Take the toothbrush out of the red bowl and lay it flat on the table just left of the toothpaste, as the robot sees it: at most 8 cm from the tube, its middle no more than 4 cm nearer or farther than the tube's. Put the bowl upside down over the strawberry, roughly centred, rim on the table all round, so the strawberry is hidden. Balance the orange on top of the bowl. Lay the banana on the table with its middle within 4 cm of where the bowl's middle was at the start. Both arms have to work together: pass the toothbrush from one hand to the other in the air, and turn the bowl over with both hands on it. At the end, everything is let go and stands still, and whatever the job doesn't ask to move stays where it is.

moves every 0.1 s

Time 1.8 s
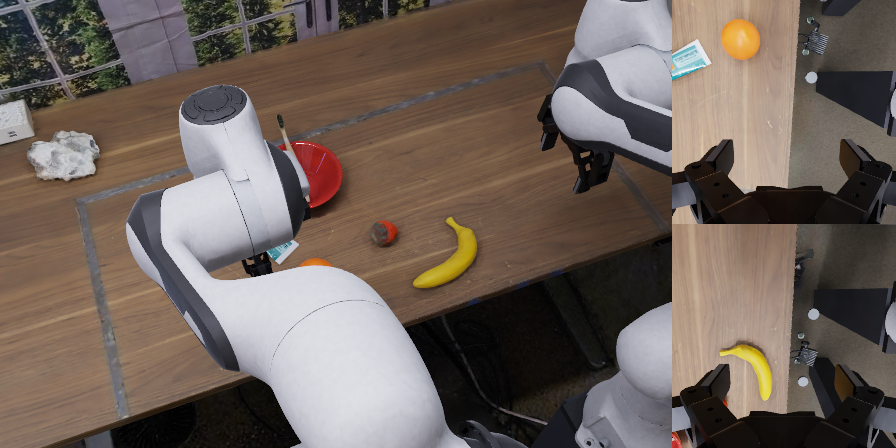C556 R584721429502600497539496408085e629632323 L469721384504600499541498409085e513632277

R492502504500497500460 L500501504501499499460
R485504507500494500460 L501501507501498499460
R472508513500489500460 L501502513502497498460
R461512518499484500468 L503504518502495496473
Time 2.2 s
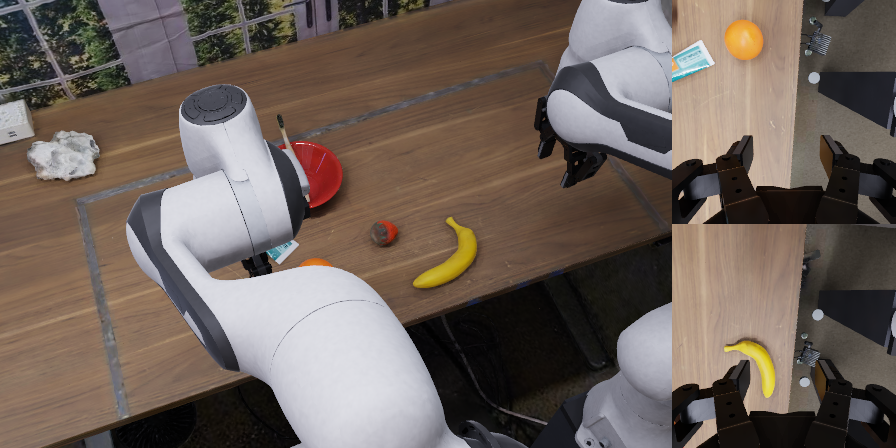C556 R580720431501600500544499410048e629632325 L468720385503600501541499409049e513632277

R456516521498483500482 L503505522502494495487
R453519523497482500494 L503507525502493495500
R452520525497481500500 L503508527502493494500
R452519525497481500500 L503509527501493494500
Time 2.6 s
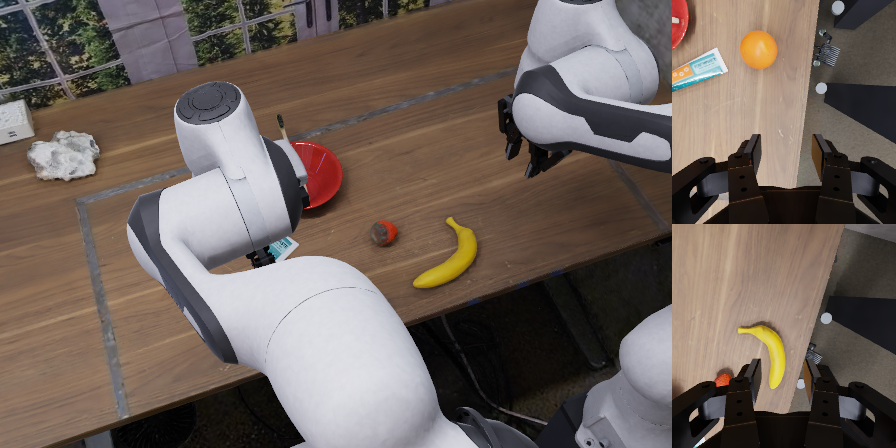C556 R568724436501600501559500420036e626628335 L469721390506600505546502411042e512631280

R451518524497482500500 L503509527501493494500
R450518524497482500500 L503509528501493494500
R451518523497482501500 L503508528501493494500
R451518524497481501500 L503508528501493494500
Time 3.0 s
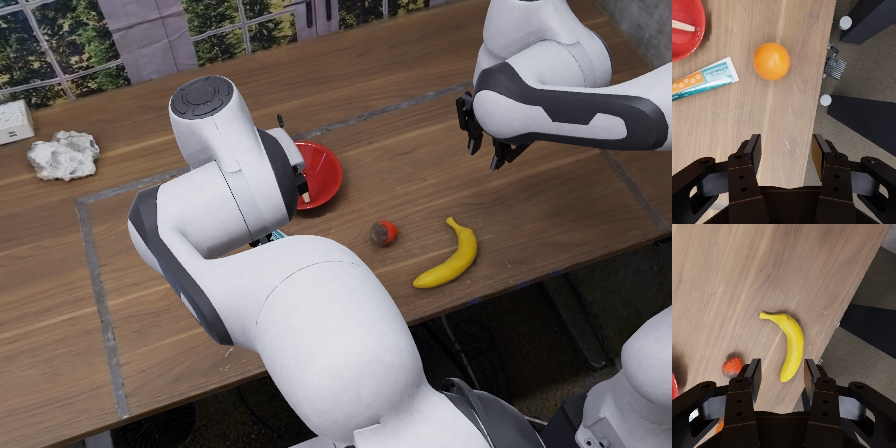C556 R555727442501600501573500431036e619625348 L470722396510599508550502414042e509629284

R451519524497481501500 L503508528501493494500
R451519524497482501500 L502508527502493494500
R450519524498482500500 L502509527502493494500
R450519524498481500500 L502509527502493494500
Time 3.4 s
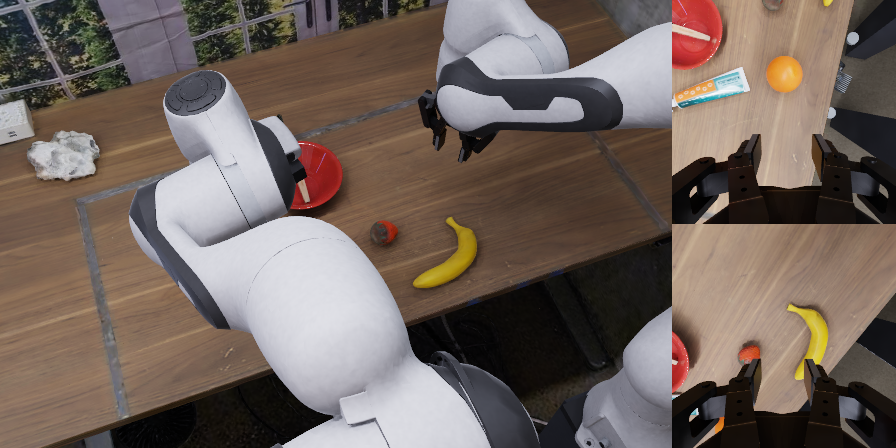C556 R542731448500600501584500445036e611625359 L470723403513598512555503416042e507627289

R451519524498481500500 L503509527501493495500
R451519525498481500500 L503508528501493495500
R452519526499481500500 L503508528501493494500
R453519525499481499500 L503509528502493494500
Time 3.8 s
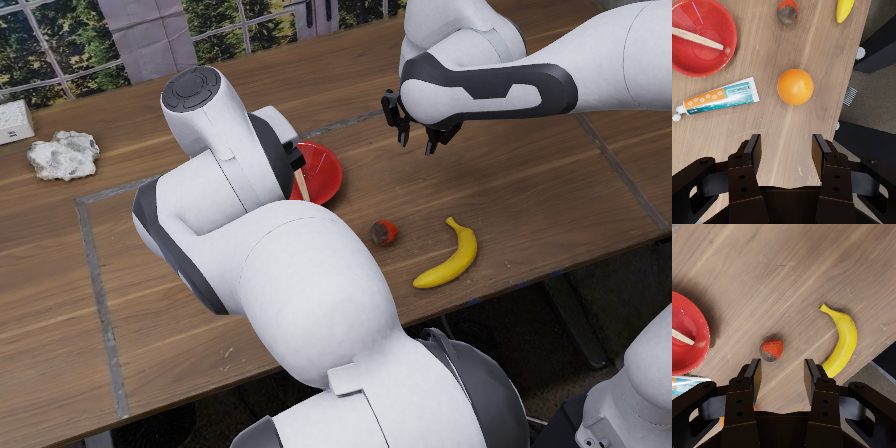C556 R529734453499600501592501462036e603627369 L471723409516597516559503419042e505626293

R453520526499481499500 L502509528502493494500
R453520526499481498500 L502509528502493495500
R455519526500481498500 L502509527501493495500
R455520527500481498500 L502509527501493495500
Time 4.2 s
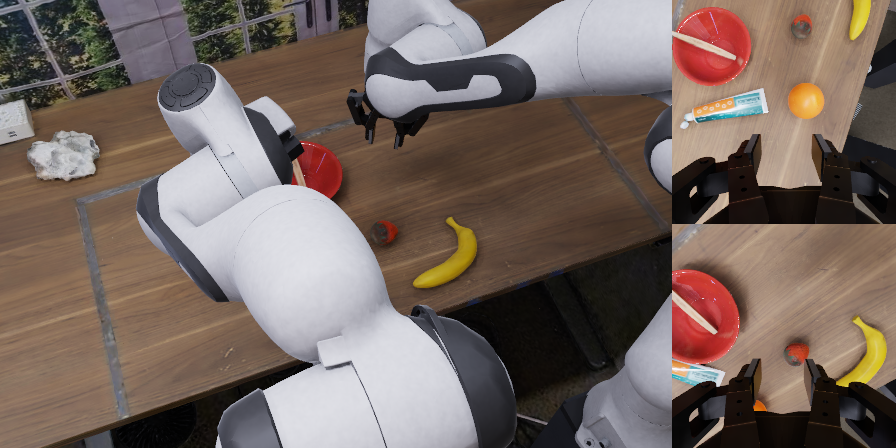C556 R516738459498600500598502478036e595631379 L472724414519596519563503423042e503625298

R455520526500480498500 L502509528502493494500
R457519526499481497500 L502509528502493494500
R456519525499481497500 L502510528502493494500
R456519526499480497500 L502510528501493495500
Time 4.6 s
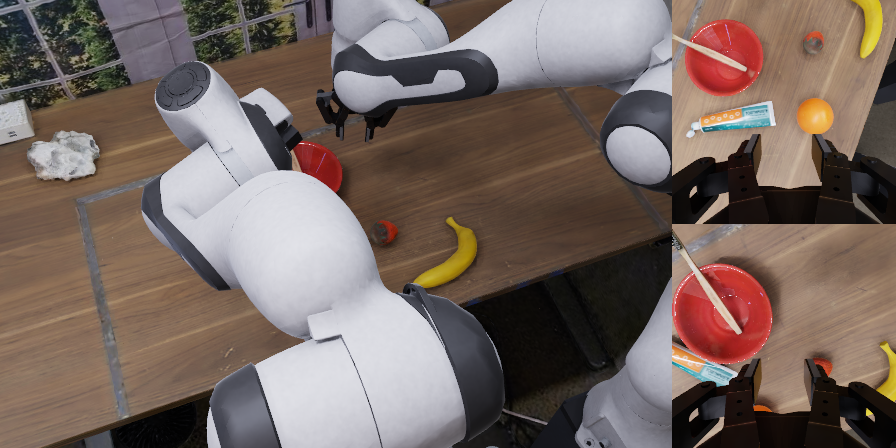C556 R503742465498600500600502496036e587637388 L472725421522595524568503426042e501625302

R456518525499481497500 L502509527501493495500
R456519525499481497500 L502509528501493495500
R457519525500481497500 L502509528502494495500
R460518524500482497500 L501509526502494495500
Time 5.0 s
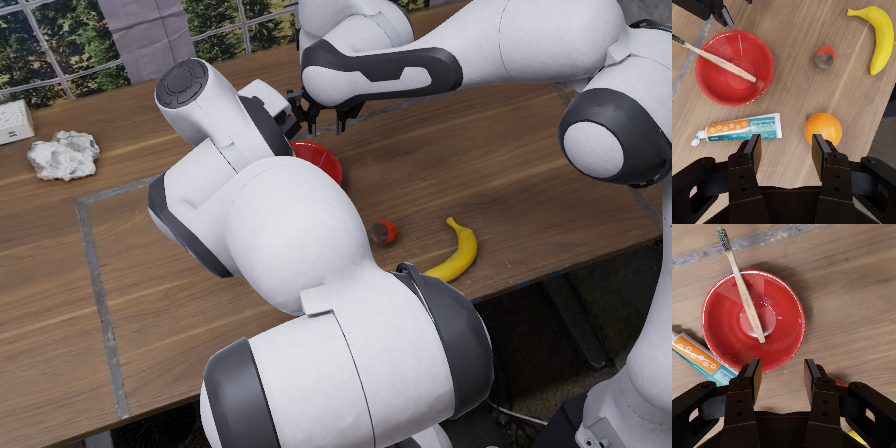C556 R491745470498600500599502514036e580646395 L473726426524593527571502430042e500625307

R469515519500486497500 L501509521501495496500
R473514517499488497500 L500509519500495496500
R478512515500490497500 L500508517500496497500
R480510514500491498500 L500507517501496497500
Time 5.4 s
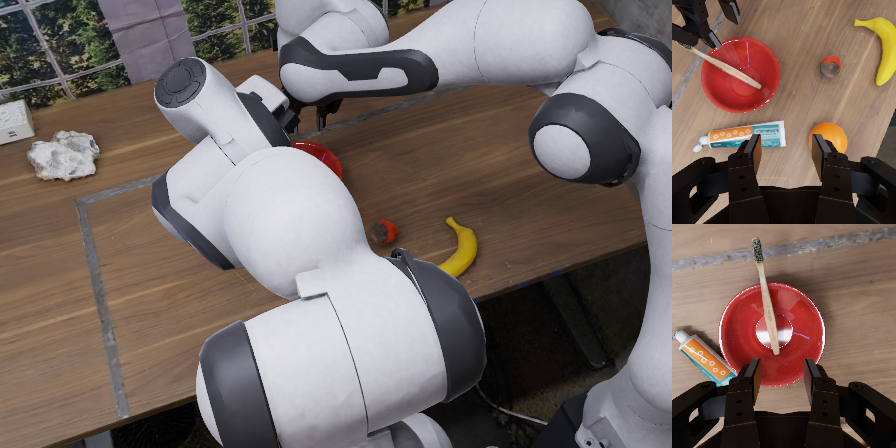C556 R484747474498600500597502524036e574652400 L473727430525593529573502432042e499625310

R483509512500492498500 L501507515501496497500
R486509510500492498500 L501507514500496497500
R488509509500493497500 L501507512500497497500
R489509508500493497500 L500506512500497497500
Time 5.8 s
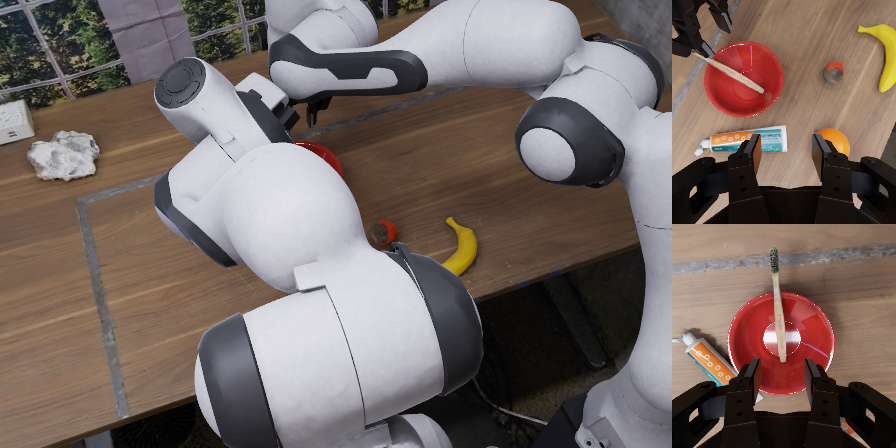C556 R480748476498600500595502530036e571657402 L473727432526592530574501433042e498625311

R489509508500494497500 L500506513500497498500
R489509508500494498500 L500507513500497498500
R492508507500495498500 L500507512500497498500
R495508506500496498500 L501507510500497498500
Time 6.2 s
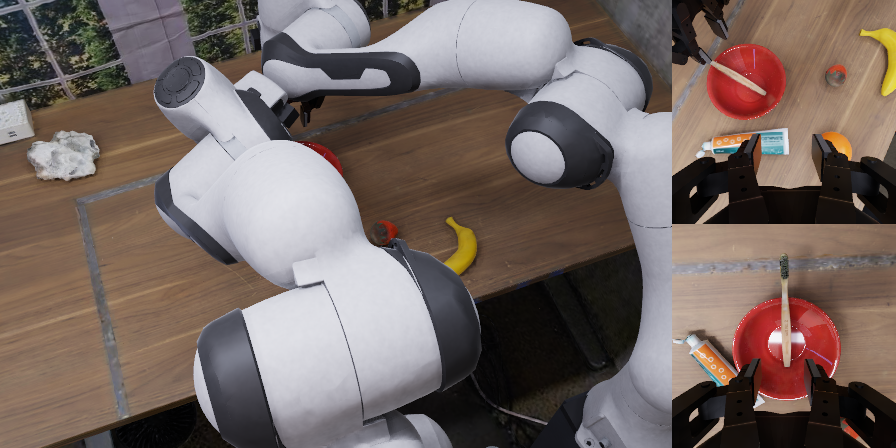C556 R477749477498600500594502533036e570660404 L473727433526591531575502434042e498625312

R497507505500497497500 L500507509500498498500
R498506504500497497500 L500506508
R499506503500497497500 L500506508
R499506503500497498500 L500506508
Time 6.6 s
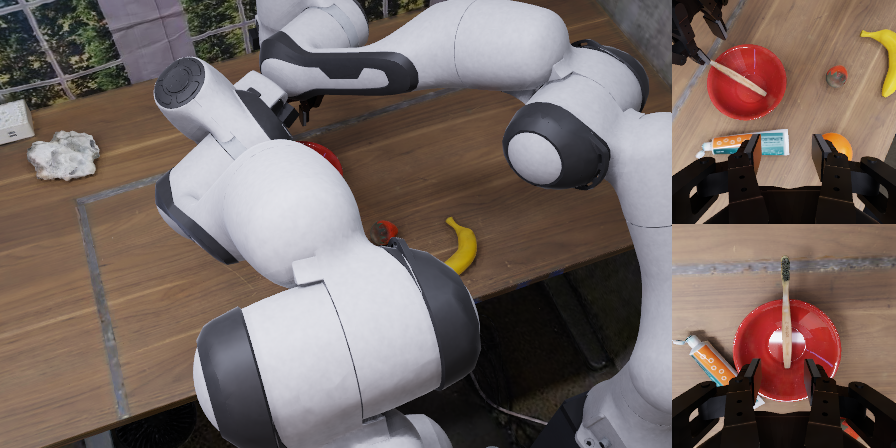C556 R477749477498600499594502534036e569661404 L473727433526591532575501434042e498625312

R499506503500497498500 L500506508
R499506503500498498500 L500506508
R499506503500498498500 L500506507
R499506502500498498500 L500505505
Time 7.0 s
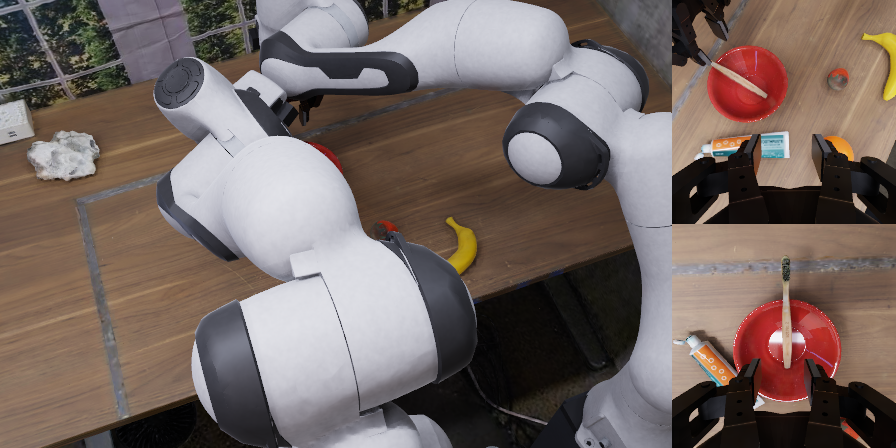C556 R477749477498600499594502534036e569661404 L473729435527591532576500435042e498625314

R499506502500498498500 L500502503
R499506502500498498500
R499506502500498498500 L500498499
R500506502500498498500 L500497498
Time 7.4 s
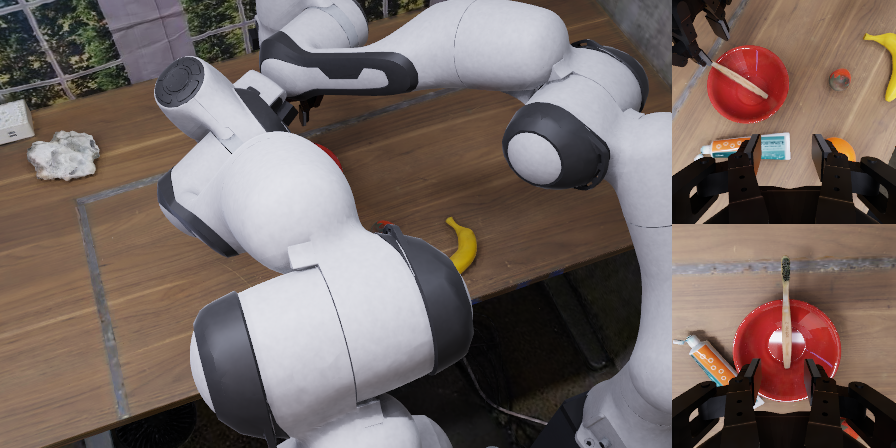C556 R477749477499600500594501534036e569661404 L473730436527591531576500435042e497625316

R499506502 L500498498
R499505502 L500498498
R500503502 L501498498
R500501502 L501498498
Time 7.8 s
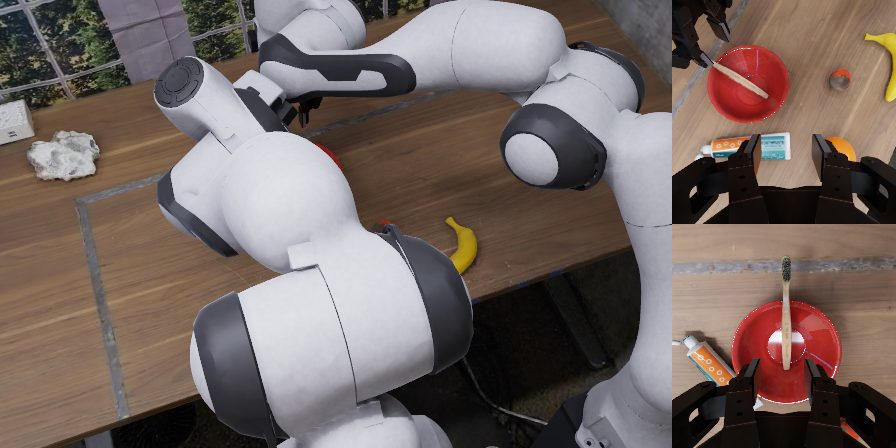C556 R476751478499600499594501534036e569662404 L473730436527591531576500435042e497625316

L501498498
L501498498
L500498498
R500502501 L500498498
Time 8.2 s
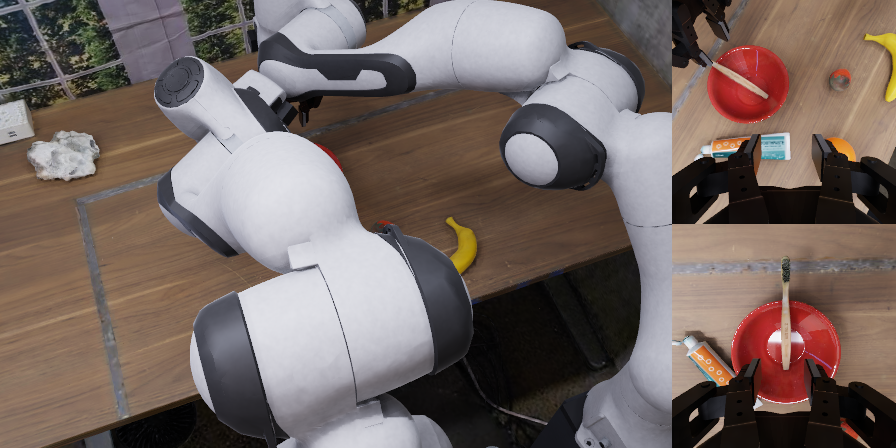C556 R476750478500600499594501535036e569662405 L473730436527591531576500435042e497625316

R500502501 L500498498
L500498498
L501498498
L501498498
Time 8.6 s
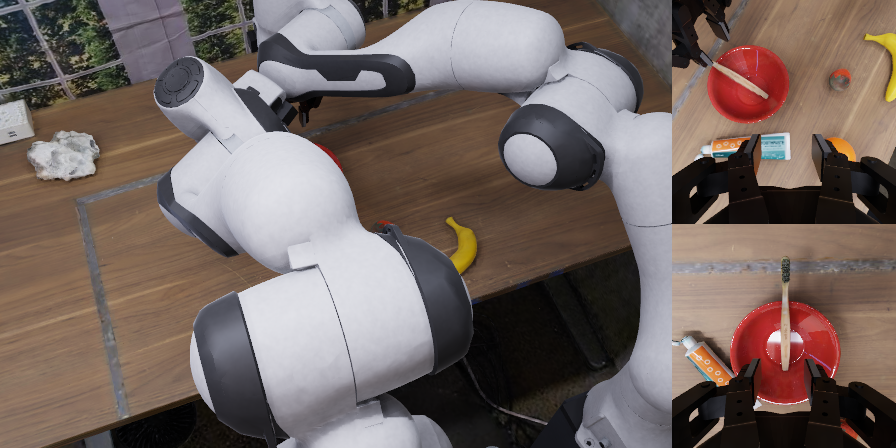C556 R476751478500600499594500535036e568663405 L473730436527591531576500435042e497625316

L501498498
L501498498
R498505505503500501500 L501498498
R497510511506500502500 L501498498
R493520521511500504500 L501498498
R490529528515500506500 L501498498
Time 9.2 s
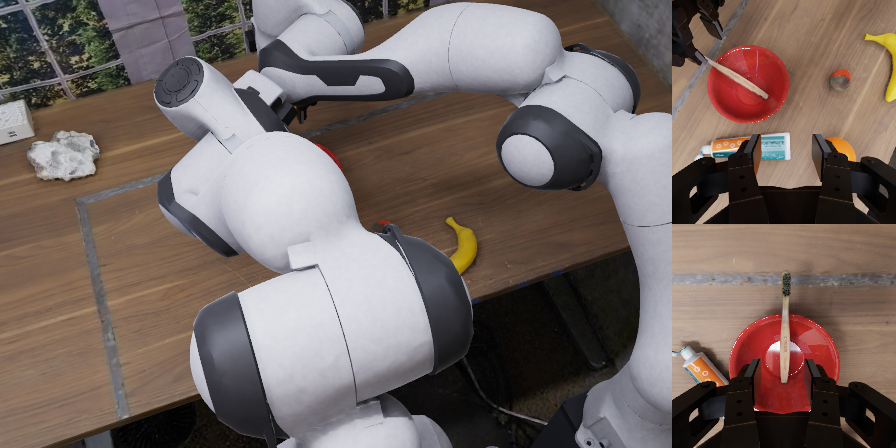C556 R475753482498600506593500537036e568664405 L473730436527591531576500435042e497625316

R493530526514501506500 L501498498
R494534524515502506500 L501498498
R495533522516502506500 L501498498
R497524516513503505500 L501498498
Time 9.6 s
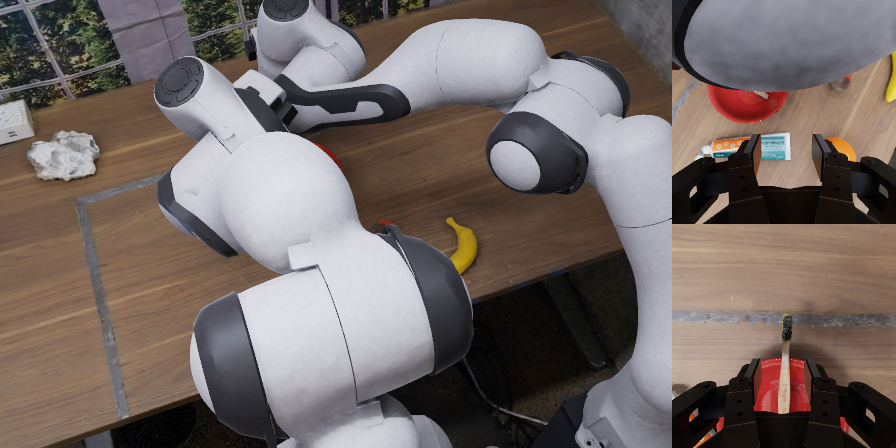C556 R471763491492598520592499539036e566668407 L473729436527591532576500435042e497625315

R500524510508503504500 L501498498
R502521506504503502500 L501499498
R503519506503503502500 L501500498
R503514505503503502500 L501501497
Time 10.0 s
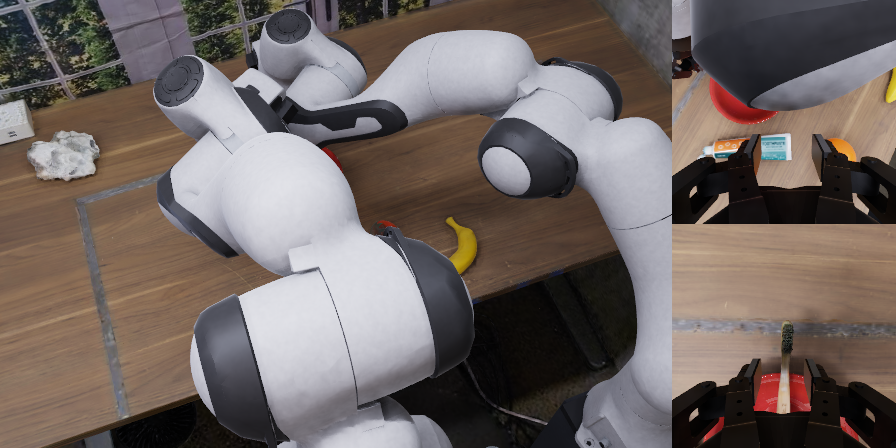C556 R471770492491597524592499539036e564671408 L473729436527591532576501435042e497625315

R502513505502503502500 L501502497
R501511503502504502500 L501502497
R501510503502504502500 L501501498
R500509504502504502500 L500501498
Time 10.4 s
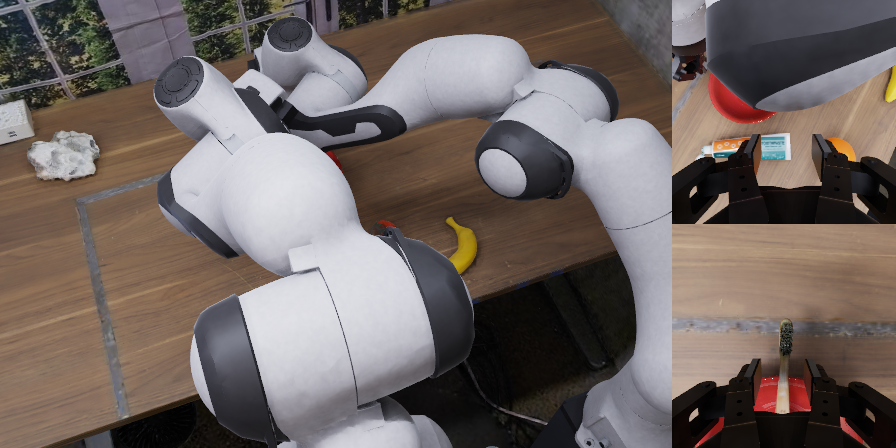C556 R471774492491597523592499539036e564673408 L473729436527591532576500435042e497625315

R500509504503503502500
R500506504503503502500
R500506504503503502500
R500507504502504502500
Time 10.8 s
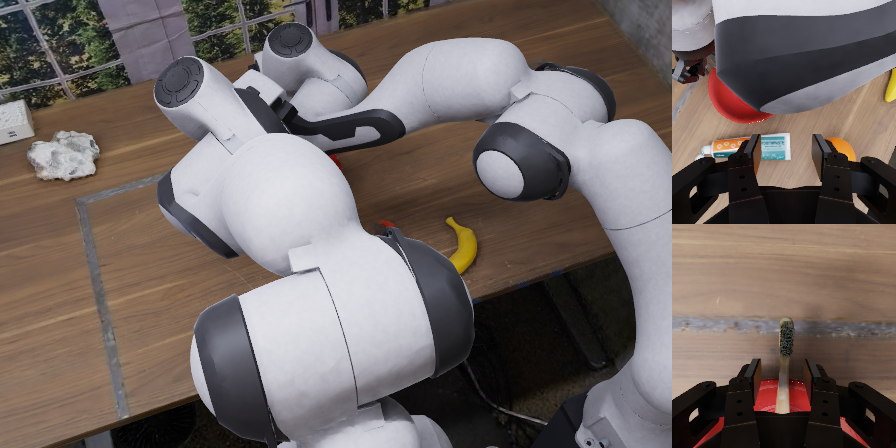C556 R471777492491597524592499539036e563674408 L473729435527591532576500435042e497625315

R500504504502504502500
R500502505502504502500
R500501505502503502500
R500500505503503502500
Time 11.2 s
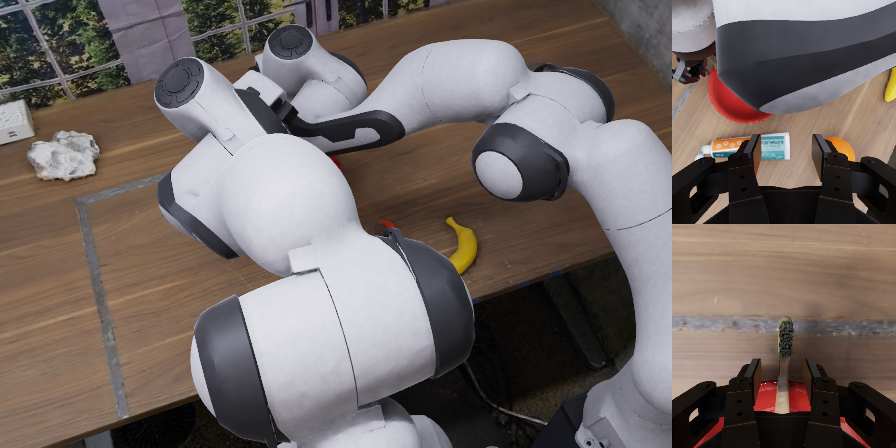C556 R472778492491597524592499539036e563674409 L473729435527591532576500435042e497625315

R500500504503503502500
R500500504502503502500
R500500504502504502500
R500500504502504502500
R500499504502504502500
R500499504502503502500
R500499504502503502500
R500499504502503502500
R500499504502503502500
R500499504502503502464
R500500503502503502464
R501500501501502501466
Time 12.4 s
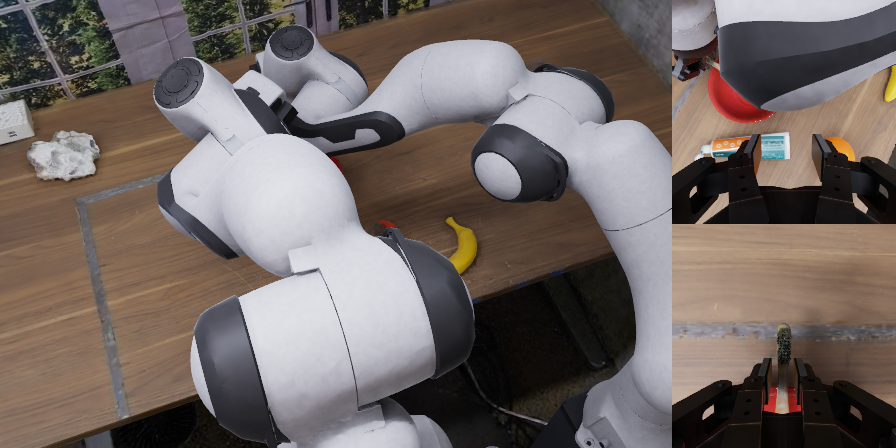C556 R471777494490596525593500537014e563675409 L473729435527591532576500435042e497625315

R501501499501501500481
R501501498500501500492
R502501498500501500491
R502501498500501500491
R502501498
R502501498
R502501498
R502501498
R502492498
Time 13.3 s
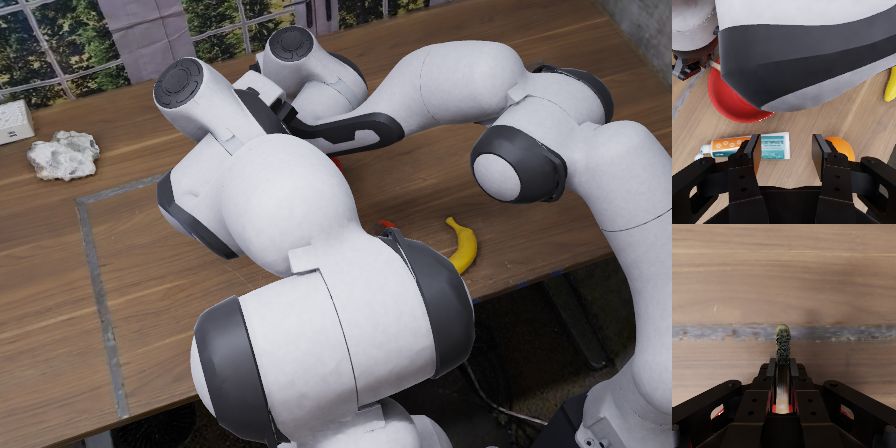C556 R471777494490596526593500537008e563675408 L473729435527591532576500435042e497625315

R502483498
R502468498
R503454497
R504445496
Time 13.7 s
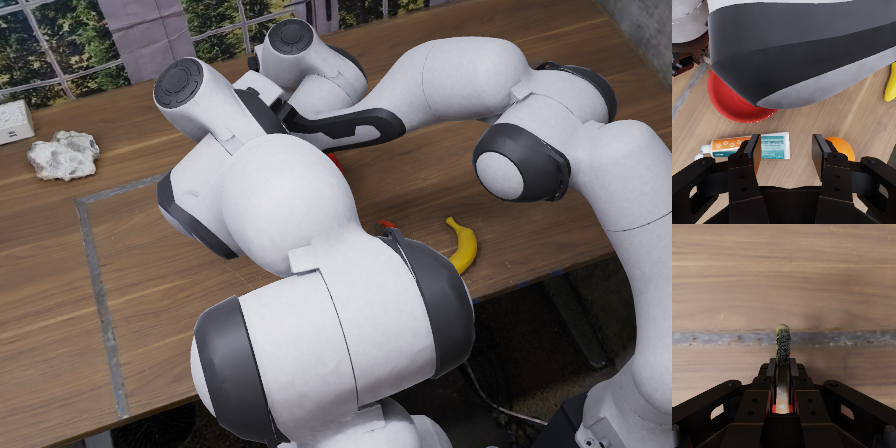C556 R470771495489595528593500536008e564672407 L473729435527591532576500435042e497625315

R511445488497504499491
R516449480494508498491
R520461473491515498491
R523472469489519499491
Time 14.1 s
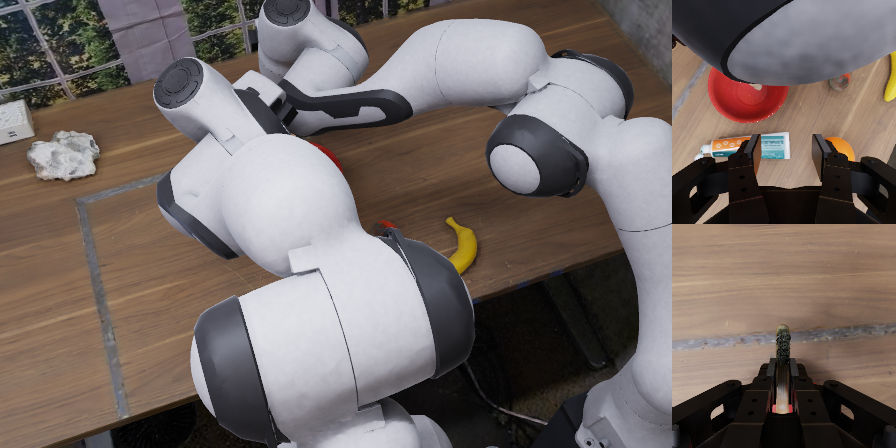C556 R473757494493596527596500527008e566665405 L473729435527591532576500435042e497625315

R524481465487522499491
R525486464487523500491
R527487463487524500491
R527487463487524500491
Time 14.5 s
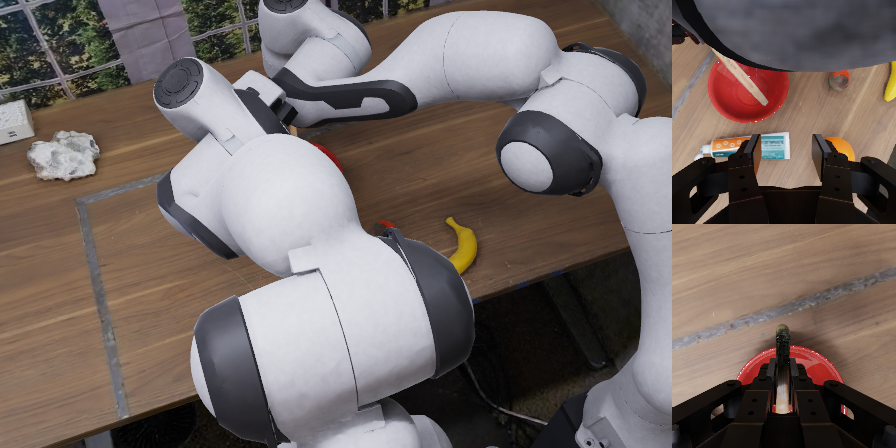C556 R477755488498598521600501506008e567661402 L473729435527591532576500435042e497625315

R529485462487524500491
R528484462487524500491
R528484461487523502491
R528484460487523503491
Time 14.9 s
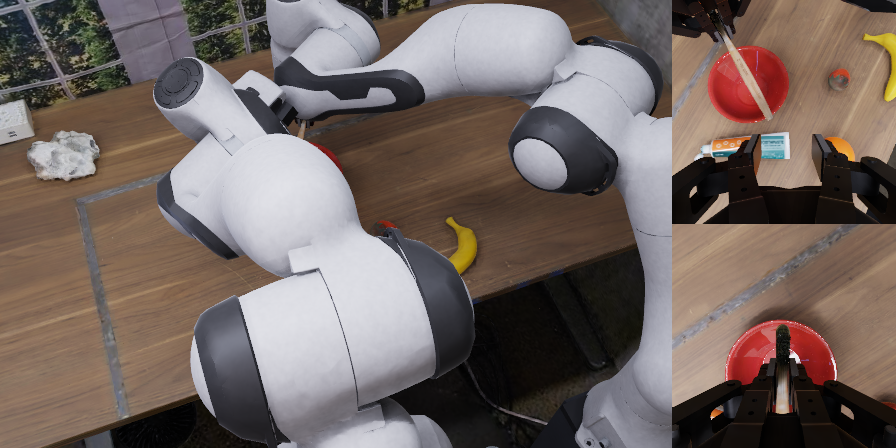C556 R483752481501599512598501481008e570656400 L473729435527591532576500435042e497625315

R528484460487523504491
R529484460487524504491
R530484460488524505491 L503502504
R530484460488524505491 L506503507
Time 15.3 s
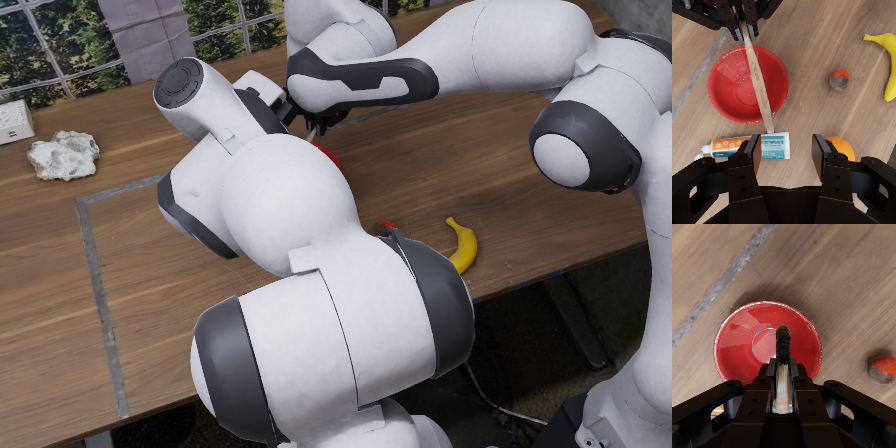C556 R489749473499600502589502454008e575649396 L473729435527591532576500435042e497625315

R527485462489521505491 L513507515
R524486465490519505491 L519511523
R519488470491514504491 L522518530
R514490475493510504491 L521524535
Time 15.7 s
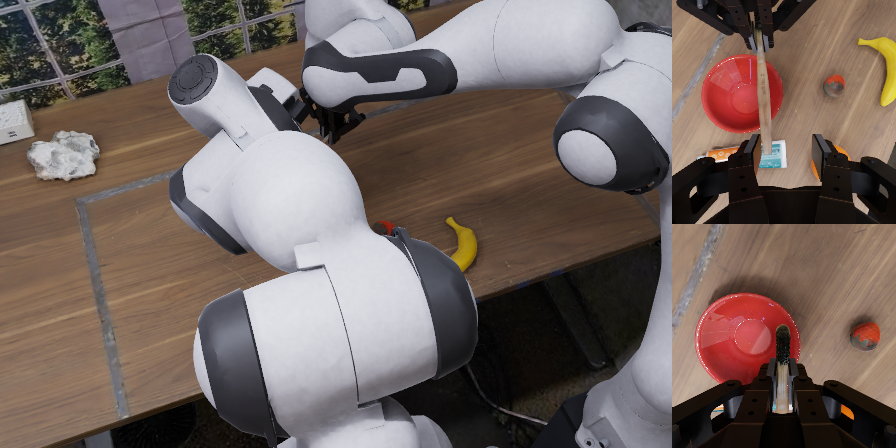C556 R495747467497600496579500438008e579644393 L479730437527591532574501433042e498625316

R510492480495505504491 L514524531499497500500
R506493484496503503491 L510528529498496500500
R504494486496501503491 L506528526499496500500
R503494487496501503491 L506527524499495499500
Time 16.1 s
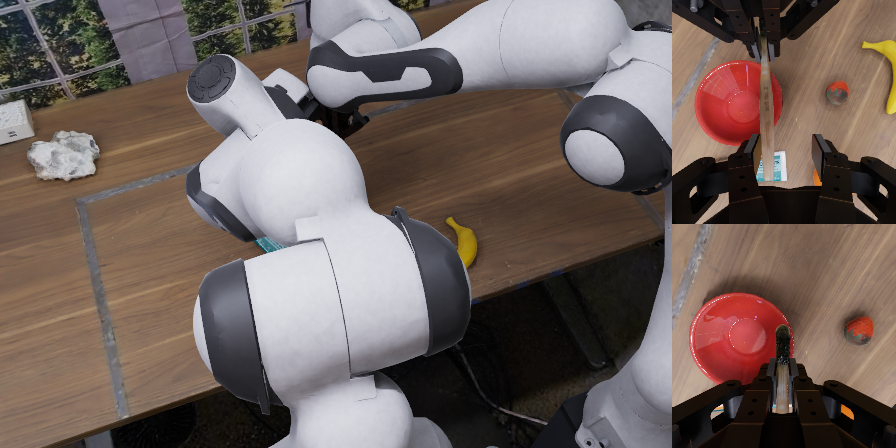C556 R496746466497600495577500436008e580643392 L482735442527591531574500433042e497626322

R503494487496501503491 L505523521500496499500
R503494487496501503491 L504521520500496500500
R503494487496500503491 L503519519
R503494487496500503491 L503518518
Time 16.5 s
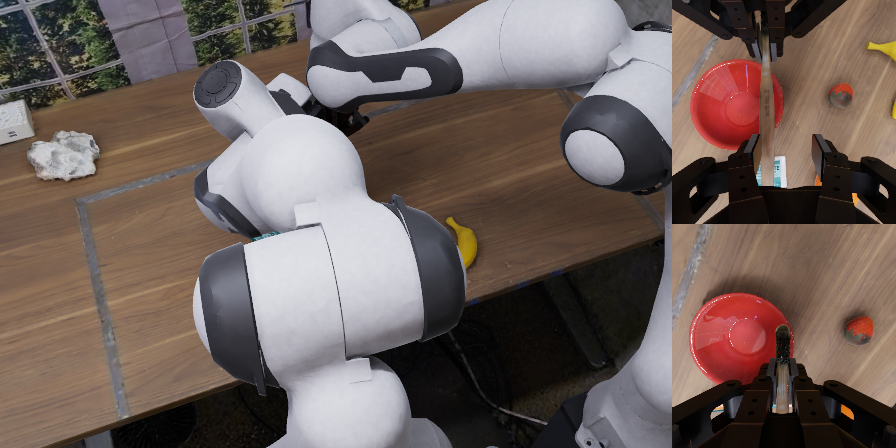C556 R496747466497600495576500436008e580643392 L483739443527591531575500434042e497627326

R503494487496500503491 L504518518
R503494487496500503491 L504517517
R503494487496500503491 L503517517
R503494488496500503491 L503518517
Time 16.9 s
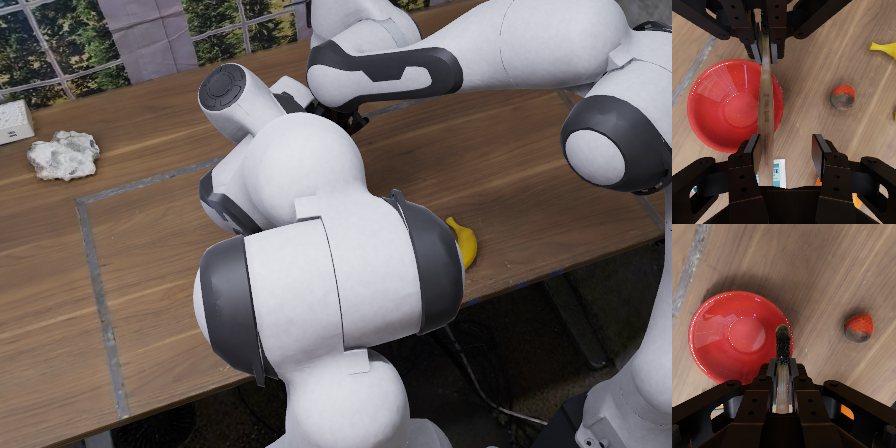C556 R496747465496600494576499435008e580642391 L484741444527591531576500434042e496627327

R503494489497499503491 L502515516
R502494491498499503491 L502514516
R500494492498498502491 L501514516
R499494492499498502491 L500514515
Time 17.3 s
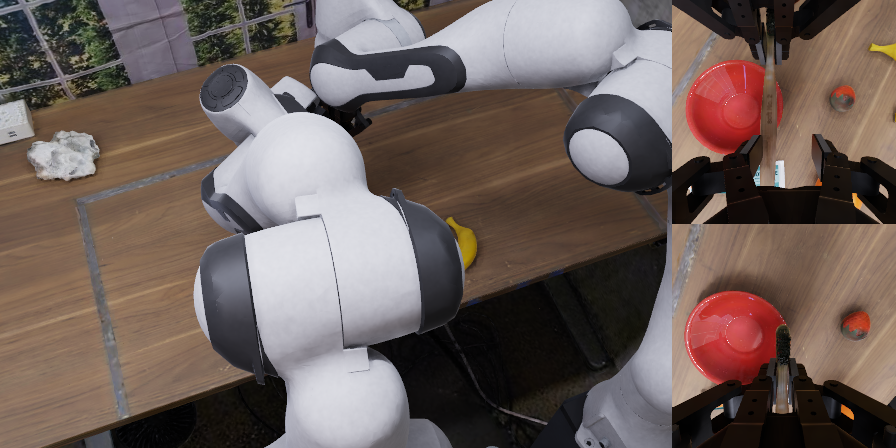C556 R497747465495600494575499434008e581642391 L484742444527591531576500435042e496627328

R499494493499498502491 L500514515
R499494493499498502491 L500514515
R499494493499497502491 L500513515
R499494493498497502491 L500513515
R499495493498498502491 L501513513
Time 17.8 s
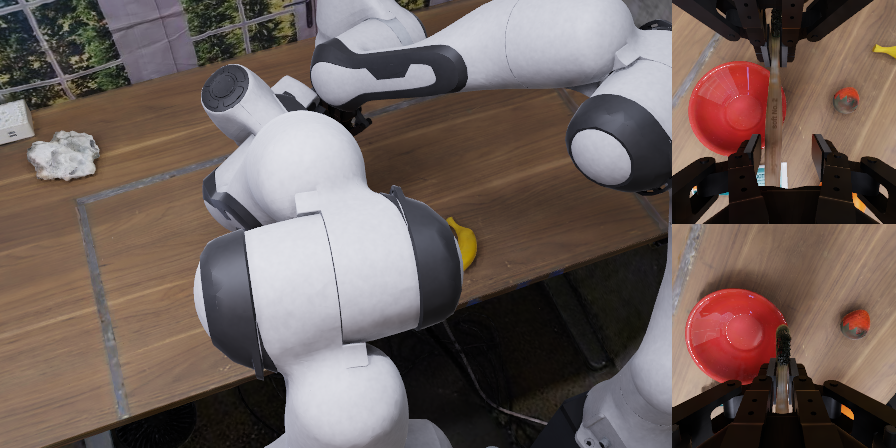C556 R497746464494600493575500434008e582641391 L484742446527591532576500435042e496627329

R499497494 L501512511
R500499495 L501509509
R500500496 L500507507
R500500496 L500504505
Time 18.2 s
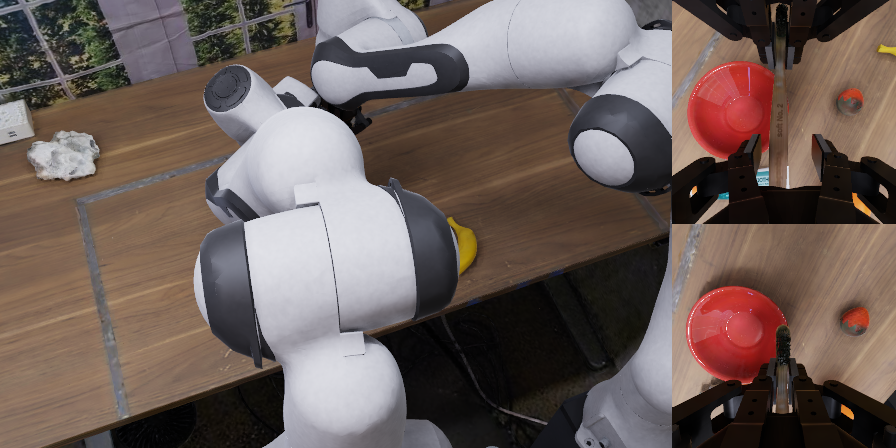C556 R497745464494600493575500434008e582641390 L484744447526591531576500435042e496628331

R500500497 L500503504
R500500497 L500502504
R500500497 L500503503
R500500497 L500503503
R500500497 L500503503
R501500497 L500503503
R501500498 L500503503
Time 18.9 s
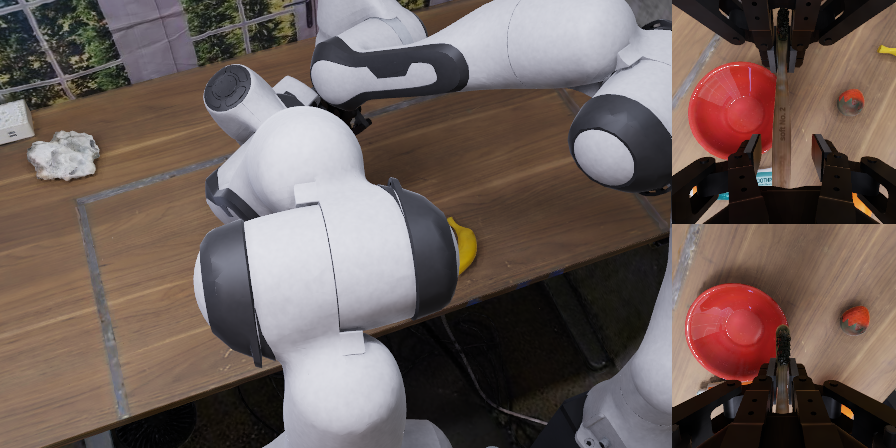C556 R496745463493599492576500435008e582641390 L484744448526591532576500435042e496628332

R501500499 L500503503
L500503502
L500502502
hold
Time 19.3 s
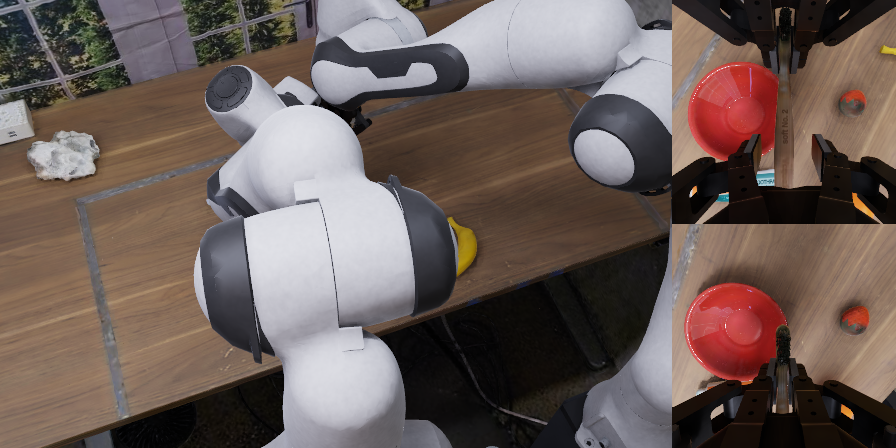C556 R497745463493599492576500435008e582641390 L484745448526591532577500436042e496628333

hold
hold
hold
hold
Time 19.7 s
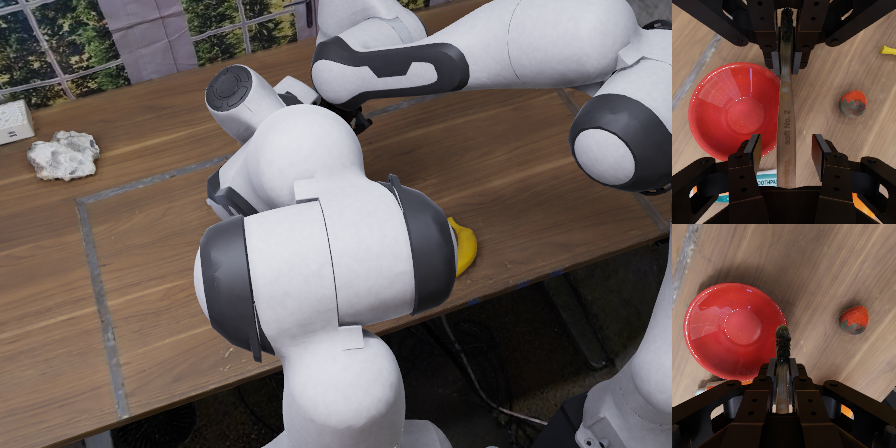C556 R497745463493599492576500435008e582641390 L484745448526591532577500436042e496628333

hold
hold
L500499499500500500460
L500499499500500500460
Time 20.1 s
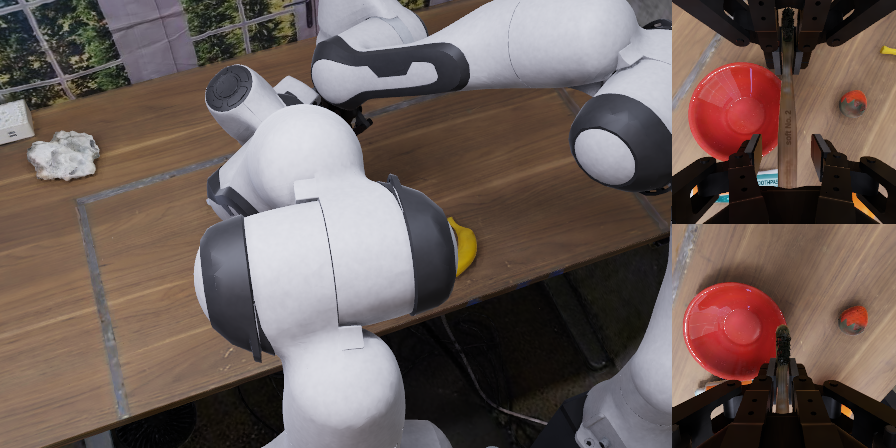C556 R497745463494599492576500435008e582641390 L484745448526591532577500436034e496628333

L500499499500500500460
L500499499500500500474
L500499499500500500486
L500499499500500500486
L500499499500500500486
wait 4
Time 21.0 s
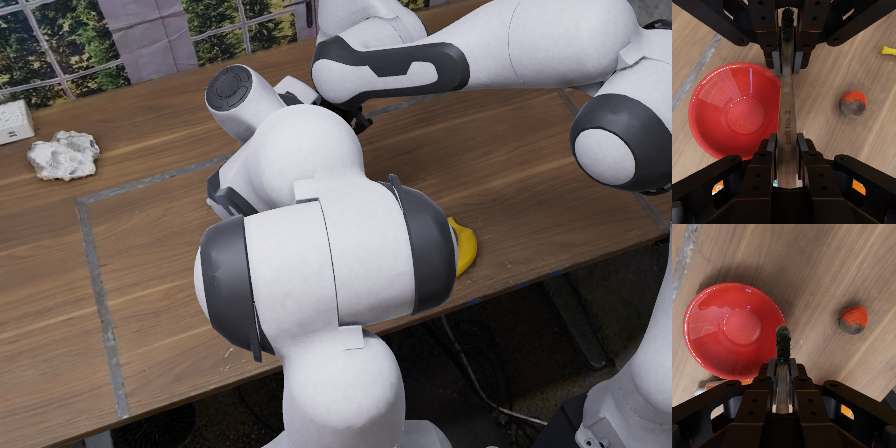C556 R497745463494599492576500435008e582641390 L484745448526591532577500436014e496628333

R500500500501500500531
R500500500501500500531
R500500500501500500531
R500500500501500500520
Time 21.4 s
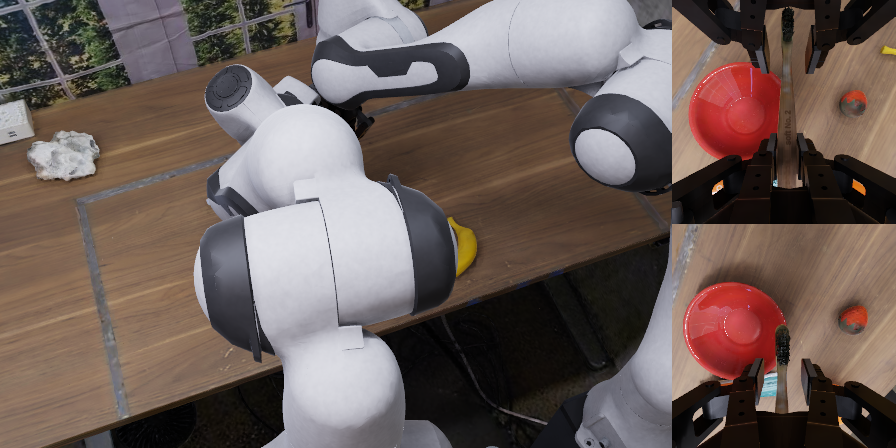C556 R497745463493599492576500435035e582641390 L484745448526591532577500436014e496628333

R500500500501500500509
hold
hold
hold
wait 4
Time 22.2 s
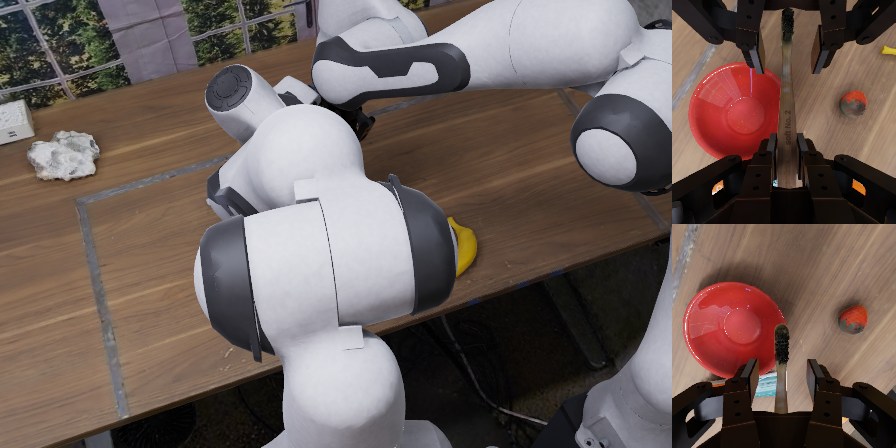C556 R497745463493599492576500435040e582641390 L484745448526591532577500436014e496628333

R501494503 L499501498
R503488504 L498503496
R507479509500499500500 L495507494
R511472513500498500500 L491510491500498500490
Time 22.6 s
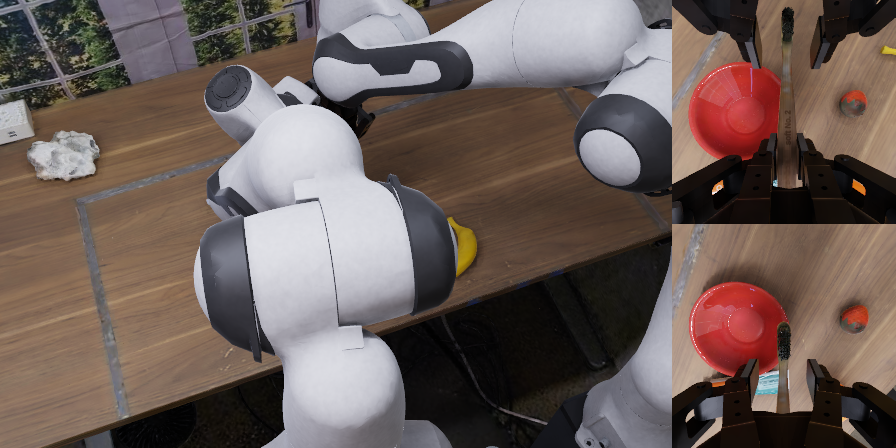C556 R497742463492599493576501435040e583640389 L484745448526591532577500436014e496628333

R512479514500493503500 L486514489500491500490
R511488515501489505500 L482517489500483500490
R509501513501487507500 L480518489500477500490
R506511510501486509500 L480518489499473500490
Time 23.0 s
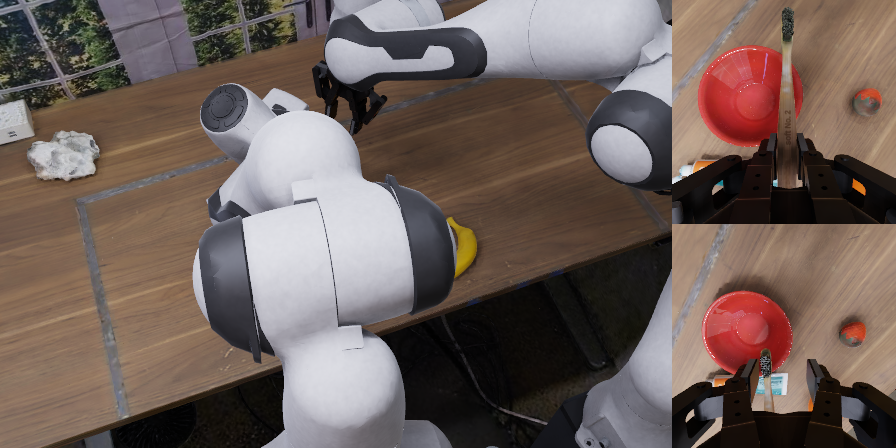C556 R500738468489599495583507444040e586638389 L479749446521591536586501448014e495628333

R504516508501486510500 L480517490499472500490
R504517506501485510500 L481517491499471500490
R504516507501485510500 L482517491499471500490
R503515508501485511500 L483518492499471499490
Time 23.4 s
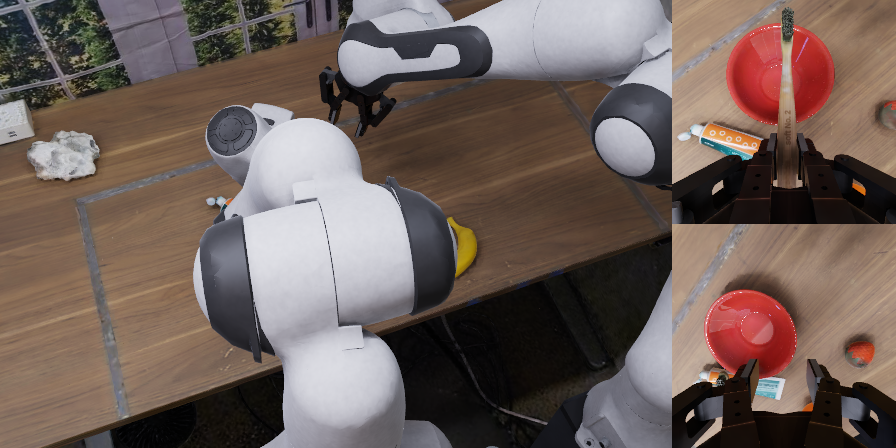C556 R502743470480598495589516458040e588638390 L473752443510591541597500474014e495628333

R503515508501486511500 L482520492499472500490
R502515509502486511500 L481521493499472500490
R502516510502486511500 L479523493499472501490
R501517510502485511500 L479523494498472501490
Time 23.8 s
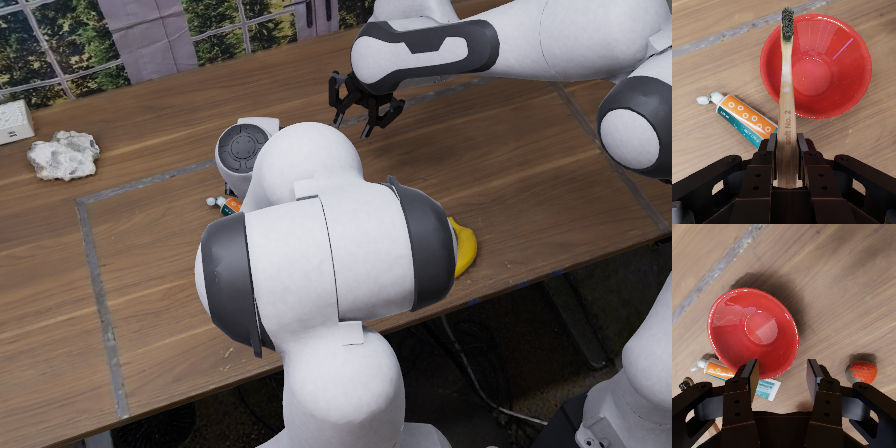C556 R504746472471596494593526473040e590638392 L467755441499591542600499503014e496629334

R500518511501485511500 L479524494498473501490
R499520512501485511500 L480523495499473500490
R497521513501486511500 L480523495500473501490
R496522514502486511500 L480523495500473501490
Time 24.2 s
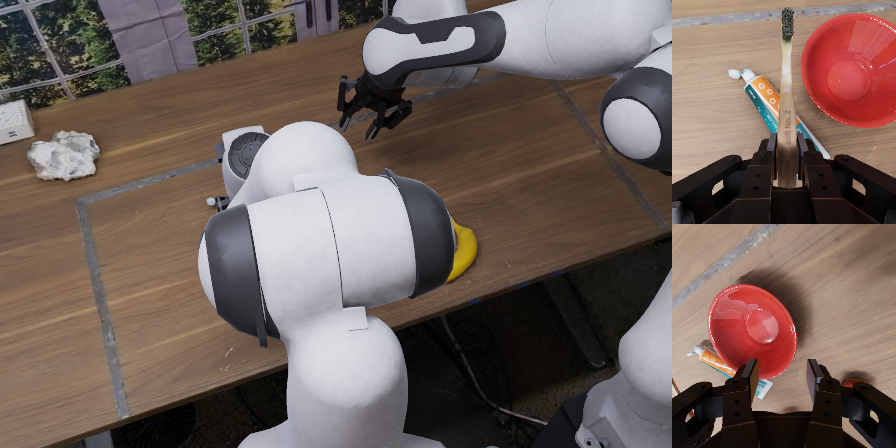C556 R506750474464593491593535488040e592639395 L461760438489591539595499531014e496630338

R496522514502486511500 L480523495499472501490
R496521514502486511500 L480522495499473502490
R496520514501486512500 L480522497499473503490
R496519515501485512500 L479522498500473504490
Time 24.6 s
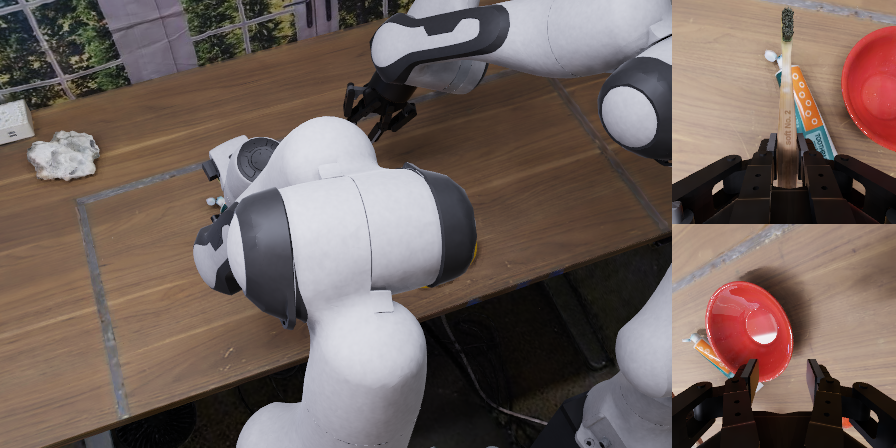C556 R508756476457590488590543504040e593642399 L457764435480592534583497556014e502632343

R495518516501485512500 L479523500500473504490
R493518517501486513500 L479523501500472504490
R490516516501486513500 L478528503499477504490
R489515516501485513500 L478533503499481505490
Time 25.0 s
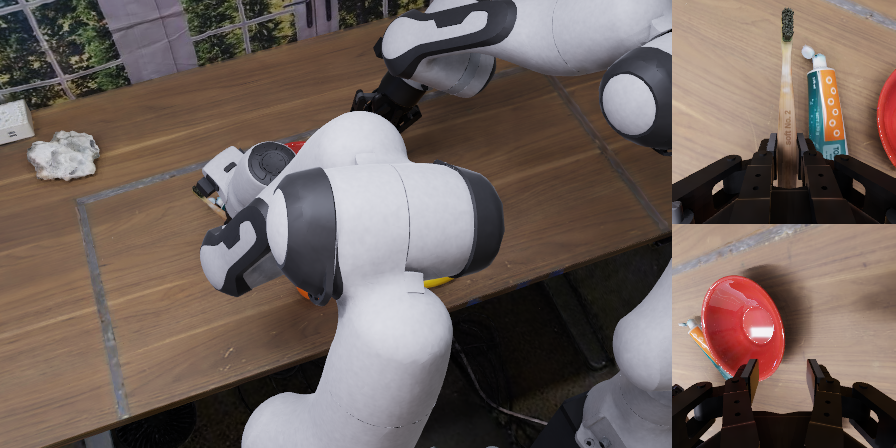C556 R510760478452586485584550519040e596644404 L453769433472592528567497574014e509636349

R488514515500487513500 L481539504498488504490
R487513514499489512500 L485541504499492504490
R487511514498491510500 L487540505499495503490
R487508512497493508500 L490531505500496503490
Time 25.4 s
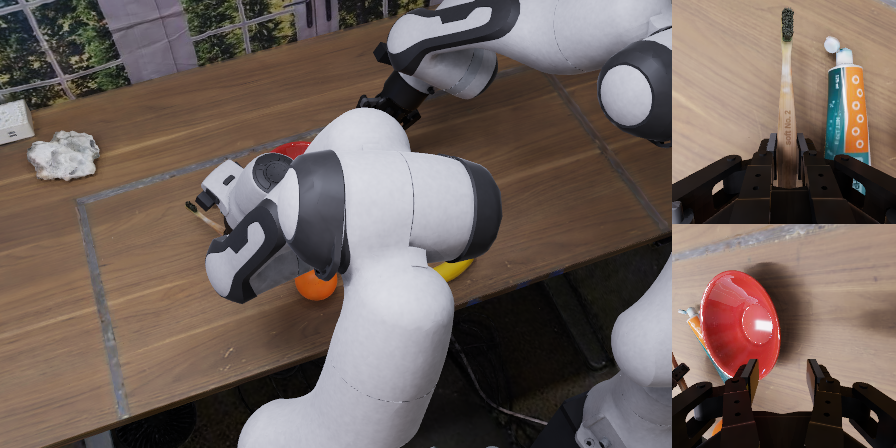C556 R510764479448583481578555529040e597648409 L450779433469592525562499579014e510641357

R485509511497496507500 L492527506500497502490
R484511509497498506500 L494523507501498502490
R484512508497499506500 L495521507
R484512508498499505500 L495521506
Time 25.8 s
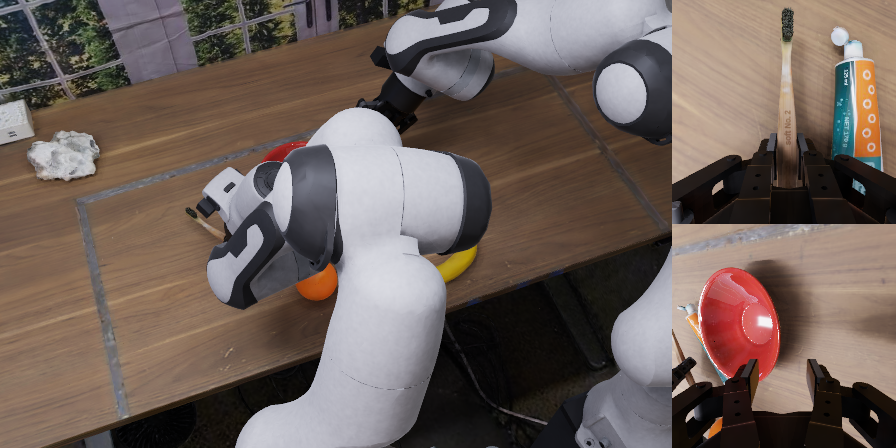C556 R509767479448583479577557530040e597650411 L450783433469592525562500579014e509644361

R484512510498500505500 L494520505
R485510512498500505500 L495518506
R484510512499500505500 L495518506
R484510511499500505500 L495518506
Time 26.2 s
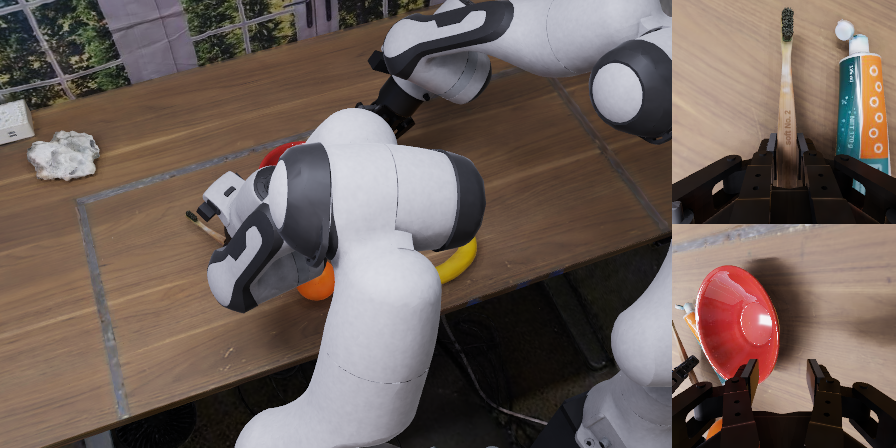C556 R508769479447582478576557530040e596651412 L449785433469592525562500579014e508646363

R484509510499500504500 L496517506
R485507510499501504500 L495515506
R486506511499501504500 L495513506
R487504512499501504500 L496512506
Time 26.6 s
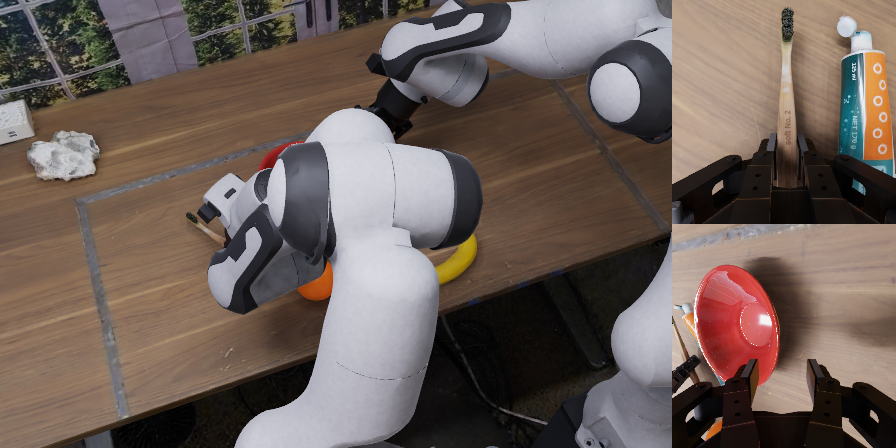C556 R507770479447582478576557530040e596652413 L449787433468592525562500579014e507647364

R488504512499501504500 L496511505
R488504512499501504500 L496511505
R488504511499501504500 L496511505
R488504511499501504500 L496511505
R488504511499501504500 L496511505
R488504511499501504500 L496511505
R488504511499501504500 L496510504
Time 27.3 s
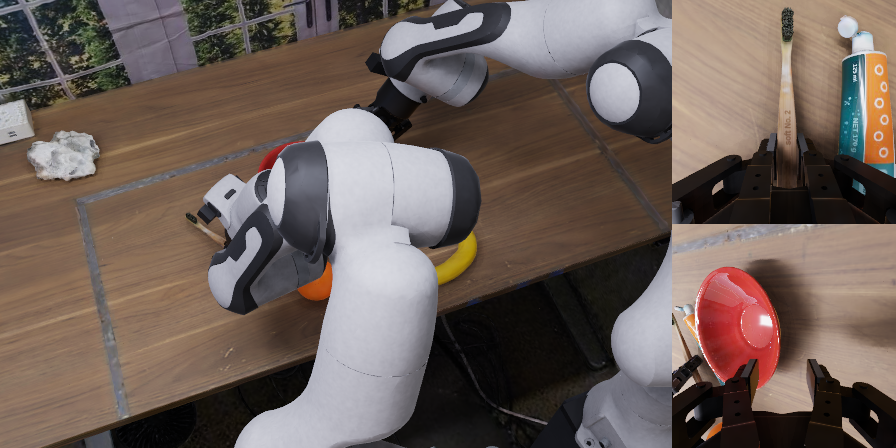C556 R506770479447582478576558530040e596653413 L449788433468591525561500579014e507647365

R489504510499500504500 L497508503
R492503508 L498504502
R495501506 L499503502
R497498503 L499503502
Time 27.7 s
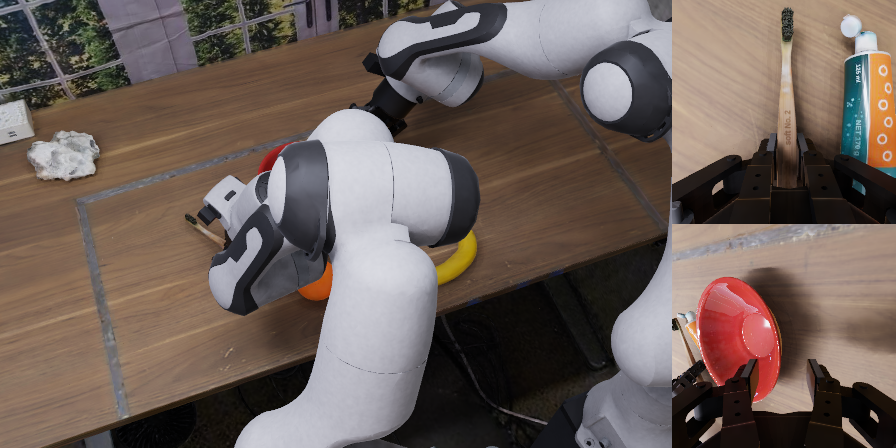C556 R504772481445580478575560529040e595655415 L449789434467591525560500580014e507648366

R498496501 L499503502
R499495500 L499503502
R499496500 L499503502
R500496500 L499503502
R500496500 L499503502
R500496500 L499503502
R500496500 L499503502
R500496500 L499503502
R500496500 L499503502
R500497500 L499503502
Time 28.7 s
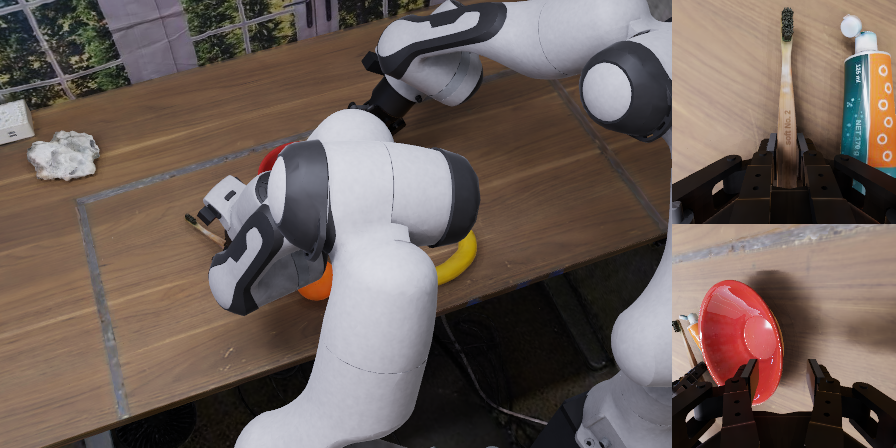C556 R504772482444580478574560530040e595656416 L449789434467591525560500580014e507648366

R501497499 L499503502
R501498498 L499503502
R501498498 L499503502
R501499498 L499503502
R501499498 L499503502
R502499498 L499503502
R502499498 L499503502
R502499498 L499503502
R502499498 L499503502500499500515
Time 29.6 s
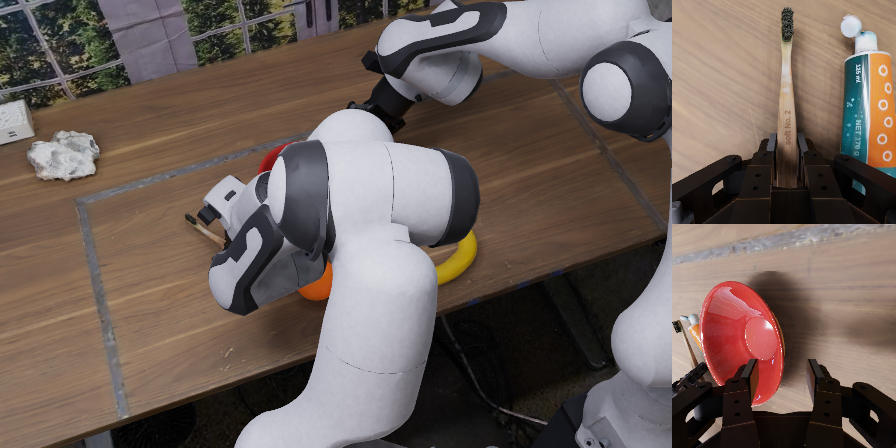C556 R503771482444580478574560530040e595656416 L449789434467591525560500580014e507648366

R502499498 L499503502500499500515
R502499498 L499503502500499500515
R502499499 L499503502500500500508
R501499500 L499502502
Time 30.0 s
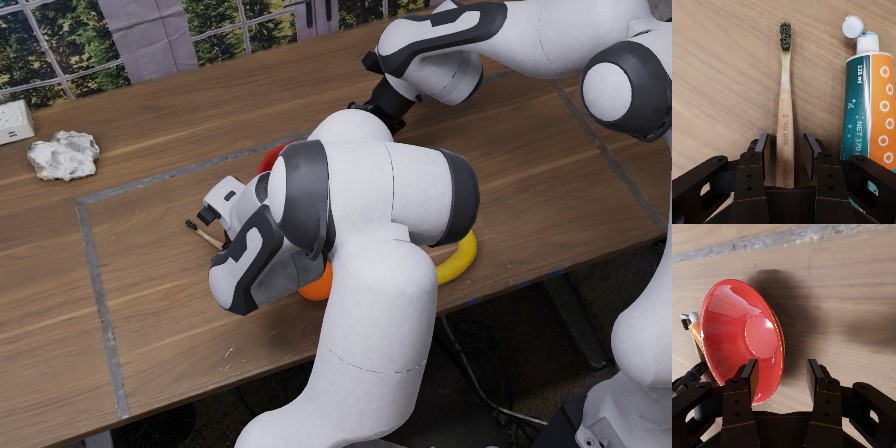C556 R504771481444580477574560530040e595656416 L448789434467591525560500580029e507649366

L499502502
L499502502
L499502502
L499502502
L499502502
L499502502
L499493502
L499484502
L499463503
L501443501
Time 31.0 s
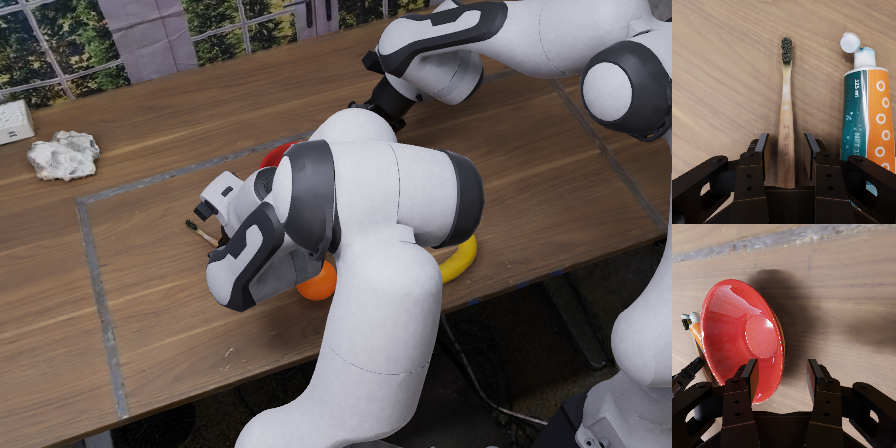C556 R504771482444580477574561530040e595656416 L447787435466590525560500580029e508648366

L506439505499503495511
L513442508500506490511
L515460507500511483511
L511474504499515480500
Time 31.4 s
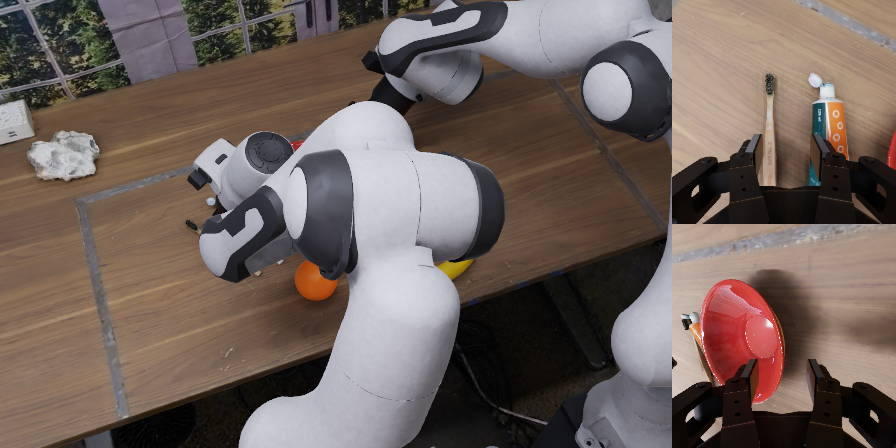C556 R504771482444580477574561530040e595656416 L447772441471592527563497578040e510641357

L507481504499518477500
L504481507501519477500
L505481512502520478500
L507483516503521479500
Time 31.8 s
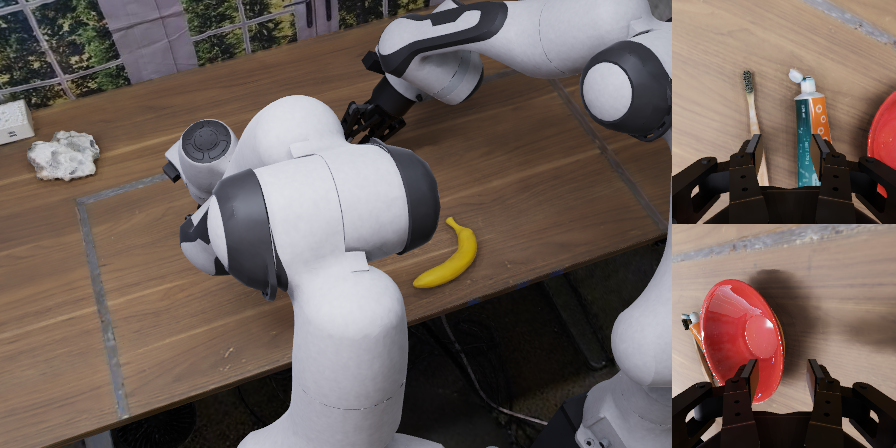C556 R504771482444580477574561530040e595656416 L446770443496595530571482568040e494638353

L510486519503521479500
L510487521503521479500
L507490522503521480500
L504494523503521481500
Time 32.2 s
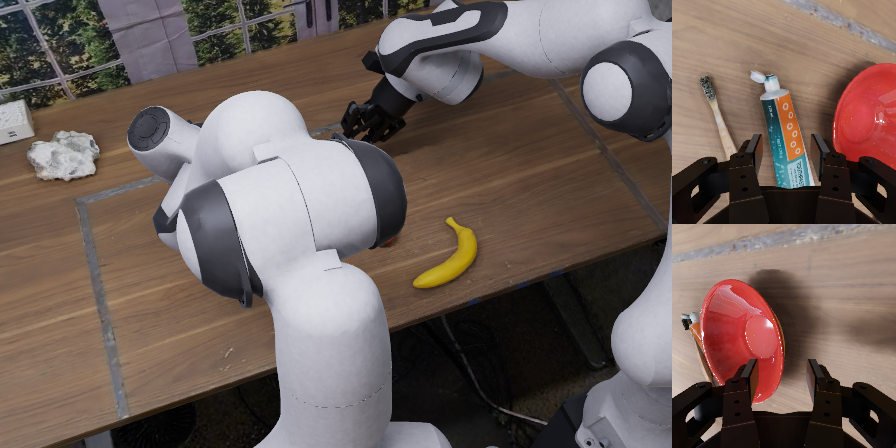C556 R504771482444580477574561530040e595656416 L448767449522593530576464554040e486639353

L502498522503521481500
L503499521503521481500
L503499520503520481500
L503498519504520481500
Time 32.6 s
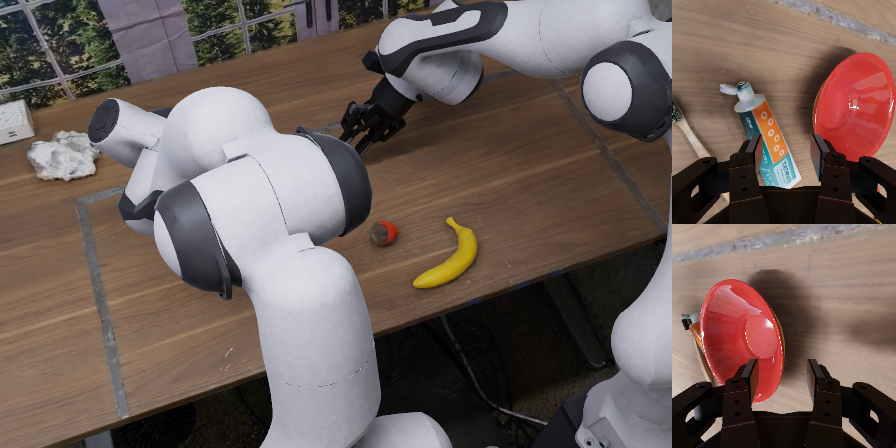C556 R504771482444580477574561530040e595656416 L449768454545586525576449541040e479646359

L507498519504516486500
L510499519504511492500
L513498516503508496500
L515495513503506497500
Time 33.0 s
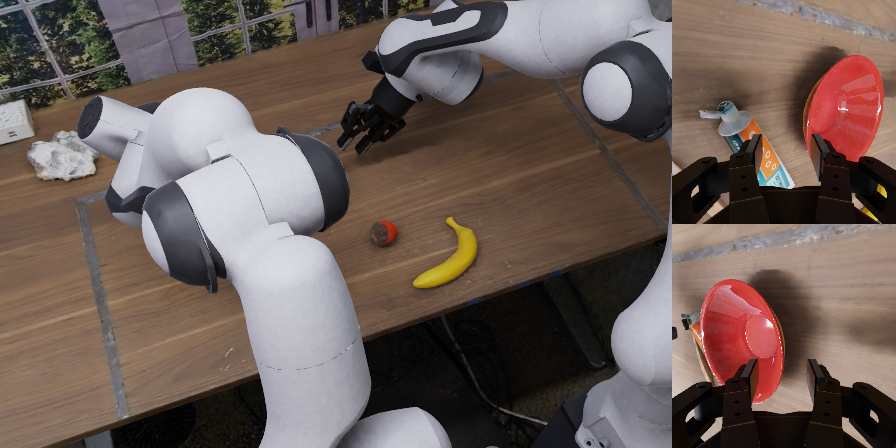C556 R504771482444580477574561530040e595656416 L451771459554581523574442534040e474652364

L513492509503506498500
L509491505502505498500
L508491503502505499500
L509492502502504499500
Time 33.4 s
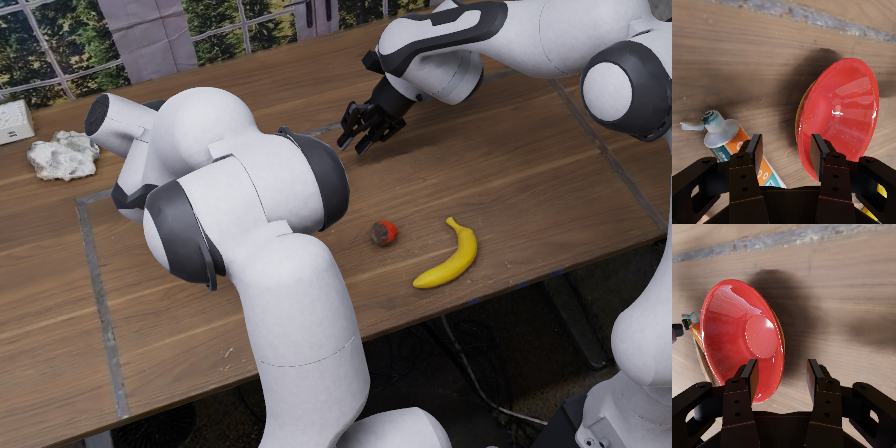C556 R504771482444580477574561530040e595656416 L453772461555581523574441533040e474654366

L510493502502504499500
L510493501502504499500
L507493500502504500500
L505492500502504500500
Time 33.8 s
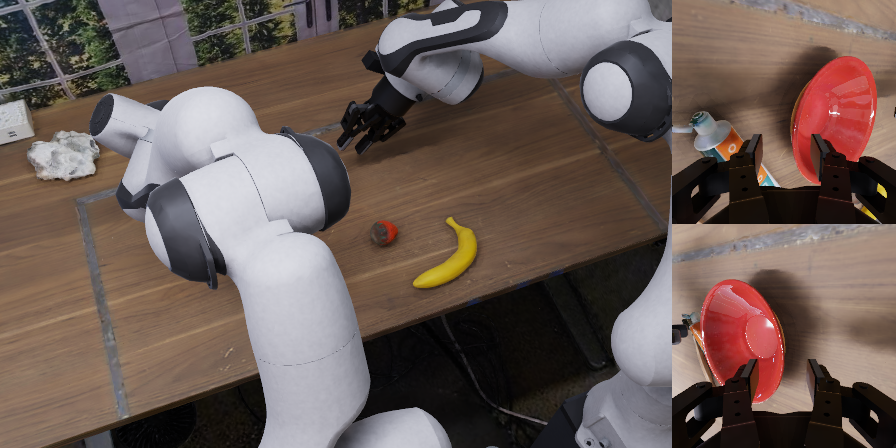C556 R504771482444580477574561530040e595656416 L455773462555580523573440533040e475654366

L503491500502503500500
L502490500502503500500
L502490499502503500500
L502490499502503500500
L502490499502504500500
L502491499502504501500
L502491499502504501500
L502491499502504501500
L502491499502504501500
L502491499502504501500
L502491499502503500500
L501492497
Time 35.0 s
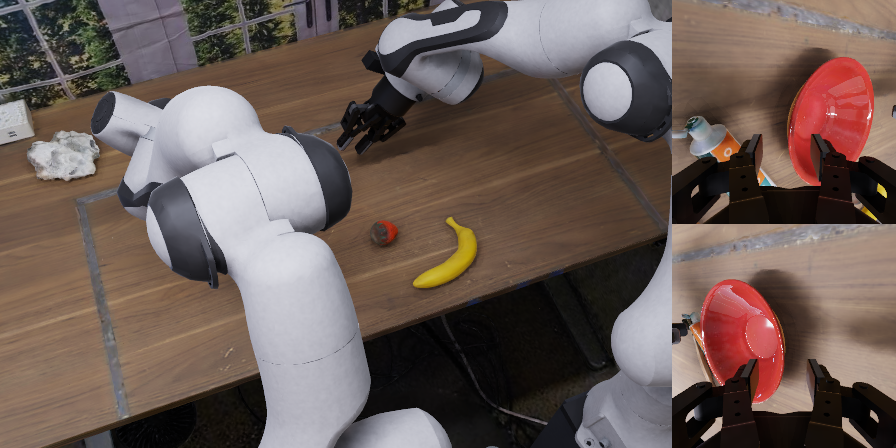C556 R504771482444580477574561530040e595656416 L455772463555580523574440531040e475654366

L500493496
L500493495
L501493495
L501493495
L501493495
L501493495
L501493495
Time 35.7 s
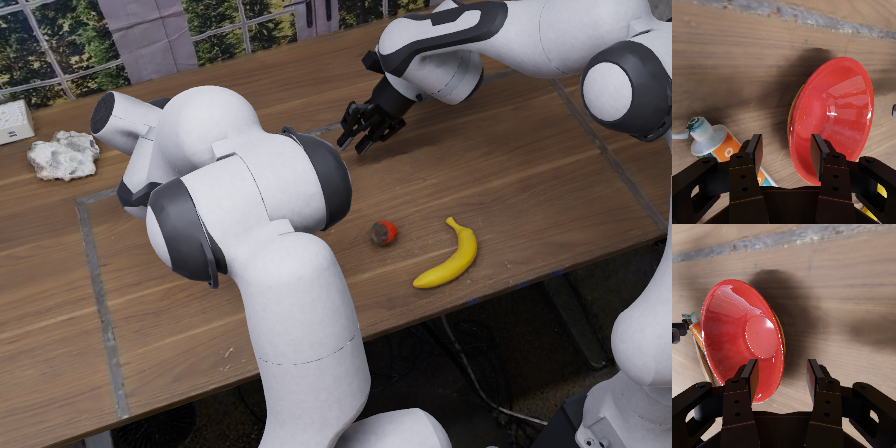C556 R504771482444580477574561530040e595656416 L455772463556580523574440530040e475654366

L501493496
L502494497
L502496498
L503498498
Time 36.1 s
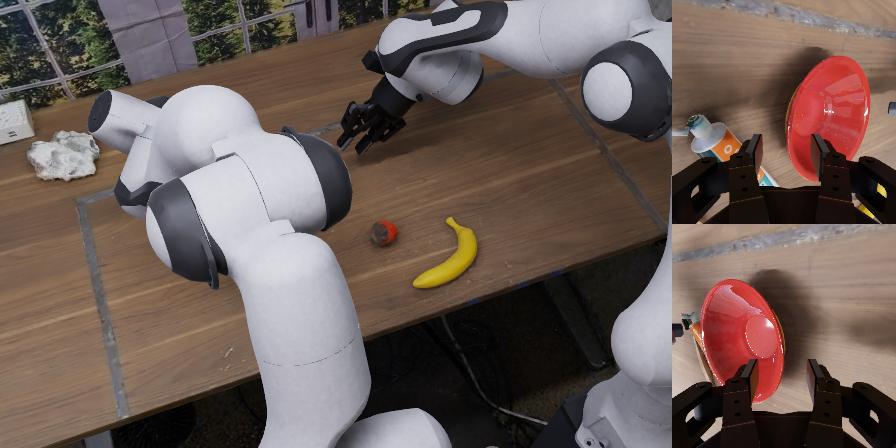C556 R504771482444580477574561530040e595656416 L455771462556580523574440529040e475654366

L502499498
L502499497
L502499497
L502499497
L502499497
L502499497
L502499497
L502499497
L501499497
L501499498
hold
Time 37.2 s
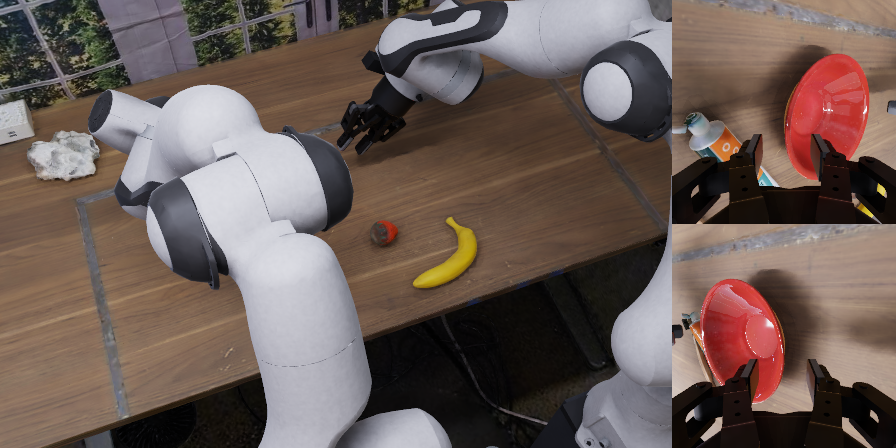C556 R504771481444580477574561530040e595656416 L455771462556580522574440529040e475653366

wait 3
R496505498 L504506501
R492510496 L508511502
R488516494 L512516504
R484520495 L512520506
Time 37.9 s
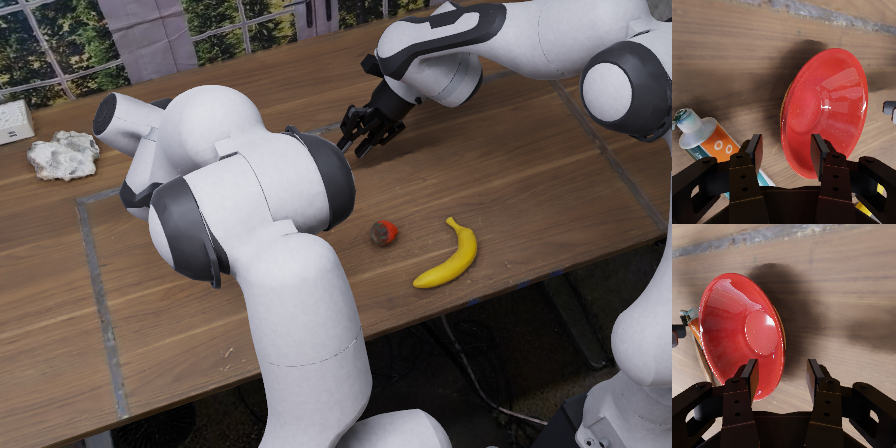C556 R503772479445580476574560530040e595656416 L458772461557579522573439529040e476653366

R482522497 L510522508
R483522500 L506521509
R484521502 L504521510
R485519504 L502520510
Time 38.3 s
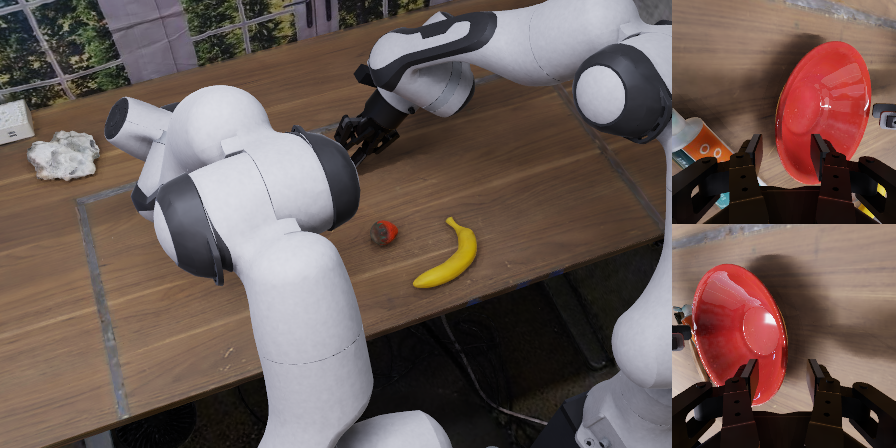C556 R501776477445580476574560530040e593657416 L462775462557579522573439529040e477654367

R486517506 L502520510
R485517506 L502520510
R486515507 L501518510
R485515507 L501517510
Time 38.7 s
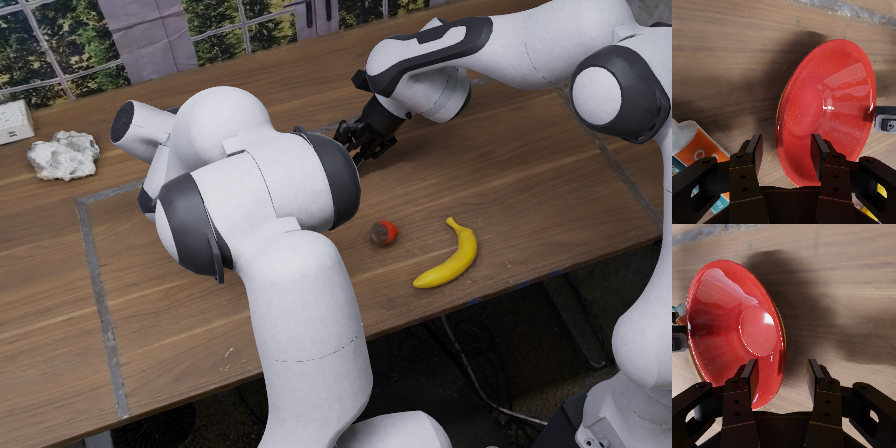C556 R500778476446580476574560530040e592658417 L463777462557579522573439530040e477655368

R485514508 L500517510
R486513509 L499515510
R486511509 L498514510
R487510510 L497513509
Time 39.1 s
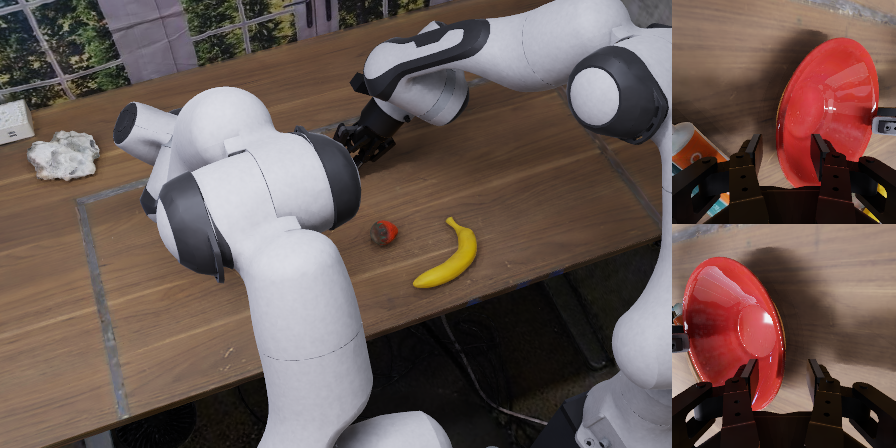C556 R499779475446580476574559530040e592659417 L464778462557579522573439530040e477655368

R487509510 L497512509
R488509511 L497512509
R488509511 L497512509
R489508509 L497512509
R490507508 L498510509
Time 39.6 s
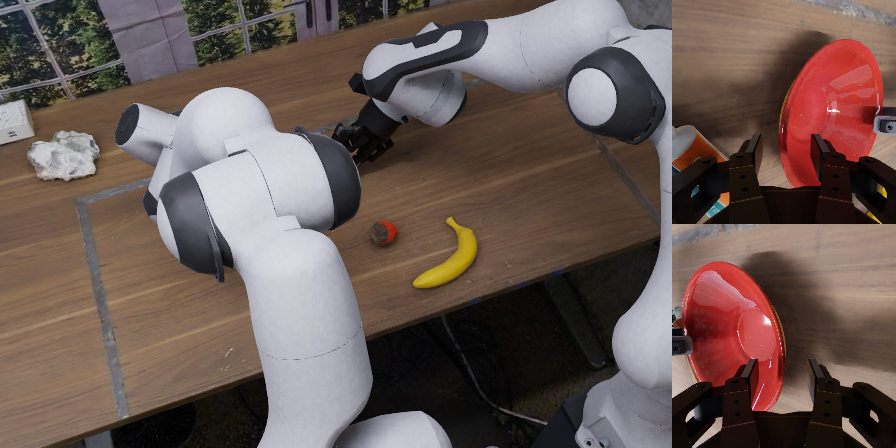C556 R498780476445580476574560530040e592660418 L464779463556580522574440530040e477656369

R491506508 L498507508
R491505507 L497503507
R492505507 L496500506
R492505507 L496499505
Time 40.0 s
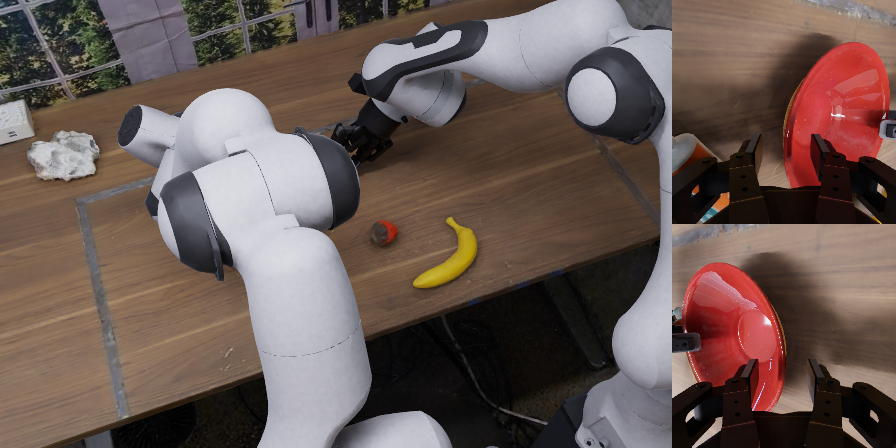C556 R498780476445580476574560530040e592660418 L464781464556580522574440530040e477657370

R492506507 L497499504
R492506507 L498499502
R492506507 L498500502
R492506507 L498500502
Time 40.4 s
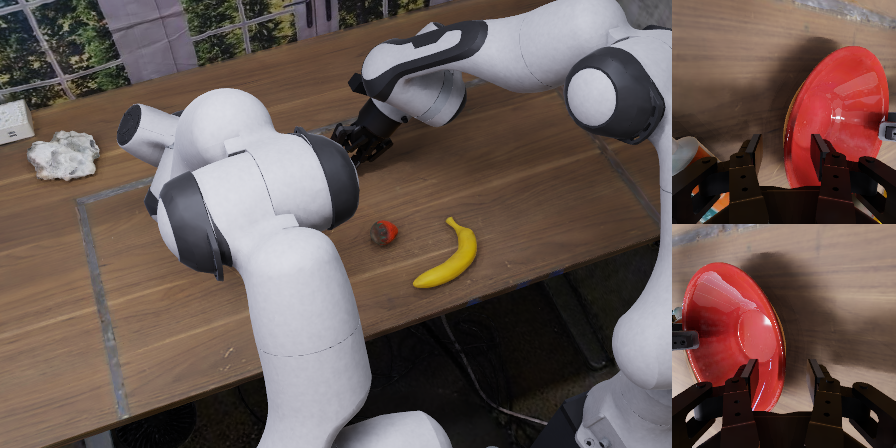C556 R498780476445580476574560530040e592660418 L463781464556580523574440530040e477657370

R492505507 L499500501
R493505506
R495504504
R496502503
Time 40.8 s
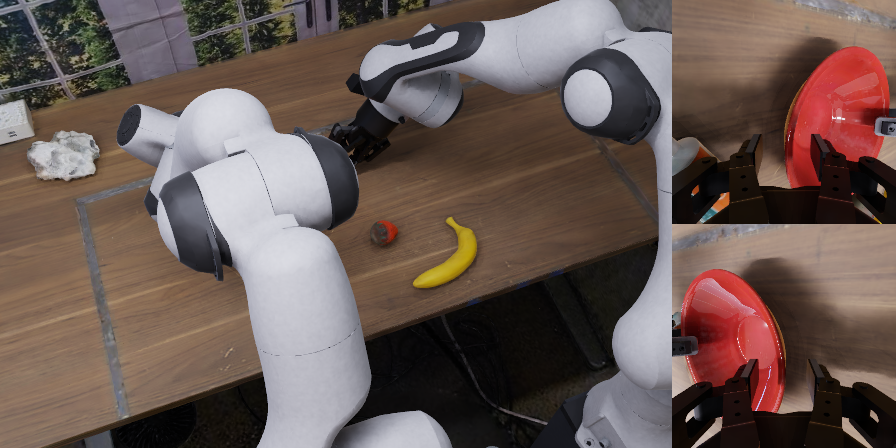C556 R497782477444580477574560530040e591662419 L463781464556580523574440530040e477657370

R497501503
R498500503
R498500502
R498501502
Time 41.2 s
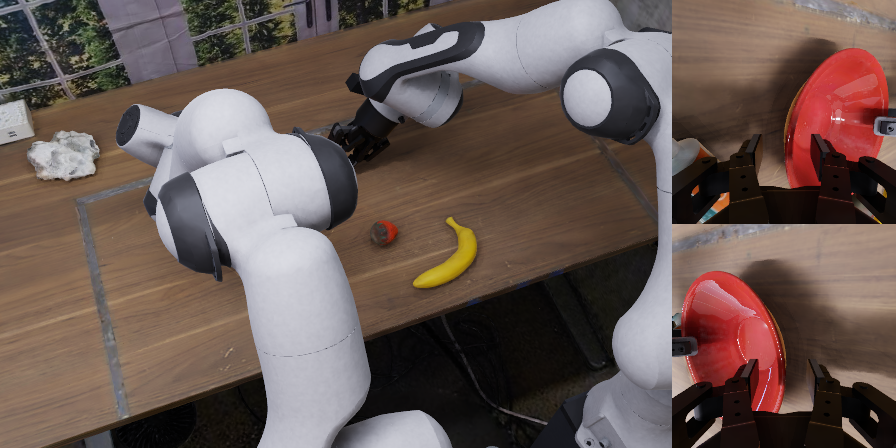C556 R497782478444580477574560530040e591662419 L463781465556580523574440530040e476657370

R498501502
R498501502
R498501502
R498501501
R498501501
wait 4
R499500501500500500460 L500499500499501500460
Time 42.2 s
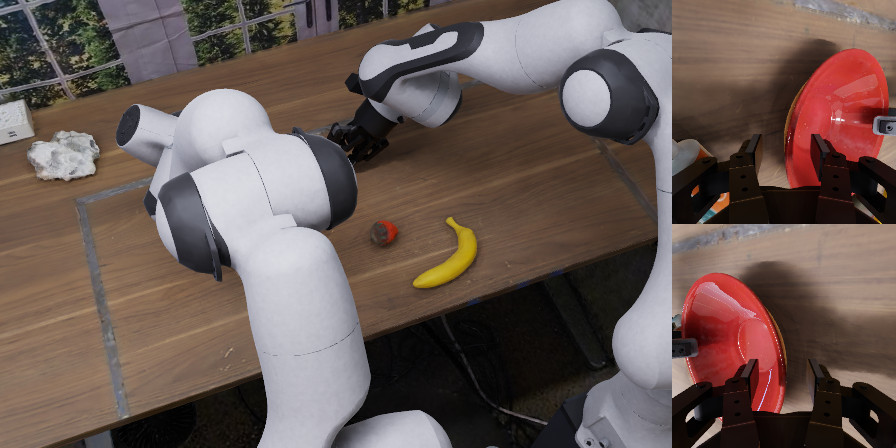C556 R496782478444580477574560530039e591662419 L463781465556580523574439530040e476658370

R500500500500500500460 L500499500499501500460
R500500500500500500462 L500500500499500500461
R500500500500500500476 L499501499499500501476
R500500500500500500491 L499501498499500501490
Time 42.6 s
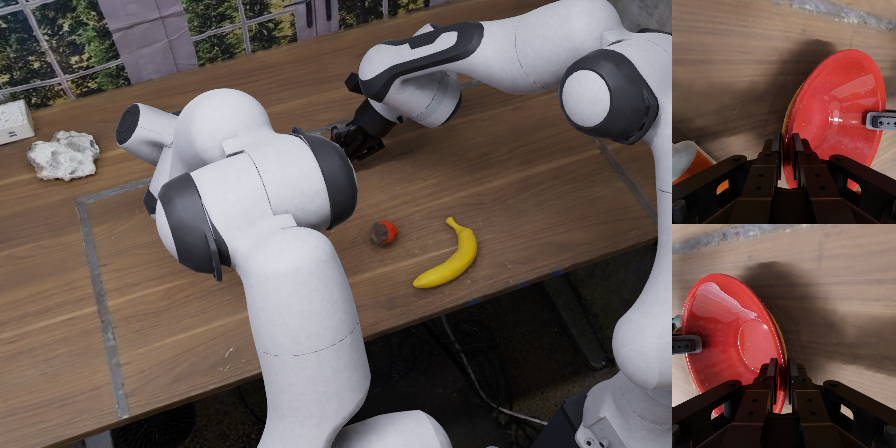C556 R496782478444580477574560530008e591662419 L463781465556579523574439529008e476658370

R500500500500500500492 L499501498499500501492
R500500500500500500492 L499501498499500501492
L499501498499500501492
L499501498
L499501498
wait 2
R501494500 L499494499
R501487500 L499488499
R501475500 L500475499
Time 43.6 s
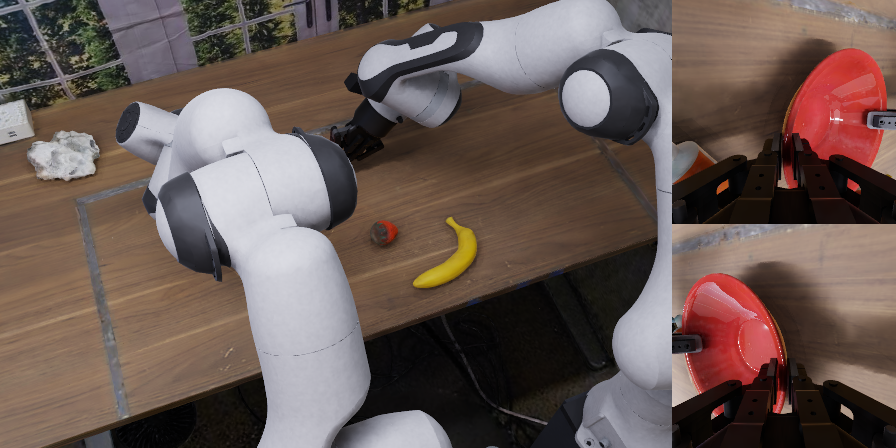C556 R496781478444580477574561530008e591662419 L463780465556580522575440528008e476657370

R501462500 L500463498
R504451497497500498492 L503452495496499498492
R508444493494500497492 L507446491493499497492
R512442488489500495492 L511444486488499494492
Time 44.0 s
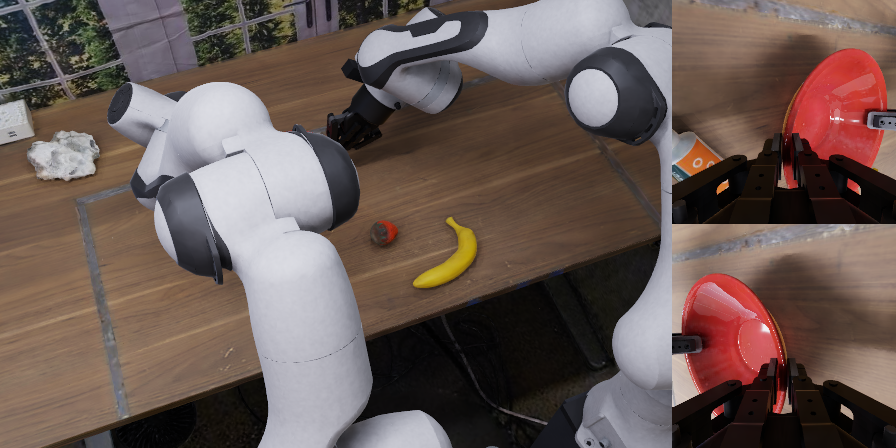C556 R494772478444579475574561527008e591658416 L461770465556580520575441530008e477654367

R516444485485500493492 L515446483484498493492
R519447482481499491492 L518449480480498491492
R520450481478499490492 L519451479477498491492
R519452481477500490492 L518453479476499490492
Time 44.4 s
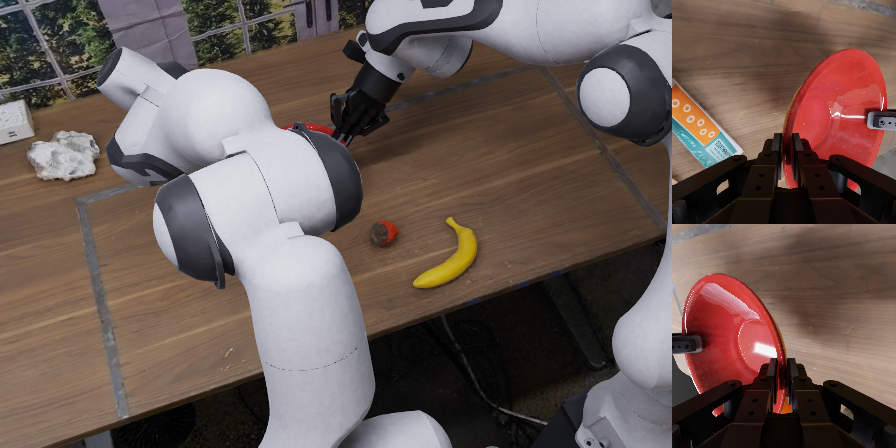C556 R498758473451577459579559516008e593654413 L465756460563578504569442542008e478651364

R518453481476500490492 L517454480475499490492
R518454482476500490492 L516455481475499490492
R517455483476500489492 L516456482475499490492
R516457484476500489492 L515459484475499490492
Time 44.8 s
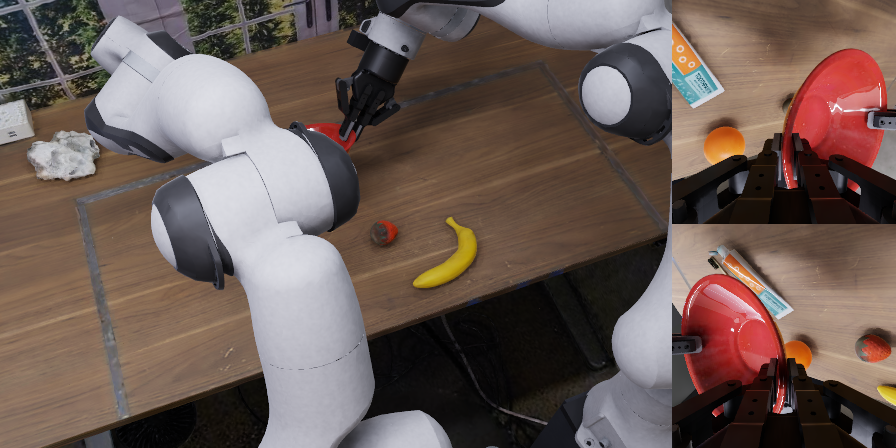C556 R503744466459569441585553502008e594654414 L470743453570570486564448556008e477652365

R514460485476500490492 L513461485475499490492
R513463486476500490492 L512463486475499490492
R512464487476501491492 L511464487475500490492
R512464488475501491492 L510464487475500490492
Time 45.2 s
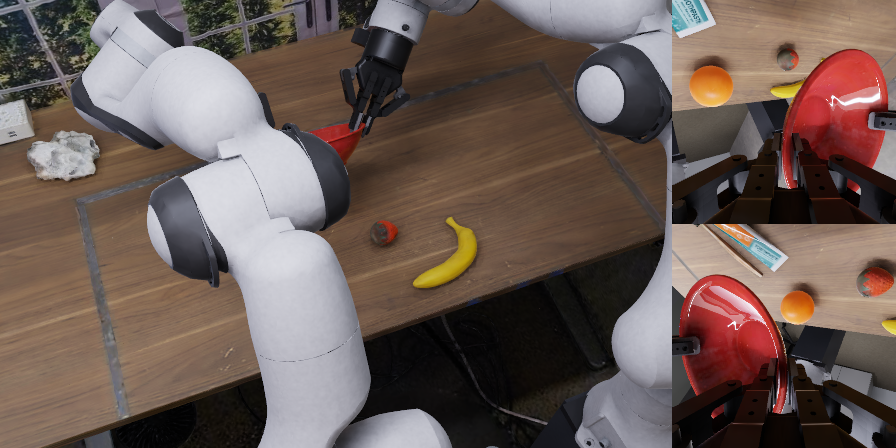C556 R507733460467558426591541492008e594657417 L474732447576557469560458568008e474656368

R511462488474502492492 L510462488475499489492
R511461489474502492492 L510461489475498489492
R511461489474502492492 L509461489475498489492
R511461490474502492492 L509461489475498489492
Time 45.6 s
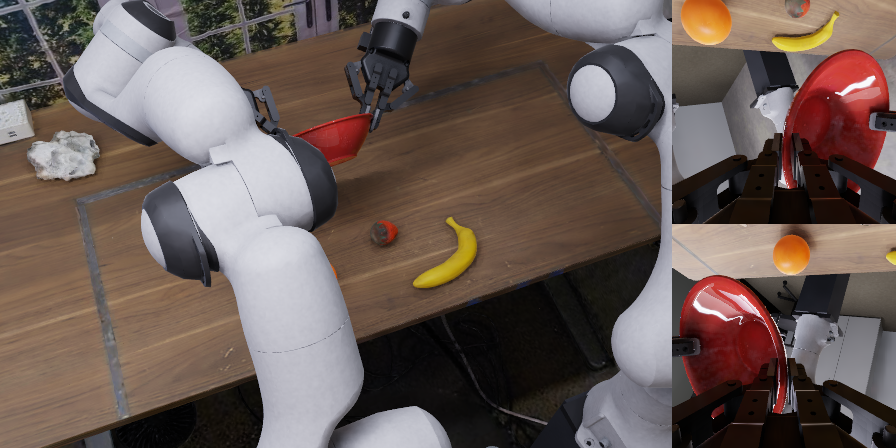C556 R510724455472541413594528483008e594662420 L477723441581540457556471577008e471662371

R510461490474502492492 L509461490475498489492
R510462490473502492492 L509462490475498489492
R510462490473502492492 L509463490475498489492
R510463490473502492492 L509463490475498489492
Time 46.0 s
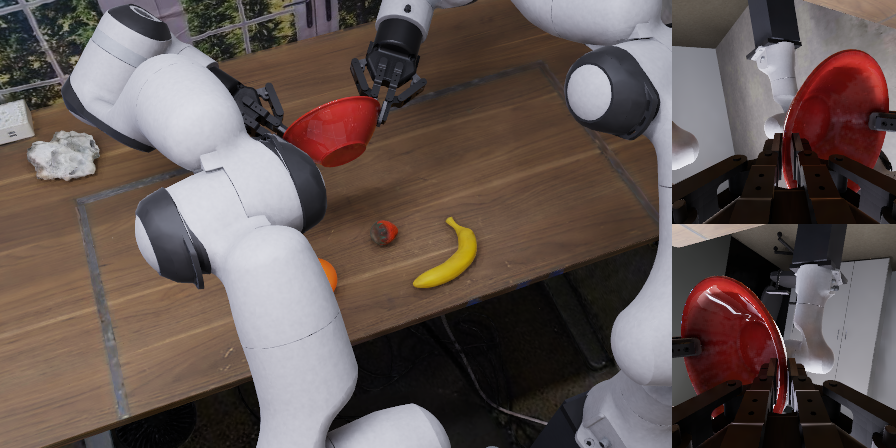C556 R513715450474521406596513477008e595666423 L480714437584520449553486583008e468667373

R510463490474501492492 L508464490475499489492
R510464490474501492492 L508465491475499489492
R510465489474501491492 L508465490475499489492
R511466488473502491492 L509467489475499489492
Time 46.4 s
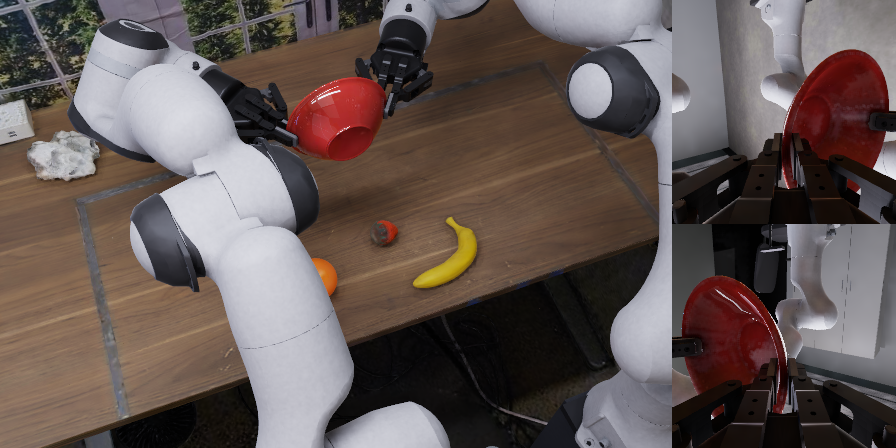C556 R515707447475500403597498475008e597669425 L482706434585499447553501585008e466669373

R511467487473502491492 L509468488474499489492
R512467486472502491492 L510468487474499489492
R512467486472502490492 L510469487473498489492
R512467486472502490492 L510468486473498489492
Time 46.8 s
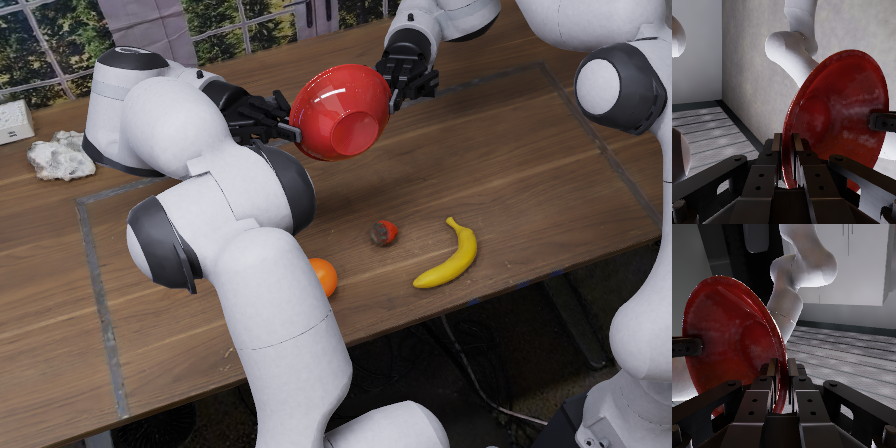C556 R516701445473478406596482477008e600669426 L484700431584478450554517582008e465669372

R513466485472502490492 L511467486473498489492
R513465485473501490492 L511467485474498490492
R513465484473502490492 L511466485474498490492
R513466484473502490492 L511467485474498490492
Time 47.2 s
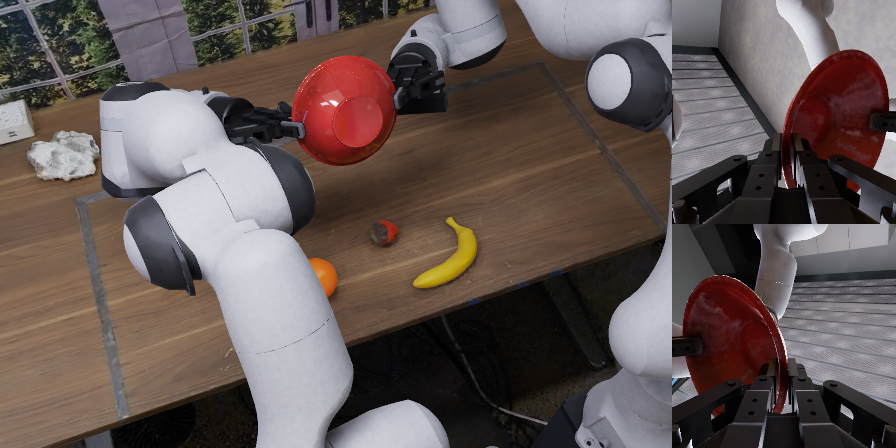C556 R518697443471460413594470483008e602667425 L485696429581460457556530577008e465666371

R513467485473502490492 L511468485473498490492
R513469485473502489492 L511471486473498490492
R512470486473502489492 L510472487473498490492
R512472487473502489492 L510474488473498490492
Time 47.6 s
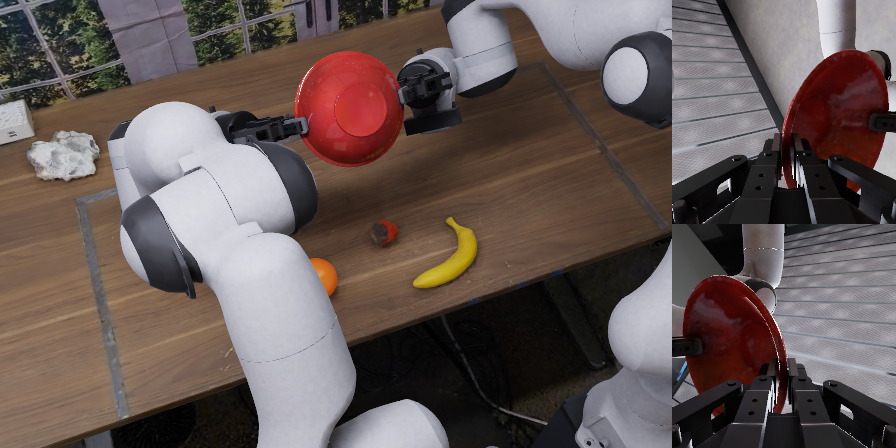C556 R519692440465441427589456493008e606662423 L486690427575441471560544567008e466660367

R511473488473502489492 L509476488473498490492
R510476488473502489492 L508478489473498490492
R510477490473502489492 L508479490472498490492
R509480491475503489492 L508481491474498492492
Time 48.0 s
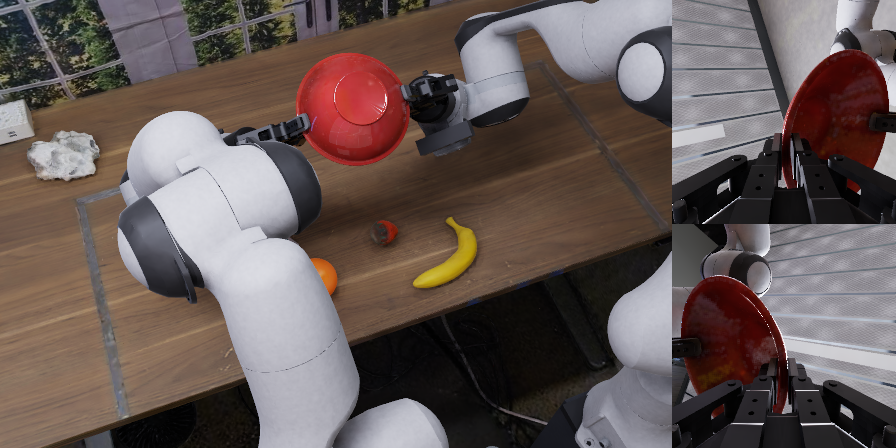C556 R520688438460428443585447507008e609657420 L487687425568428487566552554008e468655363

R509481492477503490492 L507483492476498493492
R508483493482503491492 L507485493481498495492
R508484495486503493492 L506486495484498496492
R507486496491503495492 L505488496489498498492
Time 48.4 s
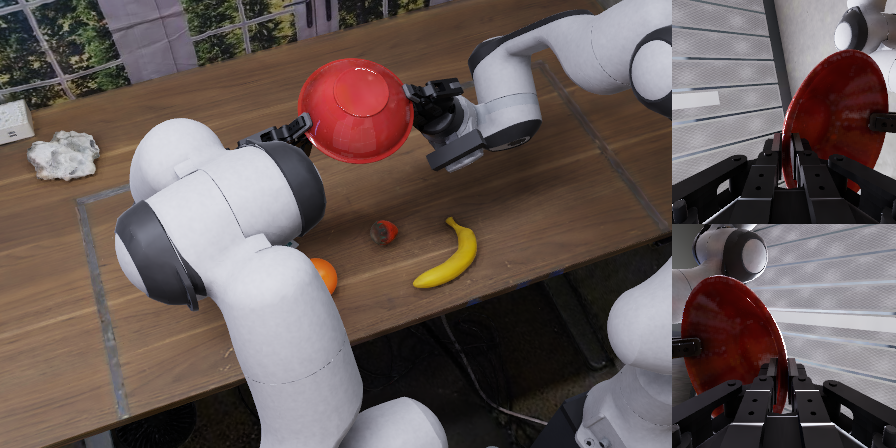C556 R521687437455423456581443516008e611653416 L488686424563423500569556545008e469650359

R506487497495503496492 L504489498493498499492
R505488498497503497492 L503490498495498500492
R505488499498503498492 L503490500496499500492
R505488499498503498492 L503490500496499500492
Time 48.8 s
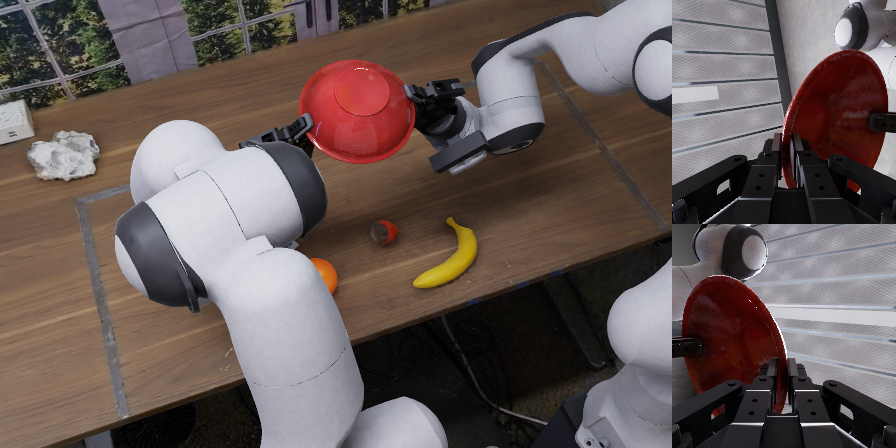C556 R521686437454422457580443517008e611652416 L488685423563422501569557544008e469649358

R505488499498503498492 L503490500496499500492
R505488499498503498492 L503490500496499500492
R505489499498503498492 L503490499496499500492
R505489499498503498492 L502490499497499500492
R504489498498503498492 L503491499497498501492
R504490499499502499492 L502491499497498501492
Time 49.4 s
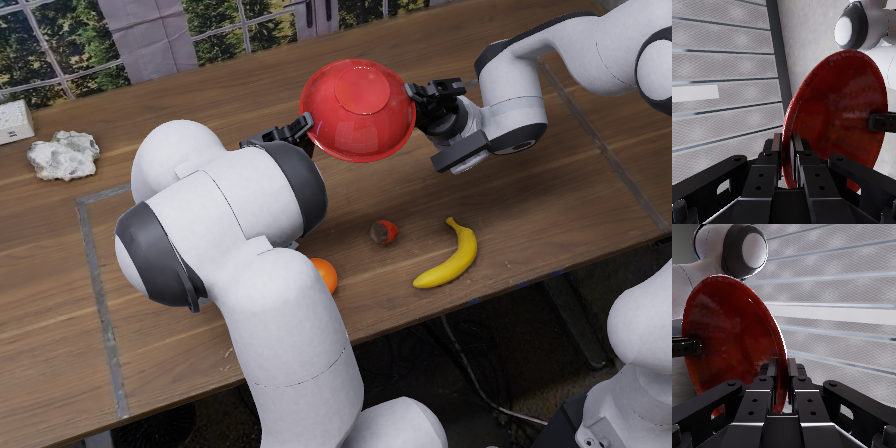C556 R521686437453422458580442517008e611651415 L488685423563422501570557544008e469649358

R504490499 L502491499497498501492
R504490499 L502491499497498501492
R504490499 L502491499497498501492
R504490499 L502491499497498501492
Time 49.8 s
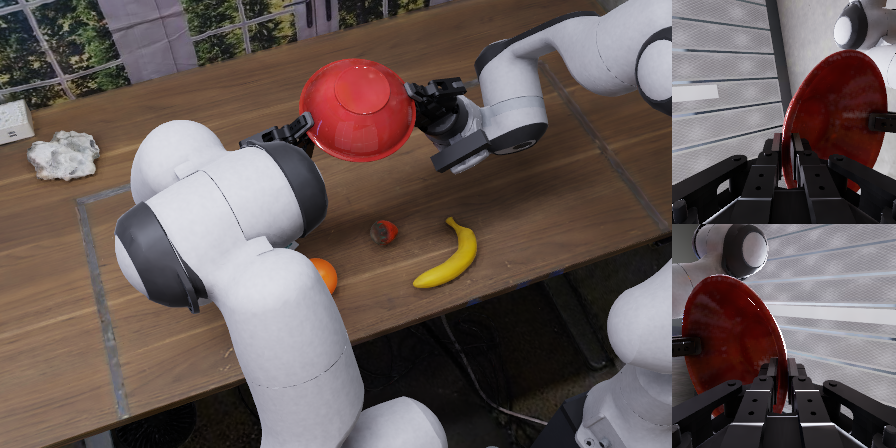C556 R521686437452422458580442517008e611650414 L488685423563422502569557544008e469649358

R504491499 L502492499497498501492
R504492498 L502493499
R504495498 L502496499
R503497499
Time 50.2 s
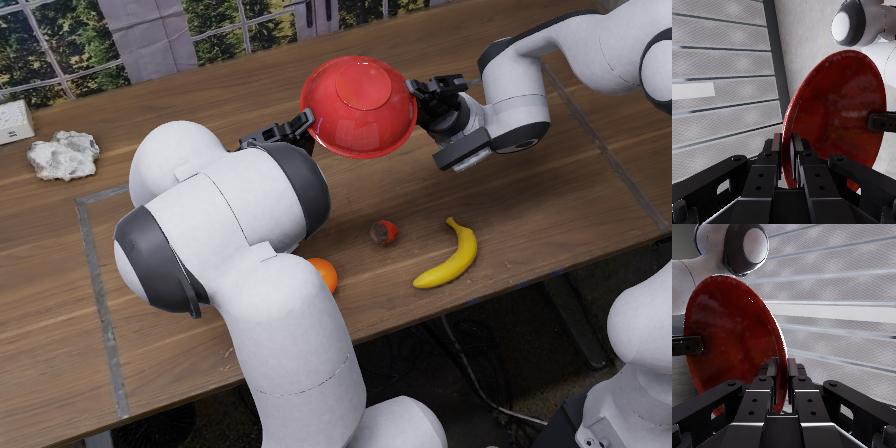C556 R522684436452423459579442517008e612649413 L489683423564423504568559543008e470646355

R503498499
R503499500
R502499500
R502498500
R502498500
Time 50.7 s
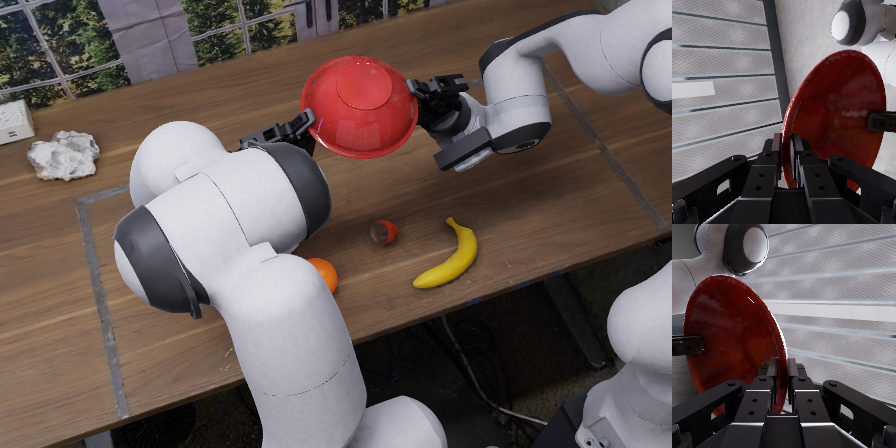C556 R522684436452422459579442518008e612649413 L489683423563423504568559543008e470646355

R502498500
R502499499
R502499499
R502499499
R502499499
R502499499 L499501500500500500532
R502499499 L499501500500500500532
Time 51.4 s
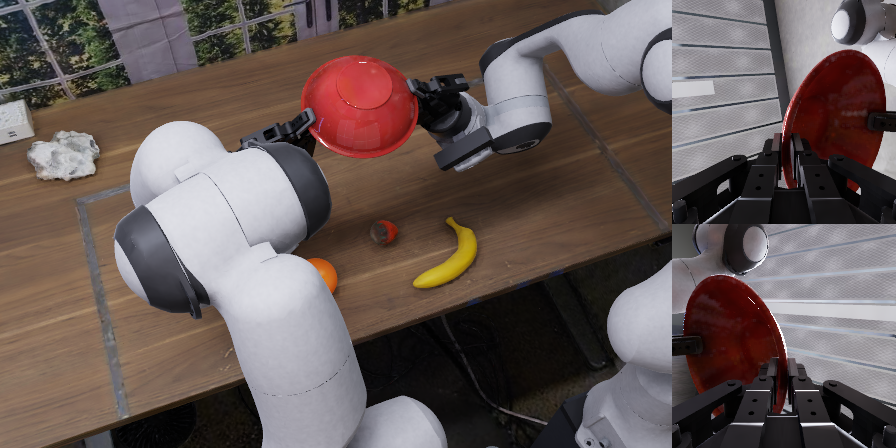C556 R522684437452422460579442518008e612649413 L489683423563423505568559543013e470646355

R502499499 L499501500500500500532
R501499498 L499499499501500499522
R500500498 L500498498501501499510
R499500497 L501498498
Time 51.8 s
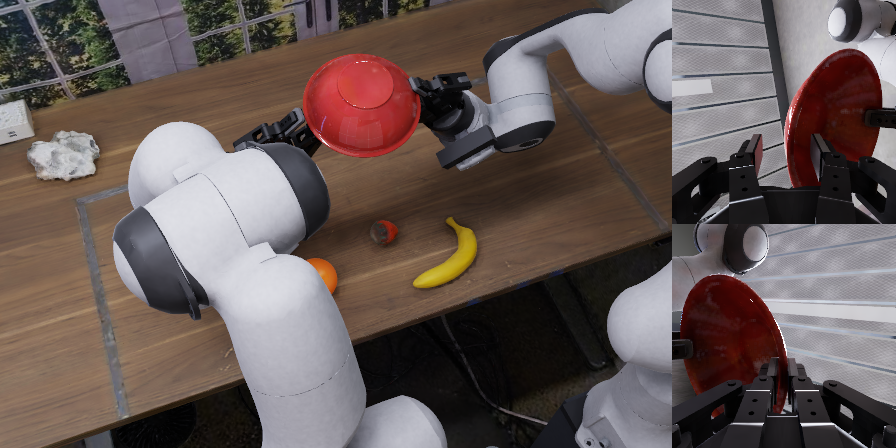C556 R523683437451423459579441516008e612648412 L489683423564423506568559543040e470646355

R499501498 L501498498
R499501498 L501498498
R499501499 L501498498
R499501499 L501498498
R499501499 L501498498
R499501499 L501498498
R499501499 L494505497
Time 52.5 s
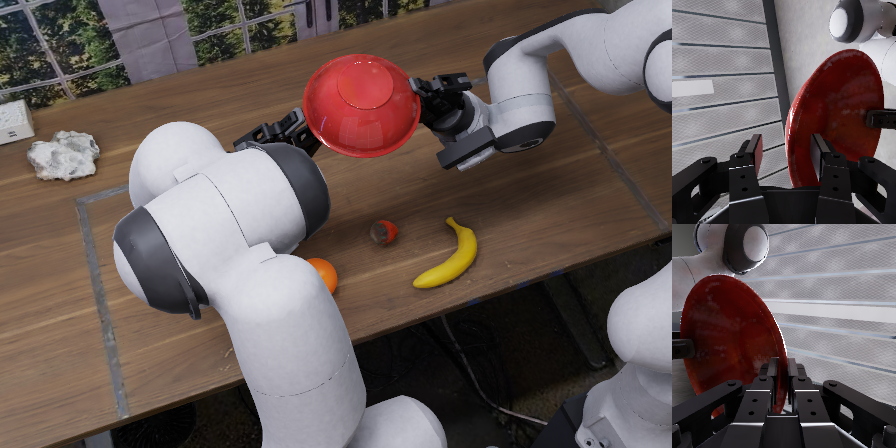C556 R523683437451423460579441516008e612648412 L489683423563423505568559543040e470646355

R499501499 L486511497
R498503499500499499492 L475519495501498503522
R498506500500499498492 L465526492502496507522
R498512501502497494492 L463528491504492513521
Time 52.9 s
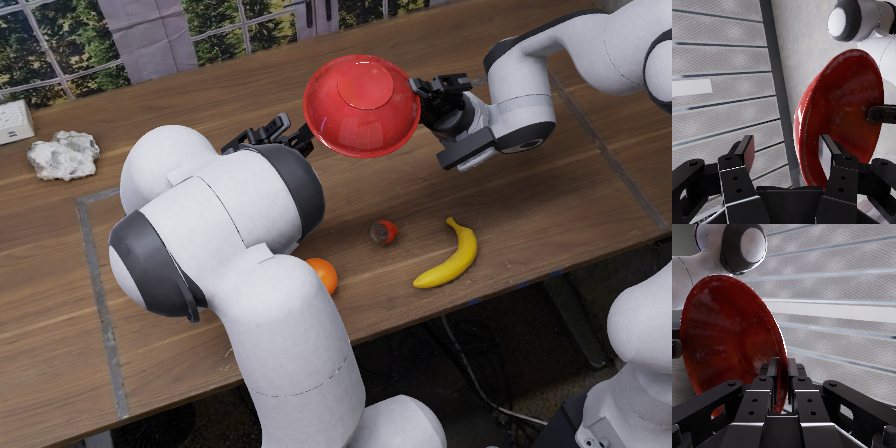C556 R523684437451423460579441516008e612648412 L484685421565425508565561545057e468646354

R497519503504495490492 L466527492507489518509
R496529504507492484492 L471524495508487522500
R496536504509489479492 L477522497508487524500
R495539505511487476492 L480519496508486525500
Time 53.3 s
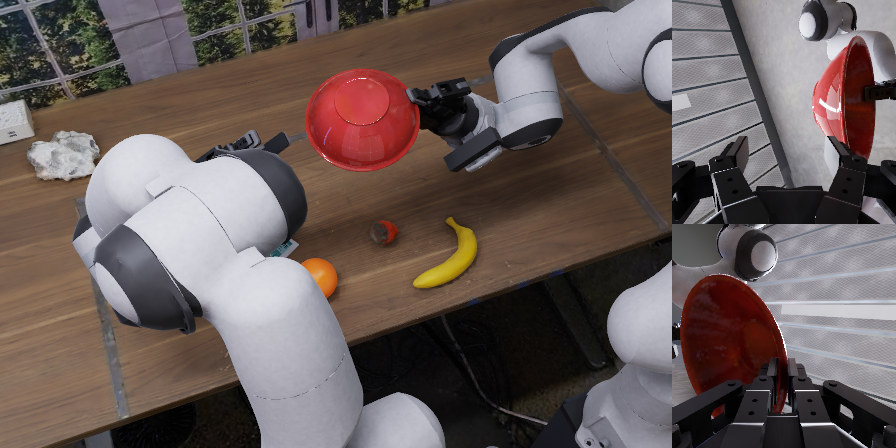C556 R522691438443431456571431516008e612648412 L474690419576436514548569555062e465646351

R495541507512486475492 L482515495508486526500
R495541507512485474492 L482514493508486526500
R494542507512485474492 L482514492508486527500
R494543507512485474492 L483515492508486527500
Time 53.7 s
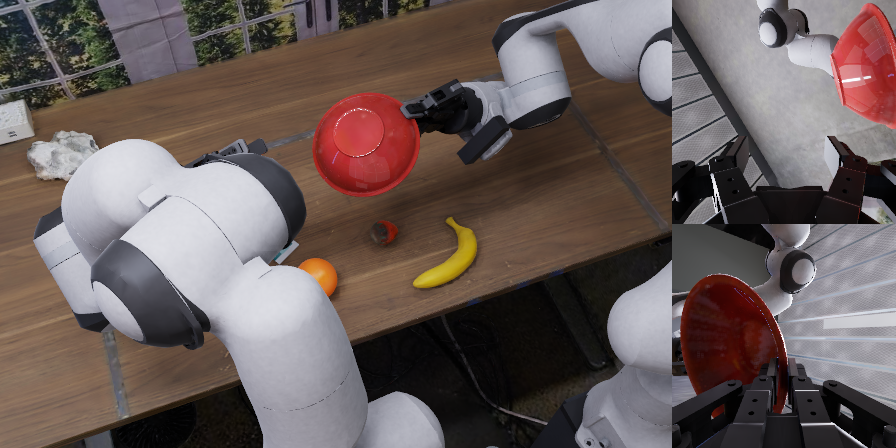C556 R522702439434450444551415515008e611648412 L468692418585454523522573564062e466642346

R495544508512486474492 L484517493508486527500
R496545509512486474492 L486519493508486526500
R497547510512486474492 L488521493507486526500
R497548510511486474492 L491522492511490525500
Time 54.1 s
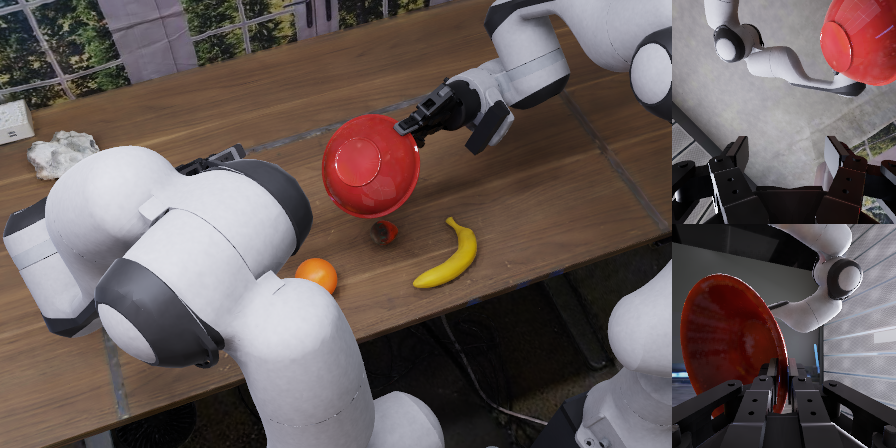C556 R521713441431473432528405509008e609649412 L463696418590473534495571570062e469637340

R498549511511486474492 L494522491515495525500
R498553512509487476492 L495523493517499524500
R498558512508489478492 L495526495518501524500
R498548512505492485492 L495522497513502519500
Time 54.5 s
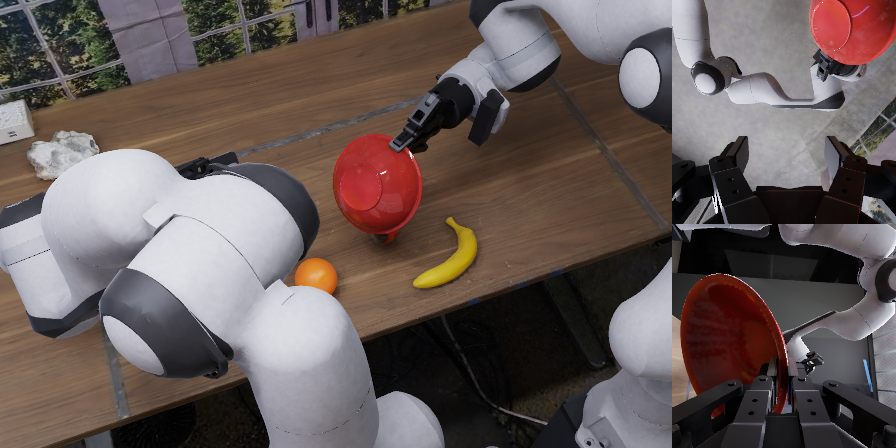C556 R520724441434494425507400502008e606650413 L462700416593486535479558579062e471635337

R499551511503494490492 L495520498512503518500
R500555510501495494492 L495520499512503517500
R501562510501496495492 L496521499513504518500
R502552510501496497492 L496518500510504515500
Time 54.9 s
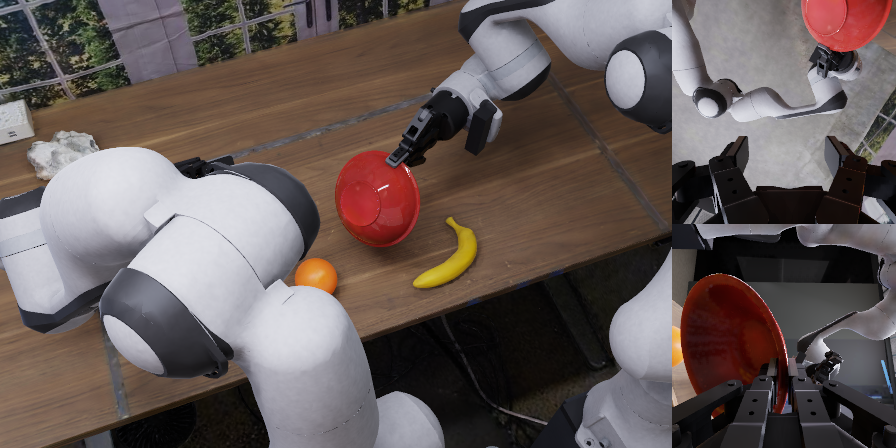C556 R520735442435498424501400502008e604654417 L461704416594493534473547584062e471635337

R501554509501496498492 L497519500510504516500
R501555508502496499492 L497521500512504518500
R501555508503496498492 L497522500512504519500
R501552507503495499492 L497524500514504521500
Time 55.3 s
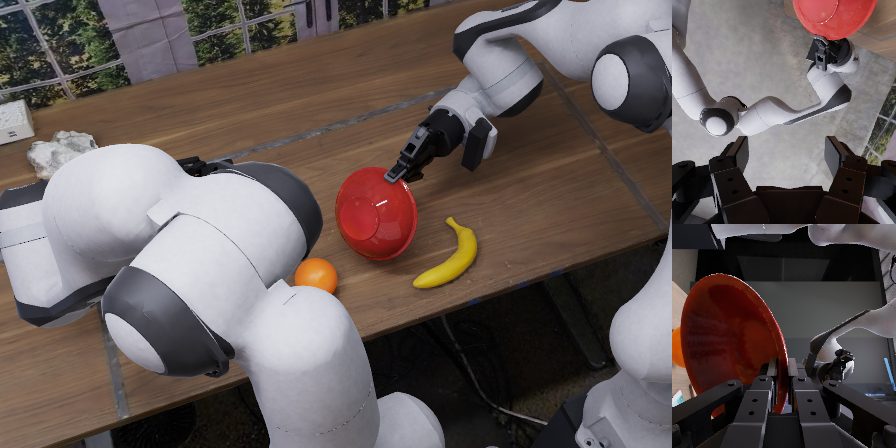C556 R520746442435497424501400503008e603661422 L461708416594501533469535588062e472635337

R501547507503495499492 L497526500516504523500
R501541507503495499492 L497527499518504525500
R501537507503496498492 L497528499518504525500
R502530506503496498492 L498521497514504519500
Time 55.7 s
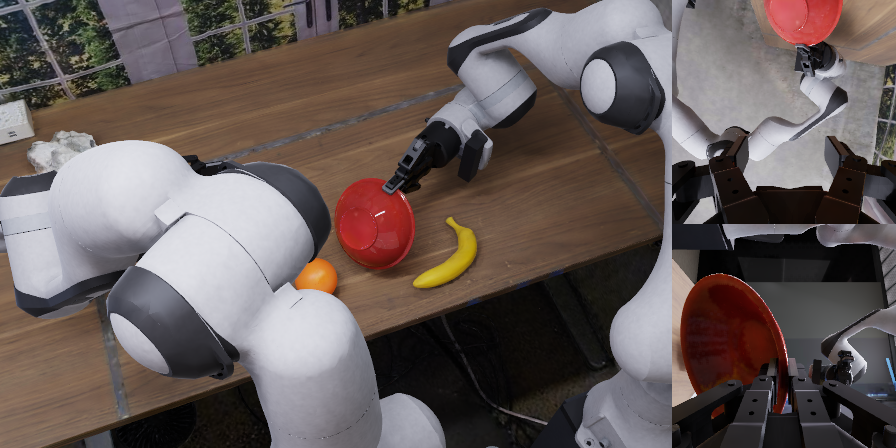C556 R520754443435496424501400504008e602667425 L460714418593515533465515592062e473634336

R502525505504496498492 L499520496513504518500
R503522505504496499492 L500520495512504517500
R502521505504496499492 L500520495512504517500
R502520504504496498492 L500517495509503514500
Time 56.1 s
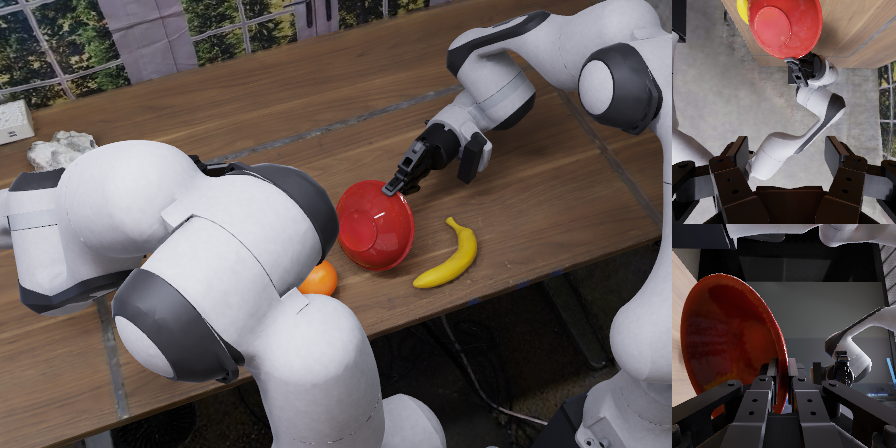C556 R520755443435497424502400503008e602668426 L460717418591523534464501593062e475633335

R502520504503496498492 L500516495509503513500
R503520504503496498492 L499516494509504514500
R503519504503496498492 L499517494509504514500
R503519504503496498492 L499515495508504513500
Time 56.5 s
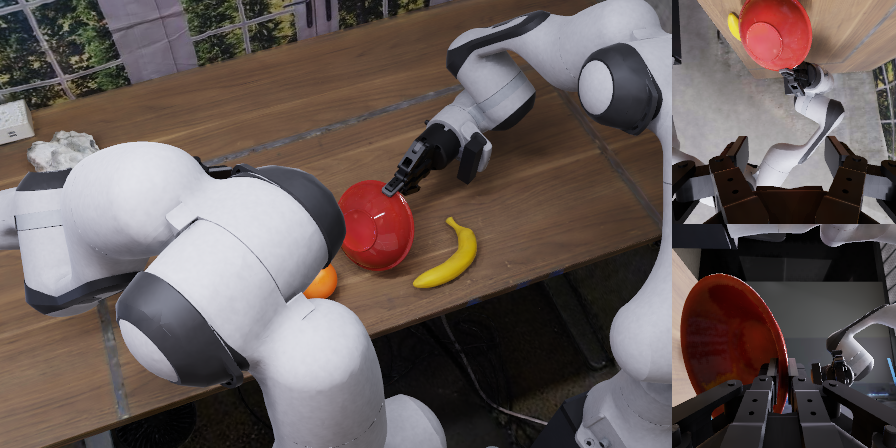C556 R520755443435497424501400503008e602668426 L460720419589528536465492593062e476632334

R503519504503495498492 L500514495507504512500
R502519504503495498492 L500511494505504510500
R502519504503496499492 L499509494504503508500
R502519504503496499492 L499508494503503507500
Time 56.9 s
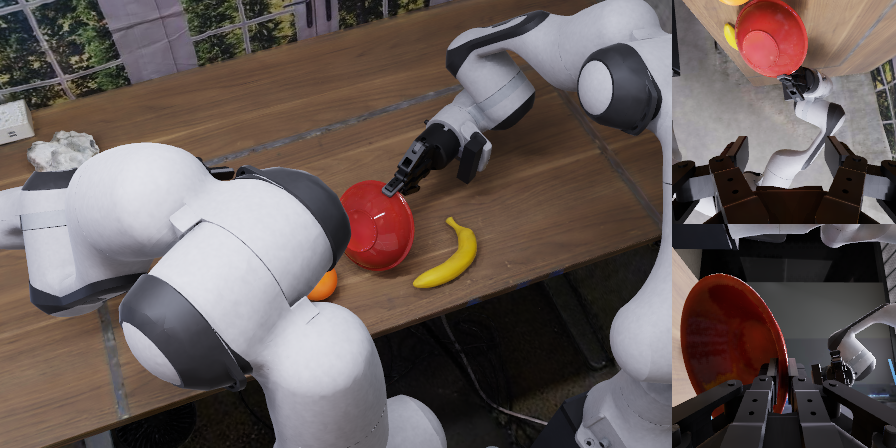C556 R520756443435497424501400503008e602668426 L460721419588530537465487593062e477632333

R503518504503496499492 L498508494503503506500
R503518504503496498492 L498508494502503506500
R503518504503496498492 L498508495502503506500
R503518504503496498492 L498508495502503506500
R503518504503496498492 L498508495502503506500
R503518504503496498492 L498508495502504506500
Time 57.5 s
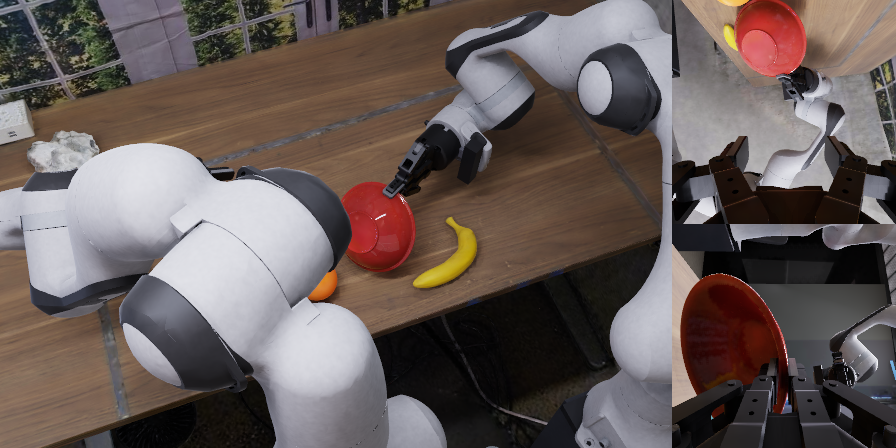C556 R520757443436498423500400502008e602669426 L460721418588531537466487593062e477632332

R501515504502497499492 L498508495502504506500
R499511504 L499506496502503505500
R499506503 L499505497502502504500
R500502502 L499505497502502504500
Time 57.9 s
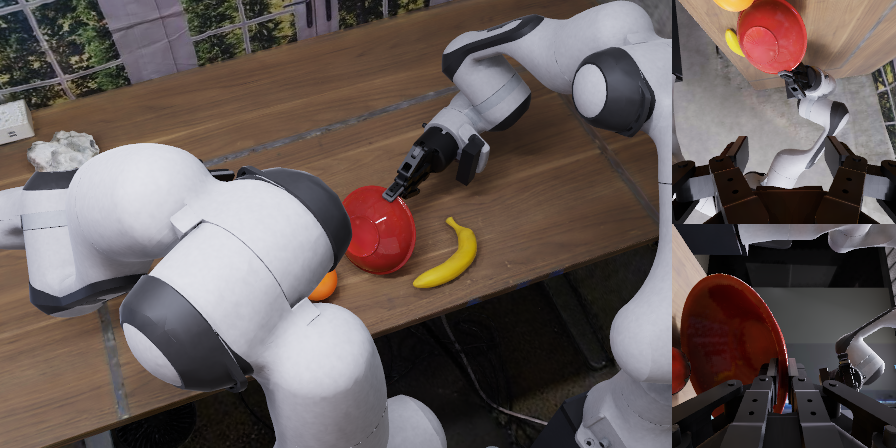C556 R520760444437499422500400501008e601671427 L460722418588532536467486593062e477632332

L499505497501502504500
L499505497501502504500
L499504497501502504500
L499504497501502504500
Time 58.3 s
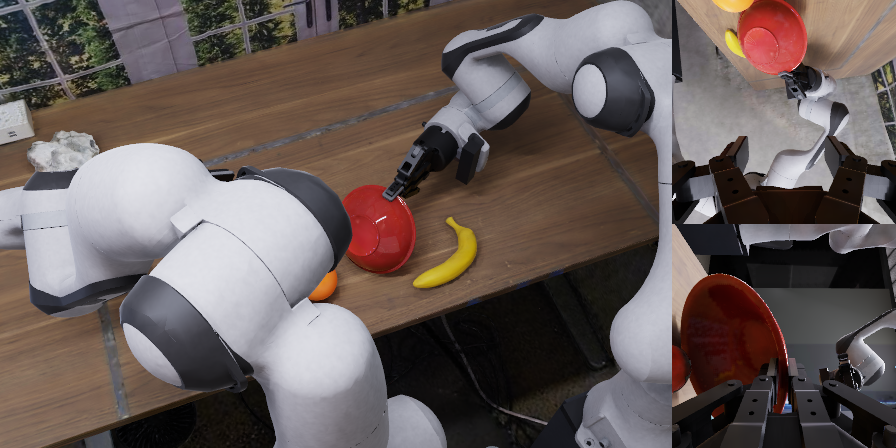C556 R520760444438500422500400500008e601671427 L460722418588532536467486593062e477632332

L499504496501502503500
L499504496501502503500
L499505496501502503500
L499505496501502503500
R501500501500500500514 L499504497501502503500
R502500502500500500506 L499504497501502504500
R505504506502500499506 L499504497501502504500
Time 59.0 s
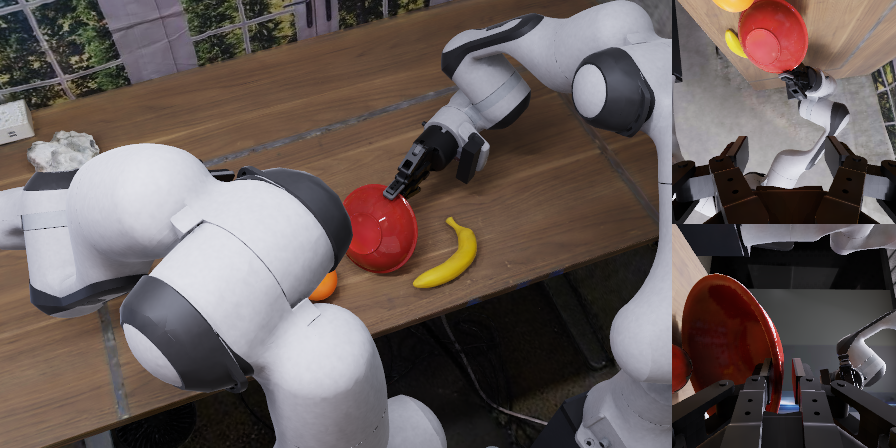C556 R521760444438500421500400500016e601671427 L460722418587532536466486593062e477632332

R507508510503500498500 L499504497501502504500
R509512513505501496500 L499504497501503503500
R509515514506501495500 L499505497501503503500
R508515514508501494506 L499504497501502503500
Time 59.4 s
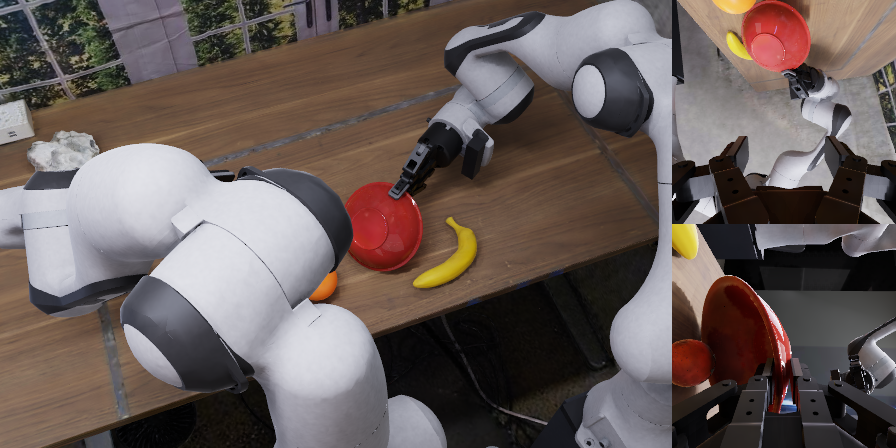C556 R524764447439507421496400495014e601672428 L460722418587533536467485593062e477631332

R507514512509501493506 L499504498501502503500
R506517512510501492505 L499503498501502502500
R506517510511501491500 L499503498
R505513507511501491507 L499503498
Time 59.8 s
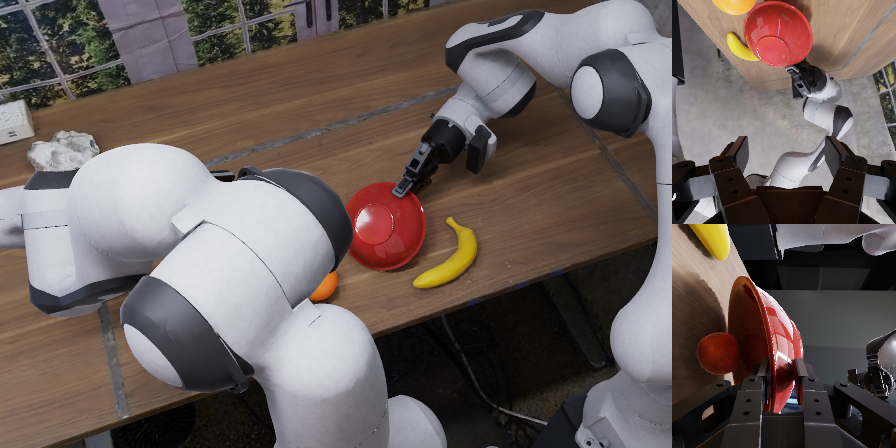C556 R525768450439515422491401488020e601672427 L460722418587533536467485593062e478631332

R505515507513501490507 L499503498
R506519507515501488513 L499503498
R505512503513501489507 L499502499
R505512500514501489515 L499502500
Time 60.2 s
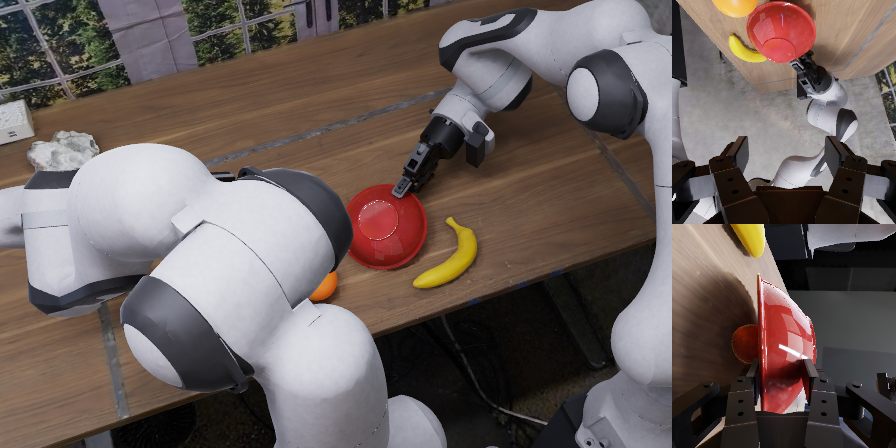C556 R526774454442530424482405476034e599670426 L460723417588533535469484594062e478631332

R504506495513501490509 L499501501
R504507493513502489518 L499501501
R504504490512502490510 L498501501
R504503487511502490521 L498501501
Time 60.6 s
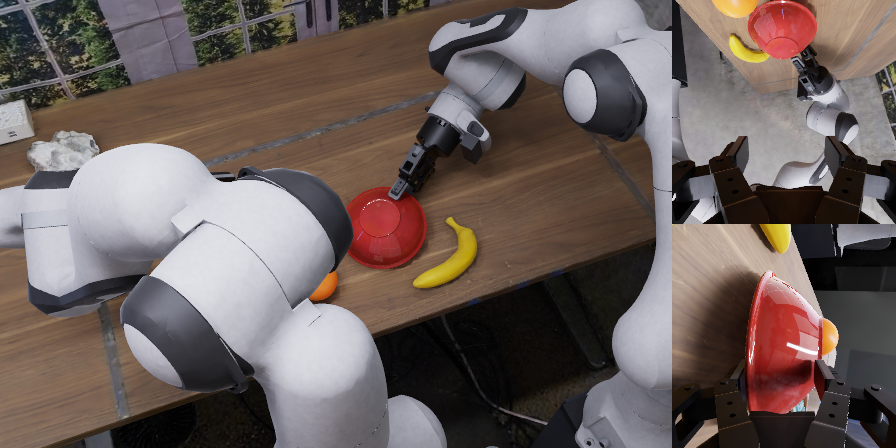C556 R525778455445544429474410465052e596666423 L460723417588534535469484594062e478631332

R504502486510502491512 L498501501
R503502485509502491523 L498501501
R503501484508502492512 L498501501
R503500484507502493520 L498501501
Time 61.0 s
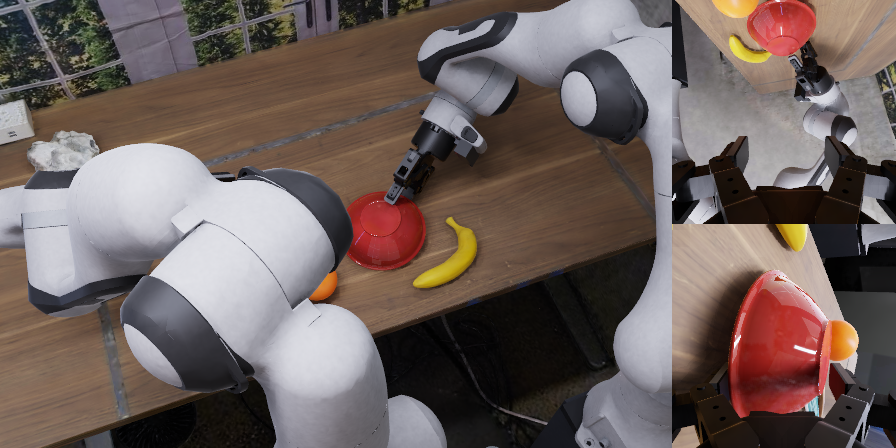C556 R524781453449554433469416457076e593662419 L460723417588534535469484594062e478631332

R504499485506502494509
R506499488504502495509
R508498491502503496500
R510498494501503497500
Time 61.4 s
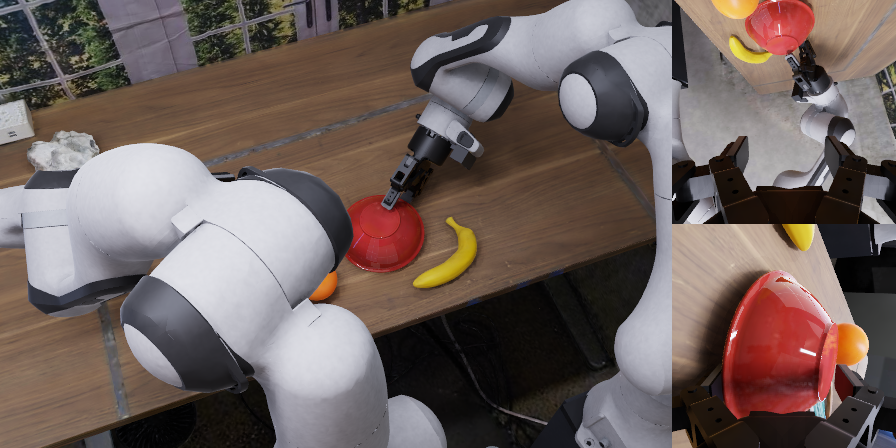C556 R523782452450557435466418454085e592660418 L460723417587534535469484594062e478631332

R510498495501503497500
R511497498501503498500
R511497499500502498500
R513497502
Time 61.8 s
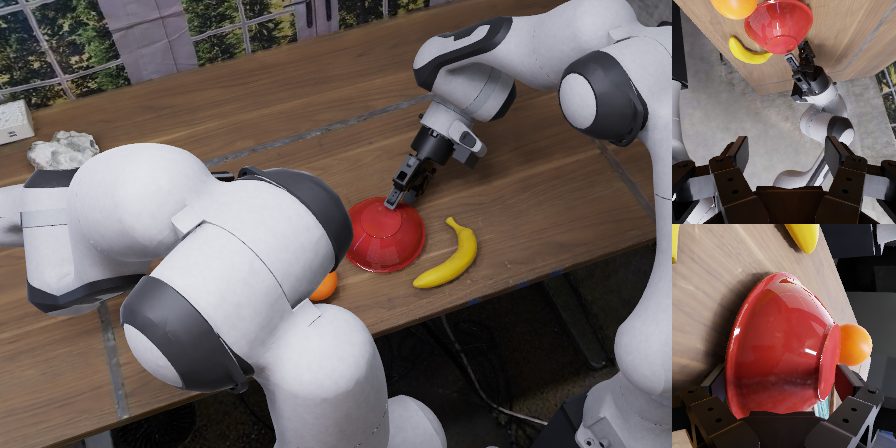C556 R524783452450558435465418453085e592660418 L460723417587534535469484594062e478631332

R514497504
R517497509
R520497512
R521486515501501499500 L502505500499500501523
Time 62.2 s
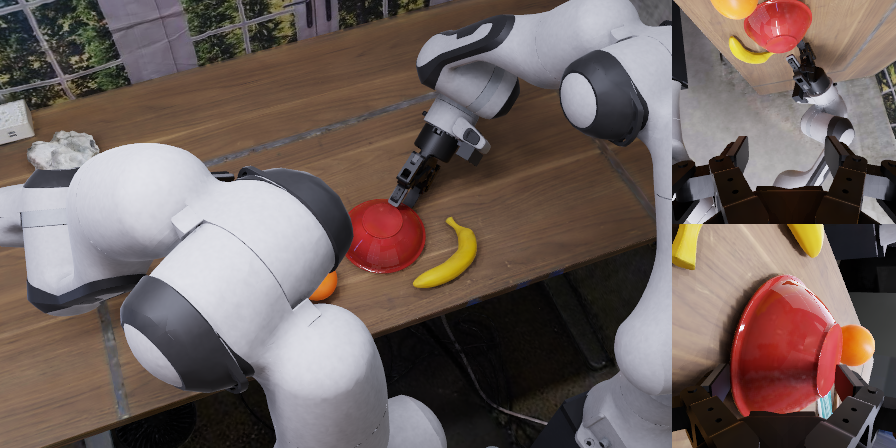C556 R527783455451559436465419453085e593660418 L460723417587534535469484594062e478631332

R520474516501500500500 L503508500498500503523
R515460511504495500500 L506514500497499505522
R510449504508490501500 L510518499496499507510
R506447499509489501500 L512517498496499506500
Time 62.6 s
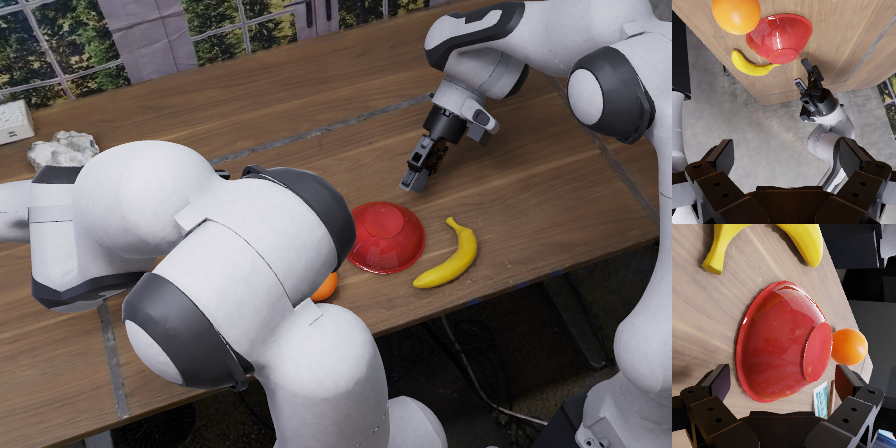C556 R531775460455562436468422446085e595657416 L460727418585540533471484594085e478631333

R507451490511486501477 L515519496495499507500
R510458482513484501477 L517520494494498508500
R512471476514482501479 L518522493493497510500
R514481472514481501493 L520521492493497511500
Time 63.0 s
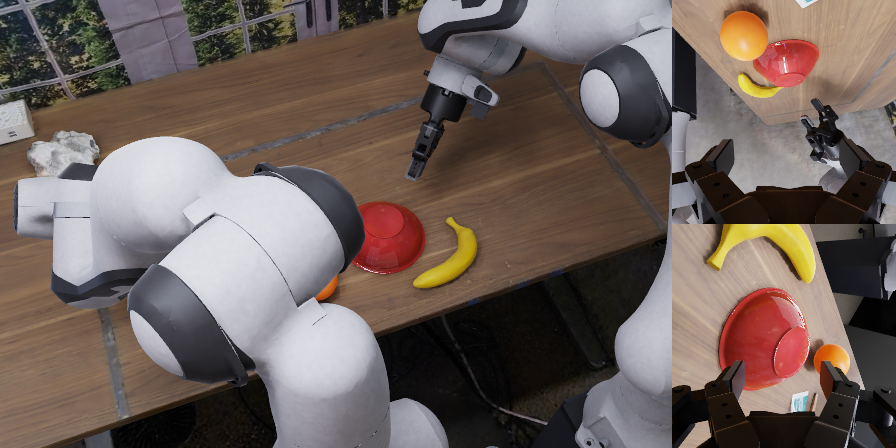C556 R533764459466571438480430431062e595650410 L463736418581550530473486595085e480631333

R516490470515481501500 L521519491492497511500
R516496471516482501500 L521518490492496511500
R518499469517482501500 L521517490492496511500
R519500468517482501500 L521518490492496510500
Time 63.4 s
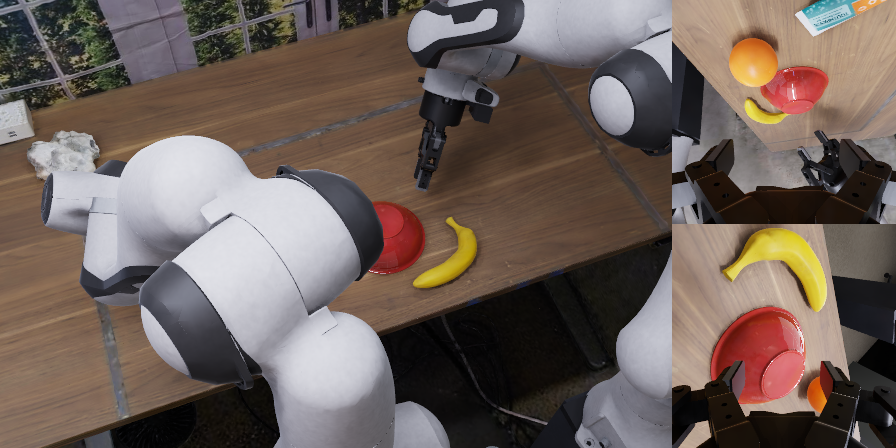C556 R535764454479580444497442419061e594644403 L467744418574561527474489596085e483630332

R520500466517481501500 L520519489492496510500
R521499466517481501500 L520520489492496511500
R522499466517481502500 L519520489492496511500
R523499466517481502500 L519520489492496511500
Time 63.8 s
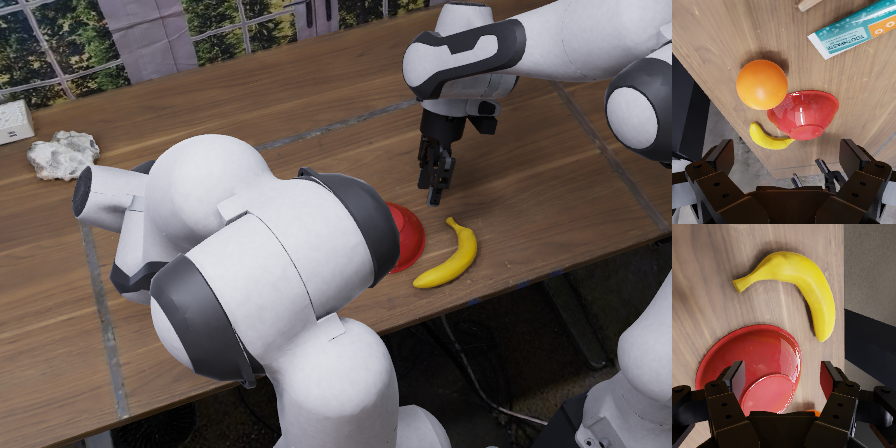C556 R539766448489588454517456412061e595638395 L471752417566571523475493597085e486629332

R524499466517481502500 L519519489492496511500
R524500465517481501500 L518519489492495511500
R524500465517481501500 L518519489492495511500
R524500465518482501500 L517520489493495511500
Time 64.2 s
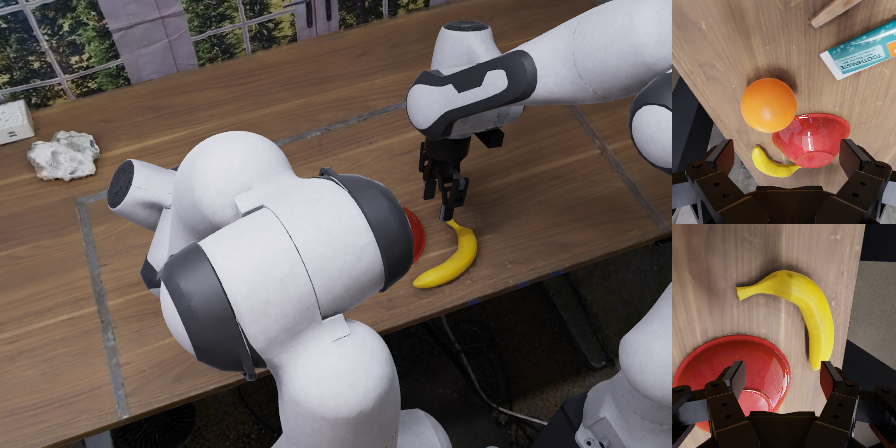C556 R543767443496595468537471412061e597633386 L475760417557580518475496597085e488629333

R524500466518482502500 L516517489493496510500
R525500466517482502500 L514515488494496509500
R523498472512487501500 L509509489495496506500
R523498474511489501500 L506505490496496504500
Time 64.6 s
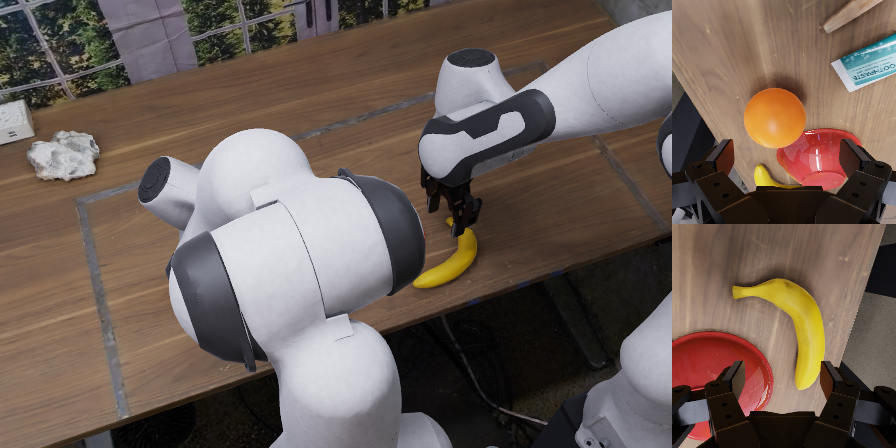C556 R546768436500598481553484417061e600629377 L479766416550585515475498597085e490629334

R521498478511490501500 L504502491497496502500
R520499479511490501500 L503501492497495502500
R518499480508493501500 L503501492498495502500
R518499480507494501500 L503500492498496501500
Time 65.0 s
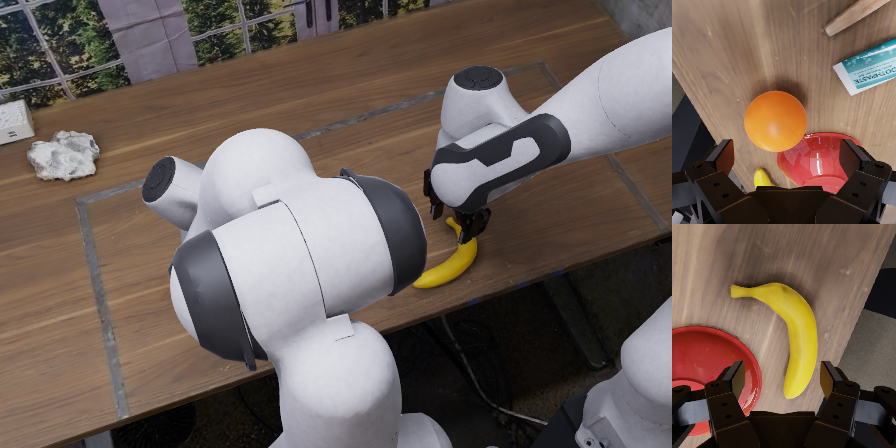C556 R548768433501599490562492422061e602628372 L479766416549586514474498597085e490629334

R517499482507494501500 L504500492498496501500
R518499483508494501500 L503499492498496500500
R517499483507495501500 L503499492498496500500
R516498483506496501500 L503499492498496500500
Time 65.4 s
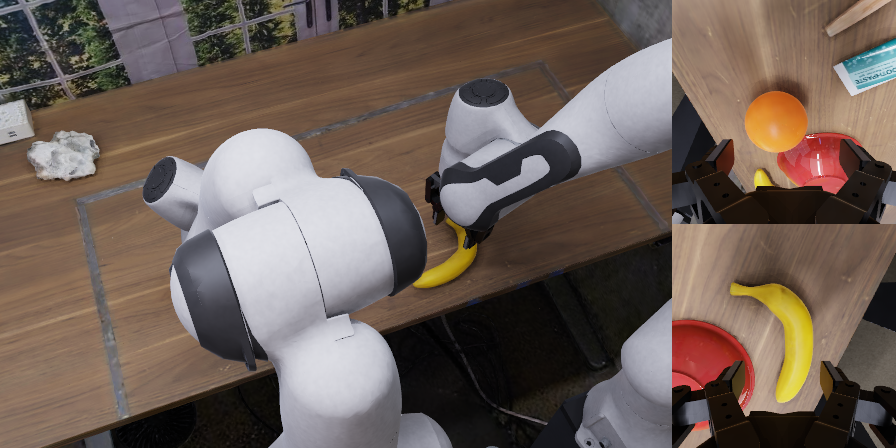C556 R549769431501600496568496427061e604627369 L479766416549586514474498597085e490629334

R516498484505497501500 L503499492498496500500
R515498487504499501500 L503499492498496500500
R514498489503500501500 L503498493498497501500
R514498490 L503497495
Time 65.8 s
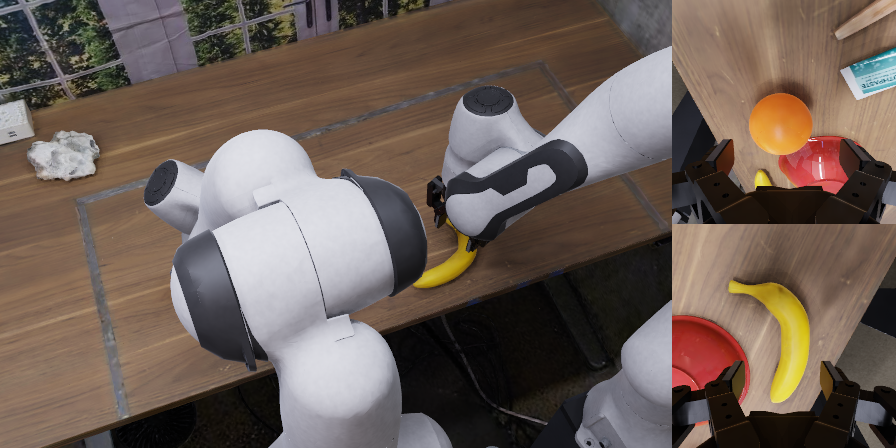C556 R550769430500600498570498429061e604626367 L479767414548586514472500596085e490629334

R513498490 L502496497
R513498491 L502495498
R513498491 L501496499
R513498491 L501496499
R513498491 L501496499
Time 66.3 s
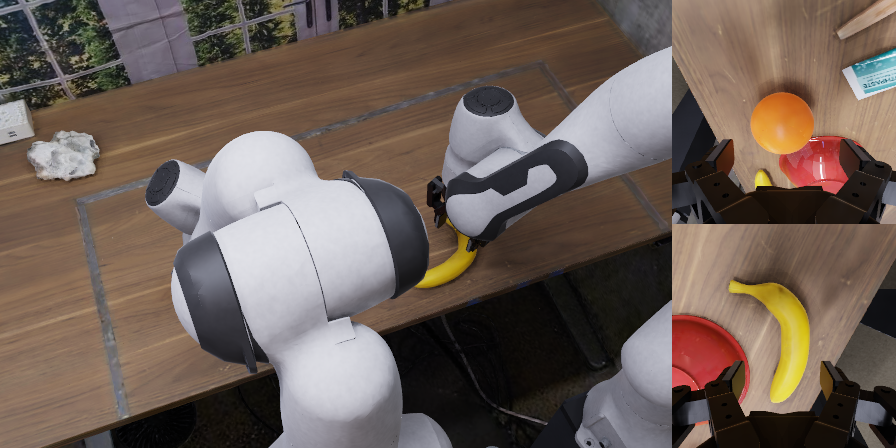C556 R550769430500600498571499429061e605626367 L479767414548587514472501596085e490629333

R513498491 L501496499
R512498491 L501496499
R510499492 L501496499
R507499495 L501497499
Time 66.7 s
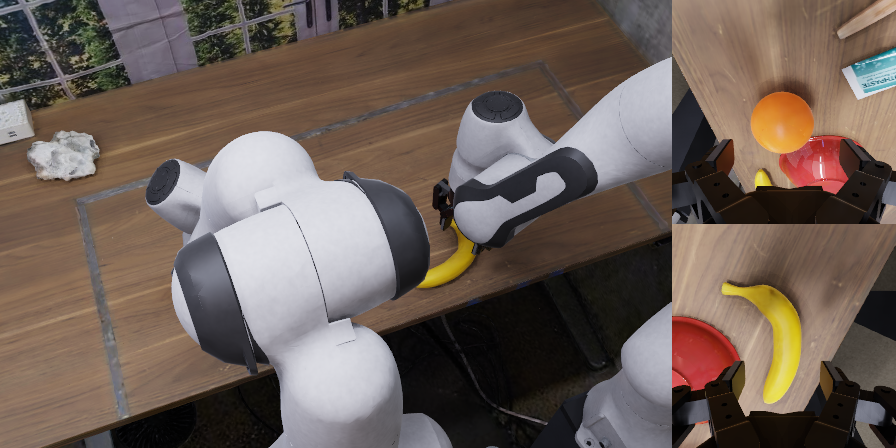C556 R552768428500600500571500429061e606626364 L479767414548587514472500596085e491629333

R504500497 L501498499
R502501498
R501502499
R501503499
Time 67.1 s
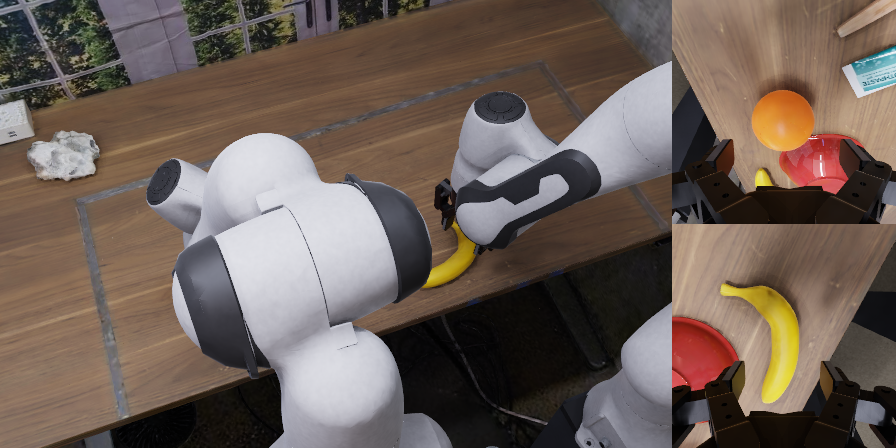C556 R553768428500600500571500429061e607626363 L480766414548587514471500596085e491629332

R501503499
R501503499
R501503499
R501503499
R501502499
R501502499
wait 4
R500508501
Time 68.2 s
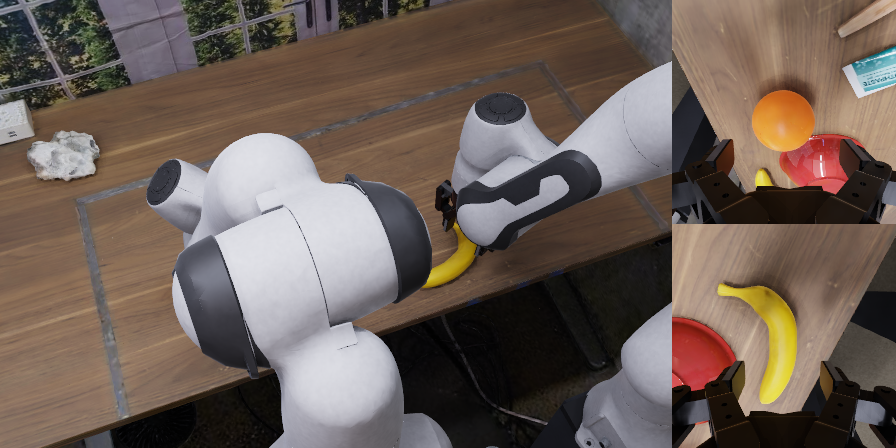C556 R553768428500600500571500429061e607626363 L480766414548587514471500596085e491629332

R501515501500500500500
R502529501
R502539502499498499500
R501539502
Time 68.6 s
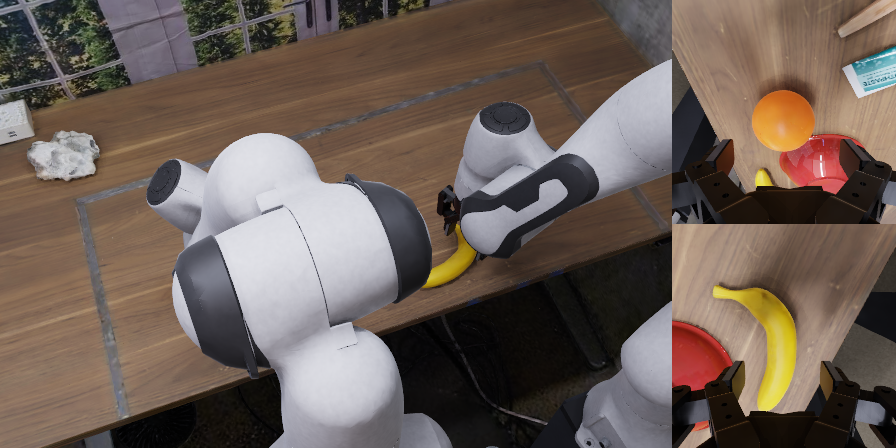C556 R554771428499600502570502429061e606626365 L480766414548587514471500596085e491629332

R500539503498498498500
R498536504
R497531505
R496525505
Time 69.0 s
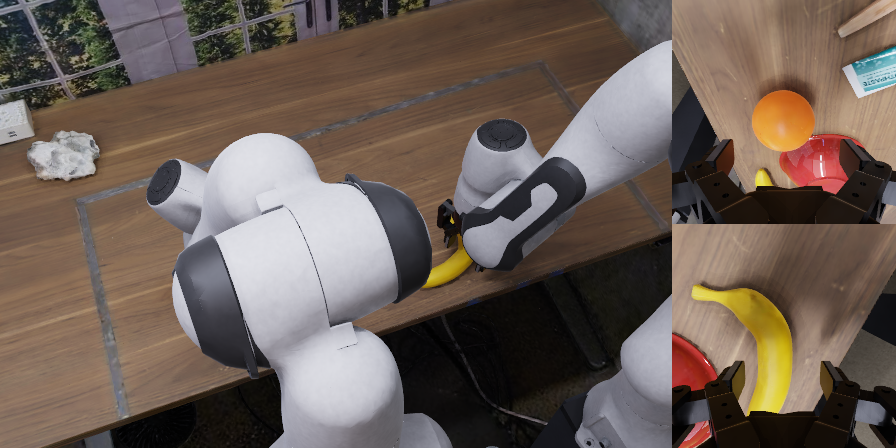C556 R555781427499600501571501430061e601628374 L480766414548587514471500596085e491629332

R495521506
R494519507
R494518507
R494518507
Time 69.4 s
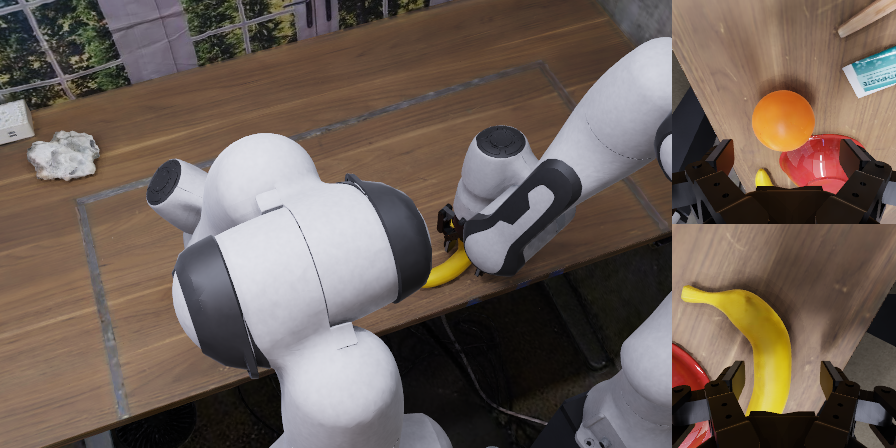C556 R556784427499600501571501430061e599630378 L480766414548587514471500596085e491629332

R493517506
R493517506
R492517506
R492515505
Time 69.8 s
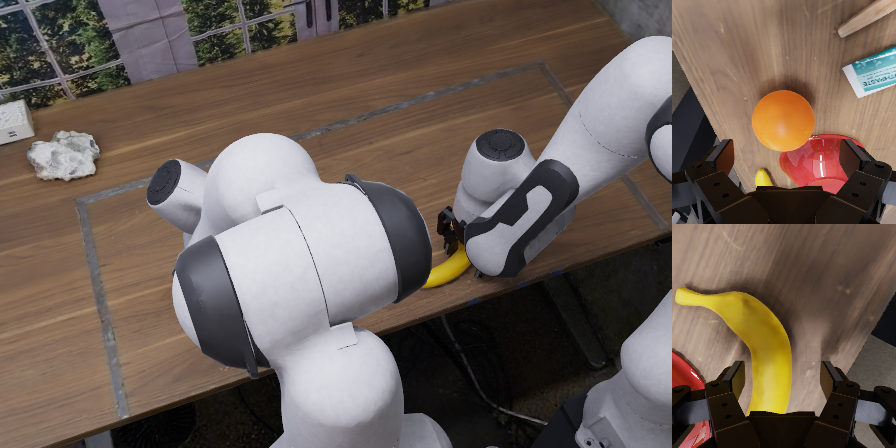C556 R556787427499600501571501430061e598631380 L480766414548587514471500596085e491629332

R492513505
R492511505
R492509505
R493509505
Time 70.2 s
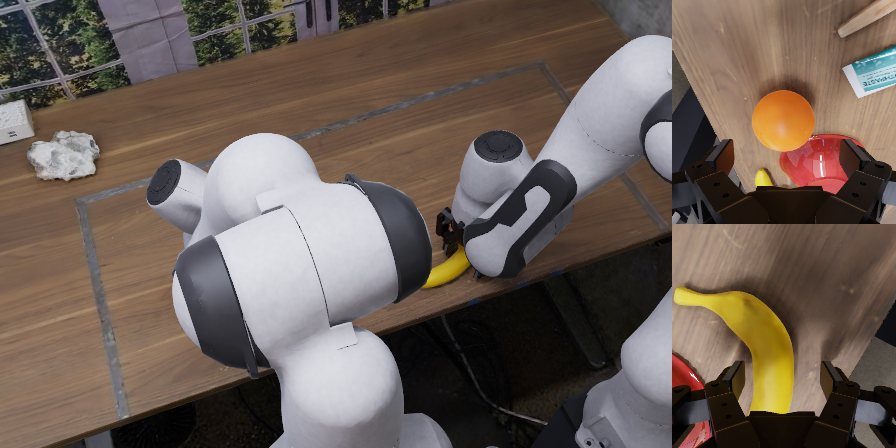C556 R555788428500600500571501430061e597631382 L480766414548587514471500596085e491629332

R494508504
R495508503
R495507503
R495506503
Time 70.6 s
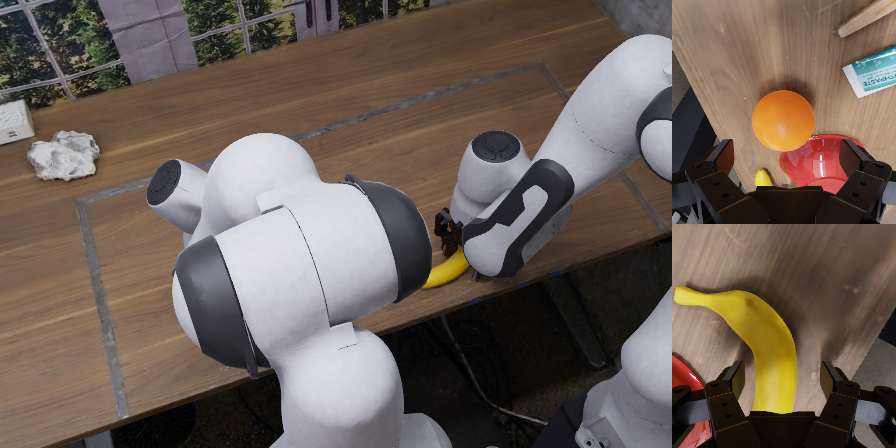C556 R555788428500600500571500430061e597632383 L480766414548587514471500596085e491629332

R495505503
R496505503
R496505503
R496506502
R496506502
R496506502
R496505503
R496505503
R496505502
R497505502
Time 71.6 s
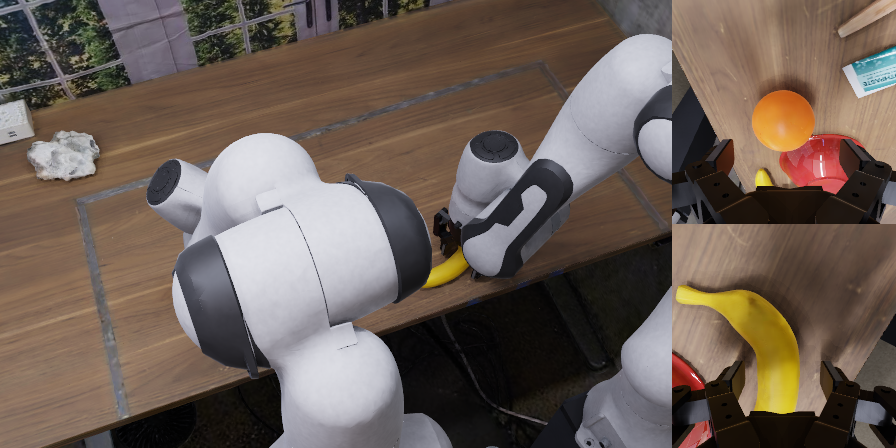C556 R555789428500600500571500430061e596632383 L480766414548587514471500596085e491629332

R497504502
R497504502
R497503502
R497503502
R497503502
R497503502
R498503502
R498503501
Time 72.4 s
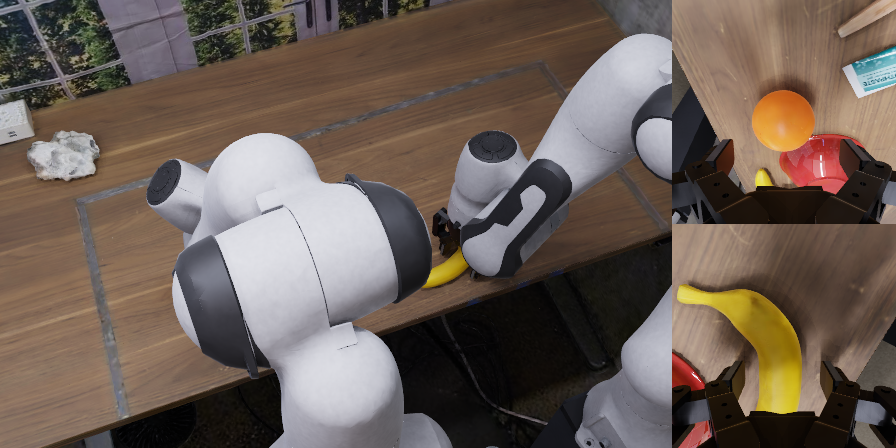C556 R554789428500600500572500430061e596633384 L480766414548587514471500596085e491629332

R499503501
R499502501
hold
hold
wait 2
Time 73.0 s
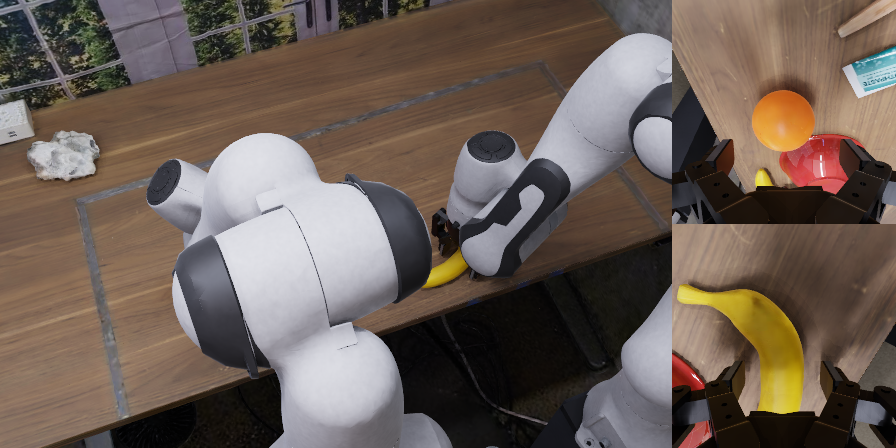C556 R554790428500600500572500430061e596633384 L480766414548587514471500596085e491629332

R500501500500500500460
R500501500500500500460
R500500500500500500460
R500500500500500500460
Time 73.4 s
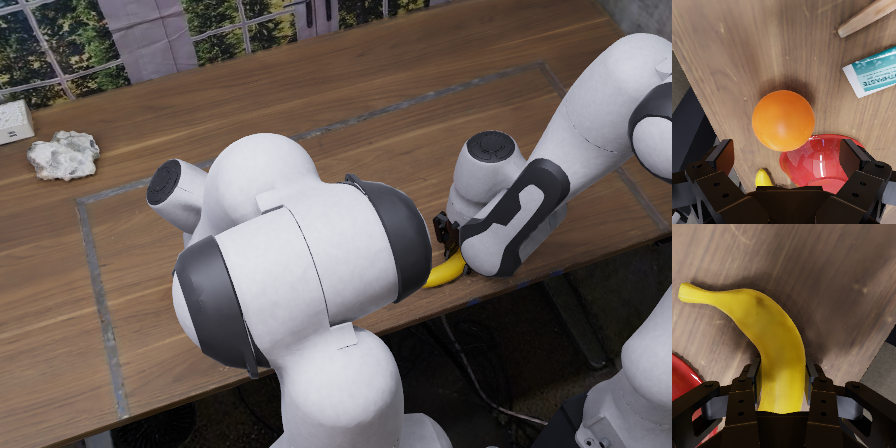C556 R554790429500600500572500430032e595633384 L480766414548587514471500596085e491629332

R500500500500500500467
R500500499500500500469
R500500499500500500469
R500500499500500500469
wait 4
R500491500
R500481500
R500466500
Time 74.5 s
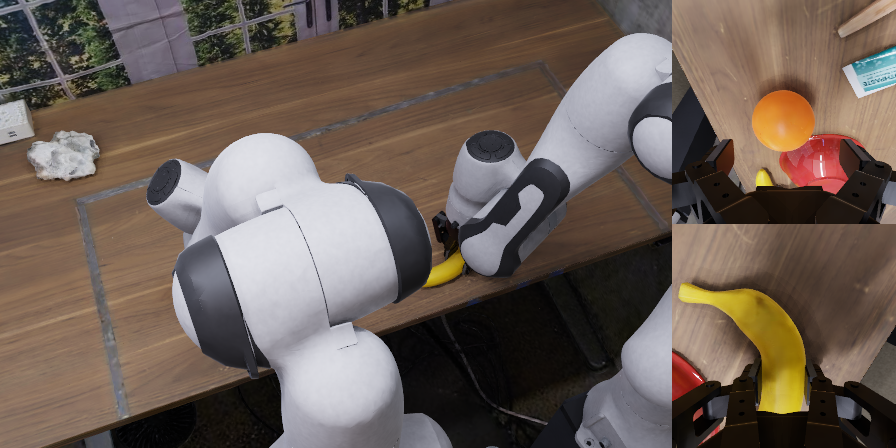C556 R554789429500600500572500430031e596632383 L480766414548587514471500596085e491629332

R501452499
R502440499
R504448498
R497451501
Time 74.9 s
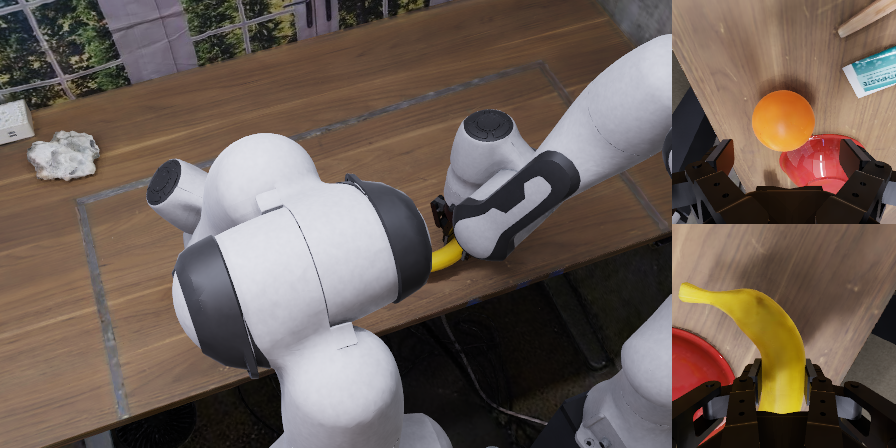C556 R552778430501600501571500430031e601629374 L480766414548587514471500596085e491629332

R489456504499501501490
R483459506
R472468512498502501490
R465476515498502501490
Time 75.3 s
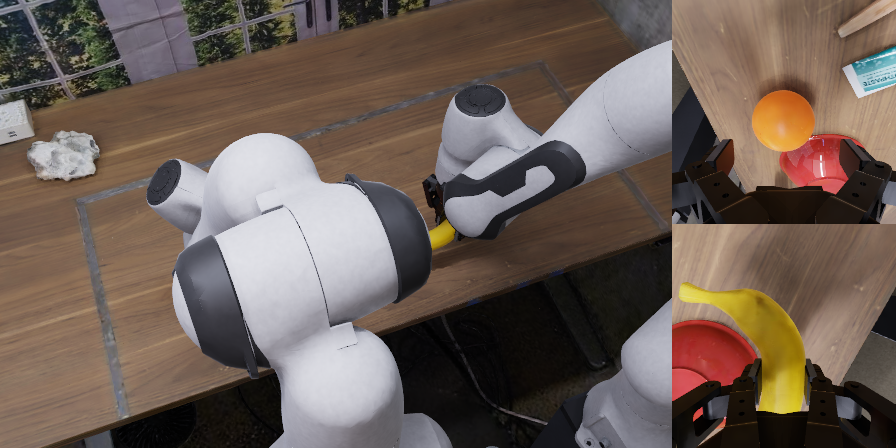C556 R546768434501600502571501429031e603627370 L480766414548587514471500596085e491629332

R459484517497503501490
R468493511497503501490
R466499513496503500490
R464502515496503500490
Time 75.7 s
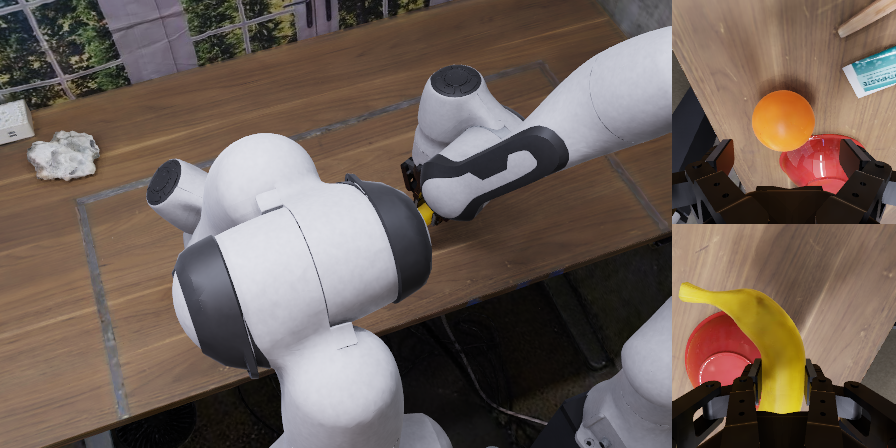C556 R537764439499600502568502427031e600628373 L480766414548587514471500596085e491629332

R459501518497503499490
R466499515497502499490
R465499516498502499490
R463499518498502499490
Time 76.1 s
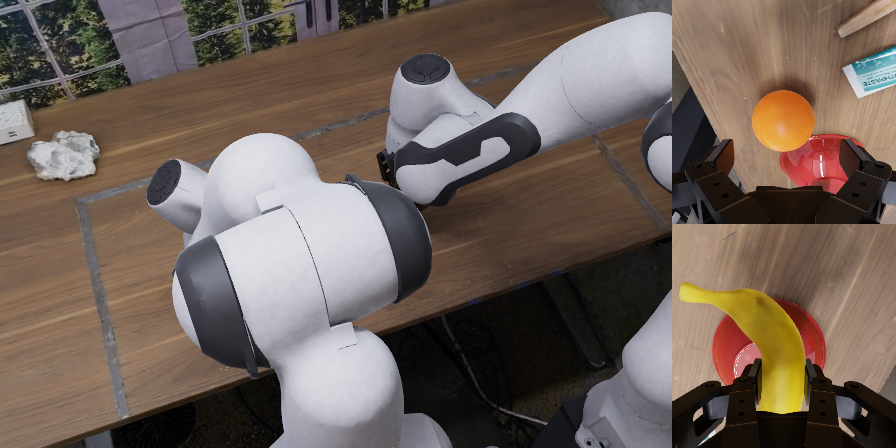C556 R526765445499600502566502425031e595632380 L480766414548587514471500596085e491629332

R459498521498502499490
R467498516
R465499517498502499490
R464500519498502499490
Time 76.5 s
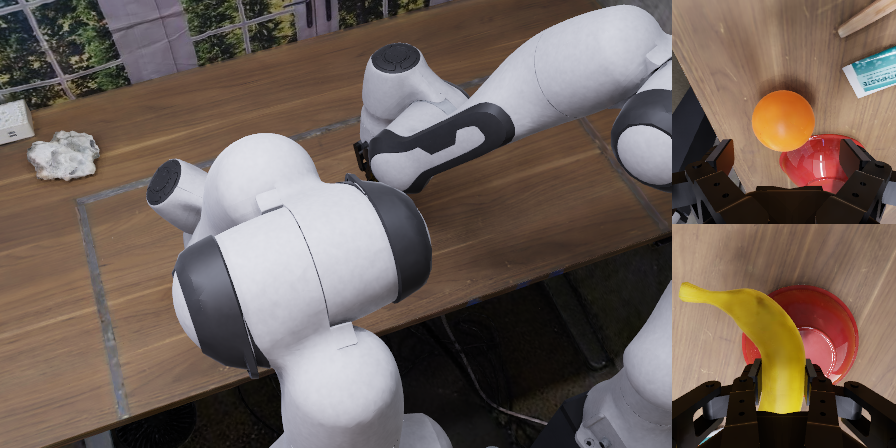C556 R516766450499600501564502423031e590636386 L480766414548587514471500596085e491629332

R459500521498503499490
R467498517
R465499519
R464500521499502499490
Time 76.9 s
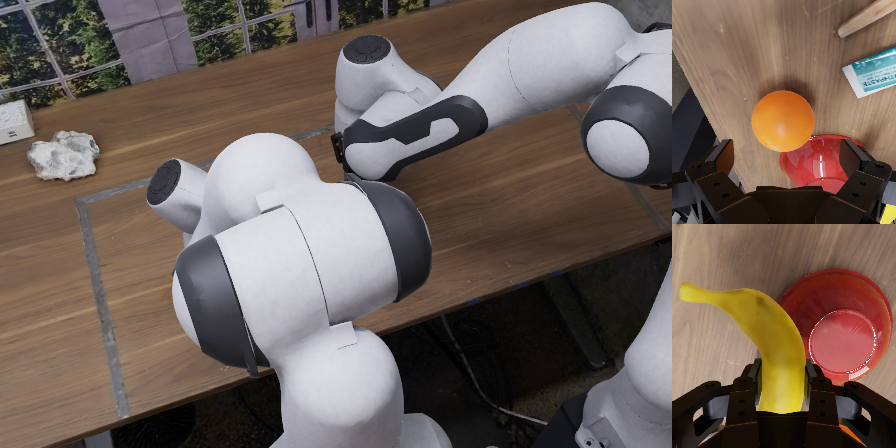C556 R507767455499600501563501422031e585640392 L480766414548587514471500596085e491629332

R459500524
R467499519
R465501519499502499490 L502504500
R463502521498502499490 L505508500
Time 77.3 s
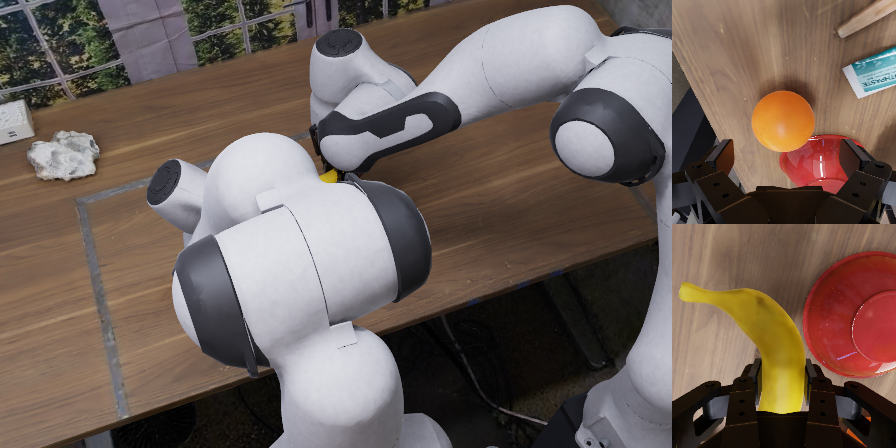C556 R496769461499600501561501420031e578648397 L480766414547587514471500596085e491629332

R459502523499503499490 L507512500
R466500519 L507511500
R470511517 L513520502
R475520514 L518529504
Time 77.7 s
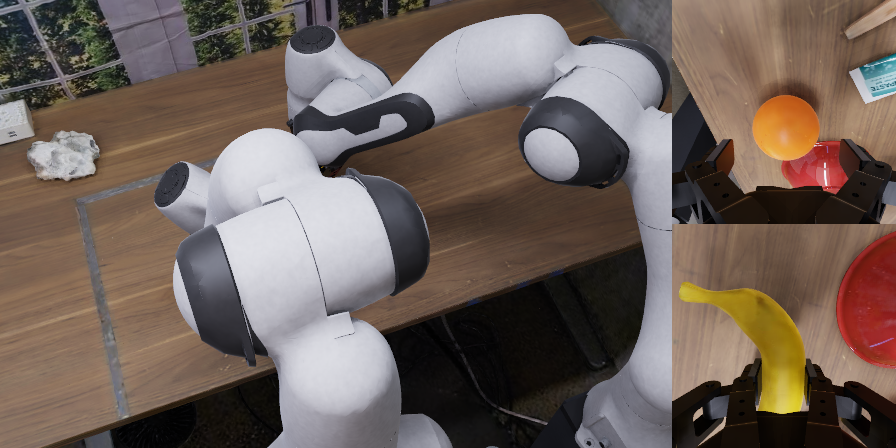C556 R487773466500600501559501419031e572656402 L481770414547587513471502596085e491630335

R481517511 L517527503
R487519508 L516528502
R490518506 L513524503503501499500
R493515504 L510520505503500499500
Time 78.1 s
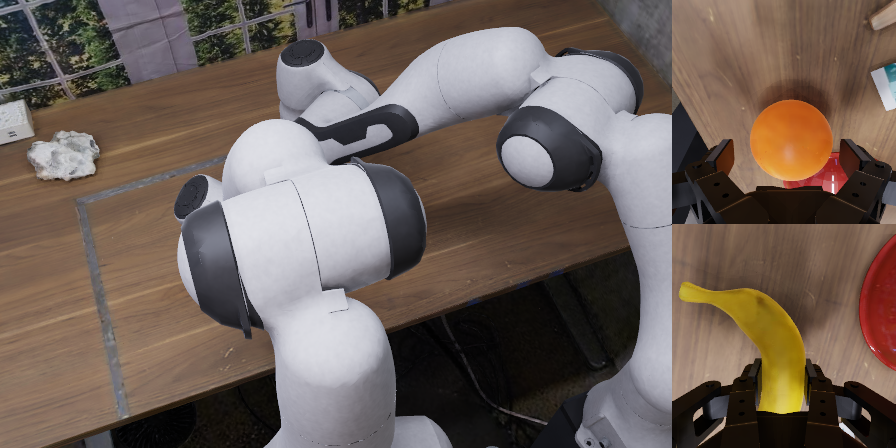C556 R485783468501600500559499419031e568663405 L486779414547588512471503596085e490632342

R493508504 L507514505504500499500
R493505504 L506511506504500499500
R492502504 L505510505504501499500
R493500504 L505509505503501499500
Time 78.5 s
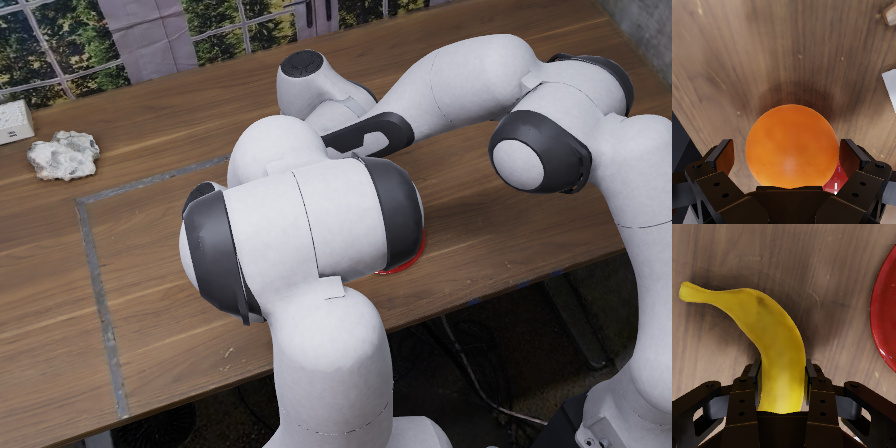C556 R485788468502600500559499419031e566666406 L488782415547587512471502596085e490634345

R493499504 L505508505503501499500
R493499504 L505508505503500499500
R493497504 L504506505504500499500
R492497503 L503506504504500500500
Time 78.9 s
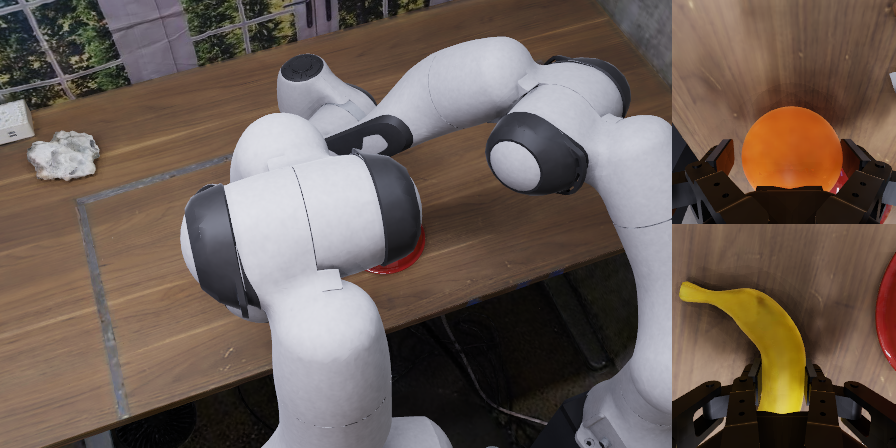C556 R485790468502600500559499419031e566667406 L490785415548587512471503596085e490635347

R493500503 L503506504504501500500
R493501503 L503504504503501500500
R493501503 L502503504503501499500
R493501503 L501501504503500499500
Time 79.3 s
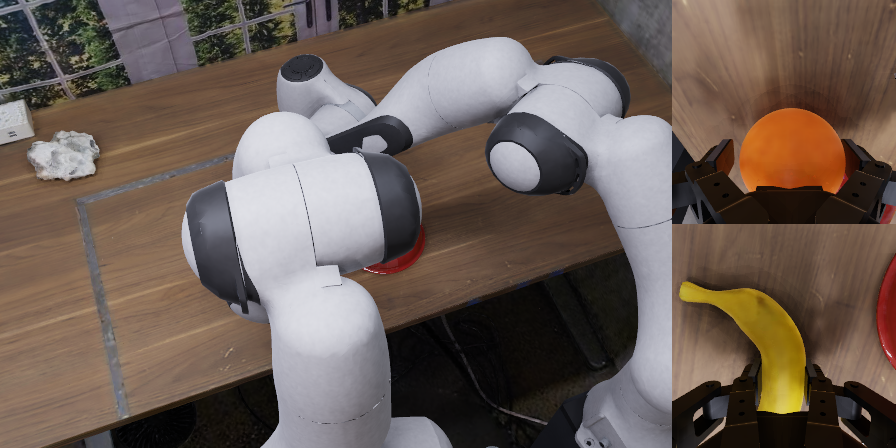C556 R485790468501600500559499419031e566668406 L490786415547587512471503596085e490636349

R493501503 L500500503503500499500
R493501503 L501500503503500499500
R494501502 L501500502503500499500
R496501501 L501500503503500499500
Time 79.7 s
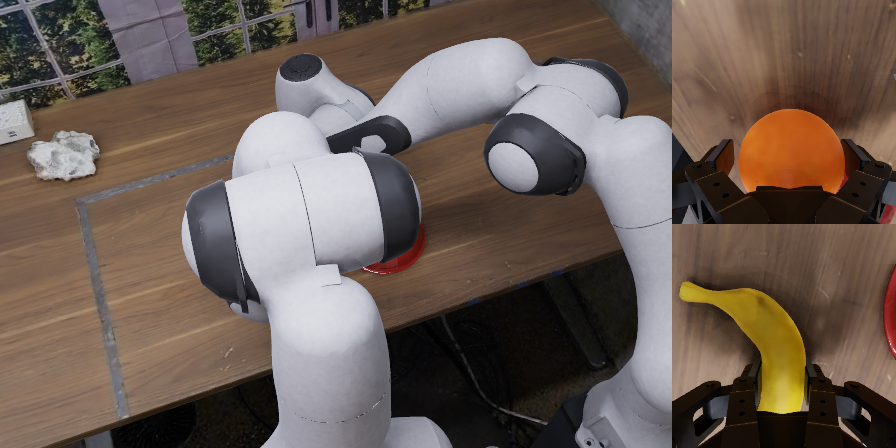C556 R483790469501600501559500419031e566668407 L490786416547587512471503596085e490636349

R498501500 L501500503503500499500
L501500503503500499500
L501499503503500499500
L501499502503500499500
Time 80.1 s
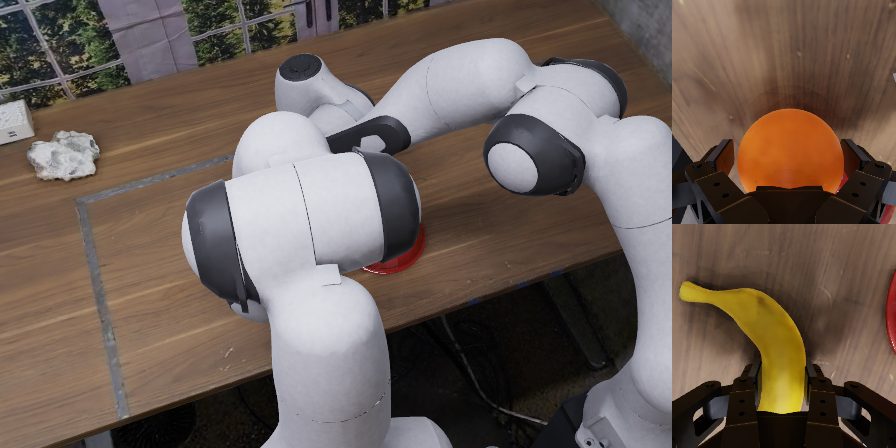C556 R483790469500600501559500419031e565668407 L490786416548587512471503596085e490636349

L500500502503500500500
hold
R499500499499501500529 L500500501503501500460
R499500499499501500529 L501500501502501500460
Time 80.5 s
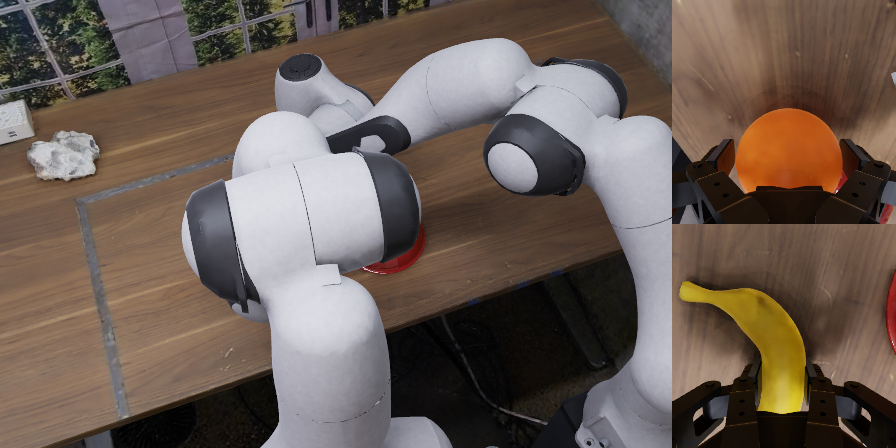C556 R483790469500600501559500419035e565669407 L490786416548587513471502596078e490636349

R499500499499501500529 L501500501502501500460
R499499499499500500521 L501500500502501500460
R499494500500500501510 L501501499502501500460
R499493500 L501501499502501500460
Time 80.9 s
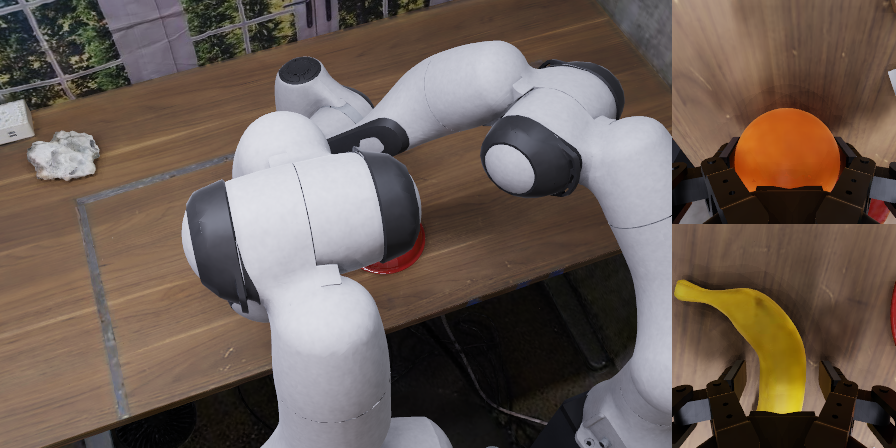C556 R483792469501600500558500419060e565670407 L490786416547587513471501596070e490636349

R499492499 L501501499502501500460
R500492499
R500492499
R500492499
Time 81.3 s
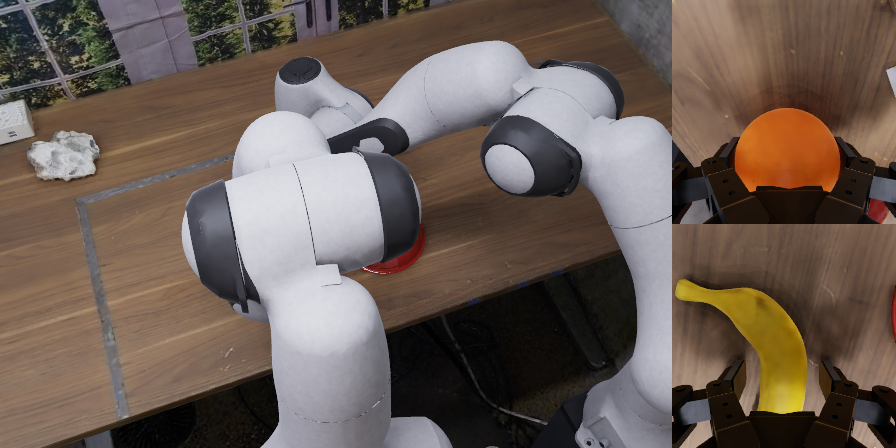C556 R483792469501600500558500419060e565670407 L490786417548587514471500596070e490636349

R500492499 L500501498
R500492499 L500501498
R501484499 L500492497
R501475498 L500482497
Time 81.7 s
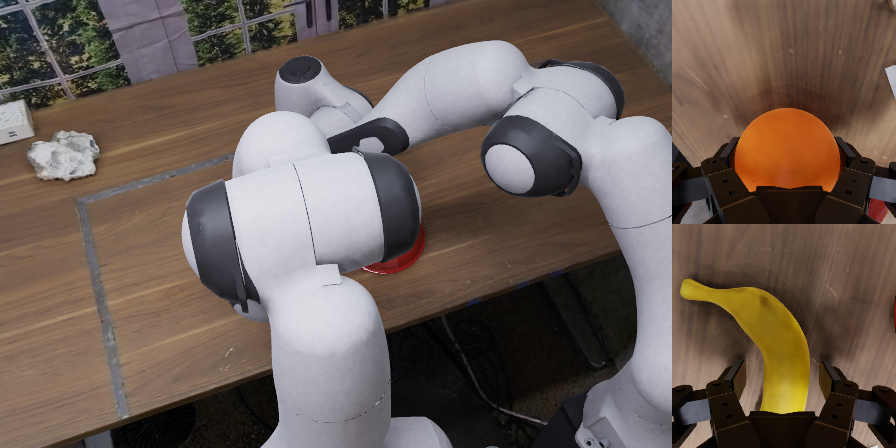C556 R482791470500600501558501419060e565669407 L490786417548587514472500596070e490636348

R502454497 L500459497
R503436496 L500436497
R516427497 L511422506
R528424499497500499500 L523417512
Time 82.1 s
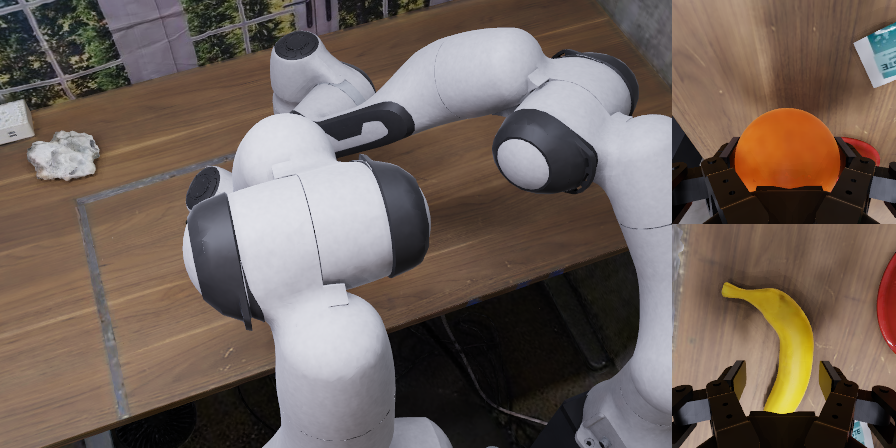C556 R481776472499600504558503419060e568663404 L491774421547587515473499596070e492632342

R542445501496500499500 L533438515
R552466501495500499500 L538462517
R557485499495499499500 L539483518497499499490
R546495494495499500500 L527494514496499500490
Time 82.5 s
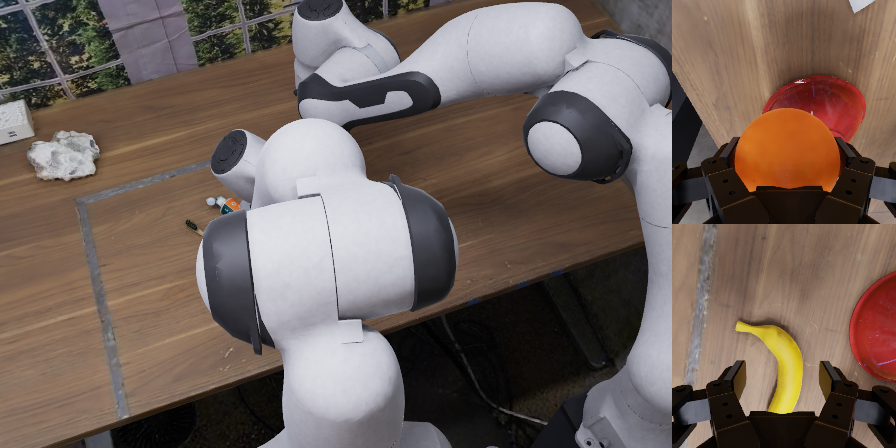C556 R493764477501600504557503418060e575654403 L503763427548586516473498596070e496629335

R544497493495498500500 L524498520497498500490
R543495495496498501500 L524501527497497500490
R546492498497498502500 L528502533497497500490
R539492496497498502500 L523502528498497500490
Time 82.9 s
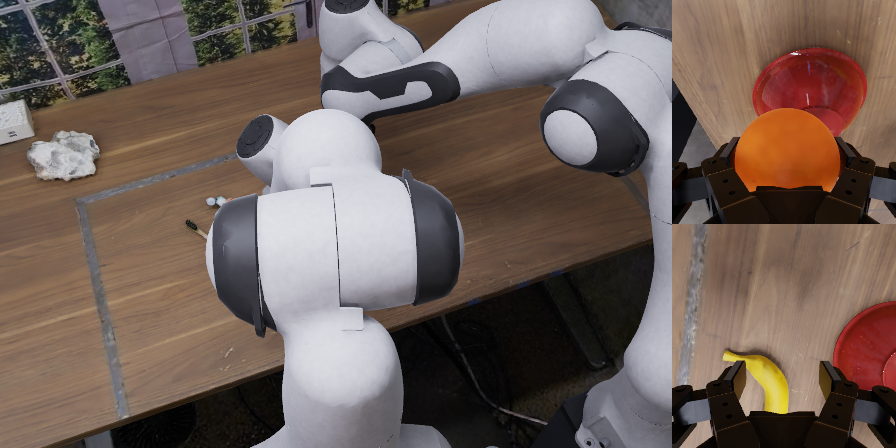C556 R504764480502600502557501418060e580651403 L511763433548586515474498596070e497630339

R542491497497499502500 L524504529498497500490
R545491498497499502500 L524505529498497500490
R546491499497498502500 L524505530498497500490
R539492497498498502500 L519503525498497500490
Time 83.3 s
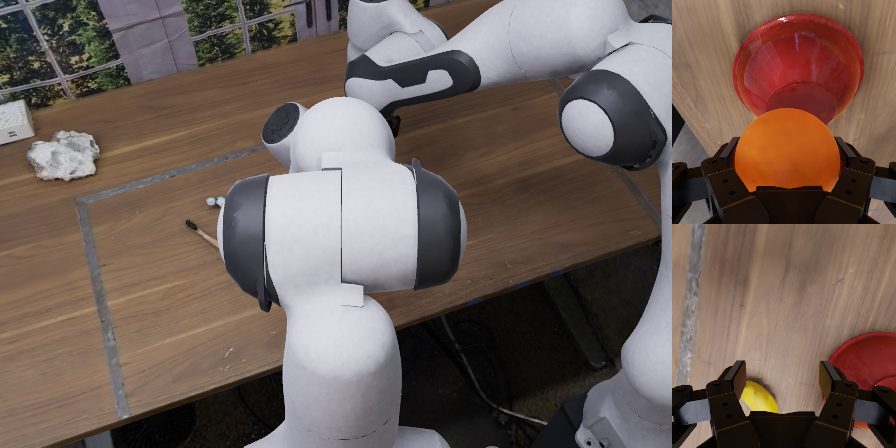C556 R515763484502600502557500418060e585648402 L519765440548587514474499597070e499633345

R535493496498499502500 L512506519498497500490
R530493493498499502500 L504507512499497500490
R527494492498499502500 L500507508499497500490
R524494492498498502500 L499505507499497499490
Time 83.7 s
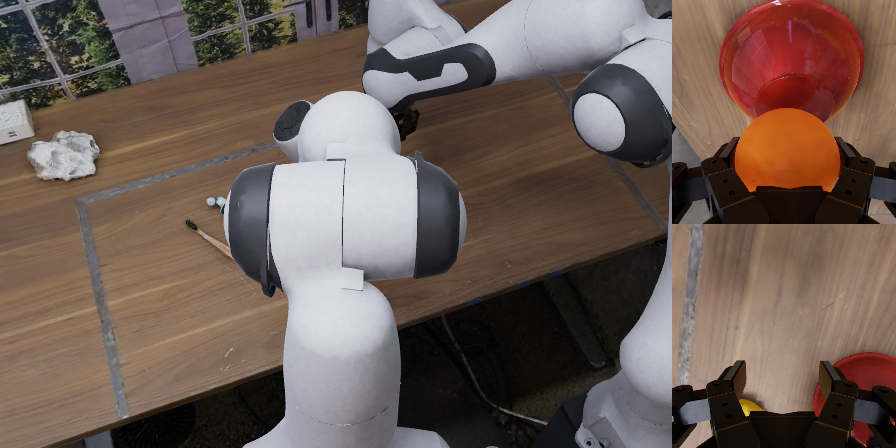C556 R522762486502600502557501418060e588645402 L521768443548587514473499596070e499635349

R522494492498498502500 L500502507
R517495491497498502500 L500499507
R515495490497499502500 L499500506
R514496490497499502500 L499502506
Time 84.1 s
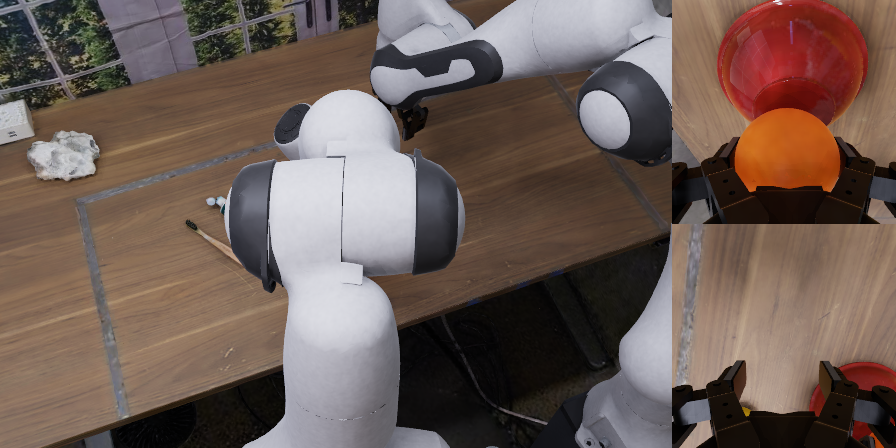C556 R526761487502600502557500418060e589645401 L522770443548587513472500596070e499636351

R515496490498499502500 L498504505
R515495490498499502500 L498504505
R513495490498499502500 L498503506
R510495489498498502500 L498502506
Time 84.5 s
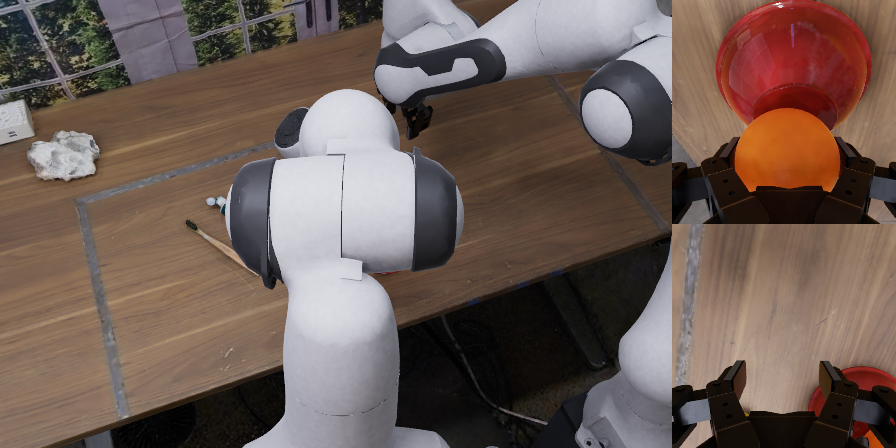C556 R528761487502600502557500418060e590644401 L522772443548587514472501596070e499637352

R508496488498498502500 L498501506
R507496488498498502500 L498501505
R507496488498499502500 L498501505
R507496488498499502500 L498501505
R507496489498499502500 L498501505
R507496489498499502500 L498501505
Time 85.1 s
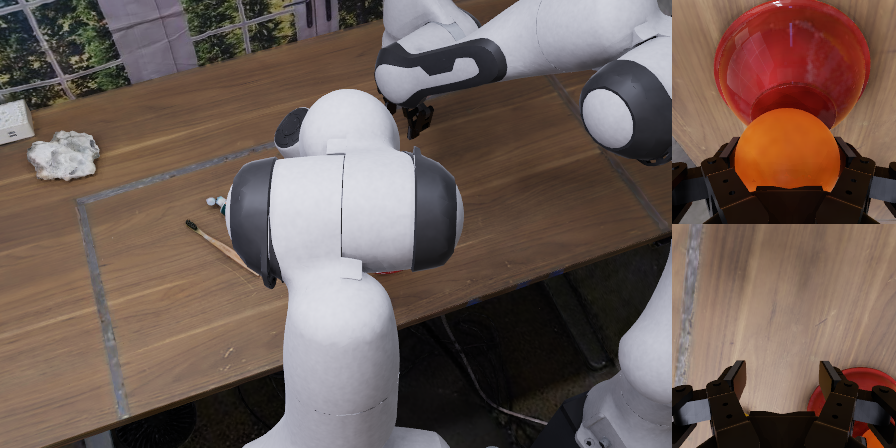C556 R528761487502600502557500418060e590644401 L522772444548587514472500596070e499637352

R507496489498499502500 L498501504
R507496489498499502500 L498501503
R507496489498499502500 L498501501
R507496490 L498501500
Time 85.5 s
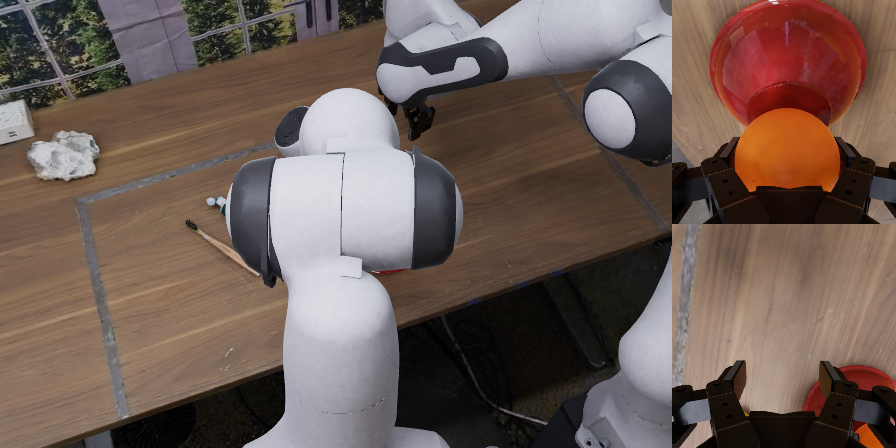C556 R528761486501600501558500418060e590643400 L522772445548586514472500596070e499637352

R505497493 L498501500
R503498496 L498501500
R500500498 L498501500
L498501500
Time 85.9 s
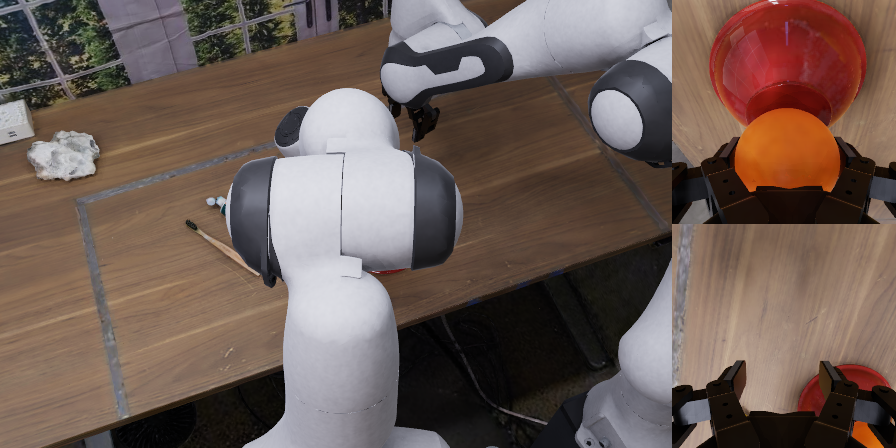C556 R530760485501600500558500419060e591642399 L522772445548586514472500596070e499637352

L498501500
L498501500
L498501500
L498501500
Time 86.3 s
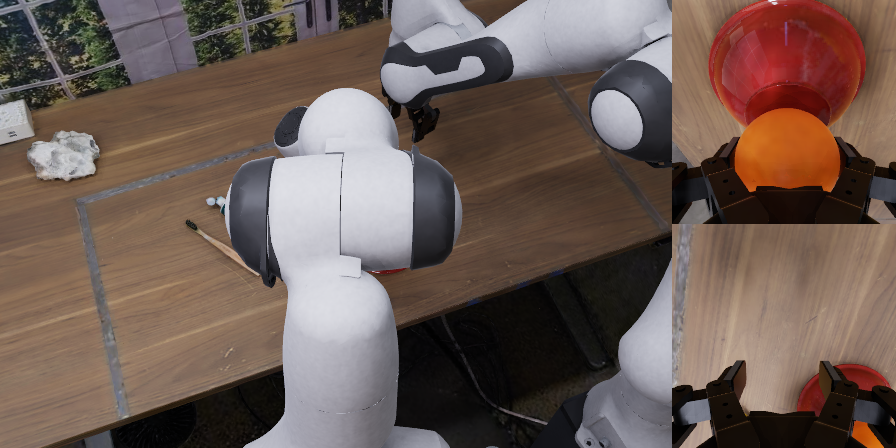C556 R530760484500600500558500419060e591642399 L521772445548586515471500596070e499637353

hold
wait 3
L499501498500500500516
L499501498500500500516
L499501498499500500516
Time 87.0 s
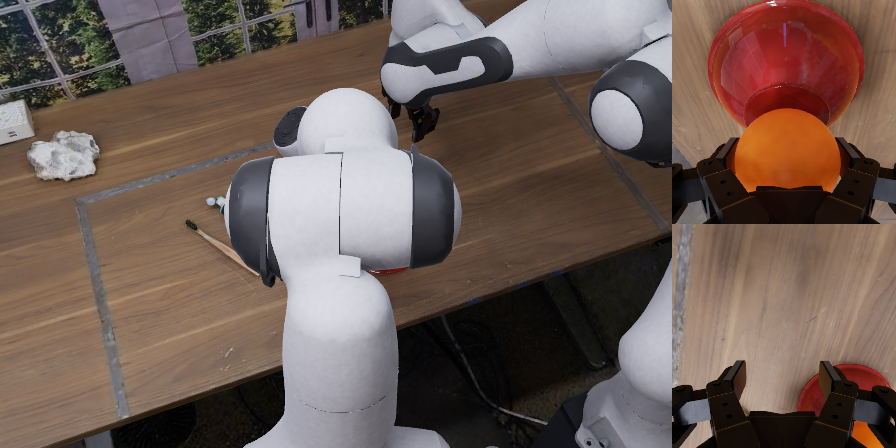C556 R530760484500600500558500419060e591642399 L521772445548586514471500596079e499638353

L500500499499500500511
L501497500
L502493502
L502490502
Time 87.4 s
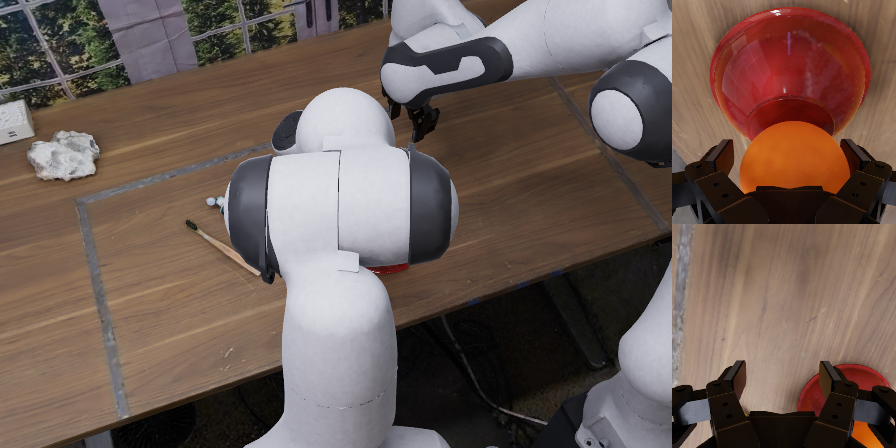C556 R530760484500600500558500419060e591642399 L521775444548587513471501596085e498638354

L502490502
L502490501
L502490501
L502490501
L500486500
L497481499
L491470497
L485460493
L477444488
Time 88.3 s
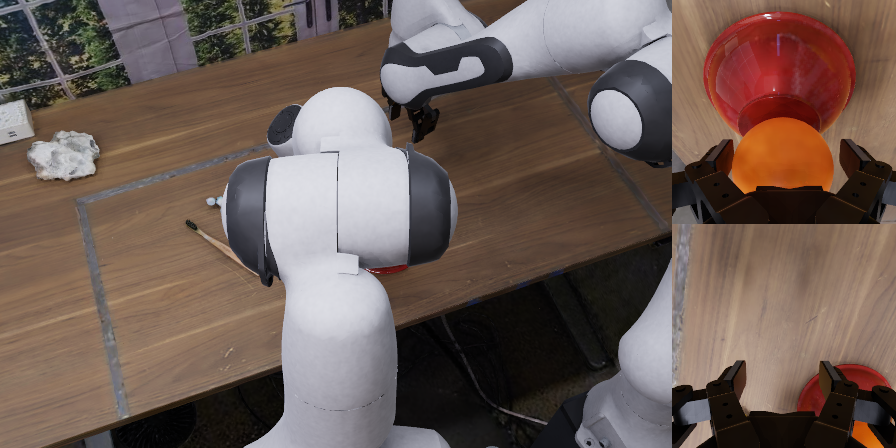C556 R530760484500600500558500419060e591642399 L518771446548587515472499596085e498637352

L473431484
L472428480
L475430477
L483445476
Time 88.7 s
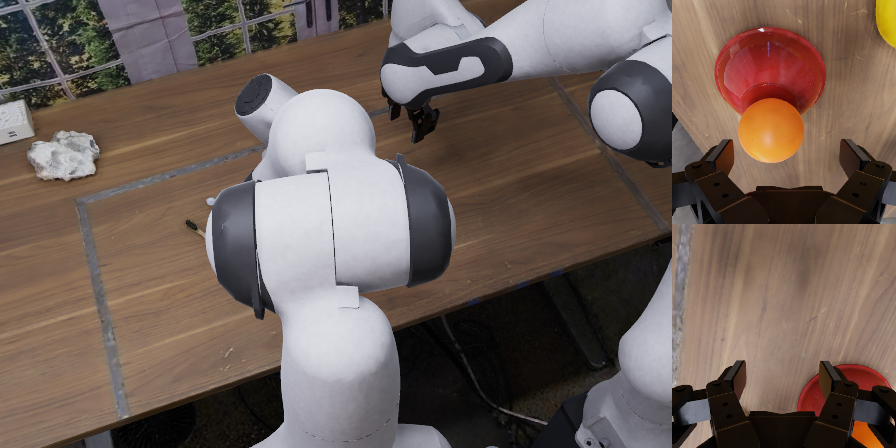C556 R530760484500600500558500419060e591642399 L508754446549586516473498596085e496632343

L490460475497498501500
L498476477497498501500
L502486479497498501500
L504490480496499501500
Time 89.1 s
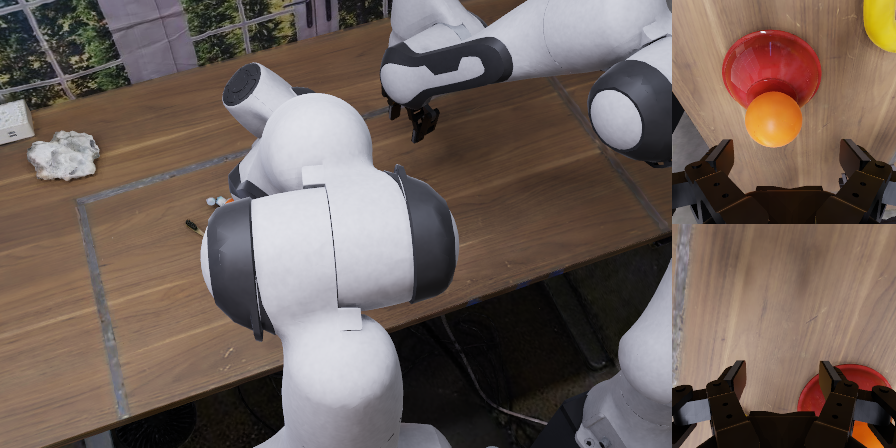C556 R530760484500600500558500419060e591642399 L506749445549586516472497596085e496630338

L504490482497499501500
L503489483497499501500
L503489484497499501500
L503489484497499501500
L504489484497499501500
L504489484497498500500
L504489484497498500500
L504489484497498500500
L504488484497498500500
L504488484497498500500
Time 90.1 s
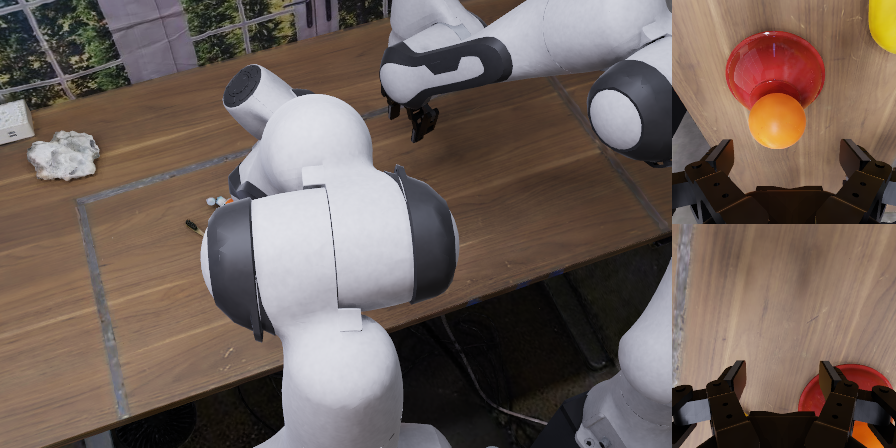C556 R529760485500600500558500419060e591642399 L506749444549586516472498596085e496630337

L503488486
L502489487
L502489488
L502490488
L502489489
L502489489
L502489489
L502489489
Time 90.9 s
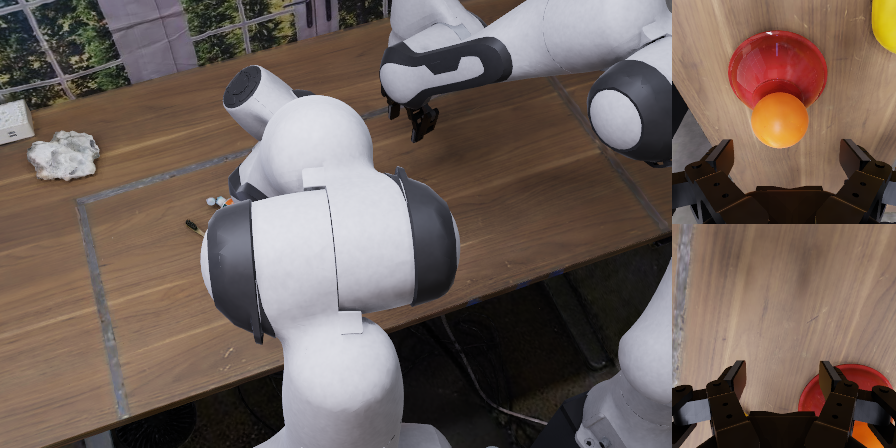C556 R529760485500600500558500419060e591642399 L506749443549586515472499596085e496630336

L502489489
L502490490
L501493492
L501497495
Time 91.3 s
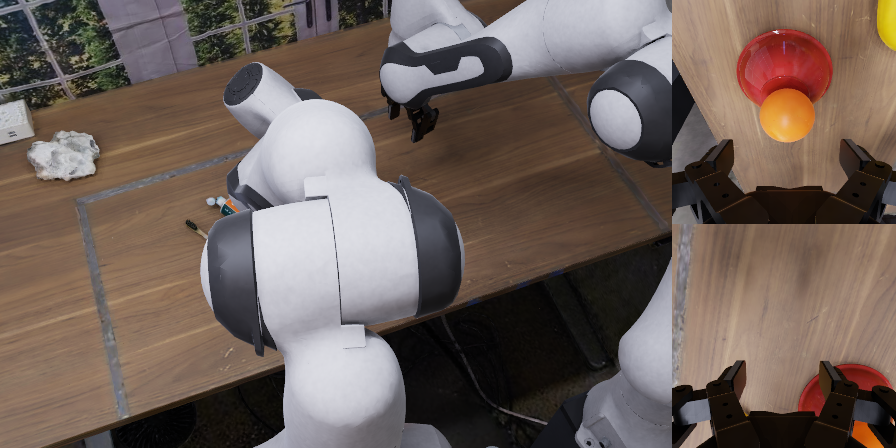C556 R529760485500600500558500419060e591642399 L507746440548586515471500596085e497628333

hold
L500502501
L500503502
L500503503
L500503503
L500503503
L500503503
L500503503
L500503503
L500503503
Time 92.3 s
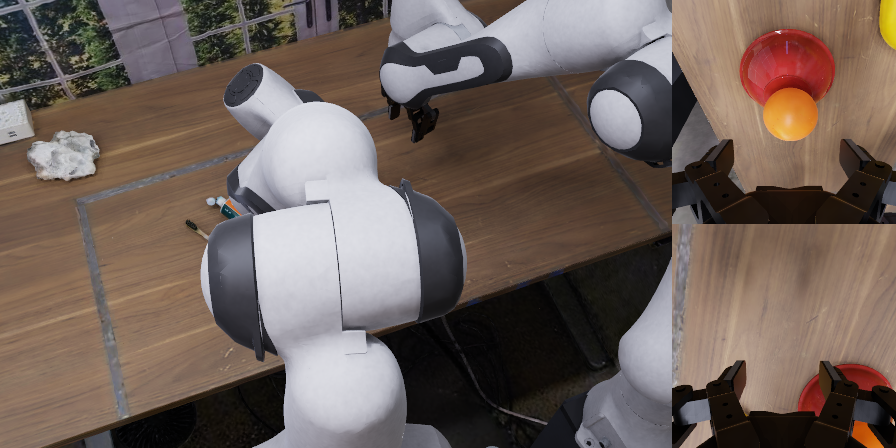C556 R529760485500600500558500419060e591642399 L507745440548586515471500596085e497628332

L500503503
L500503503
L499503503
L499503503
L499503503
L499502503
L500501503
L500500504
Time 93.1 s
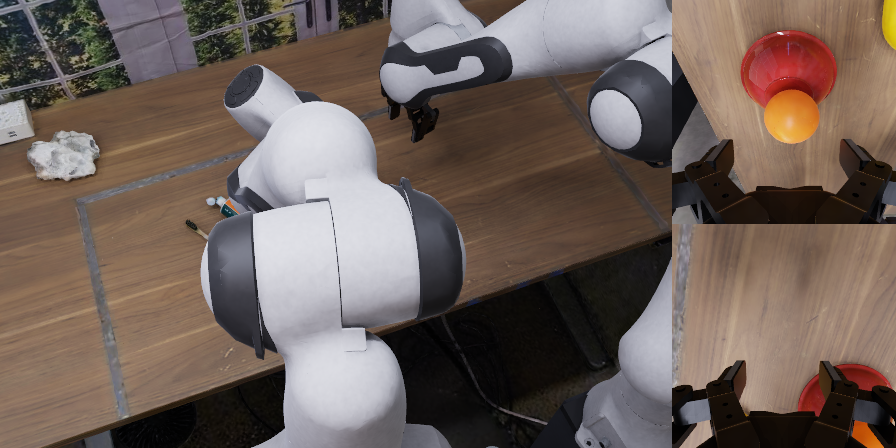C556 R529760485500600500558500419060e591642399 L507746439548586514471501596085e497628333

L500499504
L500499503
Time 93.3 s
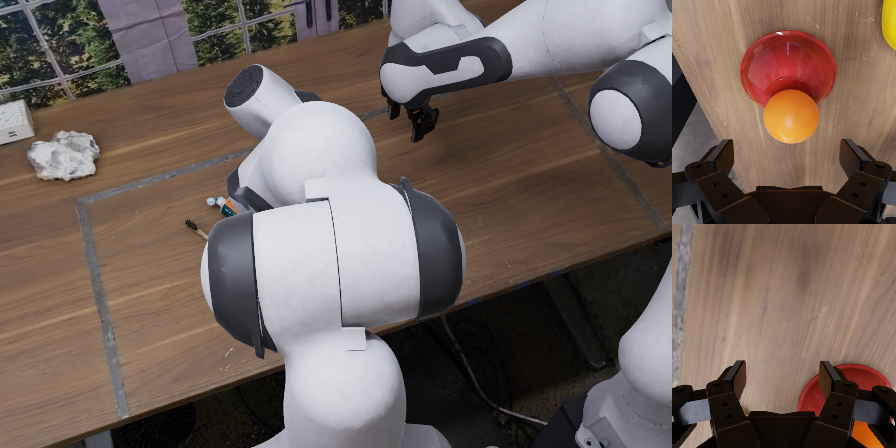C556 R529760485500600500558500419060e591642399 L507746440548586514471501596085e497628333

done
